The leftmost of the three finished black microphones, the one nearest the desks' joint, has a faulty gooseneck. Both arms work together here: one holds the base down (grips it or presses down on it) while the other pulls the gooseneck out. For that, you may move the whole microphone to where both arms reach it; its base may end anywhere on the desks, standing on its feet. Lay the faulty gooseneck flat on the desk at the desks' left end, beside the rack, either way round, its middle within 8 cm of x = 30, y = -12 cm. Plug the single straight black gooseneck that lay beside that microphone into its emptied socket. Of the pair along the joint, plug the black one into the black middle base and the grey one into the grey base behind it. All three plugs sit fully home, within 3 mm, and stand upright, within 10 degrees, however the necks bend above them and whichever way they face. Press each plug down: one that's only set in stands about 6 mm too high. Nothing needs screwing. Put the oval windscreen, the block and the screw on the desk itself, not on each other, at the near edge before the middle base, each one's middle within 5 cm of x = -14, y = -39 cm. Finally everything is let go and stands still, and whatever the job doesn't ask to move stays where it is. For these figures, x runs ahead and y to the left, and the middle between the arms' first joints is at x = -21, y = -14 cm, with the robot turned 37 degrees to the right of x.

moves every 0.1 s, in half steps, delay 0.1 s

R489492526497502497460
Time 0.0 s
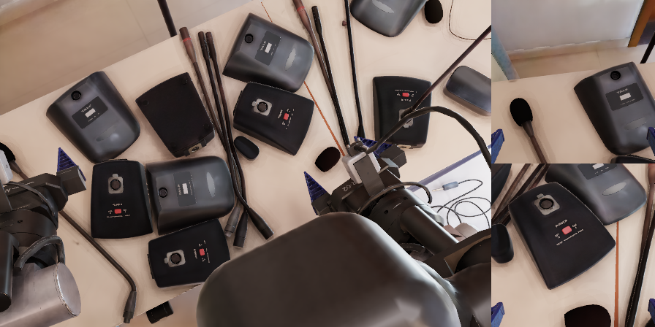C579 R532755301452557567581500558104e600694205 L413729293475561575595499533104e452721194

R478484552491504495460
R478476550496504499460
R478476550497504497460
R477480556493506494465
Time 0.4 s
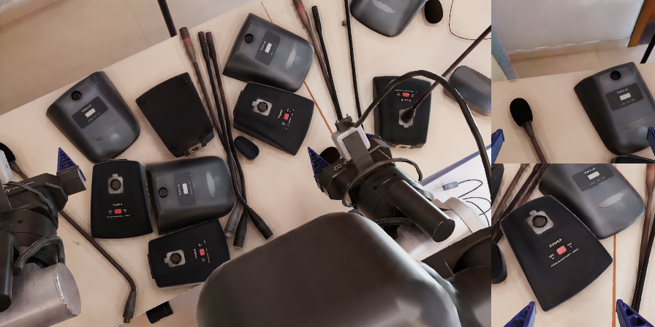C579 R529754309457563564583501556043e596702214 L413729293475561575595499533104e452721194

R469468570495506495481e477562608
R479480548497504497495e499536587
R479480546495502495500
R478482552488504493500
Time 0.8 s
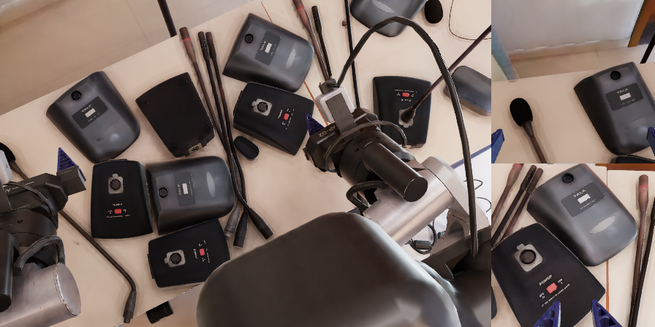C579 R524750319462568562585500553025e591712231 L413729293475561575595499533104e452721194

R471468571489504495500
R483478549493504496500e477512593
R488474546489504493500e475500607
R488472553481504487500
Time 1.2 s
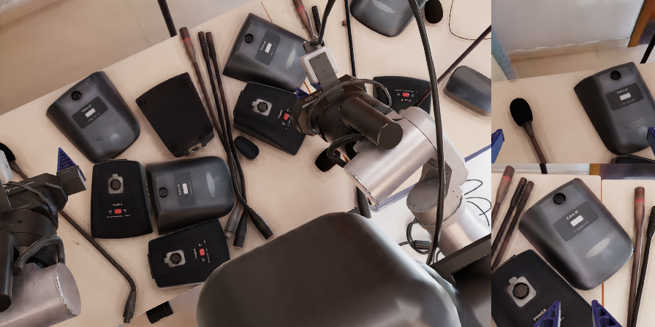C579 R520746329466576556586501550025e583716253 L413729293475561575595499533104e452721194

R485462564482506489500
R490462560476506487500
R497458559469506483500e471424656
R497456557473506484500e508394655
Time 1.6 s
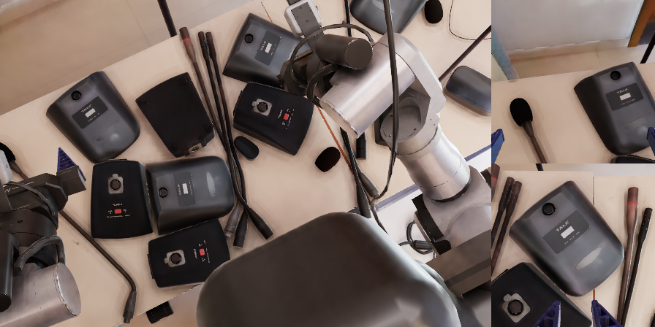C579 R517738340475588542588502547025e574709278 L413729293475561575595499533104e452721194

R505464551478504482500
R503484526489502489500
R503494511
hold
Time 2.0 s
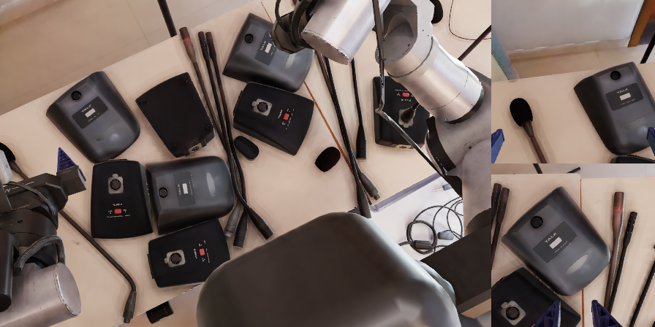C579 R518734347483593534589500545025e574696295 L413729293475561575595499533104e452721194

hold
hold
R512514507499490496493
R521526516500480492493
R532540521501472490500e545472508
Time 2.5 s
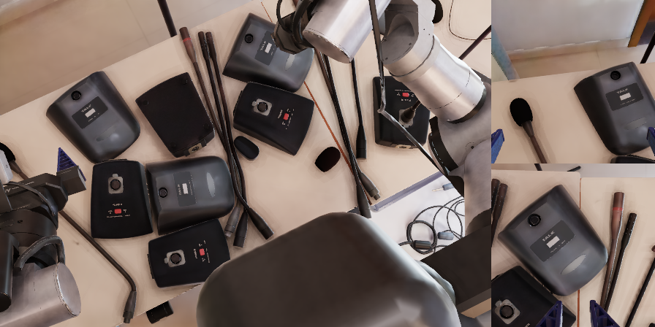C579 R520736348483593533585497552018e577695296 L413729293475561575595499533104e452721194

R535546524501466488500e551466510
R542550528500466484500
R537550524500464485500
R537548524502466486500
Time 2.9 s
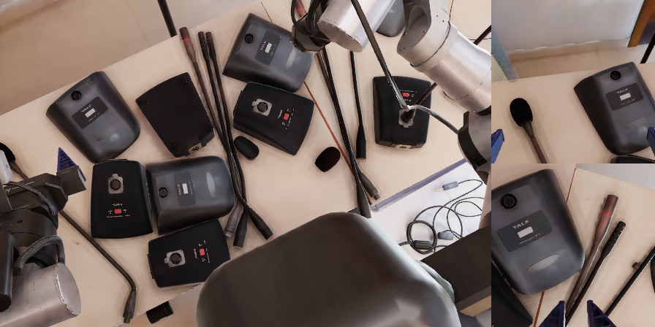C579 R526745354483594529568489573018e584690297 L413729293475561575595499533104e452721194

R539548525502466486500
R536548526500466485500e513482506
R538548527500466485500e511484507
R538548527502464486500
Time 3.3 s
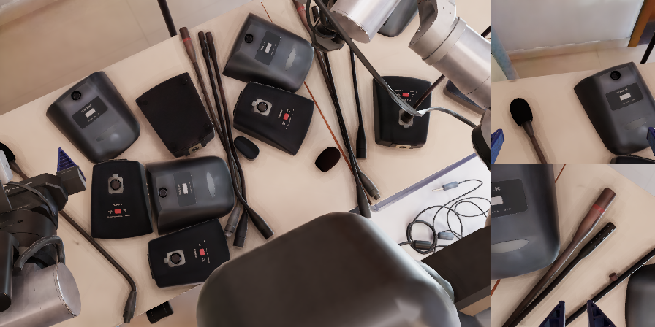C579 R534755359486595527545482588018e587688297 L413729293475561575595499533104e452721194

R535546524501468488500
R523528514500482492500
R519522513500484492500
R516522517502480492500
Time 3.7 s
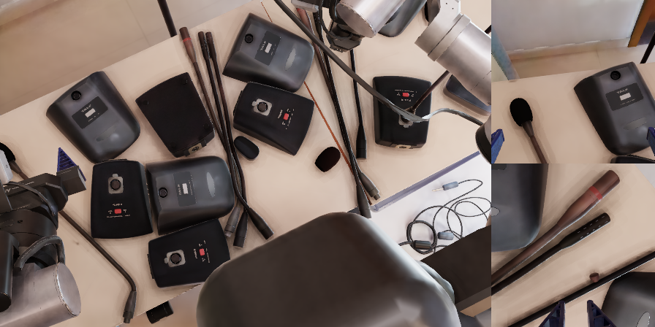C579 R539762363488596525527479594018e587688297 L413729293475561575595499533104e452721194

R519524513502484494500
R514520510501486496500
R509510506499492496500
R507510504499494496500
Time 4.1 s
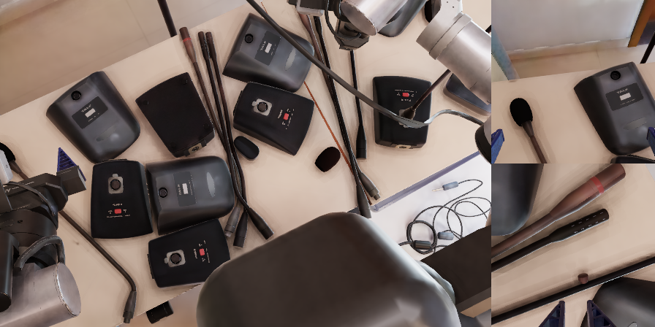C579 R543766365490596525517477596018e586687298 L413729293475561575595499533104e452721194

R505508505501492498500
R507510504501492498500
R507510504501494498500
R507510506499494498500
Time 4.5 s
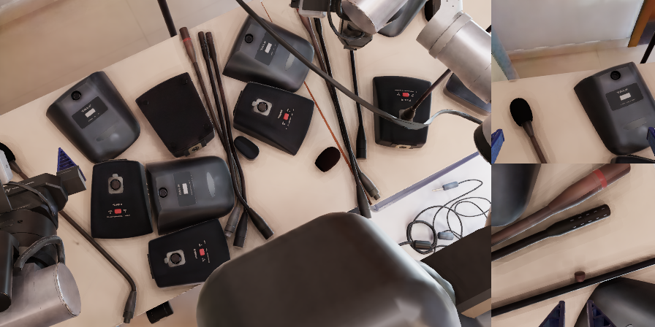C579 R544767366490596525511477597018e586687298 L413729293475561575595499533104e452721194

R507510506499494498500
R503508505501494498500
R499504502
hold
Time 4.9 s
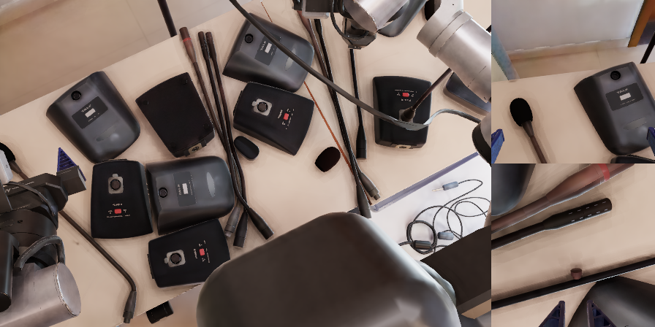C579 R545769367490597524507477597018e585687298 L413729293475561575595499533104e452721194

hold
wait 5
R499516504500498500500
R498526508500496500500
R500528506499496498500
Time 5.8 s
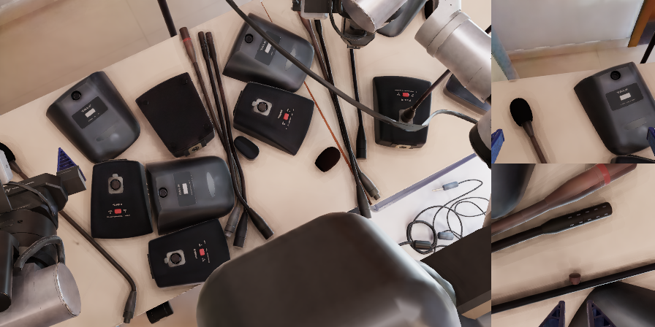C579 R544772368490597524505477597018e584688298 L413729293475561575595499533104e452721194

R500518506
R501516504
R501514504
R499514502
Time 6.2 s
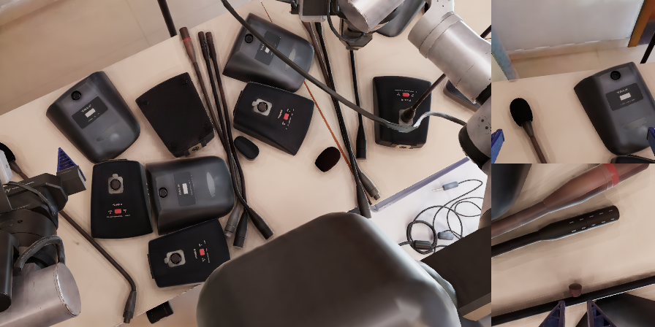C579 R544775369491597523504477597018e581689299 L413729293475561575595499533104e452721194

R499512504
R499510502
R499510502
R499510502
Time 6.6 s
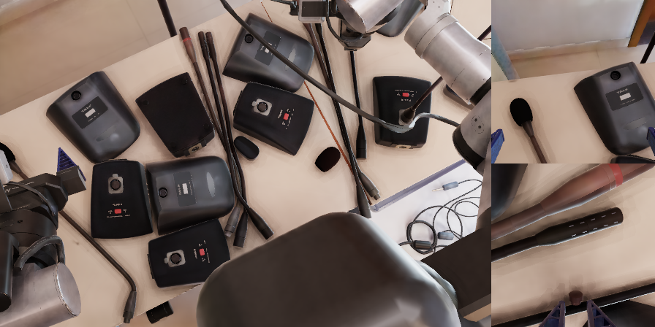C579 R544777370491597523504477597018e579689299 L413729293475561575595499533104e452721194

R499506502e501492504
Re505492505
R504500501500500500482
R504500501500500500482
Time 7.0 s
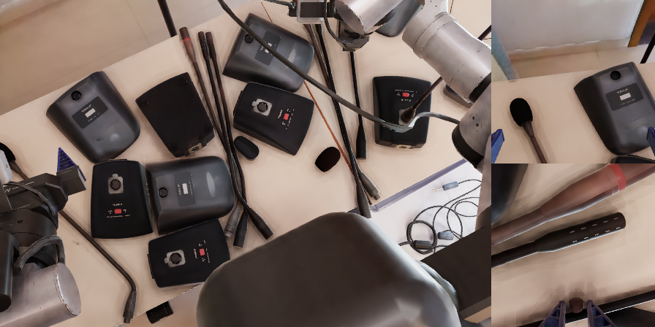C579 R543778370490597523504477597009e579689300 L413729293475561575595499533104e452721194

R504500499500500500492
R502500499500500500492
R500500500500500500492
hold
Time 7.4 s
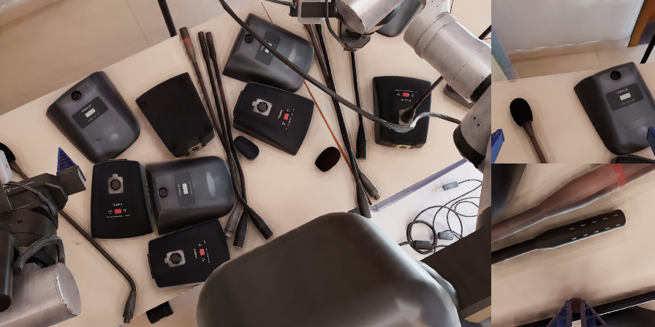C579 R544778370491597523504477597009e581688299 L413729293475561575595499533104e452721194

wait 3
R499472487
R498444475
R493442457495504505492
R485458442489508510492
R487466439489508510492
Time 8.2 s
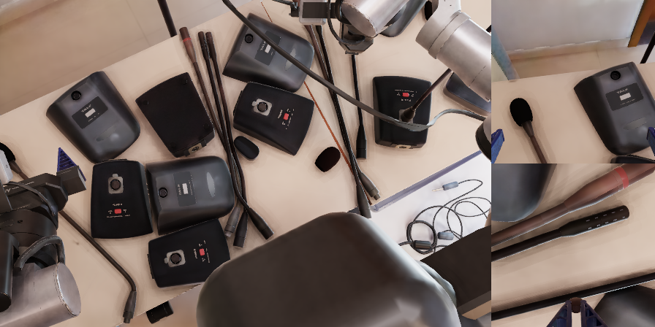C579 R542769361488597519508481598009e587686298 L413729293475561575595499533104e452721194

R486472438489510511492
R483478433487510511492
R483482431487510511492
R492488461492506506492
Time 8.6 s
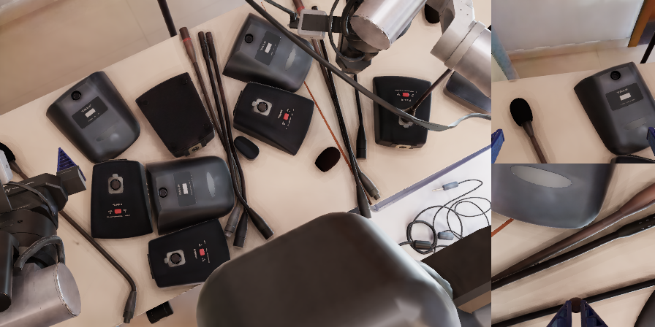C579 R539764348481598511517492598009e594686295 L413729293475561575595499533104e452721194

R492492461493506504492
R484490444493508504492
R479492430491508504492
R488494460495504503492
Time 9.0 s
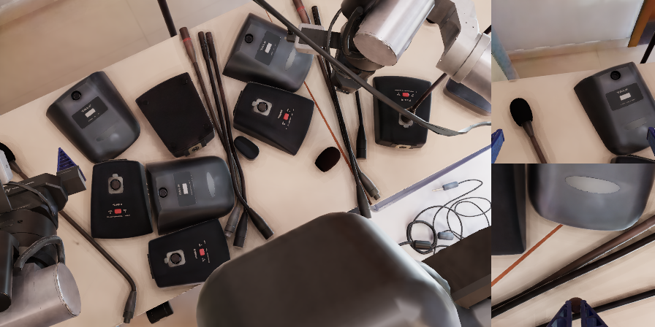C579 R536762337479598507523498597009e597686292 L413729293475561575595499533104e452721194

R486498461498504501492
R482500445498506499492
R476502429496504499492
R485502455
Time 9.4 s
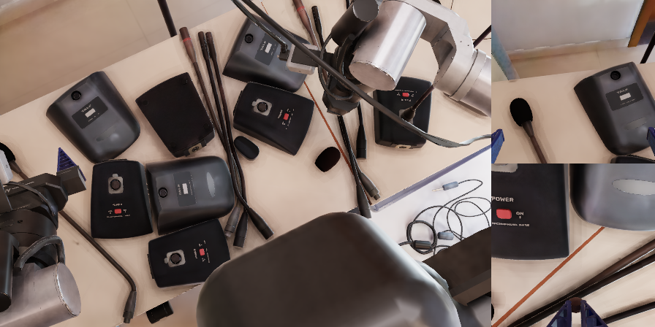C579 R533762329479598506526500596009e598688290 L413729293475561575595499533104e452721194

R485504457499502498492
R482506443499506496492
R472508426499504498492e488530482
R485504457
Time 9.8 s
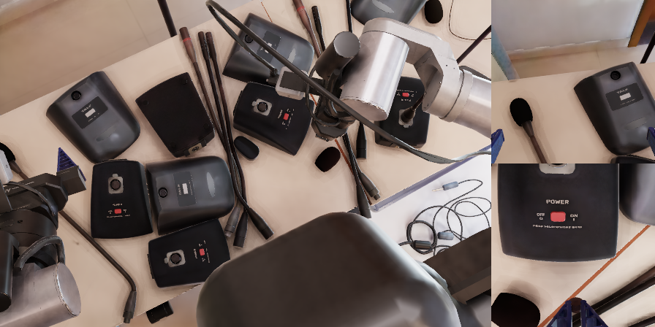C579 R529763318481598506530500595009e597691289 L413729293475561575595499533104e452721194

R485504457499502498492
R482506445499504496492
R472508428497502497492
R485504457
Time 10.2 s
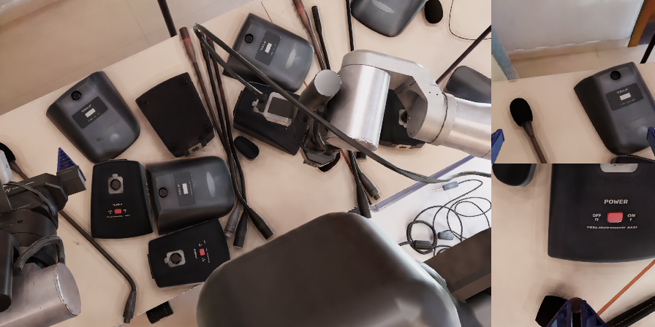C579 R525764306484599505533500594009e594695286 L413729293475561575595499533104e452721194

R485504457501502498492e490502506
R482506445501506496492e481506507
R475506431499502496492
R482504458
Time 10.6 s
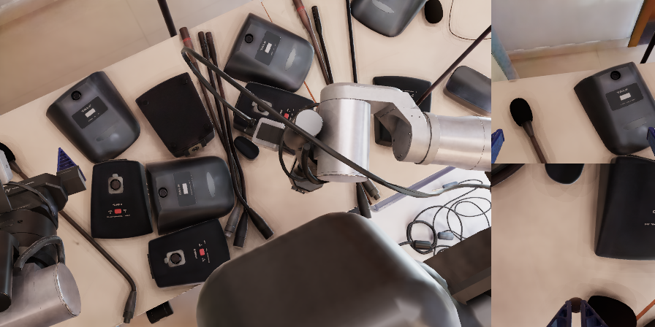C579 R521766295486599506536500593009e591698286 L413729293475561575595499533104e452721194

R483504456498502499492
R482506445499506498492e473508507
R476508434499502498492e466506512
R486504467
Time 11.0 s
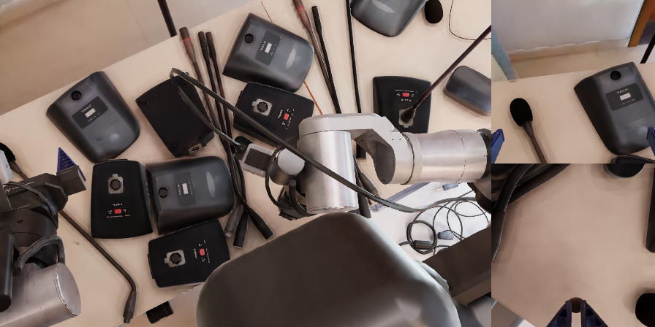C579 R518767286487599505539501592009e586701286 L413729293475561575595499533104e452721194

R492518477501500498492
R494528482
R496530476e490498508
R497520487e493488519
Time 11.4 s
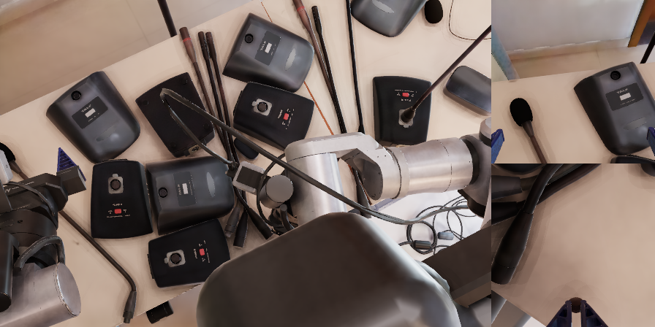C579 R515771280488599505539500592009e583702286 L413729293475561575595499533104e452721194

R502516499
R502518501
R502518501
R501516498
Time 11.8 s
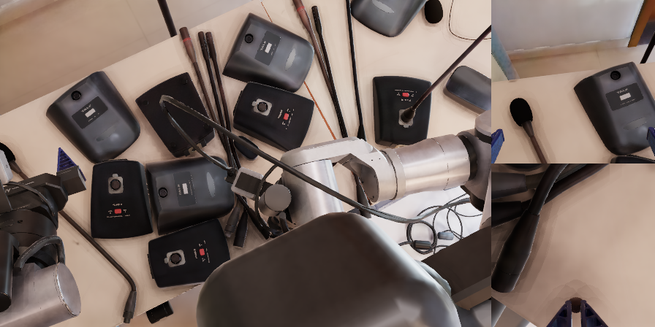C579 R515774280488599505539500592009e582701287 L413729293475561575595499533103e452721194

R501514496e497494510
R501512498e497490512
R503512503
R502512501
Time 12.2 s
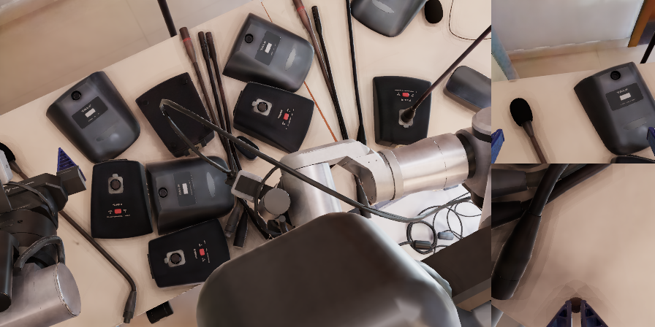C579 R515777279488599505539500592009e582701288 L413729293475561575595499533103e452721194

R502508501
R502504499
hold
R500502500498500499516
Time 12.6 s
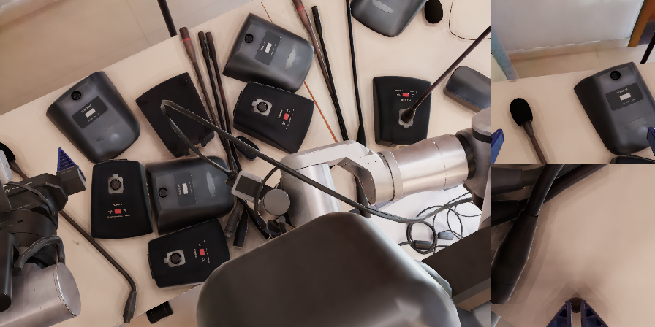C579 R515778279488599505539500592009e582701288 L413729293475561575595499533103e452721194

R499500502498500499516
R499500504500500500512
hold
hold
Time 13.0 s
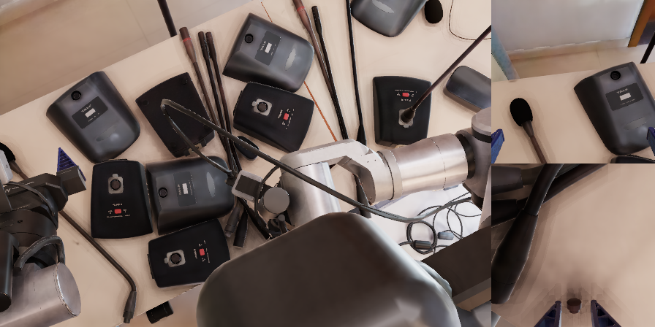C579 R515778279489599505539500592023e582701288 L413729293475561575595499533103e452721194

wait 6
R500474500
R500448500
R483438524502506501525
R469442547502510501525
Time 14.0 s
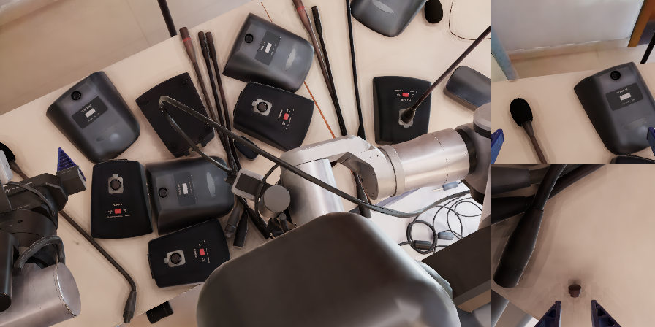C579 R515770280490599504540500592033e580698291 L413729293475561575595499533103e452721194

R460464564502512501515e462470542
R462484566500514500500e462468540
R470494558501512498500
R470494552501512498500
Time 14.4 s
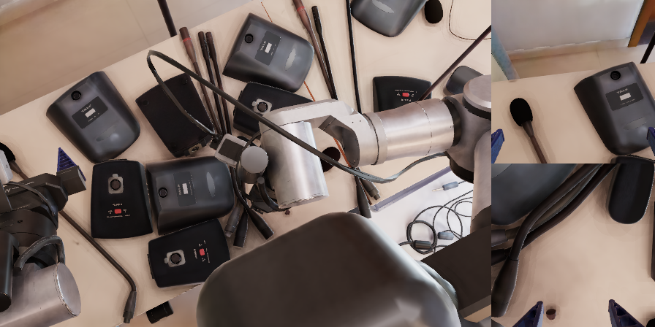C579 R507765292490599505548500588048e574694297 L413729293475561575595499533103e452721194

R471496546500510500500
R475496545500510500500
R480496534500508500500e478478519
R486496521e485476519
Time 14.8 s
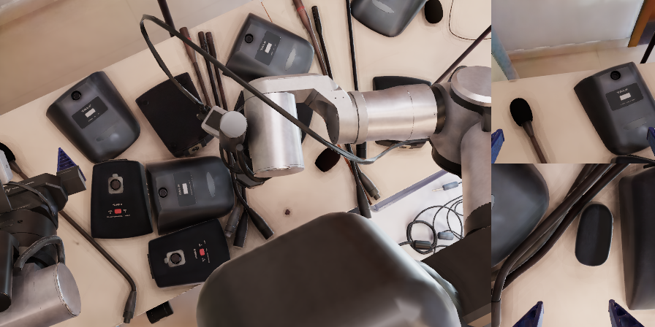C579 R502764300490599505554501584048e569692299 L413729293475561575595499533103e452721194

R493498519502504499500
R493500517
R490500514501504498500
R491500512
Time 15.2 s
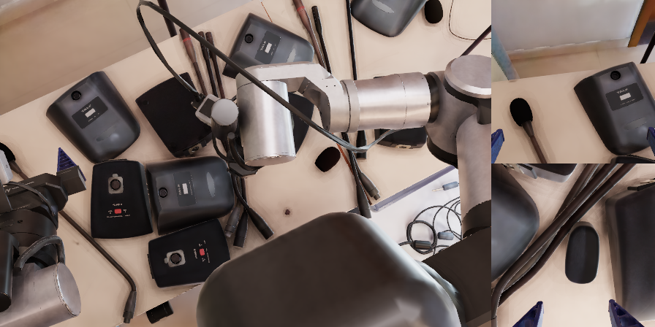C579 R500764304491599506556500583048e567689302 L413729293475561575595499533103e452721194

R493498511e491486510
R495498511500502500500e495484511
R497500512
R497500510498502499500
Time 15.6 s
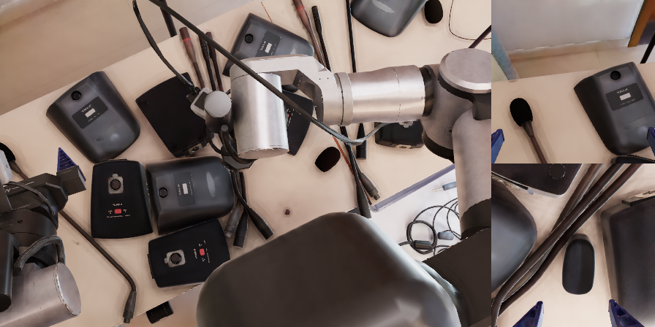C579 R499764306491599506557500582048e565688303 L413729293475561575595499533103e452721194

R498500506
R497500503
hold
hold
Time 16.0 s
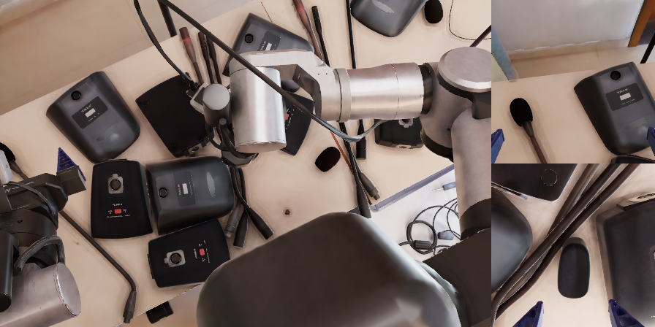C579 R498764307491599505557501582048e565687303 L413729293475561575595499533103e452721194

hold
hold
R498518499502500501485
R498532499502502501485
R505536495499500498491
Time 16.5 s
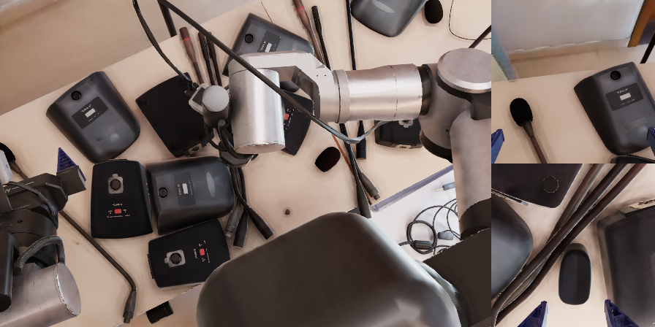C579 R498767307491599506557500582035e564688303 L413729293475561575595499533103e452721194

R505522497
R502518501
R500520500
R502520499
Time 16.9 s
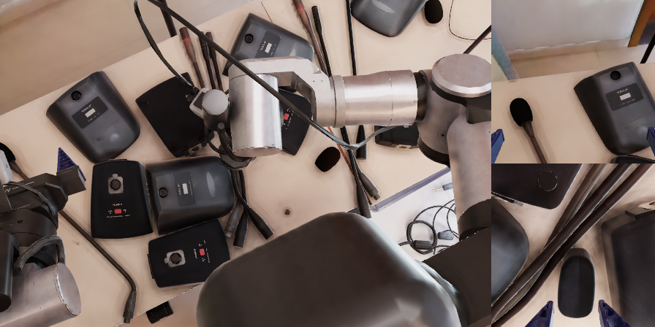C579 R498771307491599506557500582034e564690302 L413729293475561575595499533103e452721194

R502516499
R502514501
R502512501
R502512499
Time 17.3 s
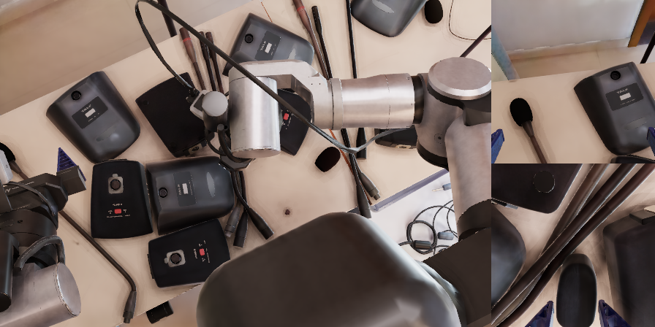C579 R498773307491599506557500582034e563691301 L413729293475561575595499533103e452721194

R501512498
R501508498
R502504499
R502502499500500500466
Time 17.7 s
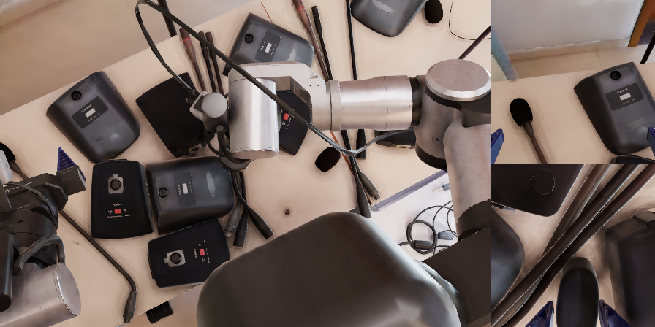C579 R497774307491599506557500582034e563691301 L413729293475561575595499533103e452721194

R502502499500500500466
R502502501500500500472
R502502501500500500472
R502502499500500500472
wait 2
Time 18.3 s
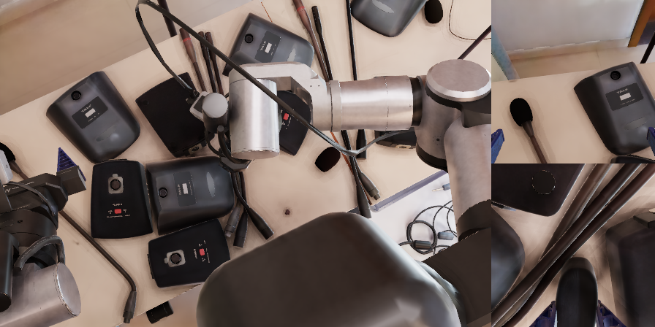C579 R497774307491599506557500582029e563691301 L413729293475561575595499533103e452721194

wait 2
R505470495
R510440492
R520442479502508501490
R535462462501516502490
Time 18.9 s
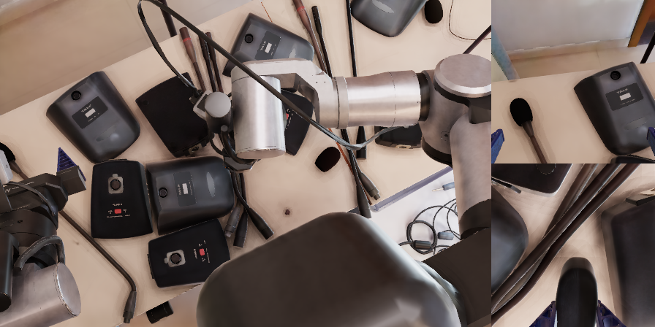C579 R500767305492599506560500580029e567690301 L413729293475561575595499533103e452721194

R542476451499514502490
R543484454500514500490
R545492450502516501490
R546498452502516501490
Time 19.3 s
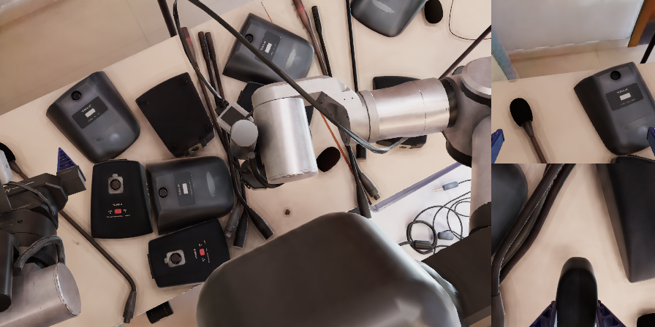C579 R510764295493599508570500572029e574690300 L413729293475561575595499533103e452721194

R527498468499508502490
R516512479500504500490e514490502
R512524485500506500490e510492503
R516526486
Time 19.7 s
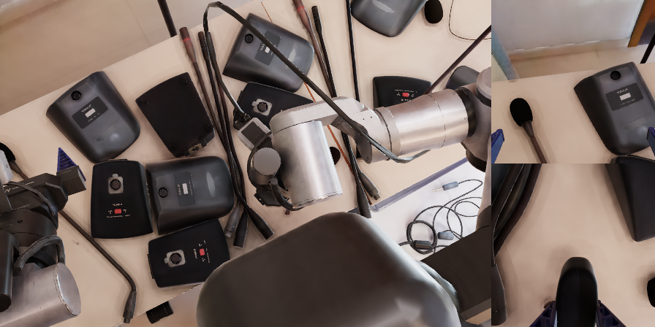C579 R515767289493599507574500567029e579690299 L413729293475561575595499533103e452721194

R510514492500502500490
R503512497
R498514499
R501516498
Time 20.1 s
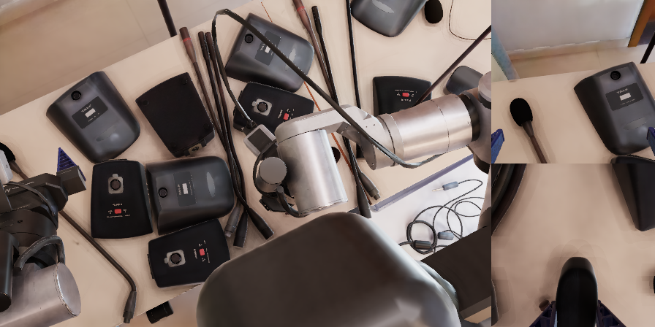C579 R517770288493600507575500567029e580691298 L413729293475561575595499533103e452721194

R501514498
R498512499
R498510499
R498510499
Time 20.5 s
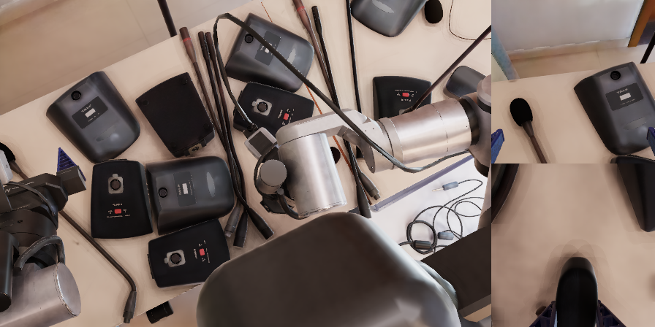C579 R517773288494600507575500567029e581692297 L413729293475561575595499533103e452721194

R498510499
R498506499
hold
hold
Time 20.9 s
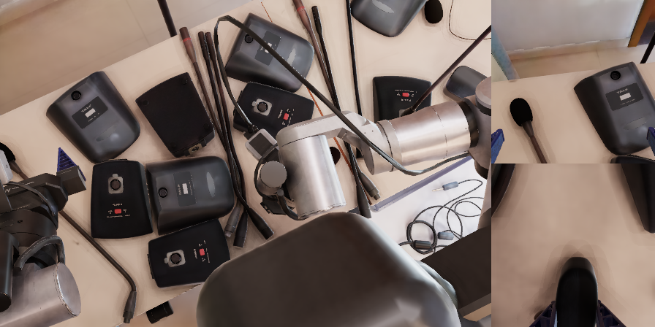C579 R517774287494600507575500567029e581692296 L413729293475561575595499533103e452721194

R498500501499500502514
R498500501499500502513
R499500502500500500511
hold
hold
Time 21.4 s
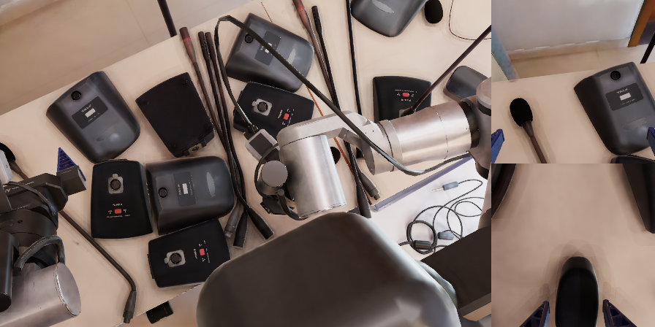C579 R517775288493600507575500567040e581692297 L413729293475561575595499533103e452721194

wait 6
R500474500
R500450500
R520444520502500501528
R543452534502502501528
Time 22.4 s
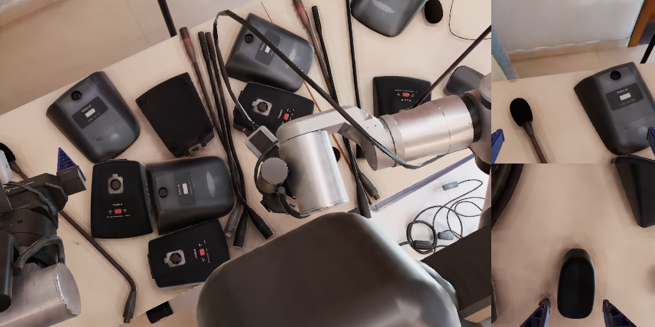C579 R518767288493600507574501567051e583689298 L413729293475561575595499533103e452721194

R553476543502502501516
R545496535
R540504527
R534504521
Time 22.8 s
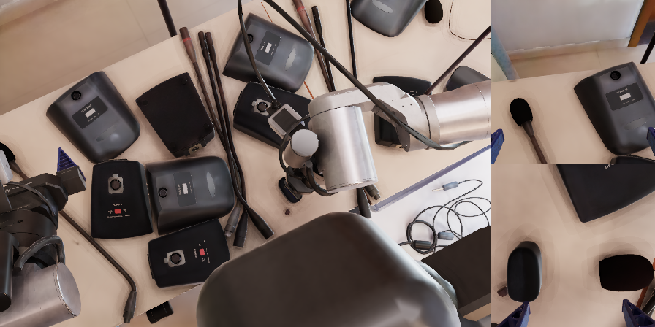C579 R527764296493599508575500567067e592682298 L413729293475561575595499533103e452721194

R521502514
R518502511
R516502510
R518502511
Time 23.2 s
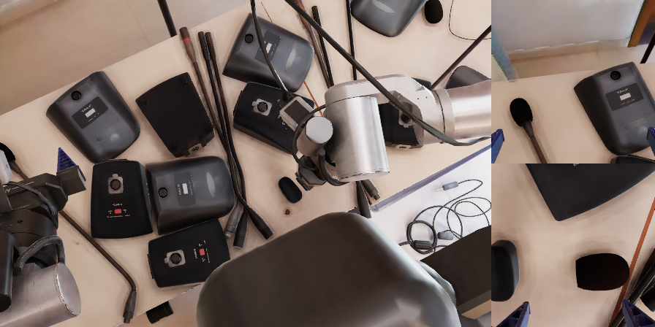C579 R531765299493599508575500566067e596679298 L413729293475561575595499533103e452721194

R514502508
R512502507
R512502507
R511502507
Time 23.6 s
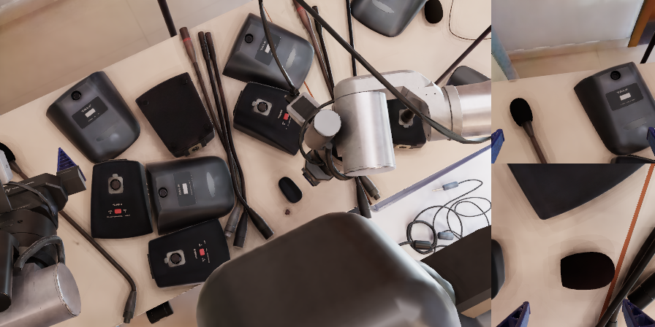C579 R533765300493599508575500566067e598677297 L413729293475561575595499533103e452721194

R512502507
R509502505
R505500503
hold
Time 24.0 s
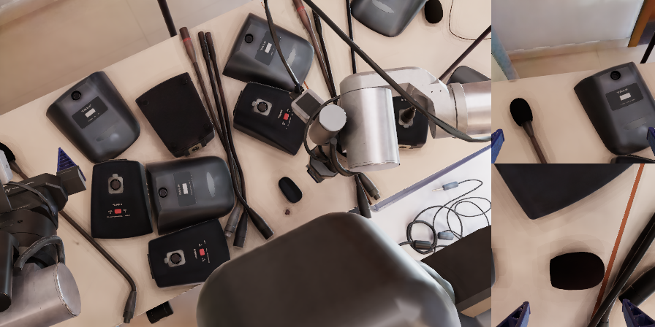C579 R535765301493599508575500566067e599677297 L413729293475561575595499533103e452721194

hold
hold
R501518502500502500488
R501534504500502500488
R502536501498500499493
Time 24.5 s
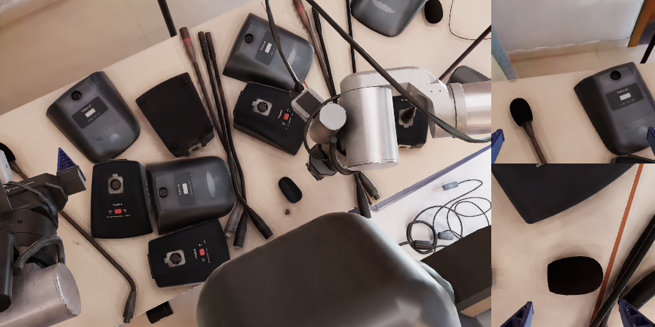C579 R535768302493599508575500566057e598677296 L413729293475561575595499533103e452721194

R502524499
R500520500
R499520498
R501518498
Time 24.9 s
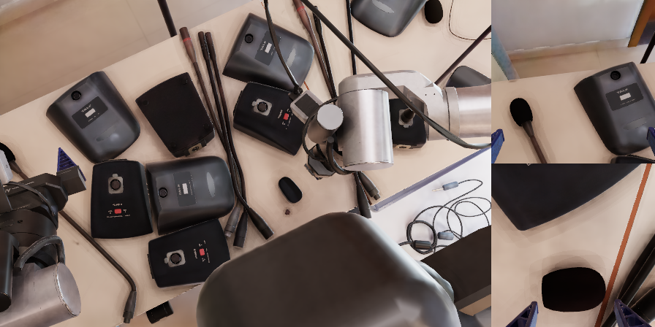C579 R535772303493599508575500566056e598680296 L413729293475561575595499533103e452721194

R501514498
R501514498
R499514498
R501514498
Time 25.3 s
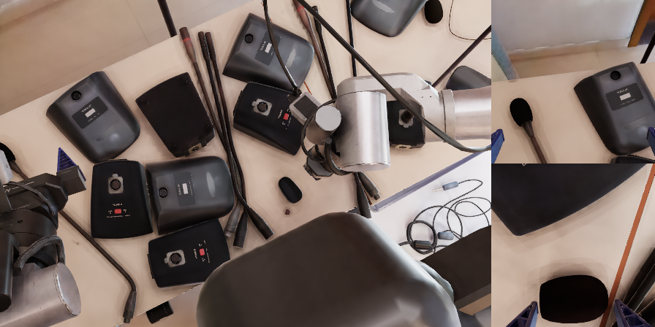C579 R535774303493599508575500566056e597681295 L413729293475561575595499533103e452721194

R501512498
R501506496
R501502496
R501502498500500500480
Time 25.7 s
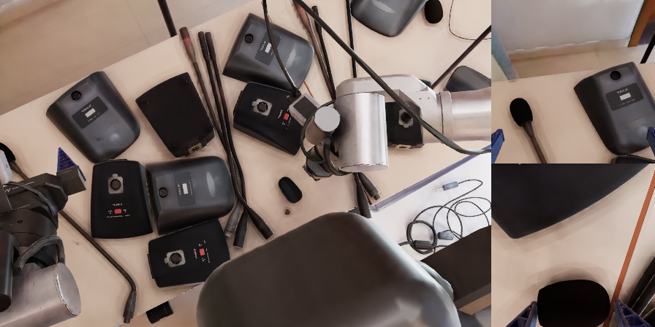C579 R535776303493599508575500566056e597682295 L413729293475561575595499533103e452721194

R501502498500500500480
R501502498500500500488
hold
hold
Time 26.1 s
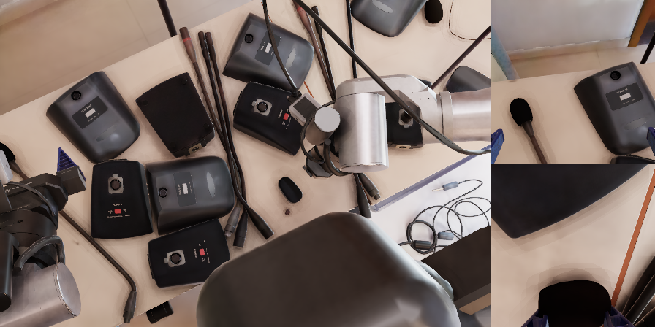C579 R535776303493599508575500566038e597681295 L413729293475561575595499533103e452721194

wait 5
R498470493
R495440488
R483444471502502501500
R474464450502504501500
R473476439500502500500
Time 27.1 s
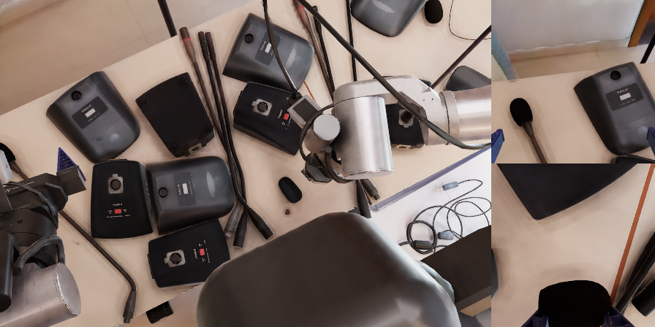C579 R532767296493599508577500563038e596681296 L413729293475561575595499533103e452721194

R473486439500504500500
R472496435
R474500435500502500500
R488500461
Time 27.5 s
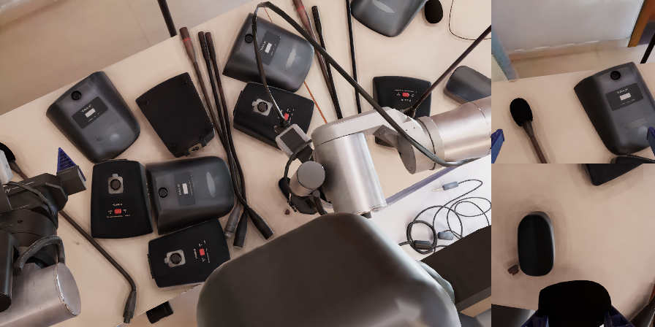C579 R527765283494599509579500561038e591687295 L413729293475561575595499533103e452721194

R492514475
R493526481500502500500
R496528478
R499518487
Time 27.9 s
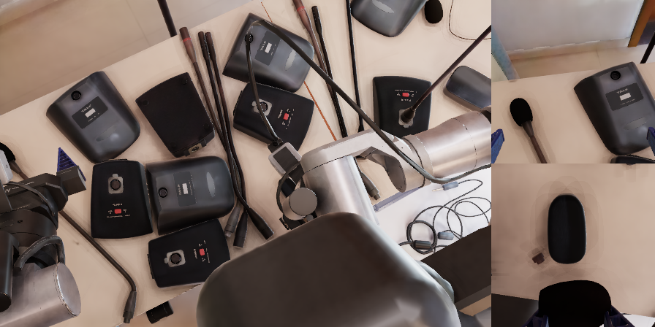C579 R525769279493599508580500561038e588692294 L413729293475561575595499533103e452721194

R500516494
R500518500
R502518501
R502516499e495498505
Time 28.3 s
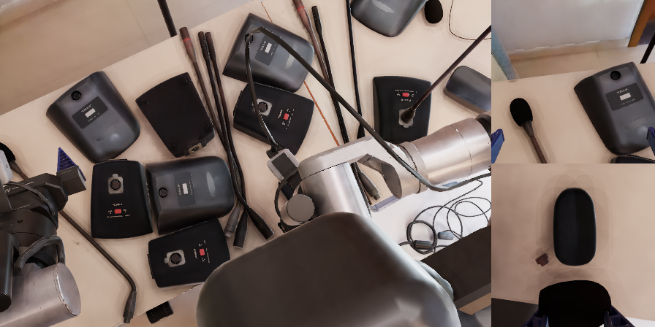C579 R524772278493599508580500560038e587693293 L413729293475561575595499533103e452721194

R501514498e494496507
R501512502
R501512504
R499512502
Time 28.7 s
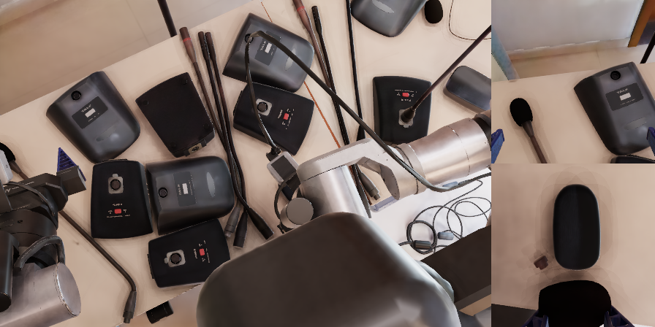C579 R524775277493599508580500560038e587693293 L413729293475561575595499533103e452721194

R502508501
R502504501
hold
R501500502500502500522
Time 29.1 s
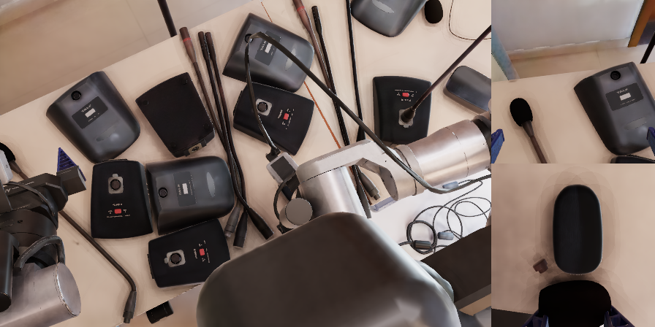C579 R524776277493599508580500560038e587694293 L413729293475561575595499533103e452721194

R501500502500500500522
R501500502500500500514
hold
hold
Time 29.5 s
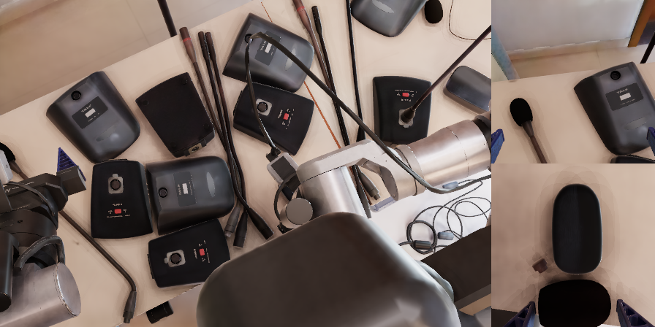C579 R524776277493599508580501560060e587693293 L413729293475561575595499533103e452721194

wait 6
R500474500
R500448500
R514442504496508499470
R534452505489518495470
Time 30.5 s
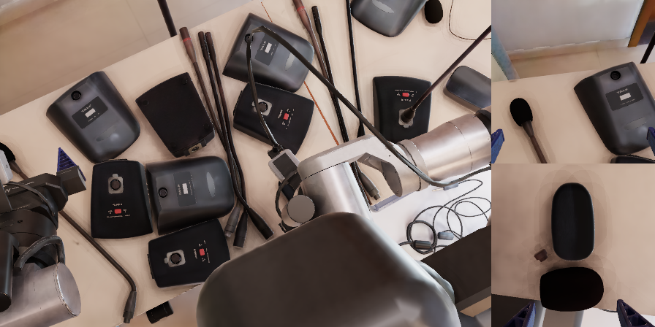C579 R526768277494600506581501558049e589690294 L413729293475561575595499533103e452721194

R547474511486524492482
R551494512486526492500
R556504509484528491500
R552502508483526493500
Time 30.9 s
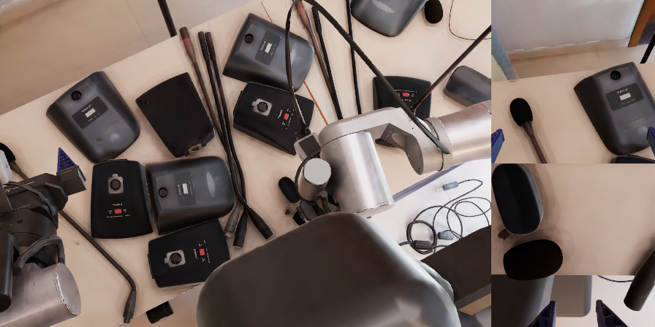C579 R535765278500600496590502544031e595684295 L413729293475561575595499533103e452721194

R533502507491516495500
R527502507493514496500
R527502501491514495500
R529502508493514496500
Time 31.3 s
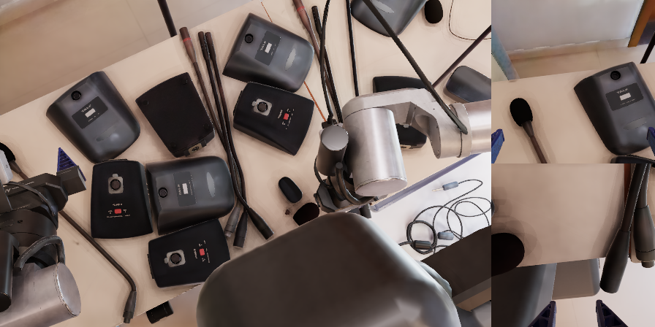C579 R542766279502599488595502532031e601680293 L413729293475561575595499533103e452721194

R522502504492510498500
R516502502497506497500
R512502501497506497500
R512500501496506499500
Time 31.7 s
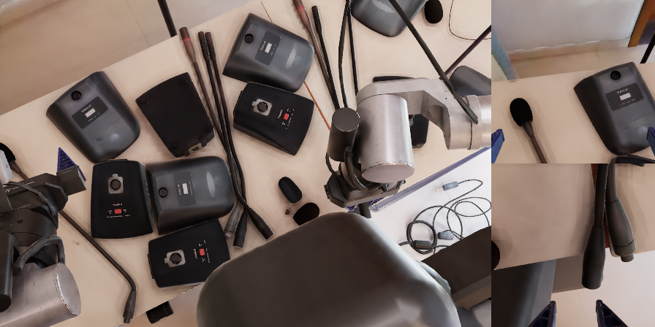C579 R546766280503599484597501526031e604677293 L413729293475561575595499533103e452721194

R512500503496506499500
R512502501497504497500
R512502501497504497500
R512500501496506499500
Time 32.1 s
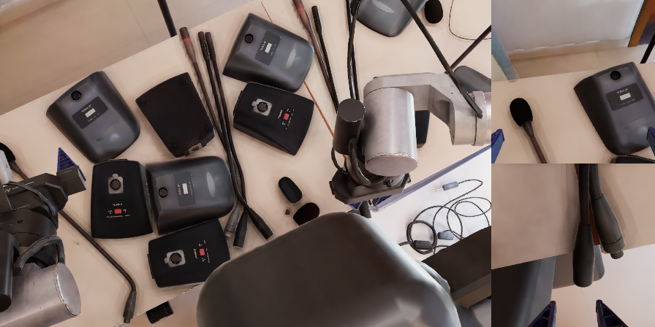C579 R549766280504598480598500522031e605676292 L413729293475561575595499533103e452721194

R508500502
hold
hold
hold
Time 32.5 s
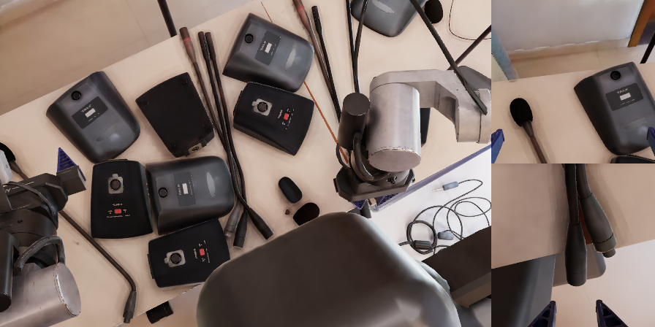C579 R550766280504598479598500520031e606676292 L413729293475561575595499533103e452721194

hold
R500520500500500500494
R502536501500498500494
R503540497
R503526497
R501522496
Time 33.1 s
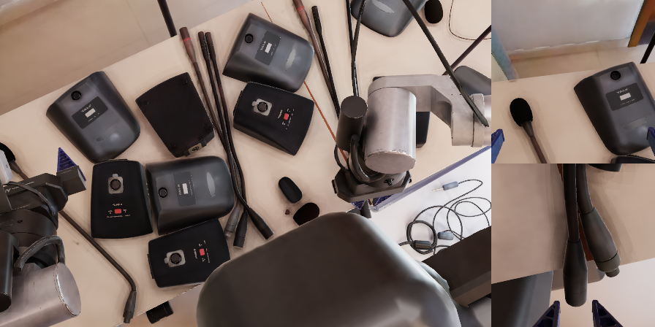C579 R550772281504598480598500521025e605678291 L413729293475561575595499533103e452721194

R501520498
R501518496
R501516498
R501514498
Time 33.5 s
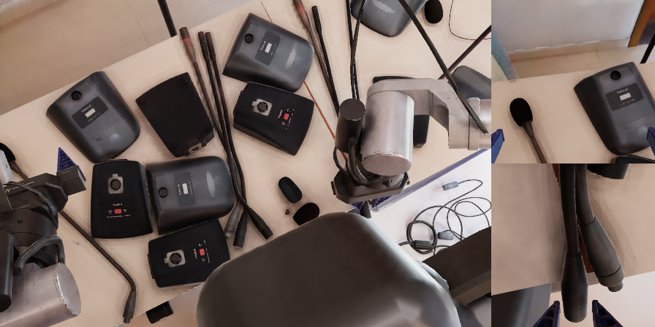C579 R550776281504598480598500520025e604680290 L413729293475561575595499533103e452721194

R501512498
R501512498
R499512496
R501508498
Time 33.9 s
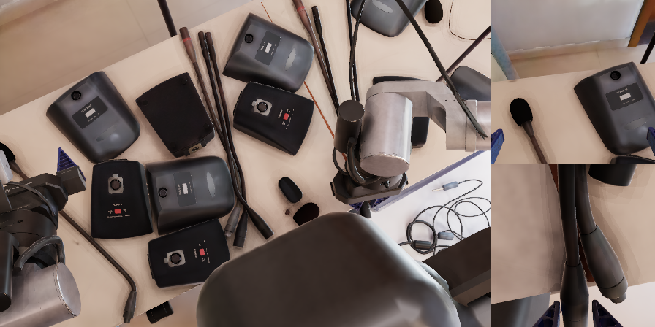C579 R550778281504598480598500520025e604681290 L413729293475561575595499533103e452721194

R501504498
hold
R499502498500500500475
R499502498500500500475
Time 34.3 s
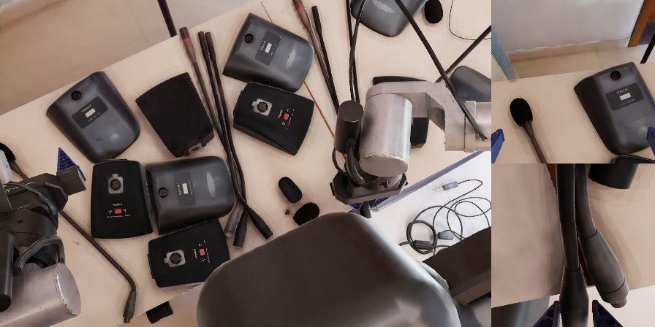C579 R550778281504598480598500520019e604682290 L413729293475561575595499533103e452721194

R501502498500500500482
R501502498500500500482
R501500498500500500482
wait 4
R500470500
R500438500
R484440521517496507490
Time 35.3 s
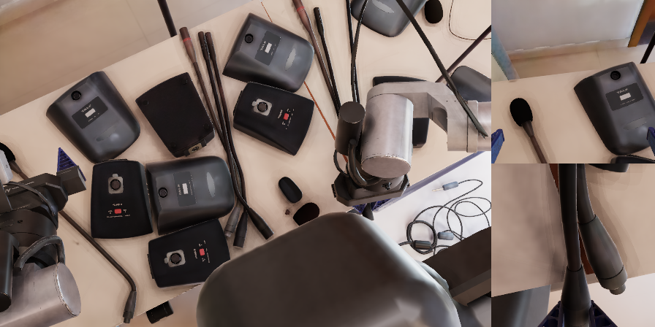C579 R551773280504598479598500520019e605679290 L413729293475561575595499533103e452721194

R472456534529492514490
R469472531533490517490
R471482532533490515490
R470484527533490515490
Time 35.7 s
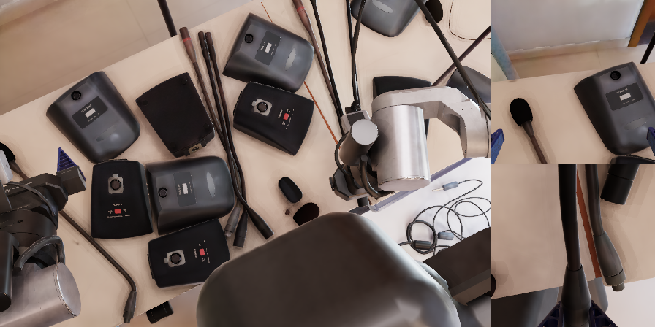C579 R545767288495600502596504526019e608675289 L413729293475561575595499533103e452721194

R472484528531492515490
R472486526531492517490
R474486528533490515490
R475488524531490515490
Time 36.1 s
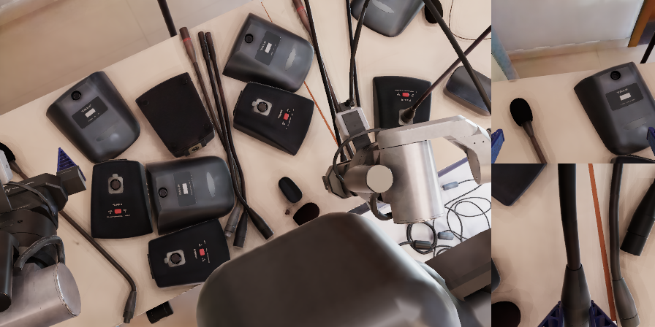C579 R539764295483595527594508534019e611676286 L413729293475561575595499533103e452721194

R472488526529492514490
R472488526531492515490e514526462
R472488526531492515490e515528459
R475490524531494515490
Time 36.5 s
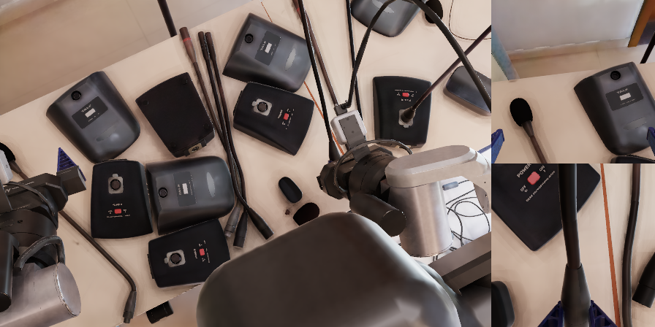C579 R533761301471584546591509542019e614680279 L413729293475561575595499533103e452721194

R473492530531492515490
R476496527529492514490
R477494531531494515490
R478494529531494515490
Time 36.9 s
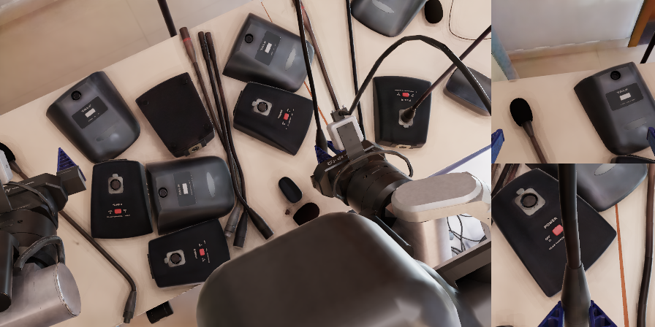C579 R527759308458566563587508549019e615684272 L413729293475561575595499533103e452721194

R480494530532492513490
R480496530532492513490
R480496530530494512490e494532461
R491500518519498507490e495522472
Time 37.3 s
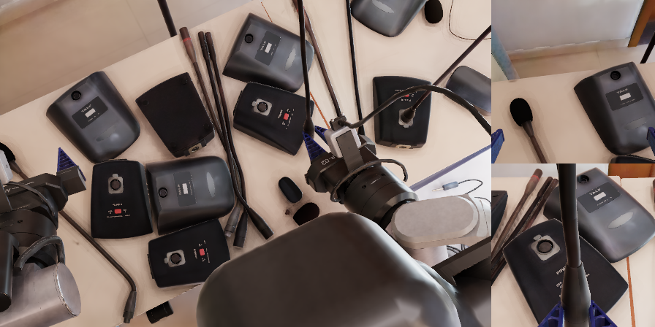C579 R521757313448545573583505556019e615689266 L413729293475561575595499533103e452721194

R495498519517498507490
R488494522519496507490
R489498520517498507490
R491496518513498506490
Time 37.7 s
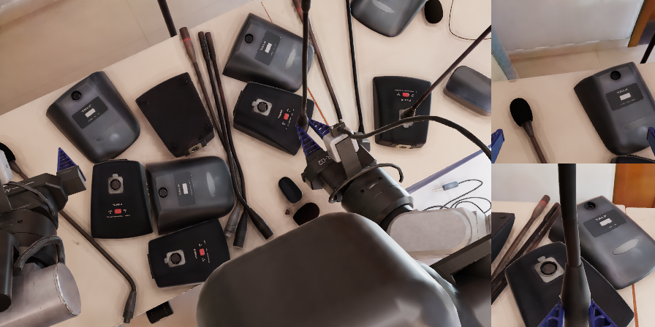C579 R519756316444533576581503558019e614693262 L413729293475561575595499533103e452721194

R496498514508500502490
R496496514508500502490
R494494515509500505490
R494496515511498505490
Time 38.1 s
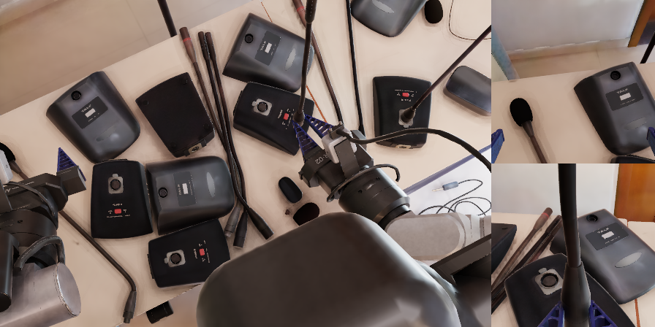C579 R518756318443528577581502559019e613695261 L413729293475561575595499533103e452721194

R494494515511498505490
R494496513510498503490
R495498509
R498498506
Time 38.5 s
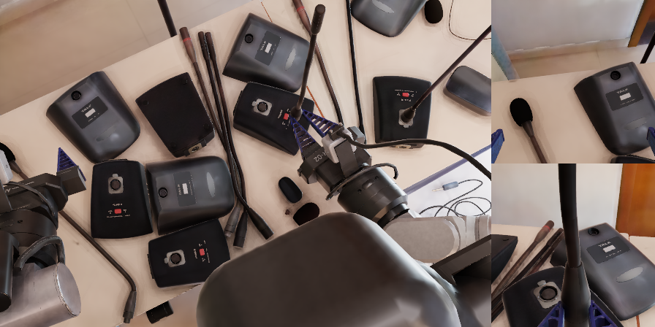C579 R517755320441522578580500561019e611696261 L413729293475561575595499533103e452721194

R499496504
R499496504
R499496504
R499496504
R499498504
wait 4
R474500512
R446500523
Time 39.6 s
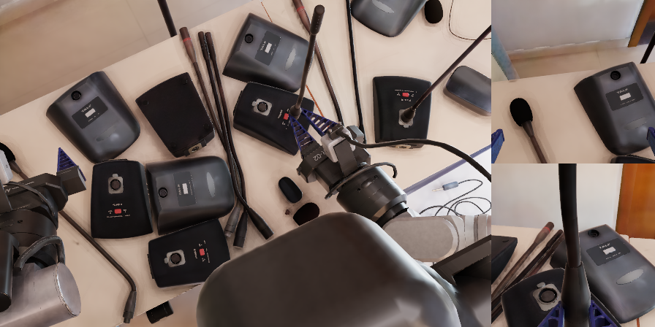C579 R515755321441522578580500560019e609698262 L413729293475561575595499533103e452721194

R433496527
R441498526
R460498518
R483508508
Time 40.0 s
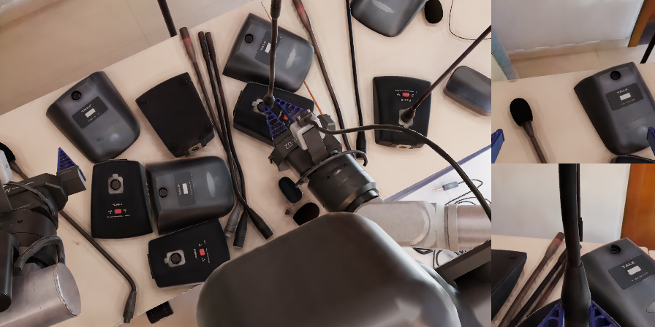C579 R504755326441521578580500560019e603703264 L413729293475561575595499533103e452721194

R496520501
R501528498
R499528498
R499518498
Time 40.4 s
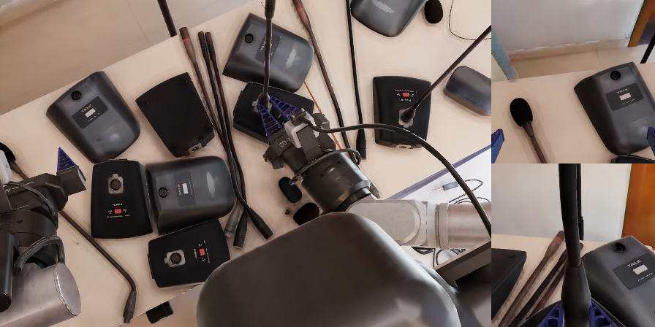C579 R503759326441521578580500560019e600705264 L413729293475561575595499533103e452721194

R499516498
R501518498
R501518498
R501510498
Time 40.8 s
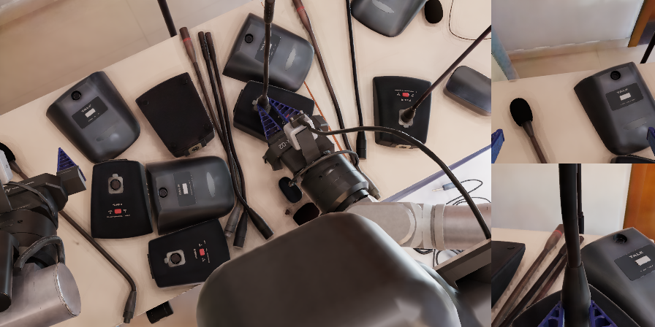C579 R503762326441521578580500560019e599706263 L413729293475561575595499533103e452721194

R501510498e497506489
R499512498e495508488
R501516496
R501518496
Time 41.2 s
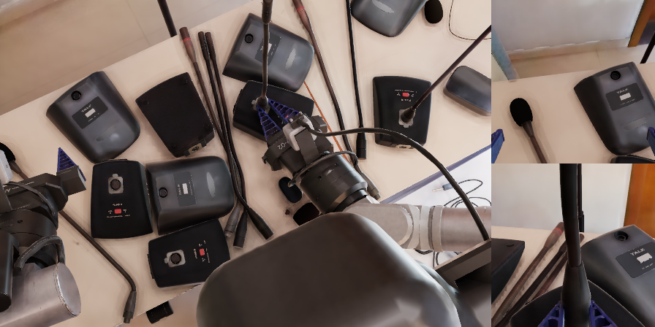C579 R503763327441520578580500560019e598707262 L413729293475561575595499533103e452721194

R501518496
R503514495
R503512495
R502508494
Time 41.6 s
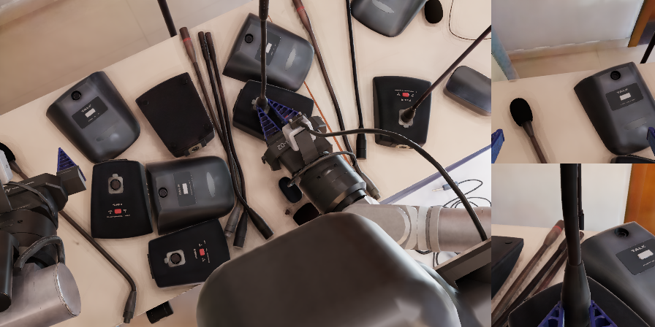C579 R503764327441521578580500560019e598708262 L413729293475561575595499533103e452721194

R502508494
R502508494
R502506494
R502506494
R501506496
R501504496
R501504496
R501504496
R501504496
R501504496
R501504496
R501504496
R501504496
R501502498500500500524
R500500500500500500524
R500498500500500500519
R498490508
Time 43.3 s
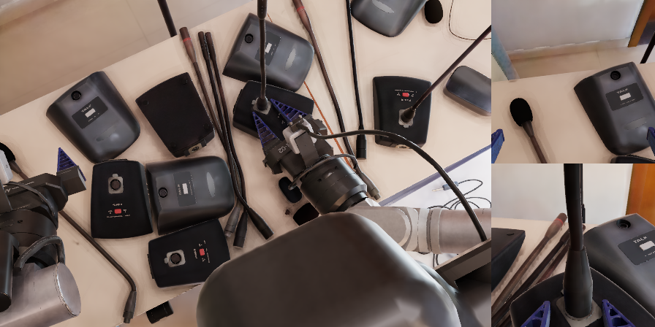C579 R503766325441522578580500561041e599707261 L413729293475561575595499533103e452721194

R514478485
R530466465
R522474471
R528478474493500496500
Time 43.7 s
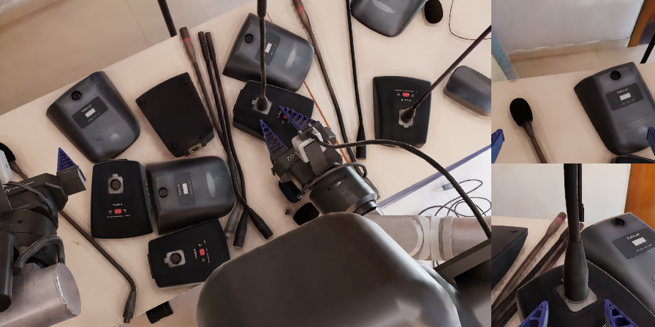C579 R508763320441523577580500561041e604704259 L413729293475561575595499533103e452721194

R544478468483502487500
R531478477488502493500
R522482487486502492500
R534492488477502484500
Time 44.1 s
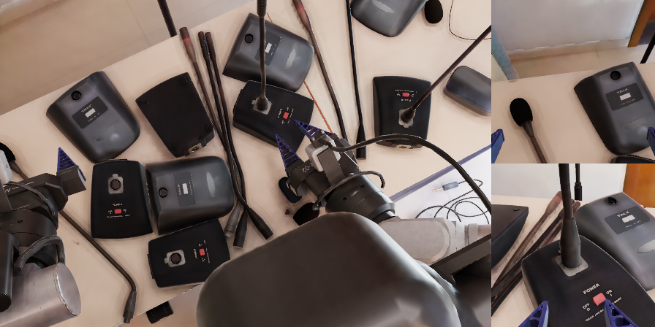C579 R515763313444538574580500560041e611697260 L413729293475561575595499533103e452721194

R537486487474500483500
R535486487474500483500
R534486488476502481500
R532488488476502481500e511458538
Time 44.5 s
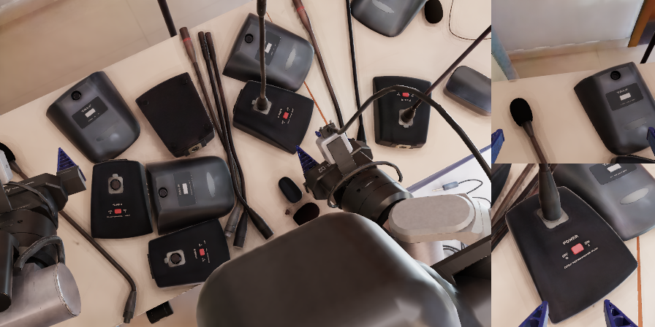C579 R525764308453562563581501559041e616688267 L413729293475561575595499533103e452721194

R530490487474500481500
R532488490474500481500
R529486491476500481488
R527488491476500481488
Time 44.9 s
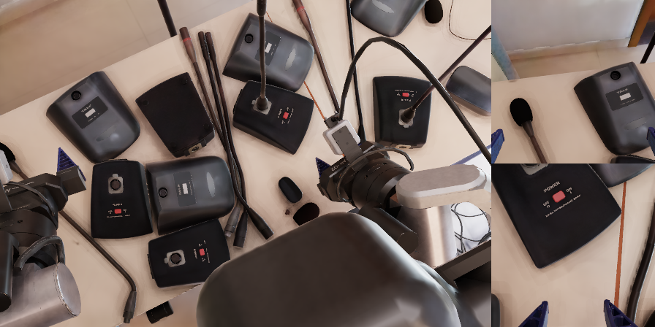C579 R534765303465581547581501558037e616680276 L413729293475561575595499533103e452721194

R523490492476500481493
R520492493476500481500
R520494493476500481500
R524494496476500481500
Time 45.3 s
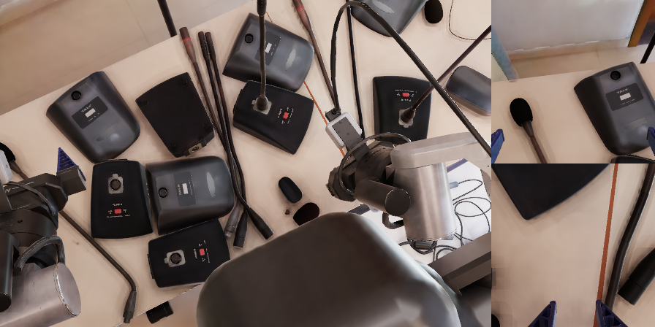C579 R540765297478594528582502558030e613674284 L413729293475561575595499533103e452721194

R524494496474500481500
R524496496477500479500
R524498496477502479500e478508521
R521498491476502481500
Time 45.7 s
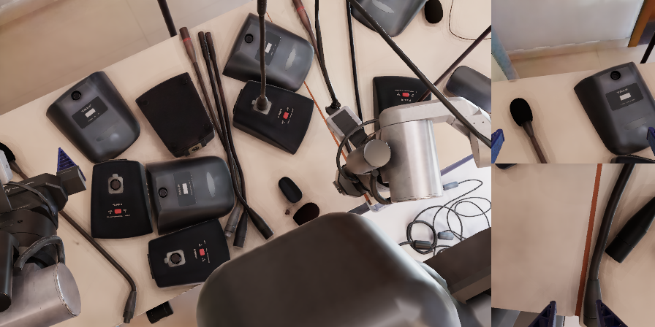C579 R547766293494600507582501557030e609672290 L413729293475561575595499533103e452721194

R510496503486500490500
R507496504490500491500
R511498499488500491500
R509498498488500491500
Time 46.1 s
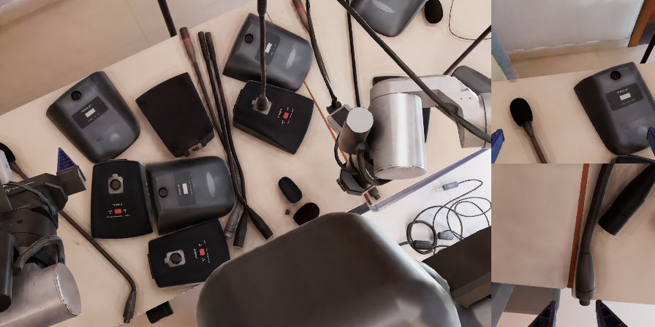C579 R550766291503600495582501557030e606674292 L413729293475561575595499533103e452721194

R508498500490500491500
R501498504
R501498504497500497500
R504498499493500494500
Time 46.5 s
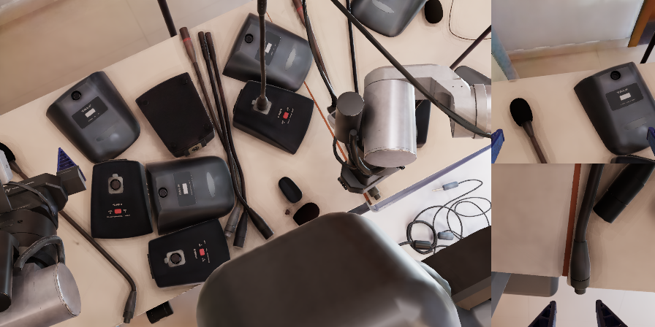C579 R552766290507599489583501556030e604675293 L413729293475561575595499533103e452721194

R506498500493500494500
R504498501493498494500
R503498503495498497500
R498498506
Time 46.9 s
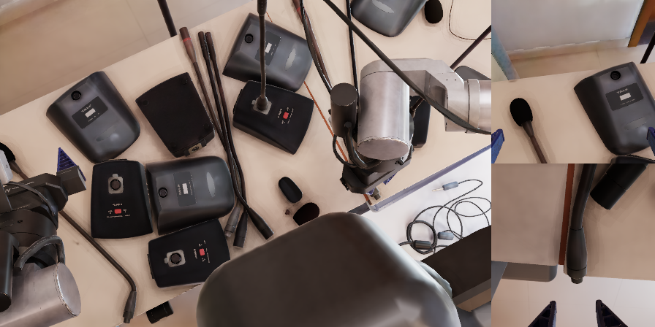C579 R554766288512598482582501557030e603676294 L413729293475561575595499533103e452721194

R498498506
R497498505
R496496507
R496496507
R496496507
R497498505
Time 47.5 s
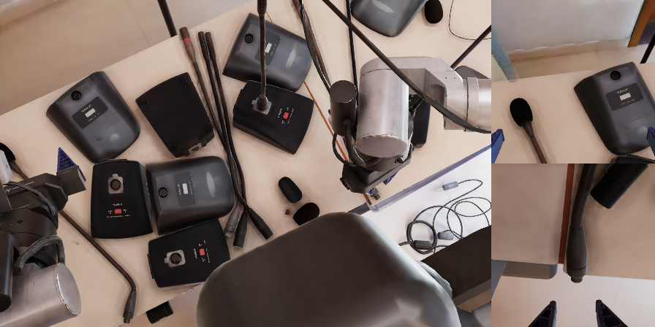C579 R554766288512598482583501556030e602676294 L413729293475561575595499533103e452721194

R497498503
hold
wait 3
R500520500
R502536501
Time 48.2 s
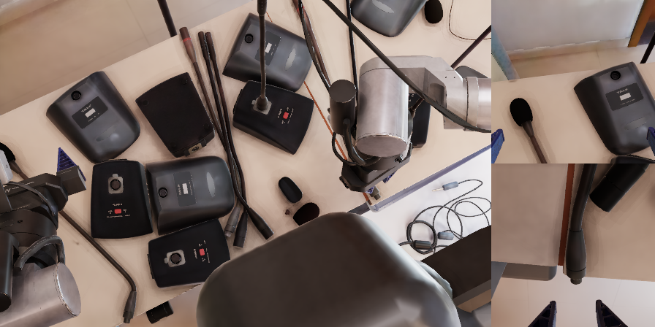C579 R553767289511598483582500557030e602677294 L413729293475561575595499533103e452721194

R505540495499498498500
R505528497
R503522497
R502520499
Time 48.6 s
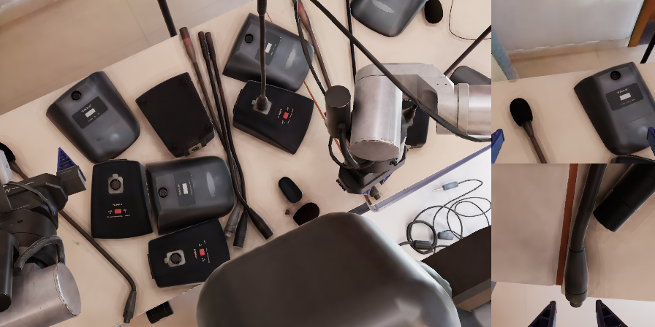C579 R554773289512598483582500558030e600680294 L413729293475561575595499533103e452721194

R501520496
R502516499
R503514497
R503514497
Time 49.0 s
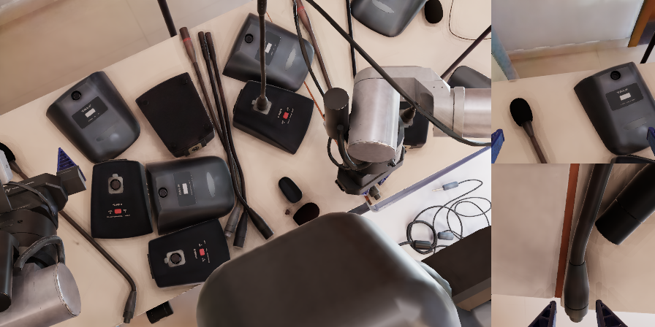C579 R554776289512598483582500558030e600682293 L413729293475561575595499533103e452721194

R503514497
R502514499
R502510499
R503506497
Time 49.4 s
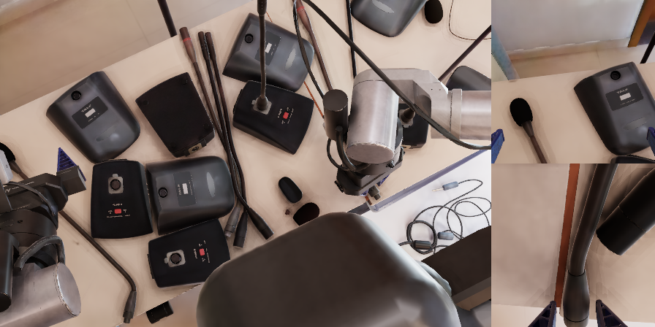C579 R554778289512598483582500558030e599683293 L413729293475561575595499533103e452721194

R503502497
R503502497500500500470
R501502498500500500470
R502502499500500500483
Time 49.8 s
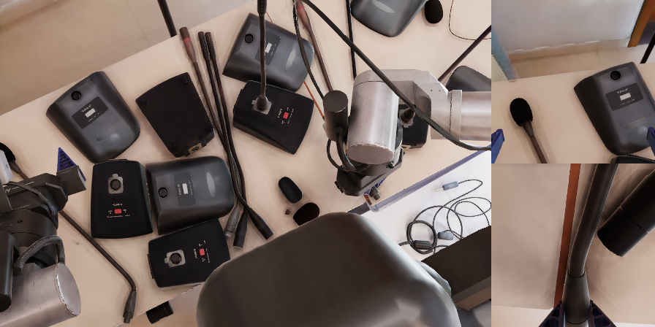C579 R554778289512598483582500558018e600682293 L413729293475561575595499533103e452721194

R502502499500500500483
R502502499500500500483
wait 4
R500468500
R499438502
R480440530515496512490
R468460549527494522490
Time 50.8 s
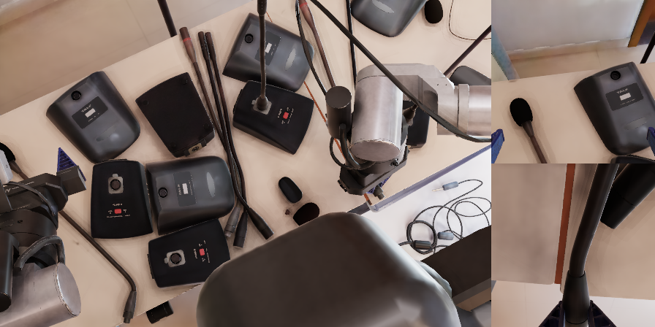C579 R553770291510599487581500558018e602678293 L413729293475561575595499533103e452721194

R465474553529492524490
R463482552529492522490
R463486552529492522490
R464488550529492524490
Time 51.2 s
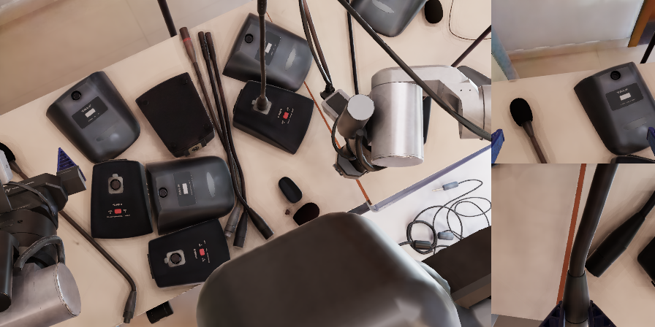C579 R545766302493599508578500563018e607673291 L413729293475561575595499533103e452721194

R465488553529494522490
R466486551529494522490
R463486552529492524490
R466488551527492522490e520508472
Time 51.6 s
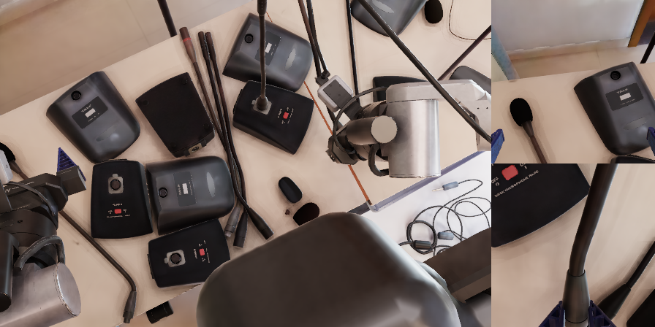C579 R538764314475593529574499567018e612671288 L413729293475561575595499533103e452721194

R468488551527494522490e518516470
R465488553529494524490
R467488553529494522490
R468490551529494522490
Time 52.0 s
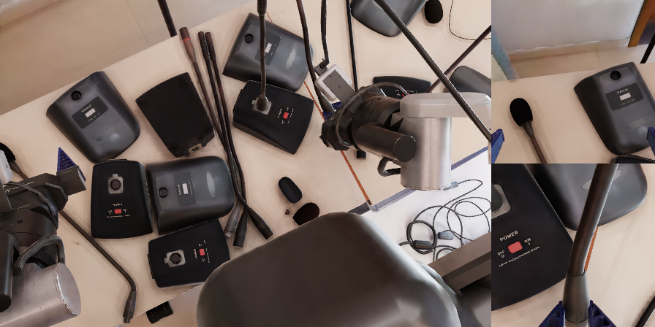C579 R530761325459579546571496570018e615675282 L413729293475561575595499533103e452721194

R467490553529494522490
R470492552527494522490
R469490554527494522490
R470490556529496522490
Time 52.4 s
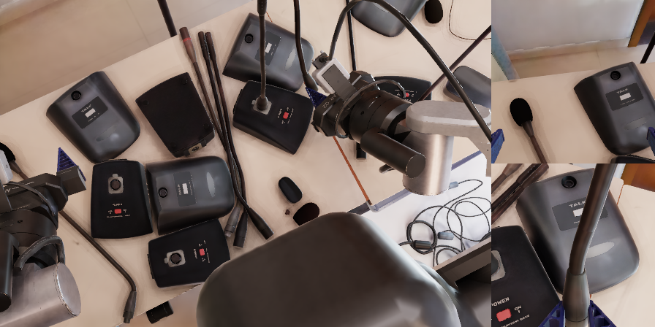C579 R522758336444560558568493573018e614683274 L413729293475561575595499533103e452721194

R472490557529496524490
R475494553525496521490
R490498537515498512490
R490496530514498510490
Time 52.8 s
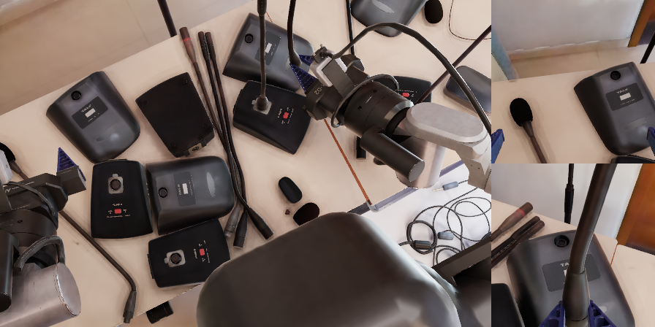C579 R517757345435541564566490574018e610696265 L413729293475561575595499533103e452721194

R485492533518498511490
R487494532515500512490
R493496527512500509490
R498498516507500504490
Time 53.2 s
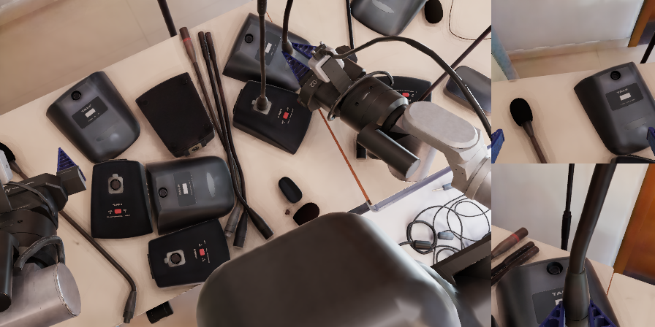C579 R513756350431528566566487574018e604703260 L413729293475561575595499533103e452721194

R498498514505500503490
R494494515507498506490
R496496515507500506490
R498496516507500504490
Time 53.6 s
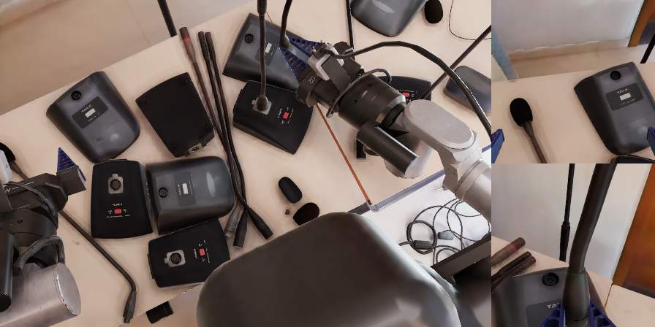C579 R512755352429524567565486574018e600707258 L413729293475561575595499533103e452721194

R496496514505500503490
R496494514505500503490
R494494513505500503490
R497496510
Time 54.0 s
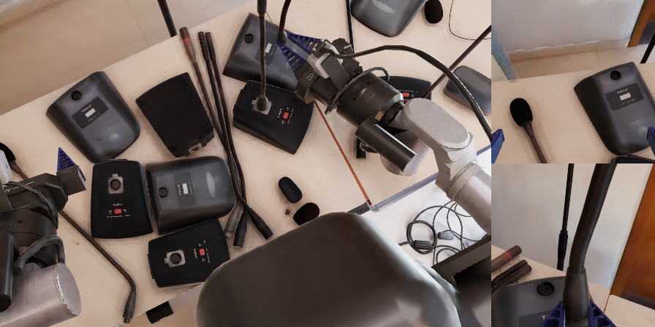C579 R511755354428520567565485574018e597710257 L413729293475561575595499533103e452721194

R500498506
R501498502
R501496502
R499496502
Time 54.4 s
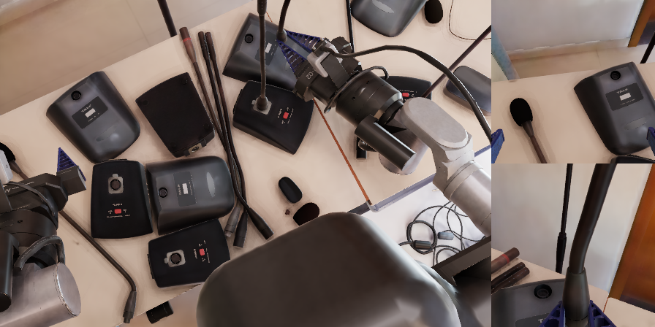C579 R511755355428519567566485574018e595710257 L413729293475561575595499533103e452721194

R499496502
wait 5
R471500507494500507490
R443500514488502513490
R427500516486504515490
R437502512486504513490
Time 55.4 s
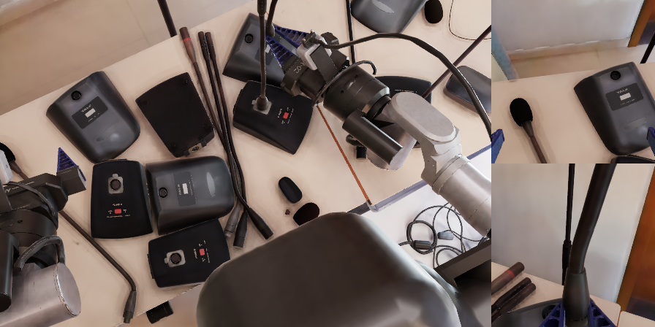C579 R502754358429518568568494573018e591712260 L413729293475561575595499533103e452721194

R454502508490502508490
R481516503495500503490
R496530499
R502534499
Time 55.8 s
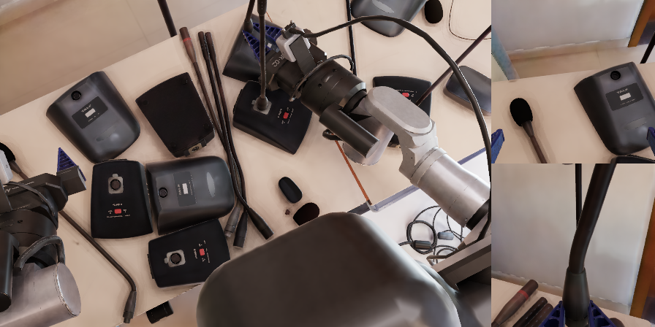C579 R496757358428518567568500573018e586713263 L413729293475561575595499533103e452721194

R502528501
R500522500
R502514501
R500510500
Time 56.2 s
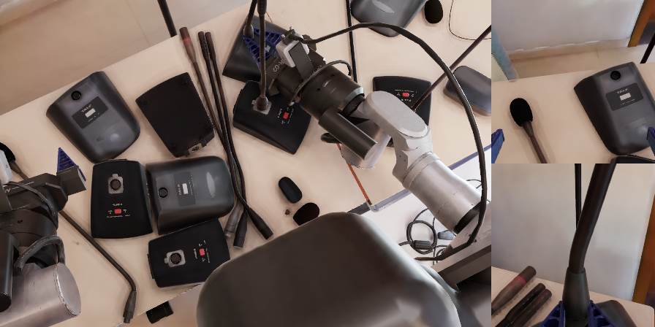C579 R497761358428518567568500573018e583715262 L413729293475561575595499533103e452721194

R500512500
R500514500
R502516501
R502518499
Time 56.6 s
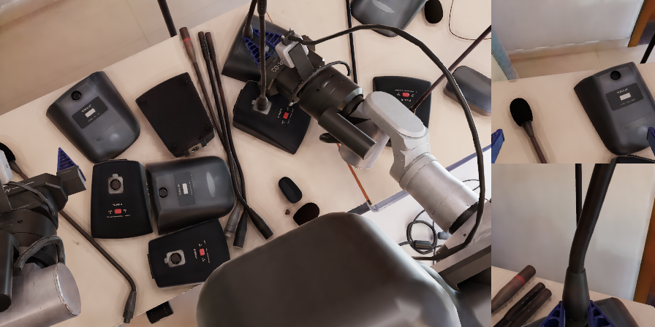C579 R496762359428517567568500573018e581716262 L413729293475561575595499533103e452721194

R505520497
R505518497
R504512499
R505510497
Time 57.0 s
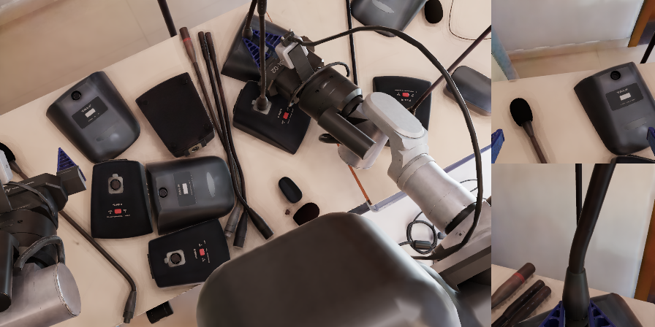C579 R496763359428517567568500573018e580716262 L413729293475561575595499533103e452721194

R505510497
R505510497
R505510497
R503510497
R503510497
R502508499
R502508499
R502508499
R502508499
R502508499
R502508499
R502508499
R502508499
R502504499498500499525
R500500500500500500525
R498496499502500501519
R493486502
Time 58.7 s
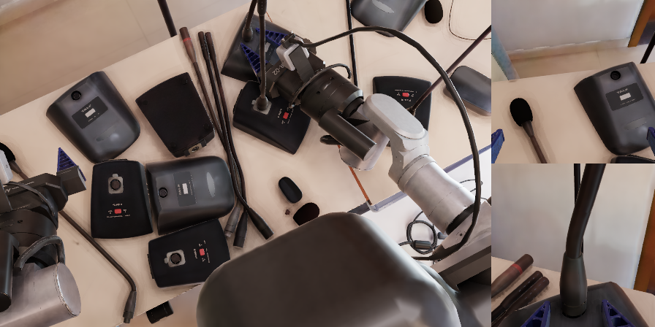C579 R497765358429519567569500573041e581716260 L413729293475561575595499533103e452721194

R515476483
R534466466
R527474470
R525474467
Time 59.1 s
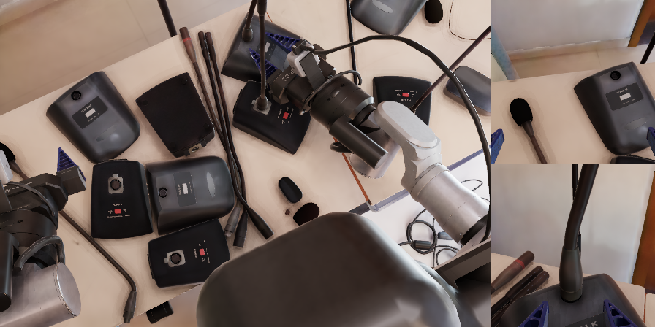C579 R503762354429519568569499573041e587715256 L413729293475561575595499533103e452721194

R536470460
R548474453
R529476470
R529478470
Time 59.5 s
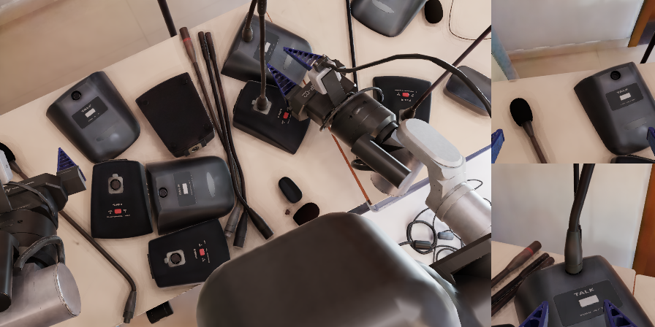C579 R511760345429519568569500573041e595712248 L413729293475561575595499533103e452721194

R538476460
R548480453
R529482470
R529484470500500500500
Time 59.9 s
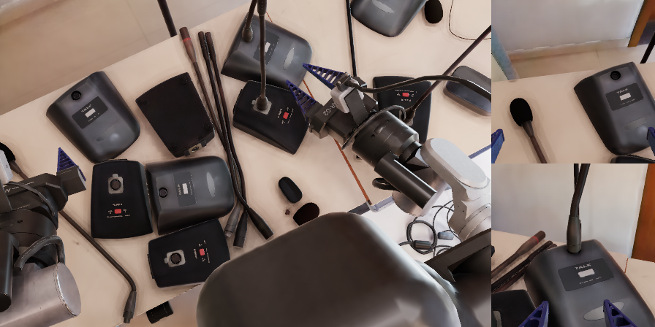C579 R518758338429519567569500573041e600709240 L413729293475561575595499533103e452721194

R536482458500502500500
R547484448
R527484468
R529486470499502502500
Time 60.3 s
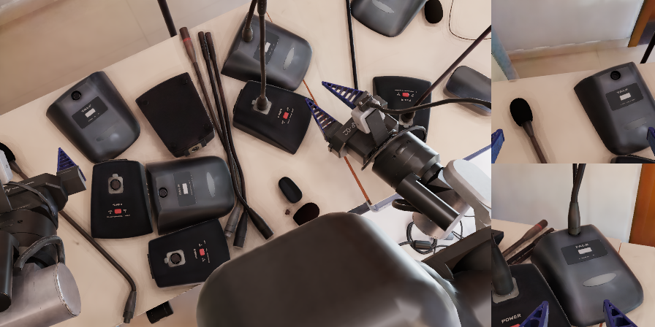C579 R527757329430521568570500572041e605703230 L413729293475561575595499533103e452721194

R536482460
R546486450500504500500
R529486470
R527486468
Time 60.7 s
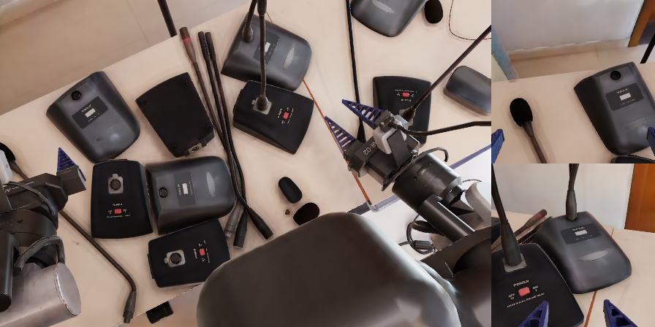C579 R536757320432522570572500570041e607698221 L413729293475561575595499533103e452721194

R536482460501502502500
R548488451
R529486470500502500500
R532488473
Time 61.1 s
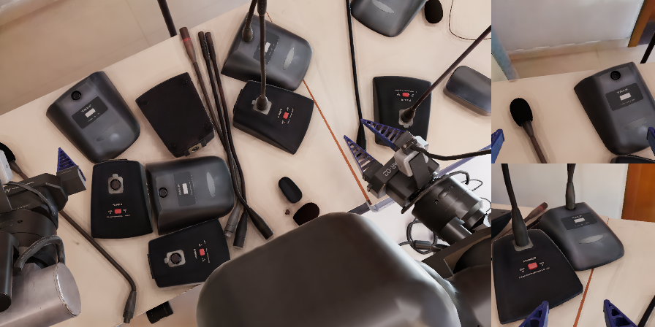C579 R544756312433523571573500569041e608693213 L413729293475561575595499533103e452721194

R538484465
R551488456500502500500
R532490473
R539490488500498500500
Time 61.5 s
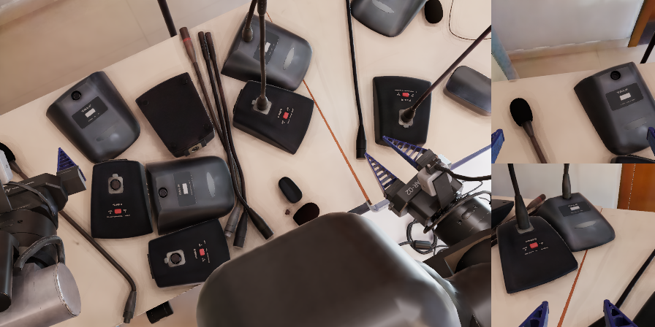C579 R552755304434525571574501568041e609687208 L413729293475561575595499533103e452721194

R555486496
R574492495499496498500
R542492499
R539492517501494498500
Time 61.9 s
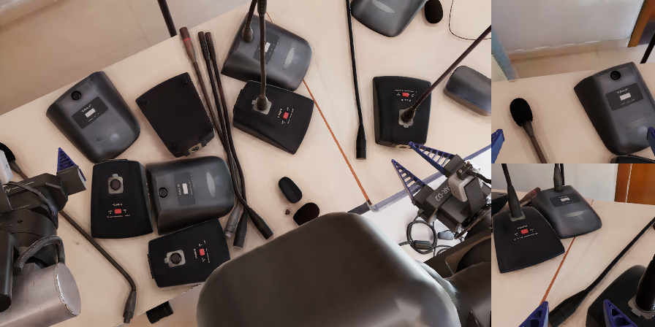C579 R564755302433527569572500569041e613683210 L413729293475561575595499533103e452721194

R545490526502492501500
R551492532502492499500
R538494527500494500500
R518492517
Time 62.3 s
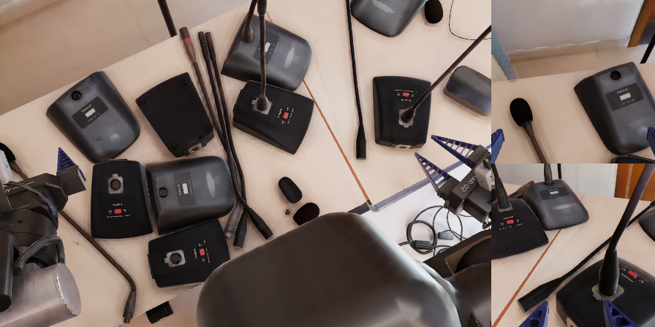C579 R573755307430528566569500572041e617681215 L413729293475561575595499533103e452721194

R513492514
R514492516501496502500
R516490519502494501500
R512490516
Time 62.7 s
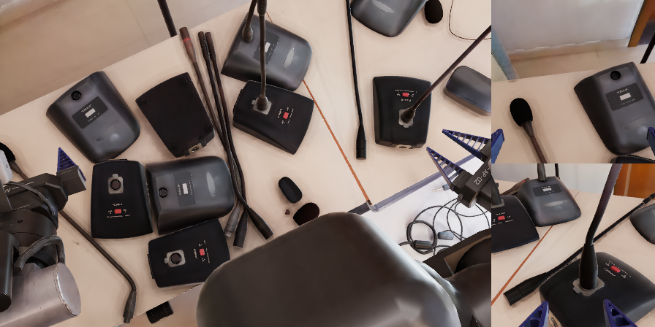C579 R577755309429529565568500574041e619681219 L413729293475561575595499533103e452721194

R507492512
R505492512
R503490511501496502500
R503490511
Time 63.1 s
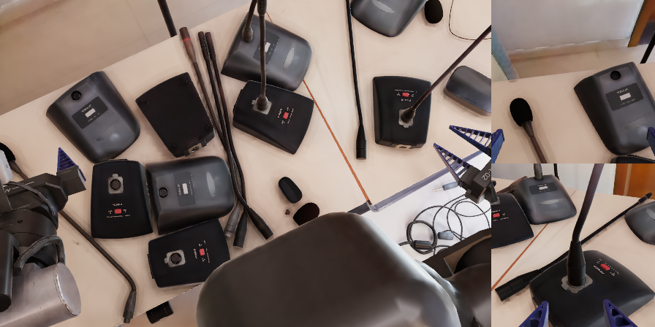C579 R580755310429529564567500574041e620681221 L413729293475561575595499533103e452721194

R503490511
R501492511
R498492508
R494490507
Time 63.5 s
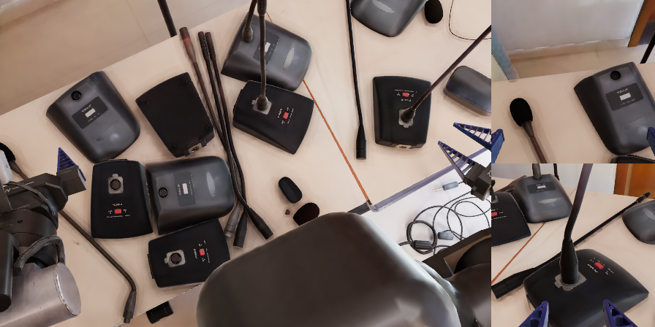C579 R581755311428529564566500575041e621681223 L413729293475561575595499533103e452721194

R495490505
R495490505
R493490504
R495494505
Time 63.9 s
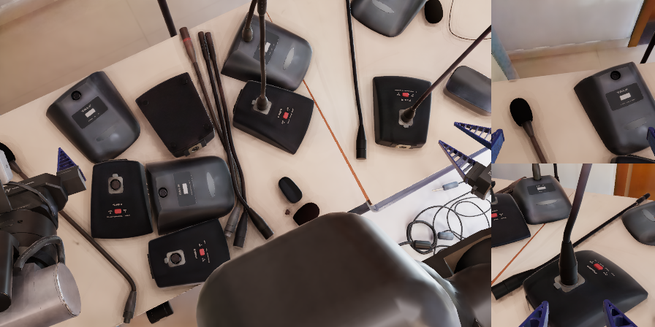C579 R581754311428528563566500575041e621681223 L413729293475561575595499533103e452721194

R495496503
hold
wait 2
R488508505500508500500
R478518511500516500500
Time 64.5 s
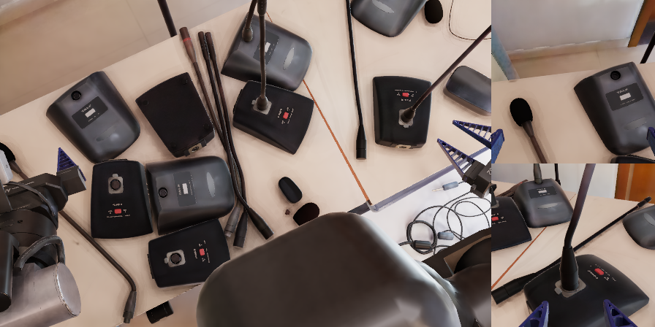C579 R580754312429528565568500574041e619682221 L413729293475561575595499533103e452721194

R461526512498526499500
R457530515498530499500
R467516508500518500500
R476514512500512500500
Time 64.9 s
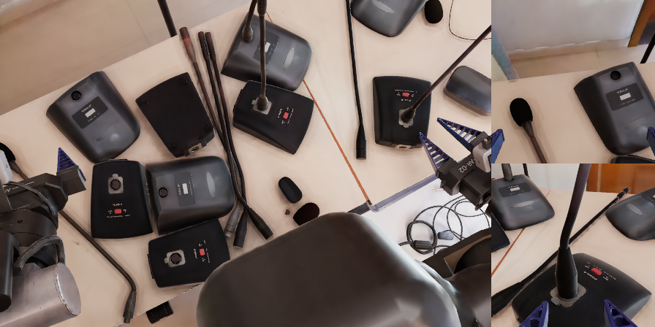C579 R574759315441529575579500562041e614686216 L413729293475561575595499533103e452721194

R478516519500514500500
R473514516500512500500
R483508510500508500500
R487506509500506500500
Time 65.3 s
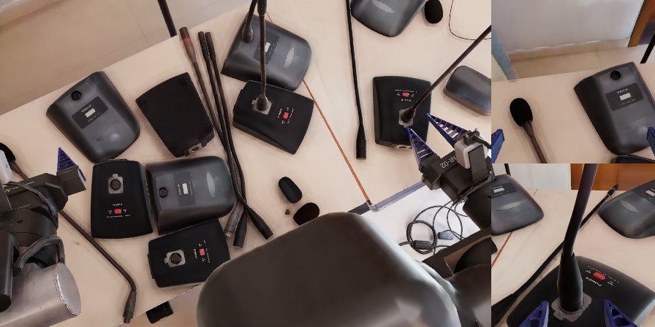C579 R571761318448529581584500554041e610691213 L413729293475561575595499533103e452721194

R489508511500506500500
R487506511
R490506508500504500500
R490506508
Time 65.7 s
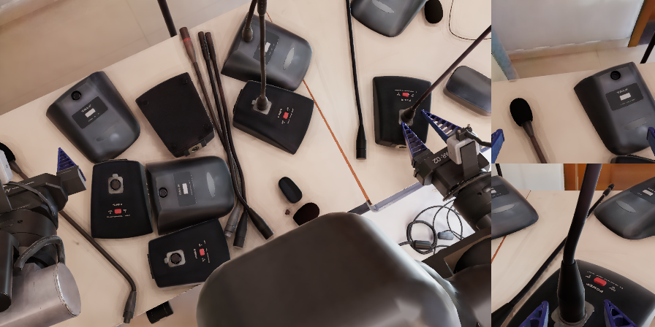C579 R569763321452529583586500551041e608693213 L413729293475561575595499533103e452721194

R490504508500504500500
R490504508
R491504504
R496504501
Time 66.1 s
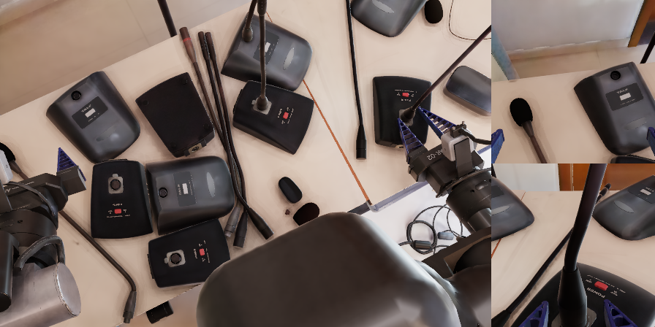C579 R568763322453529583587500549041e606694213 L413729293475561575595499533103e452721194

hold
R498502499500502500460
R496502499500502500460
R498502499500500500473
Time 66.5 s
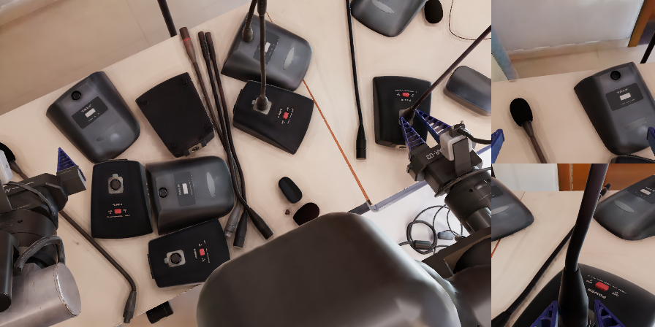C579 R568763322454529584588500548019e606695213 L413729293475561575595499533103e452721194

R500502500500500500482
R500500500500500500482
R500500500500500500482
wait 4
R499472498 L530508498504508499460
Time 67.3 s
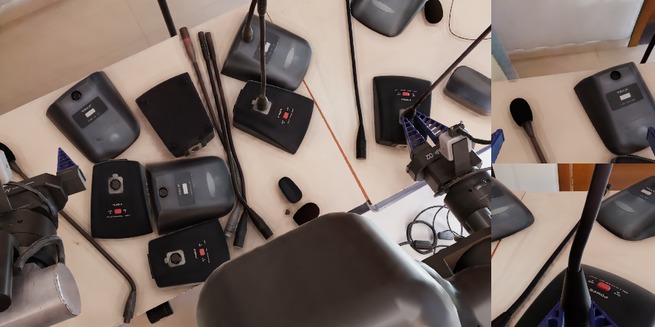C579 R568763322454529584587500549019e607694213 L413729293475561575595499533103e453721192

R497444497500498500490 L559514497508516500460
R494448500 L549514496506512500460e492494444
R484468491502488501490 L549514496506512500463e477488438
R475484479500480500490 L561516496508518502475
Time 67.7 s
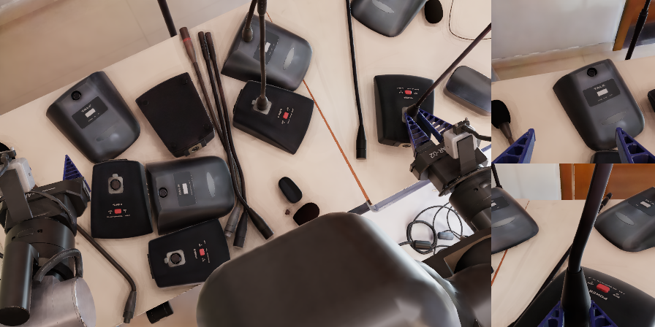C579 R567757321451530582586500551019e610689212 L423731293481556581597498524045e454720184

R466484472501476502490 L576522494509522498489
R476486481501484502490 L547514494506514500500e486486453
R480494482500484500490 L547514494506512500500e478482453
R473494476502478501490 L563516496508518502500
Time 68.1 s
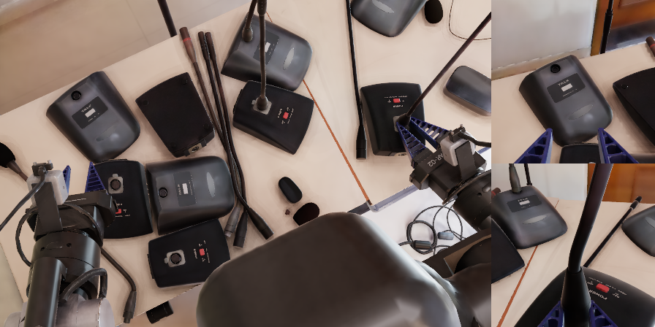C579 R562755316441530575578500562019e614685215 L434733292491551586599497512034e453718173

R468494473501474502490 L574522493508520500500
R480496482502484501490 L547516494506512500500
R479496484502484501490 L549516495504512499500
R471494476499478502490 L563518496508518500500e487484472
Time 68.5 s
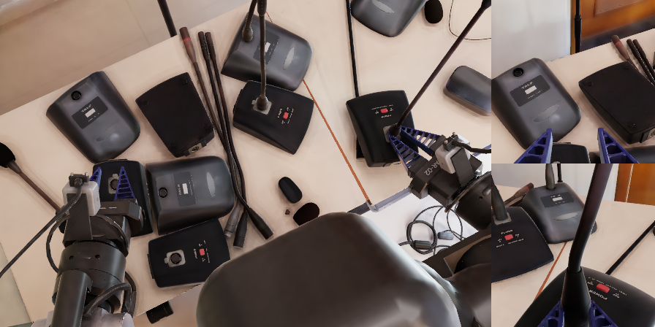C579 R557755311431530566569500572019e618683218 L446736292500546589600497501034e453715166

R468494473499474502490 L574522493509520498500e484482469
R480496482502484501490 L548518492504514499500
R480496482502484501490 L549516495506514500500
R471494476499480502490 L561516496508516500500
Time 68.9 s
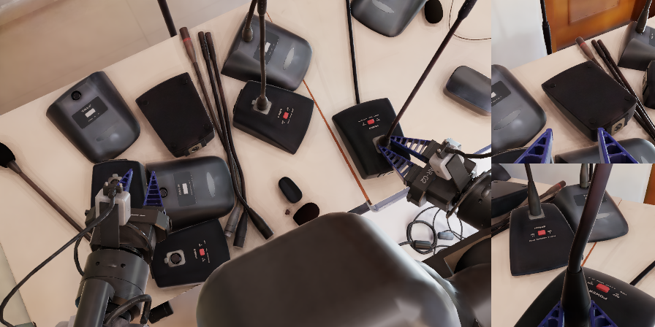C579 R553755306423530556558500581019e620682223 L458739291511540591599498489034e451713162

R468494473499476502490 L575524491509520498500
R478494482501484502490 L547516494504514499500
R480494482501484502490 L547516494502512499500
R473496476501478502490 L563510498507516498500
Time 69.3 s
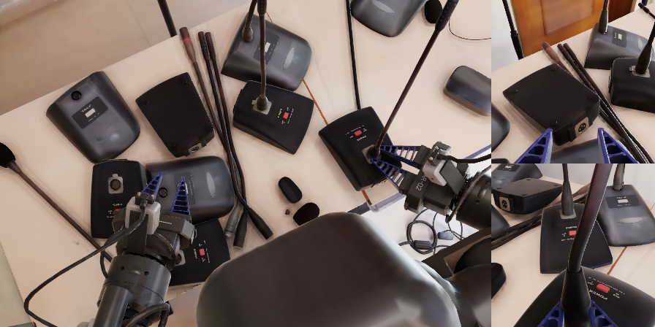C579 R548755301416530545547500588019e622680228 L469742290521536591598498478034e449711161

R468496473500474500490 L576516495507520496500
R478496482500484500490 L549512496505512497500
R478492482501484502490 L549510496505512497500
R471492476501480502490 L563508496505516495500
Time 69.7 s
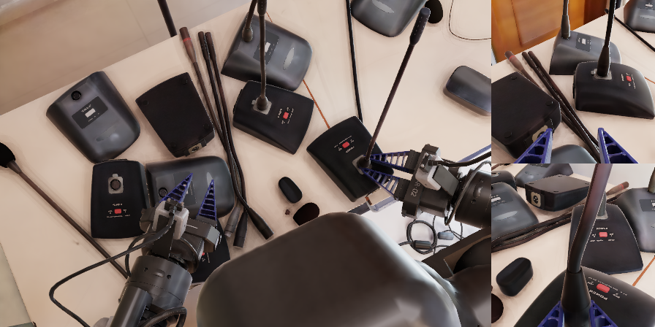C579 R544755296411530533535500594019e624680233 L481744290531531590595497468034e446712163

R470494473499476502490 L574512495503518495500
R480494482499484502490 L549508496503512497500
R486504490501490502490 L549506496503512495500
R488516491499492502490 L563504496502514492500
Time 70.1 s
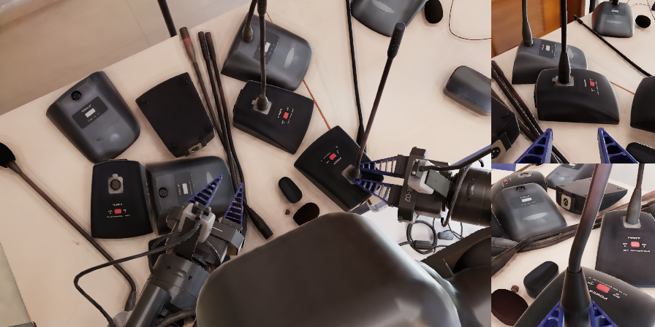C579 R540756293407530523524500597019e624680238 L493745289541527587591495459034e444713166

R486520490499490502490 L576506495502516492500
R491510494499494502490 L550502499502510494500
R494514498 L548502498502512492500
R496522499 L563502498503514490500
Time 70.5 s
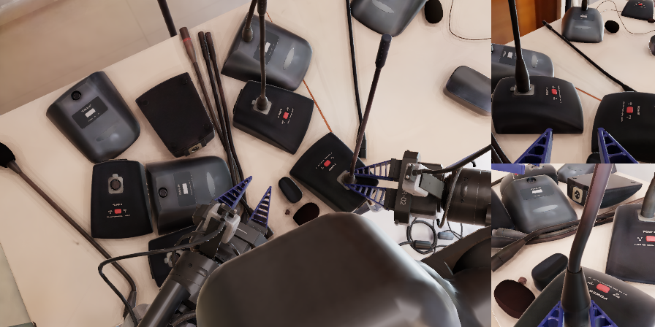C579 R538760291407530519520500598019e623683240 L505746288550523583586490450034e443714171

R496528501 L576506495500518492500
R498516501 L551502497500512494500
R498504501 L548500498502510492500
L559502497502512492500
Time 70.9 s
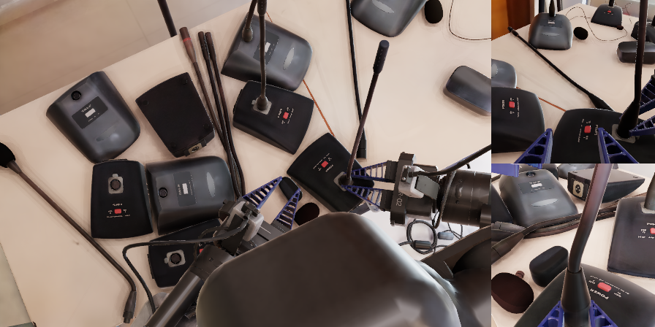C579 R538763291406529518519500598019e621687240 L517746288559520578581486443034e441716178

L563502496502514492500
L550502499502512492500
L529502500499506496500
R500502500500500500518 L523502498501506498500
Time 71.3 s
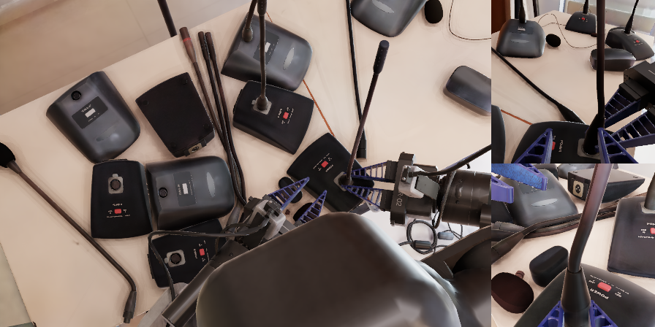C579 R538763291406529518519500598019e621687240 L527747287566516574575483436034e440717185

R500502500500500500518 L525500498501506496500
R500500500500500500514 L525502498501506496500
L521500499
L517500498501504498500
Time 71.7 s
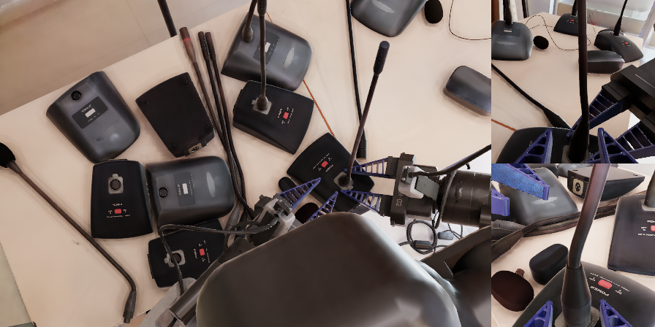C579 R538764291406529519520501598035e621687240 L531747287568514571573482434034e441718188

L515500498
L513502499
L513500499499502498500
L513502499
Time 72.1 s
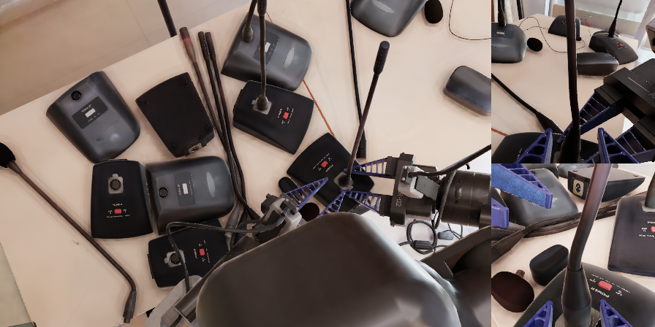C579 R538764291406529519520501598035e621687240 L534747287570514570571481433034e441718190

L510500501501502498500
L506500500
hold
hold
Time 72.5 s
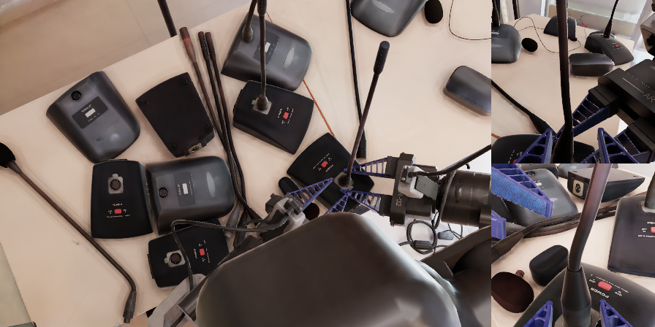C579 R538764291406529519520501598035e621687241 L535747287571513570571480432034e442718191

hold
R500506500 L510506511
R500512500 L517510521
R501514498501500498500 L519508524
R501510498 L509504513
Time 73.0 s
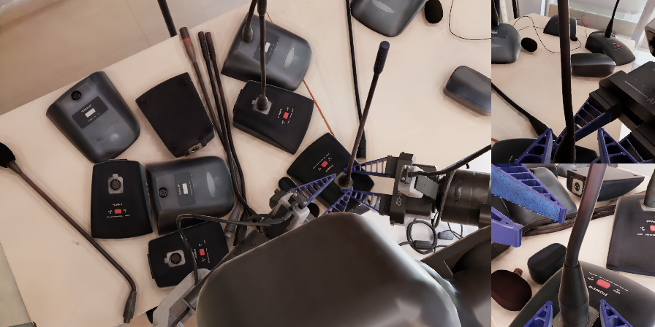C579 R538765291406529518519500598035e621688241 L538749290571513570571480432034e443719194

R501508498 L508504510
R501510498 L510504511
R499510498 L511504511
R499508498499500498500 L510504509
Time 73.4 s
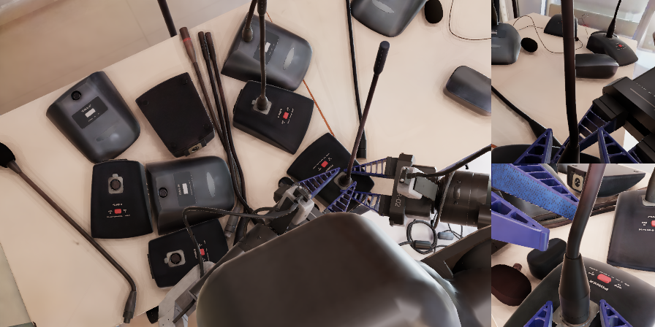C579 R538766291406530519519500598035e620688241 L539749292571513570571480432034e445719197

R499506498 L508502508
R501506498 L508502508
R501506498 L508502508
R501506498 L506502508
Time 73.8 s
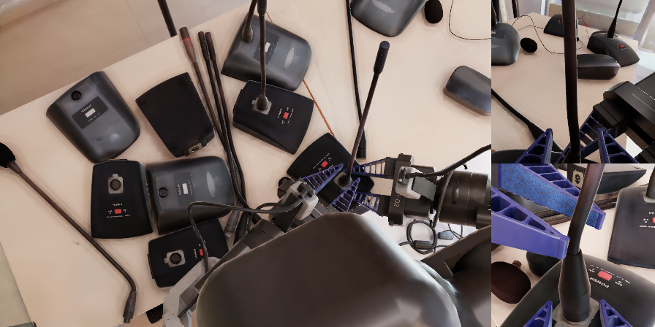C579 R538767291407530518519500598035e620688241 L541750294571513570571480432034e446720198

R501506498 L503500503
R501506498
R501506498 L502500501500502500466
R501506498 L502500501500502500466
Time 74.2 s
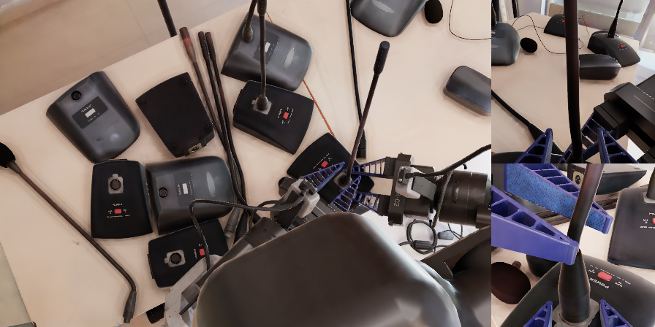C579 R538767292406530518519500598035e620689241 L541750294571513569570480432021e447720199

R501504498 L500500500500500500479
R502504499 L498500499500500500494
R502504499 L500500500500500500494
R502504499 L500500500500500500494
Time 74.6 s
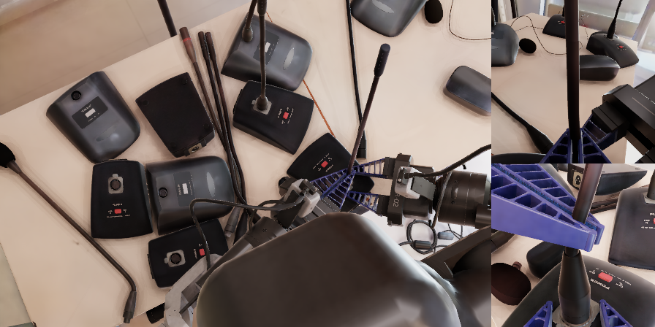C579 R538767291406530518519500598035e620689241 L541750294571513569570480432006e447720199

R502504499
R502504499
R502504499
R502504499
R502504499
R502504499
R502504499
R502504499
R502504499
R502504499
R502504499
R502504499
R502504499
R502504499 L500492500
R502504499 L500484500
R502504499 L500474500
R502504501 L501464502
R504504501 L503444505
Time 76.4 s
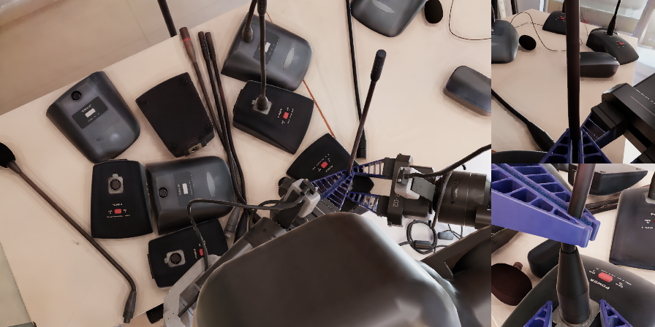C579 R537767291406530518519500598035e620689241 L541747294571514569570480432007e447720197

R504504501 L501440502
R502504501 L501460502
R502504501 L501484502
R502504501
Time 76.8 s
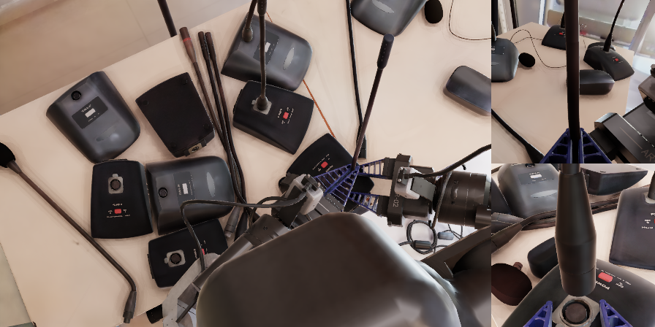C579 R537767291406530518519500598035e620689241 L541740294571513569570480432007e448720194

R504504501
R504504501
R502504501
R502504501
R504504501
R504504501
R502504501
R502504501
R502504501
R504504501
R502500501 L473496486
R500494500 L447492473
R500494500 L456496478
R500490500 L456494486498496499494
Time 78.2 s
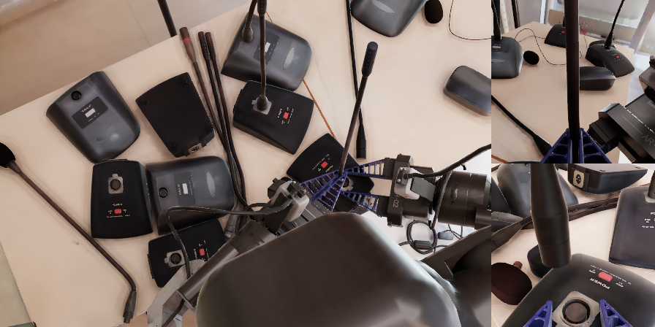C579 R538767291407531518519500598035e620688241 L534739291571513569570481432007e442718191

R498486501 L440494486496494501494
R498482501 L426498484495492503494
R497484503 L455496490498494501494
R503484503 L455502498494490500494
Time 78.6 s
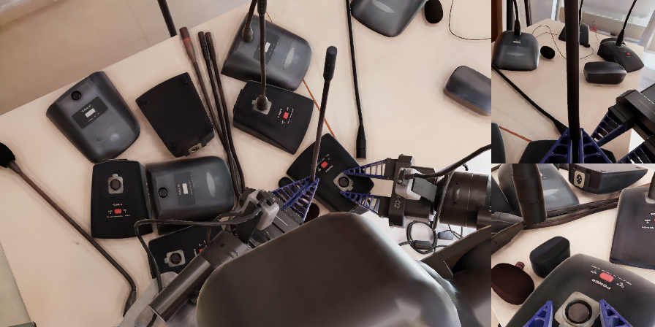C579 R538766291407532518519500598035e621686241 L523738288568516572574480435007e436716184

R510482503 L439504504491486502494
R512478501 L424506506490482506494
R506482502 L451502504493488502494
R506482502 L451500504493488502494
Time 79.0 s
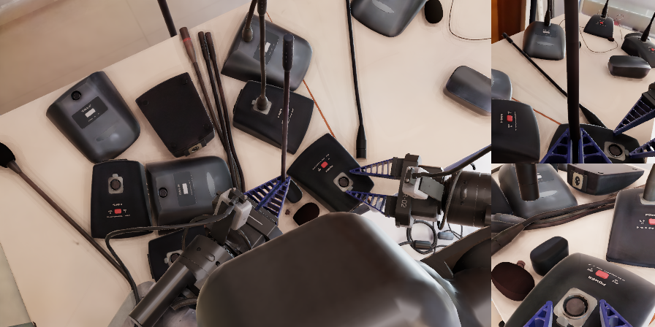C579 R541764291407532519520500598035e623684240 L511738289560521577580478444007e437714178

R510480503 L436504506491484504494
R512480503 L423504508489482503494
R506484502 L451502504493488502494
R503486503496504501494 L449502503495488503494
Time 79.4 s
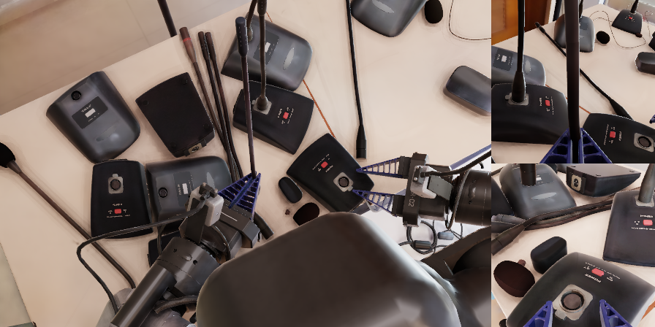C579 R543762291407532519520500598035e624682240 L499739291551527582586478454007e438713173

R502488507492506498494 L439504504491486504494
R504488507491508495500 L423504508488482505494
R501488504495504497500 L451502505493488502494
R497490505493506496500 L453502504495488503494
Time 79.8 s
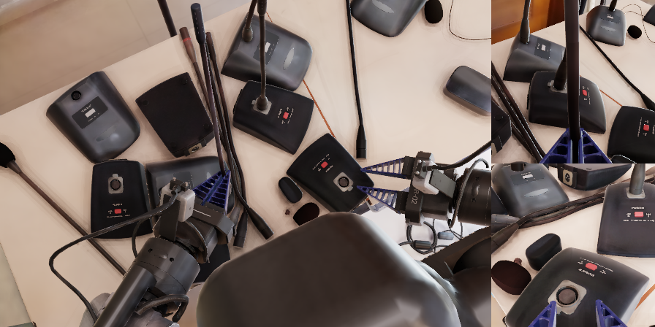C579 R545761291409536521524505597030e625678240 L487740292542533584590477464007e439713170

R497494510488512493500 L439504504491484502494
R495494509486514492500 L426502507489482503494
R495492505491506495500 L451500504493488502494
R493492504491506495500 L453502498493486504494
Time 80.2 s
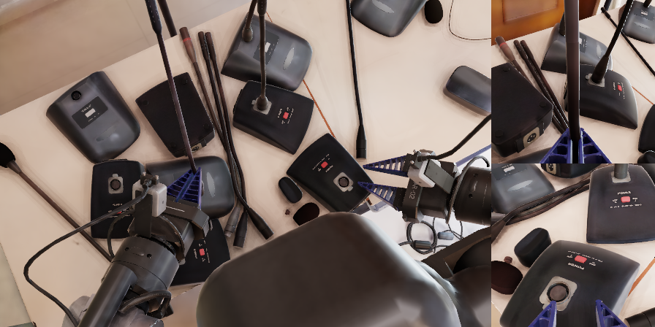C579 R545762293413544525532510594030e627674242 L476740293534539586594477474007e440712168

R496496507486512492500 L438508492488482505494
R495494505484514490500 L427506493488480505494
R495494505484514490500 L430508483488478507494
R492494506482514489500 L433510474485476508494
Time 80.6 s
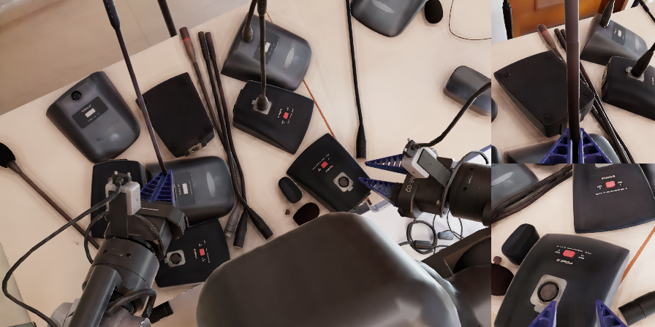C579 R546762295421554529544517588030e629667247 L462742291518548586598481490007e443713166

R493494504484512491500 L447510475488480507494
R492494506484512491500 L450510470488480507494
R494496507482516489500 L447516457483476508494
R490494506486512492500 L458512462488482507494
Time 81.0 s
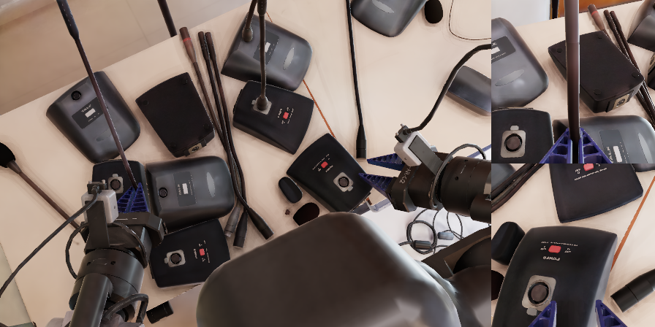C579 R547763298430565530556523580030e629661255 L450745284501558582599487508007e449713163

R489494503486512492500 L462510463488482507494
R494498507482514489500 L454516455483478508494
R491496504486510492500 L465512462488482507494
R492496506486512492500 L463512461488482507494
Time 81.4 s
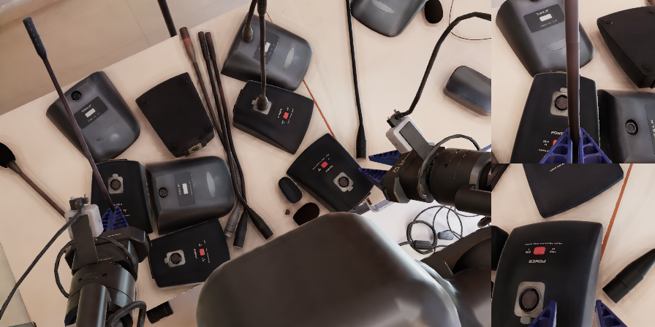C579 R548763299439574529565526571030e627656265 L441747276487565575597494522007e455713161

R494496507480516489500 L457516453483478508494
R492494506486512490500 L463514461488480507494
R490496506486512492500 L463512461488482507494e498496493
R493498504480516489500 L457516453483478508494e491498495
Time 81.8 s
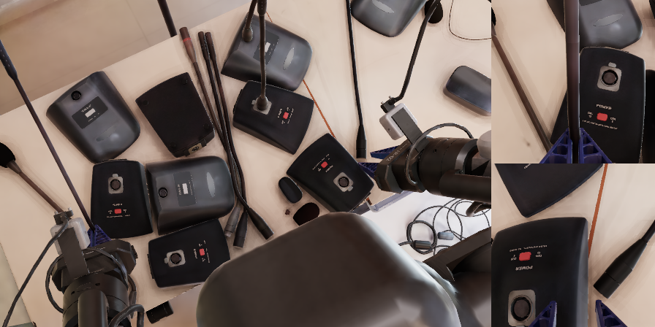C579 R548764300449582526575528559030e624652275 L433750267473571565593502536007e459713160

R492496508486510490500 L464512463487484509494
R490496506486510492500 L466512464488484507494
R494498507482516489500 L459516454485478508494
R493496511488512493500 L463514461488480507494e489500503
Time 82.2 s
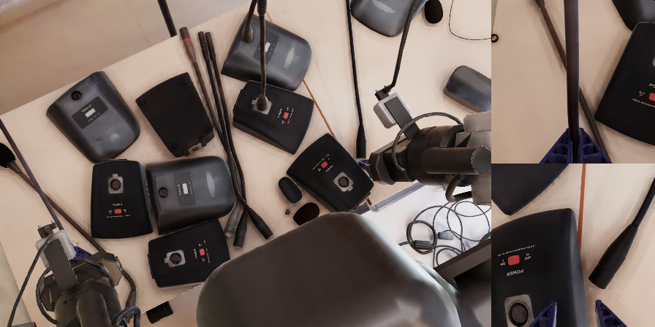C579 R549765302460589520584527547030e620651281 L424753258459574553586513549007e458713160

R491496510486512492500 L471514467488484505494e477500502
R496500507482516489500 L470512471488488507494
R491496512488512493500 L476510475490490506494
R495498511484514490500 L487506486495494503494
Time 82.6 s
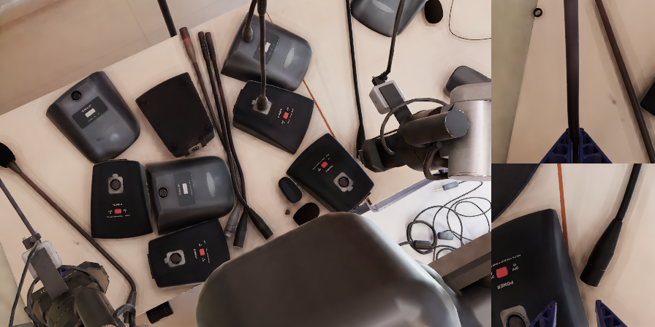C579 R549765303469594514590525536030e617654285 L418755252451576542581521556007e457713161

R496498514479520484500 L497502497
R493498517477522484500 Le478496498
R491498518479522486500 Le474496497
R492498521479522486500
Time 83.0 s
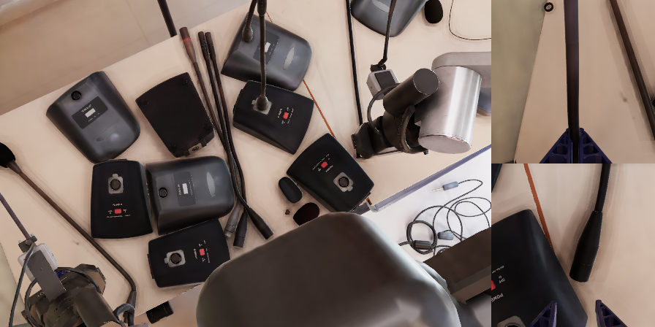C579 R551766305483599501597517518030e613659289 L417755252450576541580521557007e456713161

R493498519479520486500
R491498516490512491500
R493498512489512493500
R496498507482516489500
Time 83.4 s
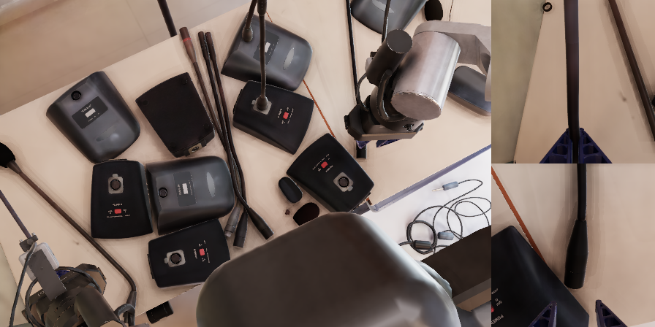C579 R551766307492599490599509505030e608665294 L417755252450576541580521556007e455713161

R494498513486514490500
R493500512488514493500
R495500509486514490500 Le488496499
R494500507493508494500 Le488496499
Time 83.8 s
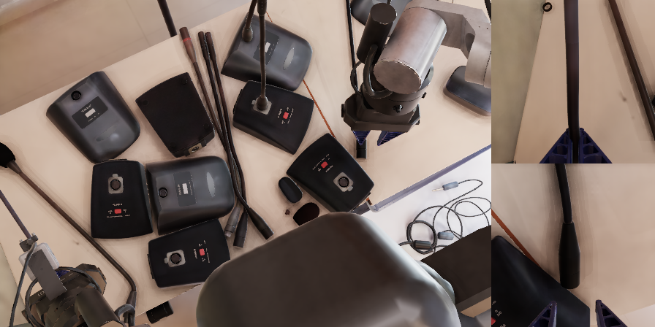C579 R552766309499598480600500494030e603669297 L417755252450576541580521556007e454713161

R491498504
R494498500
R494498500
R494498500
R494498500
R496498501
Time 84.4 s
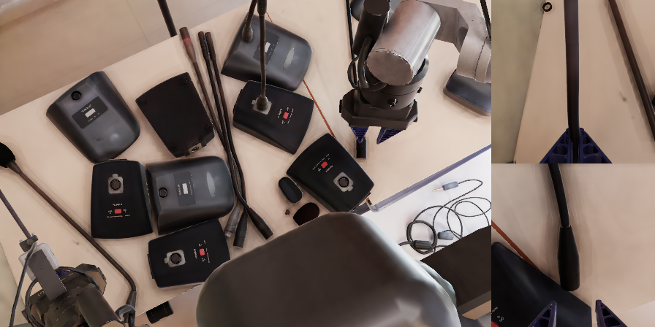C579 R551766309499598479600499494030e601670298 L417755252450576541580521556007e453713162

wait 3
L497512495493498494494
L497524489486496490494
L490530483481494487494
L491538479476494483494
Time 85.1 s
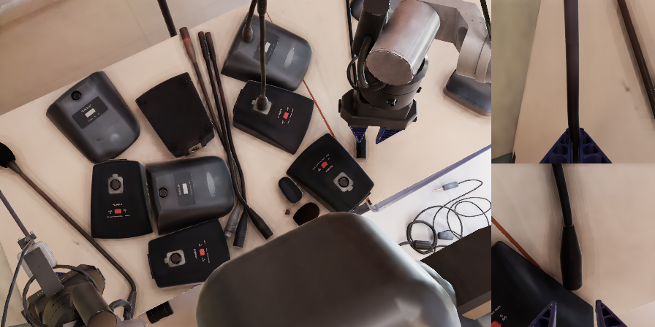C579 R551766309499598479600500493030e601670298 L417759250454582535580521556007e451714165

L487538478474492483494
L489540480474492481494
L488538484481494487494
L489532489488494493494
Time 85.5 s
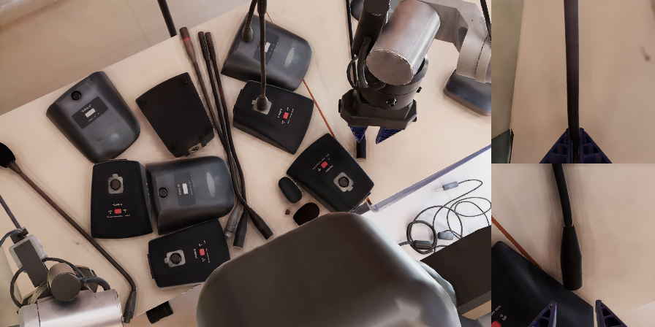C579 R551766309499598479600500493030e601670298 L415768245465592516580521556007e447717174

L496528493491496494494
L497524497
L496520499e489496493
L498516499e490494491
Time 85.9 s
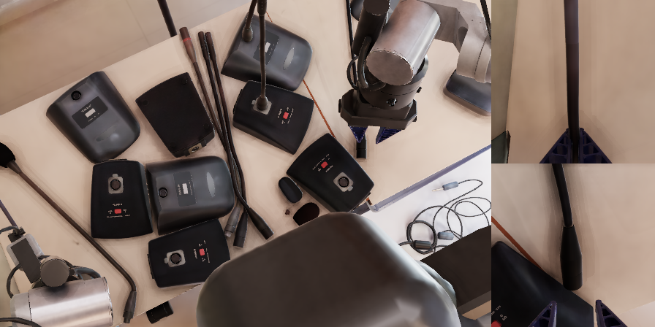C579 R551766309499598479600500493030e601670298 L415773244468594512580521557007e446717176

L499510498
L500510500
L502514499
L502516499
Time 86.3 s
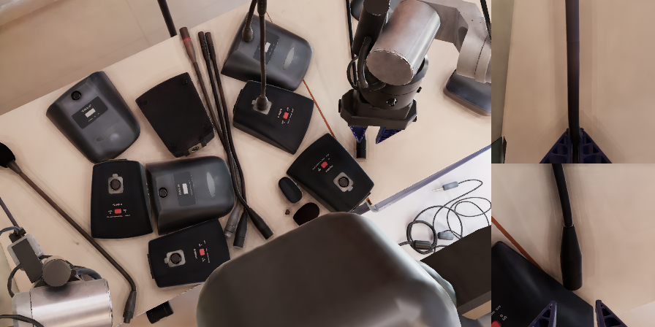C579 R551766309499598479600500493030e601670298 L414775244467594512580521556006e445716175

L503516497
L503510497
L505506497
L504504499
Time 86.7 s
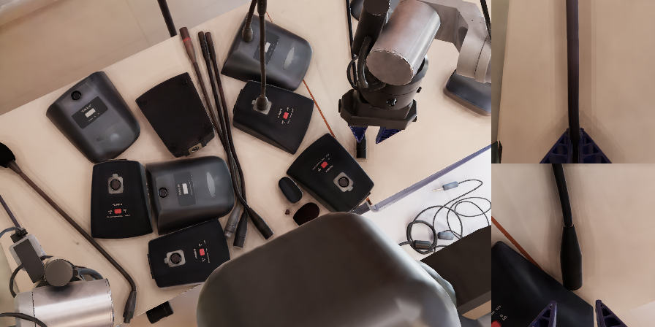C579 R551766309499598479600500493030e601670298 L414776244467594512580521556006e445716175

L502502499500500500520
L502502499500500500520
L502502499500500500515
hold
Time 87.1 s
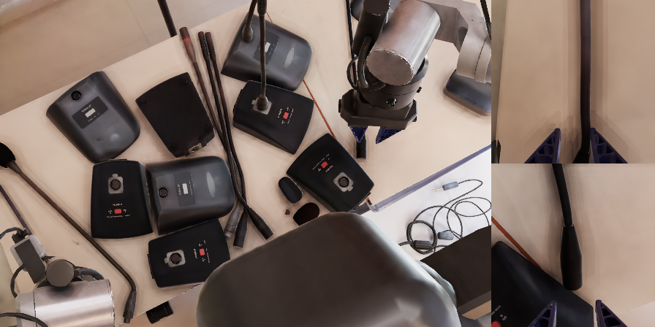C579 R551766309499598479600500493030e601670298 L414777244467594511580521556025e445716175

hold
hold
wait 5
R499528496500496500494 L502472507504502501500
R496554491500492500495 L505444512506502500500
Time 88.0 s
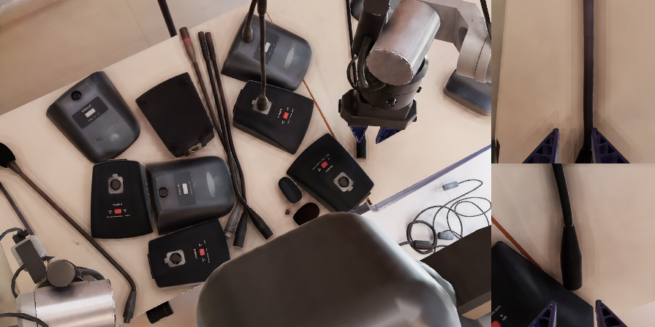C579 R550767310499598480600500495028e600672298 L415775244467594512580521556025e445716174

R499564487498494499500 L499442533517508498500
R503560495 L492452554529514500500
R505536497 L489458557533514501500
R505514495 L490458553531514500500
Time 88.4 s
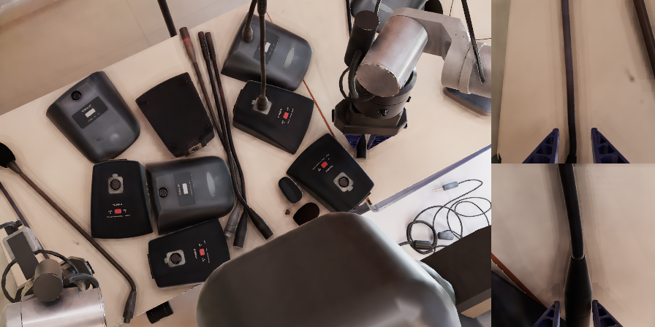C579 R550778308499598480600500497025e598677297 L415765254470590531585510552025e444715172

R502504499498500499475 L487456555531512502500
R502504499498500499475 L485456556532510504500
R501502498500500500482 L491474535520506503500
R501502498500500500482 L491476535517504507500
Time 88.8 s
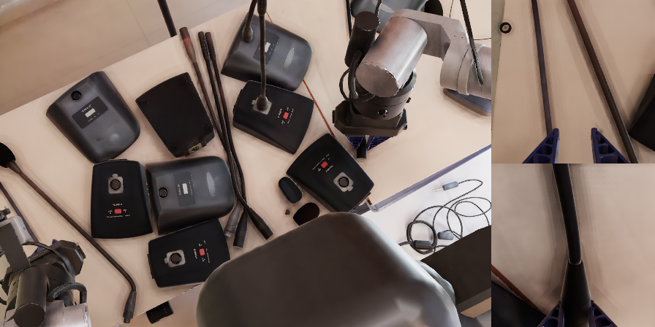C579 R550778308499598479600500497019e598677297 L413757264472581551588501547025e444714169

R501502498500500500482 L488466553522504510500
L492472544519504507500
L492476539517502507500
L490476539516500509500
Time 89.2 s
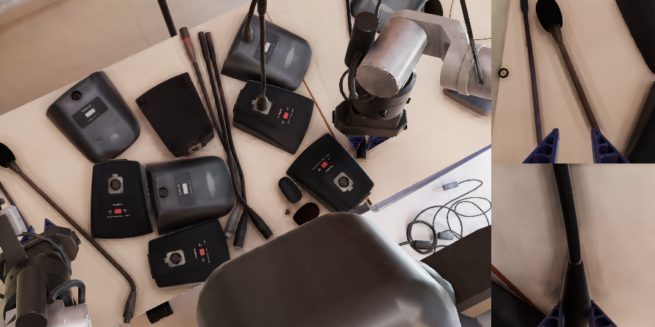C579 R550778308499598479600500497019e598677297 L411751273468572562589500545025e445715169

L492478537516500509500
L496480532513500506500
L498490516506500502500
L496492515505502503500
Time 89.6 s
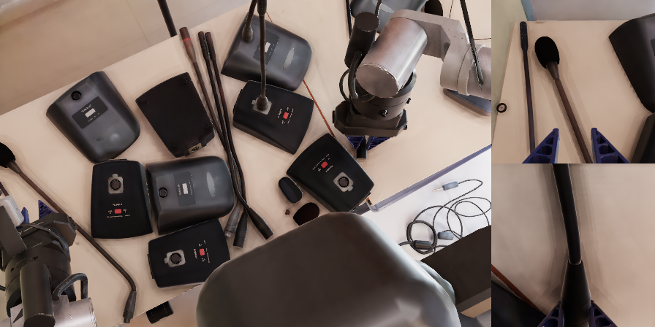C579 R550778308499598479600500497019e598677297 L410747279465565568589500546025e447715170

L496490515507500504500
L496490515507500504500
L499492512e492498500
L497496510504500501500e487496501
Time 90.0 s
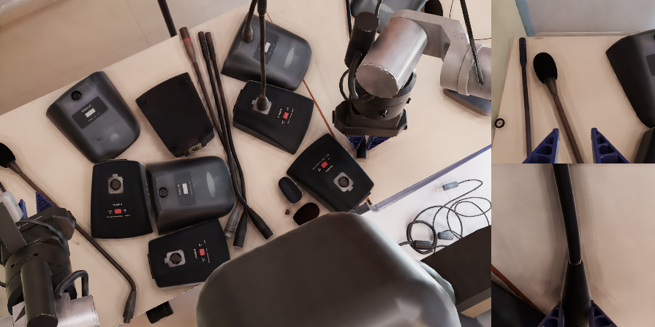C579 R550778308499598479600500497019e598677297 L409746282464561571589500546025e447716171

L495494511503500503500
L497494510503500503500
L497494510503500503500
L498496508
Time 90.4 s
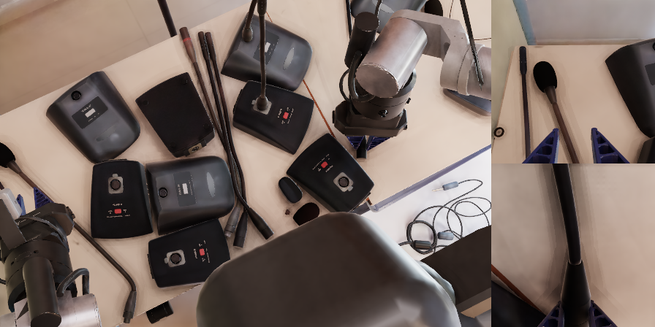C579 R550778308499598479600500497019e598677297 L409744284463558572589500546025e446716171

L499498504
hold
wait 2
R501472498
R501440498
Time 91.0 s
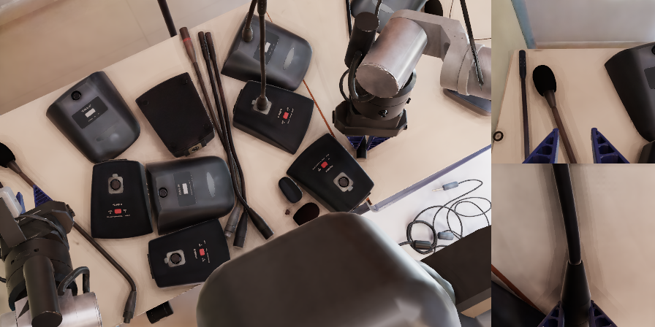C579 R550778308499598479600500497019e599676297 L408744284463558573589500546025e446716172

R497438497515494504490
R494456490528490510490
R495474474530486510490
R495482474532486511490
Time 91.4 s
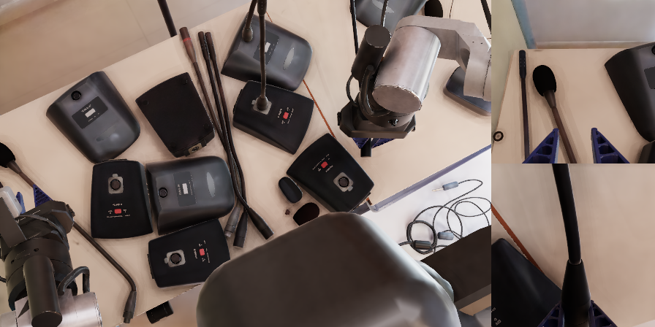C579 R550768307496600496600504502019e606668294 L408744284463558572589500546025e446716172

R493484471532486513490
R498486468530486510490
R496488470530486510490
R494488467530488512490
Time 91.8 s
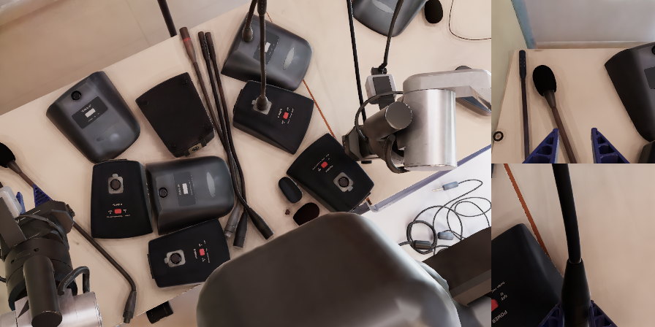C579 R549765303487597520599511513019e614663288 L408744284463558572589500546025e446716172

R498488468530488510490
R499488467528488510490
R502490469528488510490
R504492470528488510490
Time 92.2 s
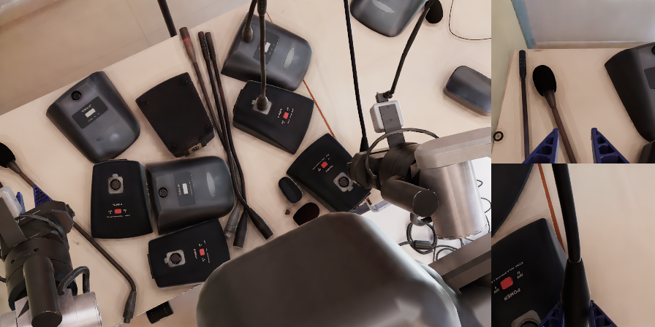C579 R548762300476588541596514525019e619664280 L408744284463558572589500546025e446716172

R506494471528490510490
R507494473528490510490
R512494472529490508490
R513496475531490508490e523516431
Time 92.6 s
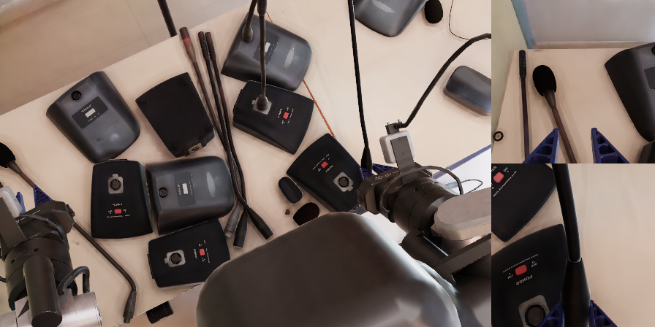C579 R548760296466574558592514537019e624667269 L408744284463558572589500546025e446716172

R514498477528492510490e518516432
R516498479529492508490
R515496483531490508490
R513498481531490508490
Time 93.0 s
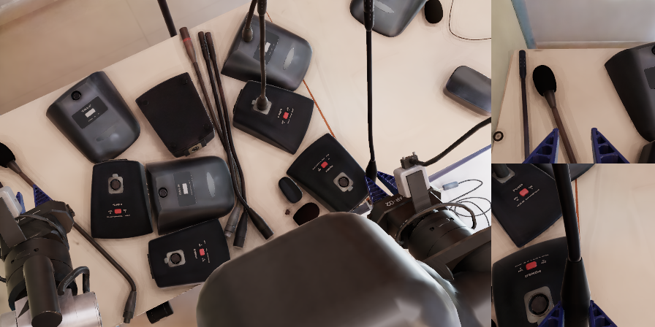C579 R549757292455555570588512546019e627671258 L408744284463558572589500546025e446716172

R515498481531490508490
R513496483531490508490
R511500489520494503490
R508502492516496502490
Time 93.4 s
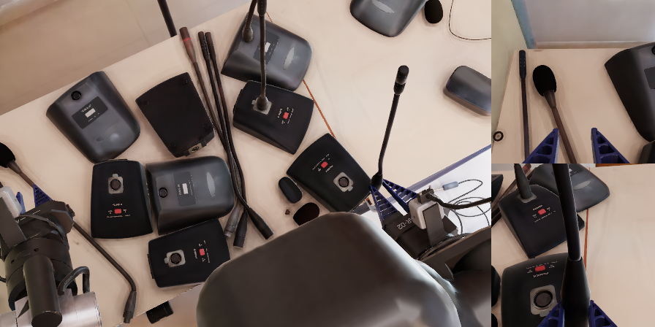C579 R551757289448538576584506554019e626675251 L408744284463558572589500546025e446716172

R506494493517494505490
R508496492519494505490
R505496495514496504490
R503498495514496504490
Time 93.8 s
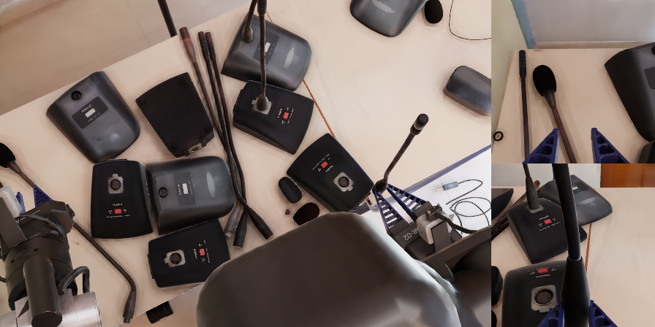C579 R552756288444528578582503557019e625678248 L408744284463558572589500546025e446716172

R503494495517494507490
R505498495514496504490
R504500499506498502490
hold
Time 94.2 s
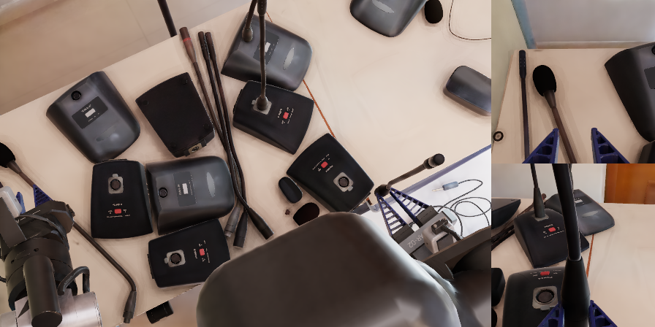C579 R553755286441519578580500560019e624681246 L408744284463558572589500546025e446716172

R499498504
R499496504
R499496502
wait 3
R472502511
R444502522
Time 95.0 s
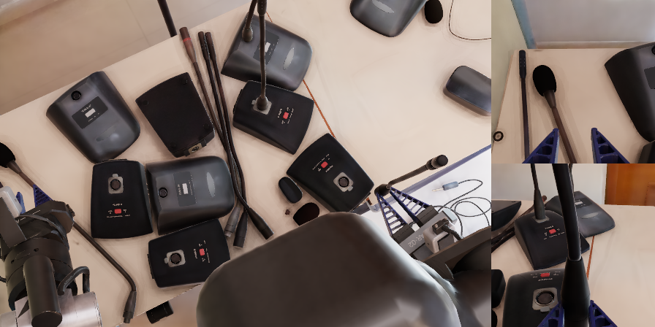C579 R551755287441519578580500560019e623683247 L408744284463558572589500546025e446716172

R430500529
R437500525
R458500518
R481510507
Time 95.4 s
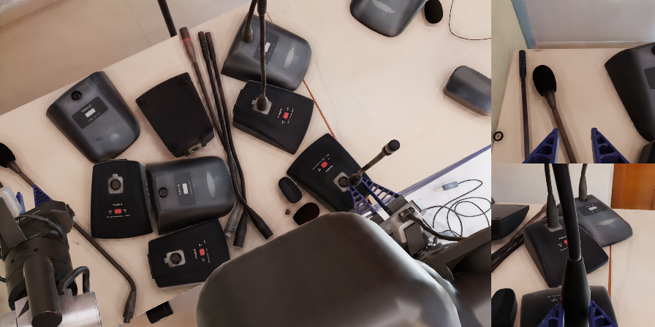C579 R539756291441519578580501560019e621687247 L408744284463558572589500546025e446716172

R495520503
R500528500
R500528500
R500516500
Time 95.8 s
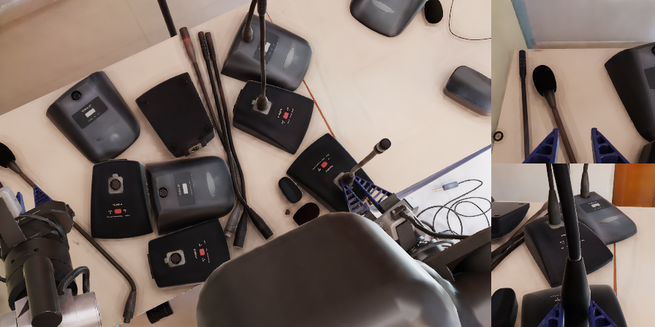C579 R539760292441519578580501560019e619690247 L408744284463558572589500546025e446716172

R500514500
R501516498
R500518500
R500512500
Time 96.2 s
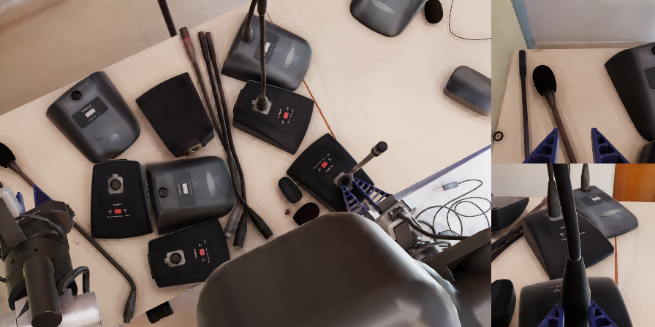C579 R539763292441519578580501560019e618692246 L408744284463558572589500546025e446716172

R500510500
R502512499
R502516499
R503520497
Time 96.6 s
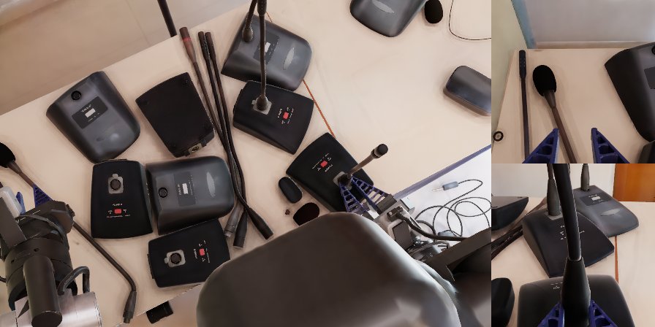C579 R539764292441518579580501560019e617693246 L408744284463558572589500546025e446716172

R503516497
R502512499
R503512497
R503512497
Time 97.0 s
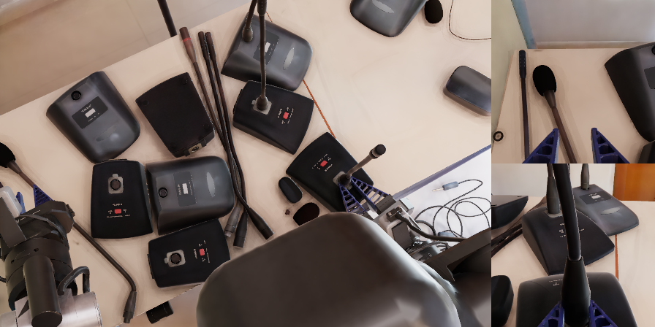C579 R538764292441517579580500560019e616694246 L408744284463558572589500546025e446716172

R503512497
R503512497
R503512495
R503512495
R503512497
R503512497
R503512495
R503512495
R503512497
R503512497
R503512495
R503512495
R503506497499500498524
R500500500500500500524
R500500500500500500519
hold
R513492483
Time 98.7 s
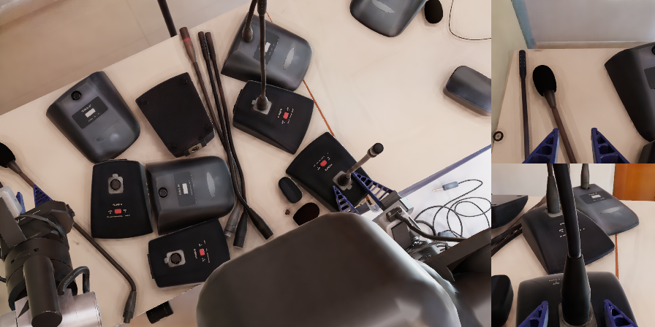C579 R538765292441517579580500560041e617693246 L408744284463558572589500546025e446716172

R526484464
R533480453
R532480459
R526482466
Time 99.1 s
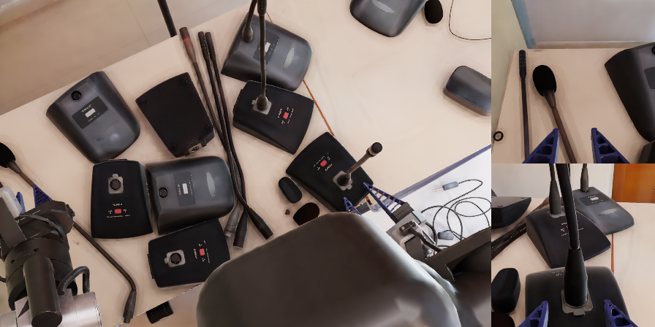C579 R544760285441517579580500560041e619690244 L408744284463558572589500546025e446716172

R520488472
R513494483
R516486477
R525474467
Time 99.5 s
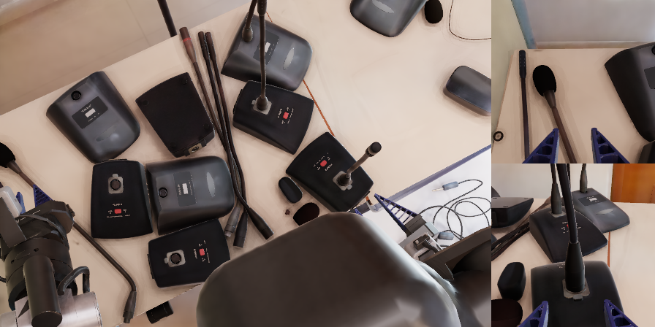C579 R547757281441517579580500560041e621687242 L408744284463558572589500546025e446716172

R519484474
R506496491
hold
hold
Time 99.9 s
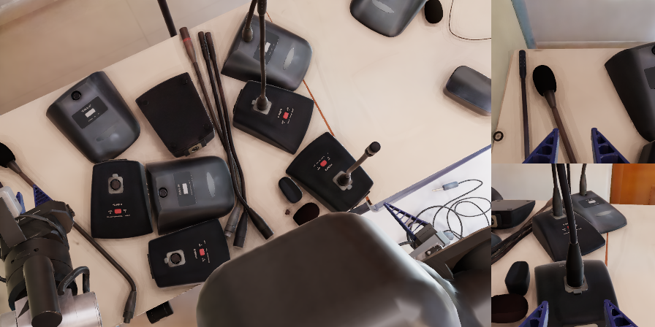C579 R550755278441517579580501560041e622685242 L408744284463558572589500546025e446716172

hold
hold
hold
hold
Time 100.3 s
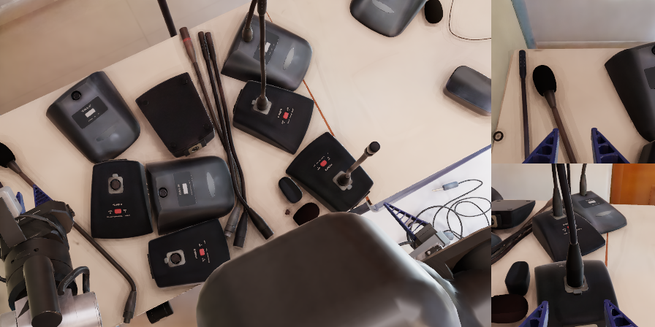C579 R550755277441517579580500560041e622685242 L408744284463558572589500546025e446716172

hold
hold
hold
hold
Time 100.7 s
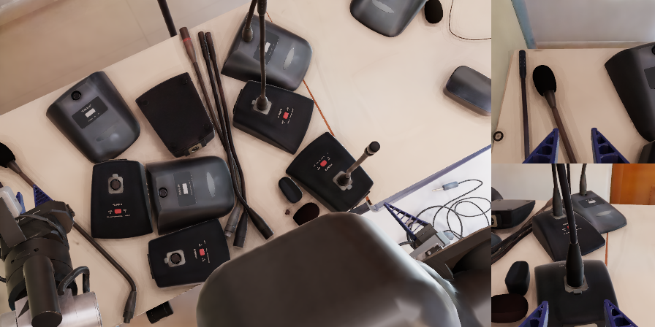C579 R550755277441517579580500560041e622685242 L408744284463558572589500546025e446716172

hold
hold
hold
hold
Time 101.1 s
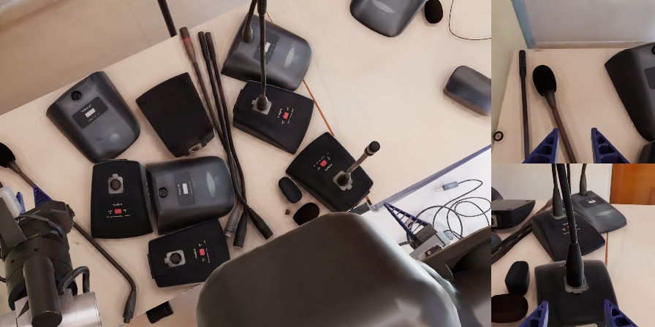C579 R550755277441517579580500560041e622685242 L408744284463558572589500546025e446716172

done
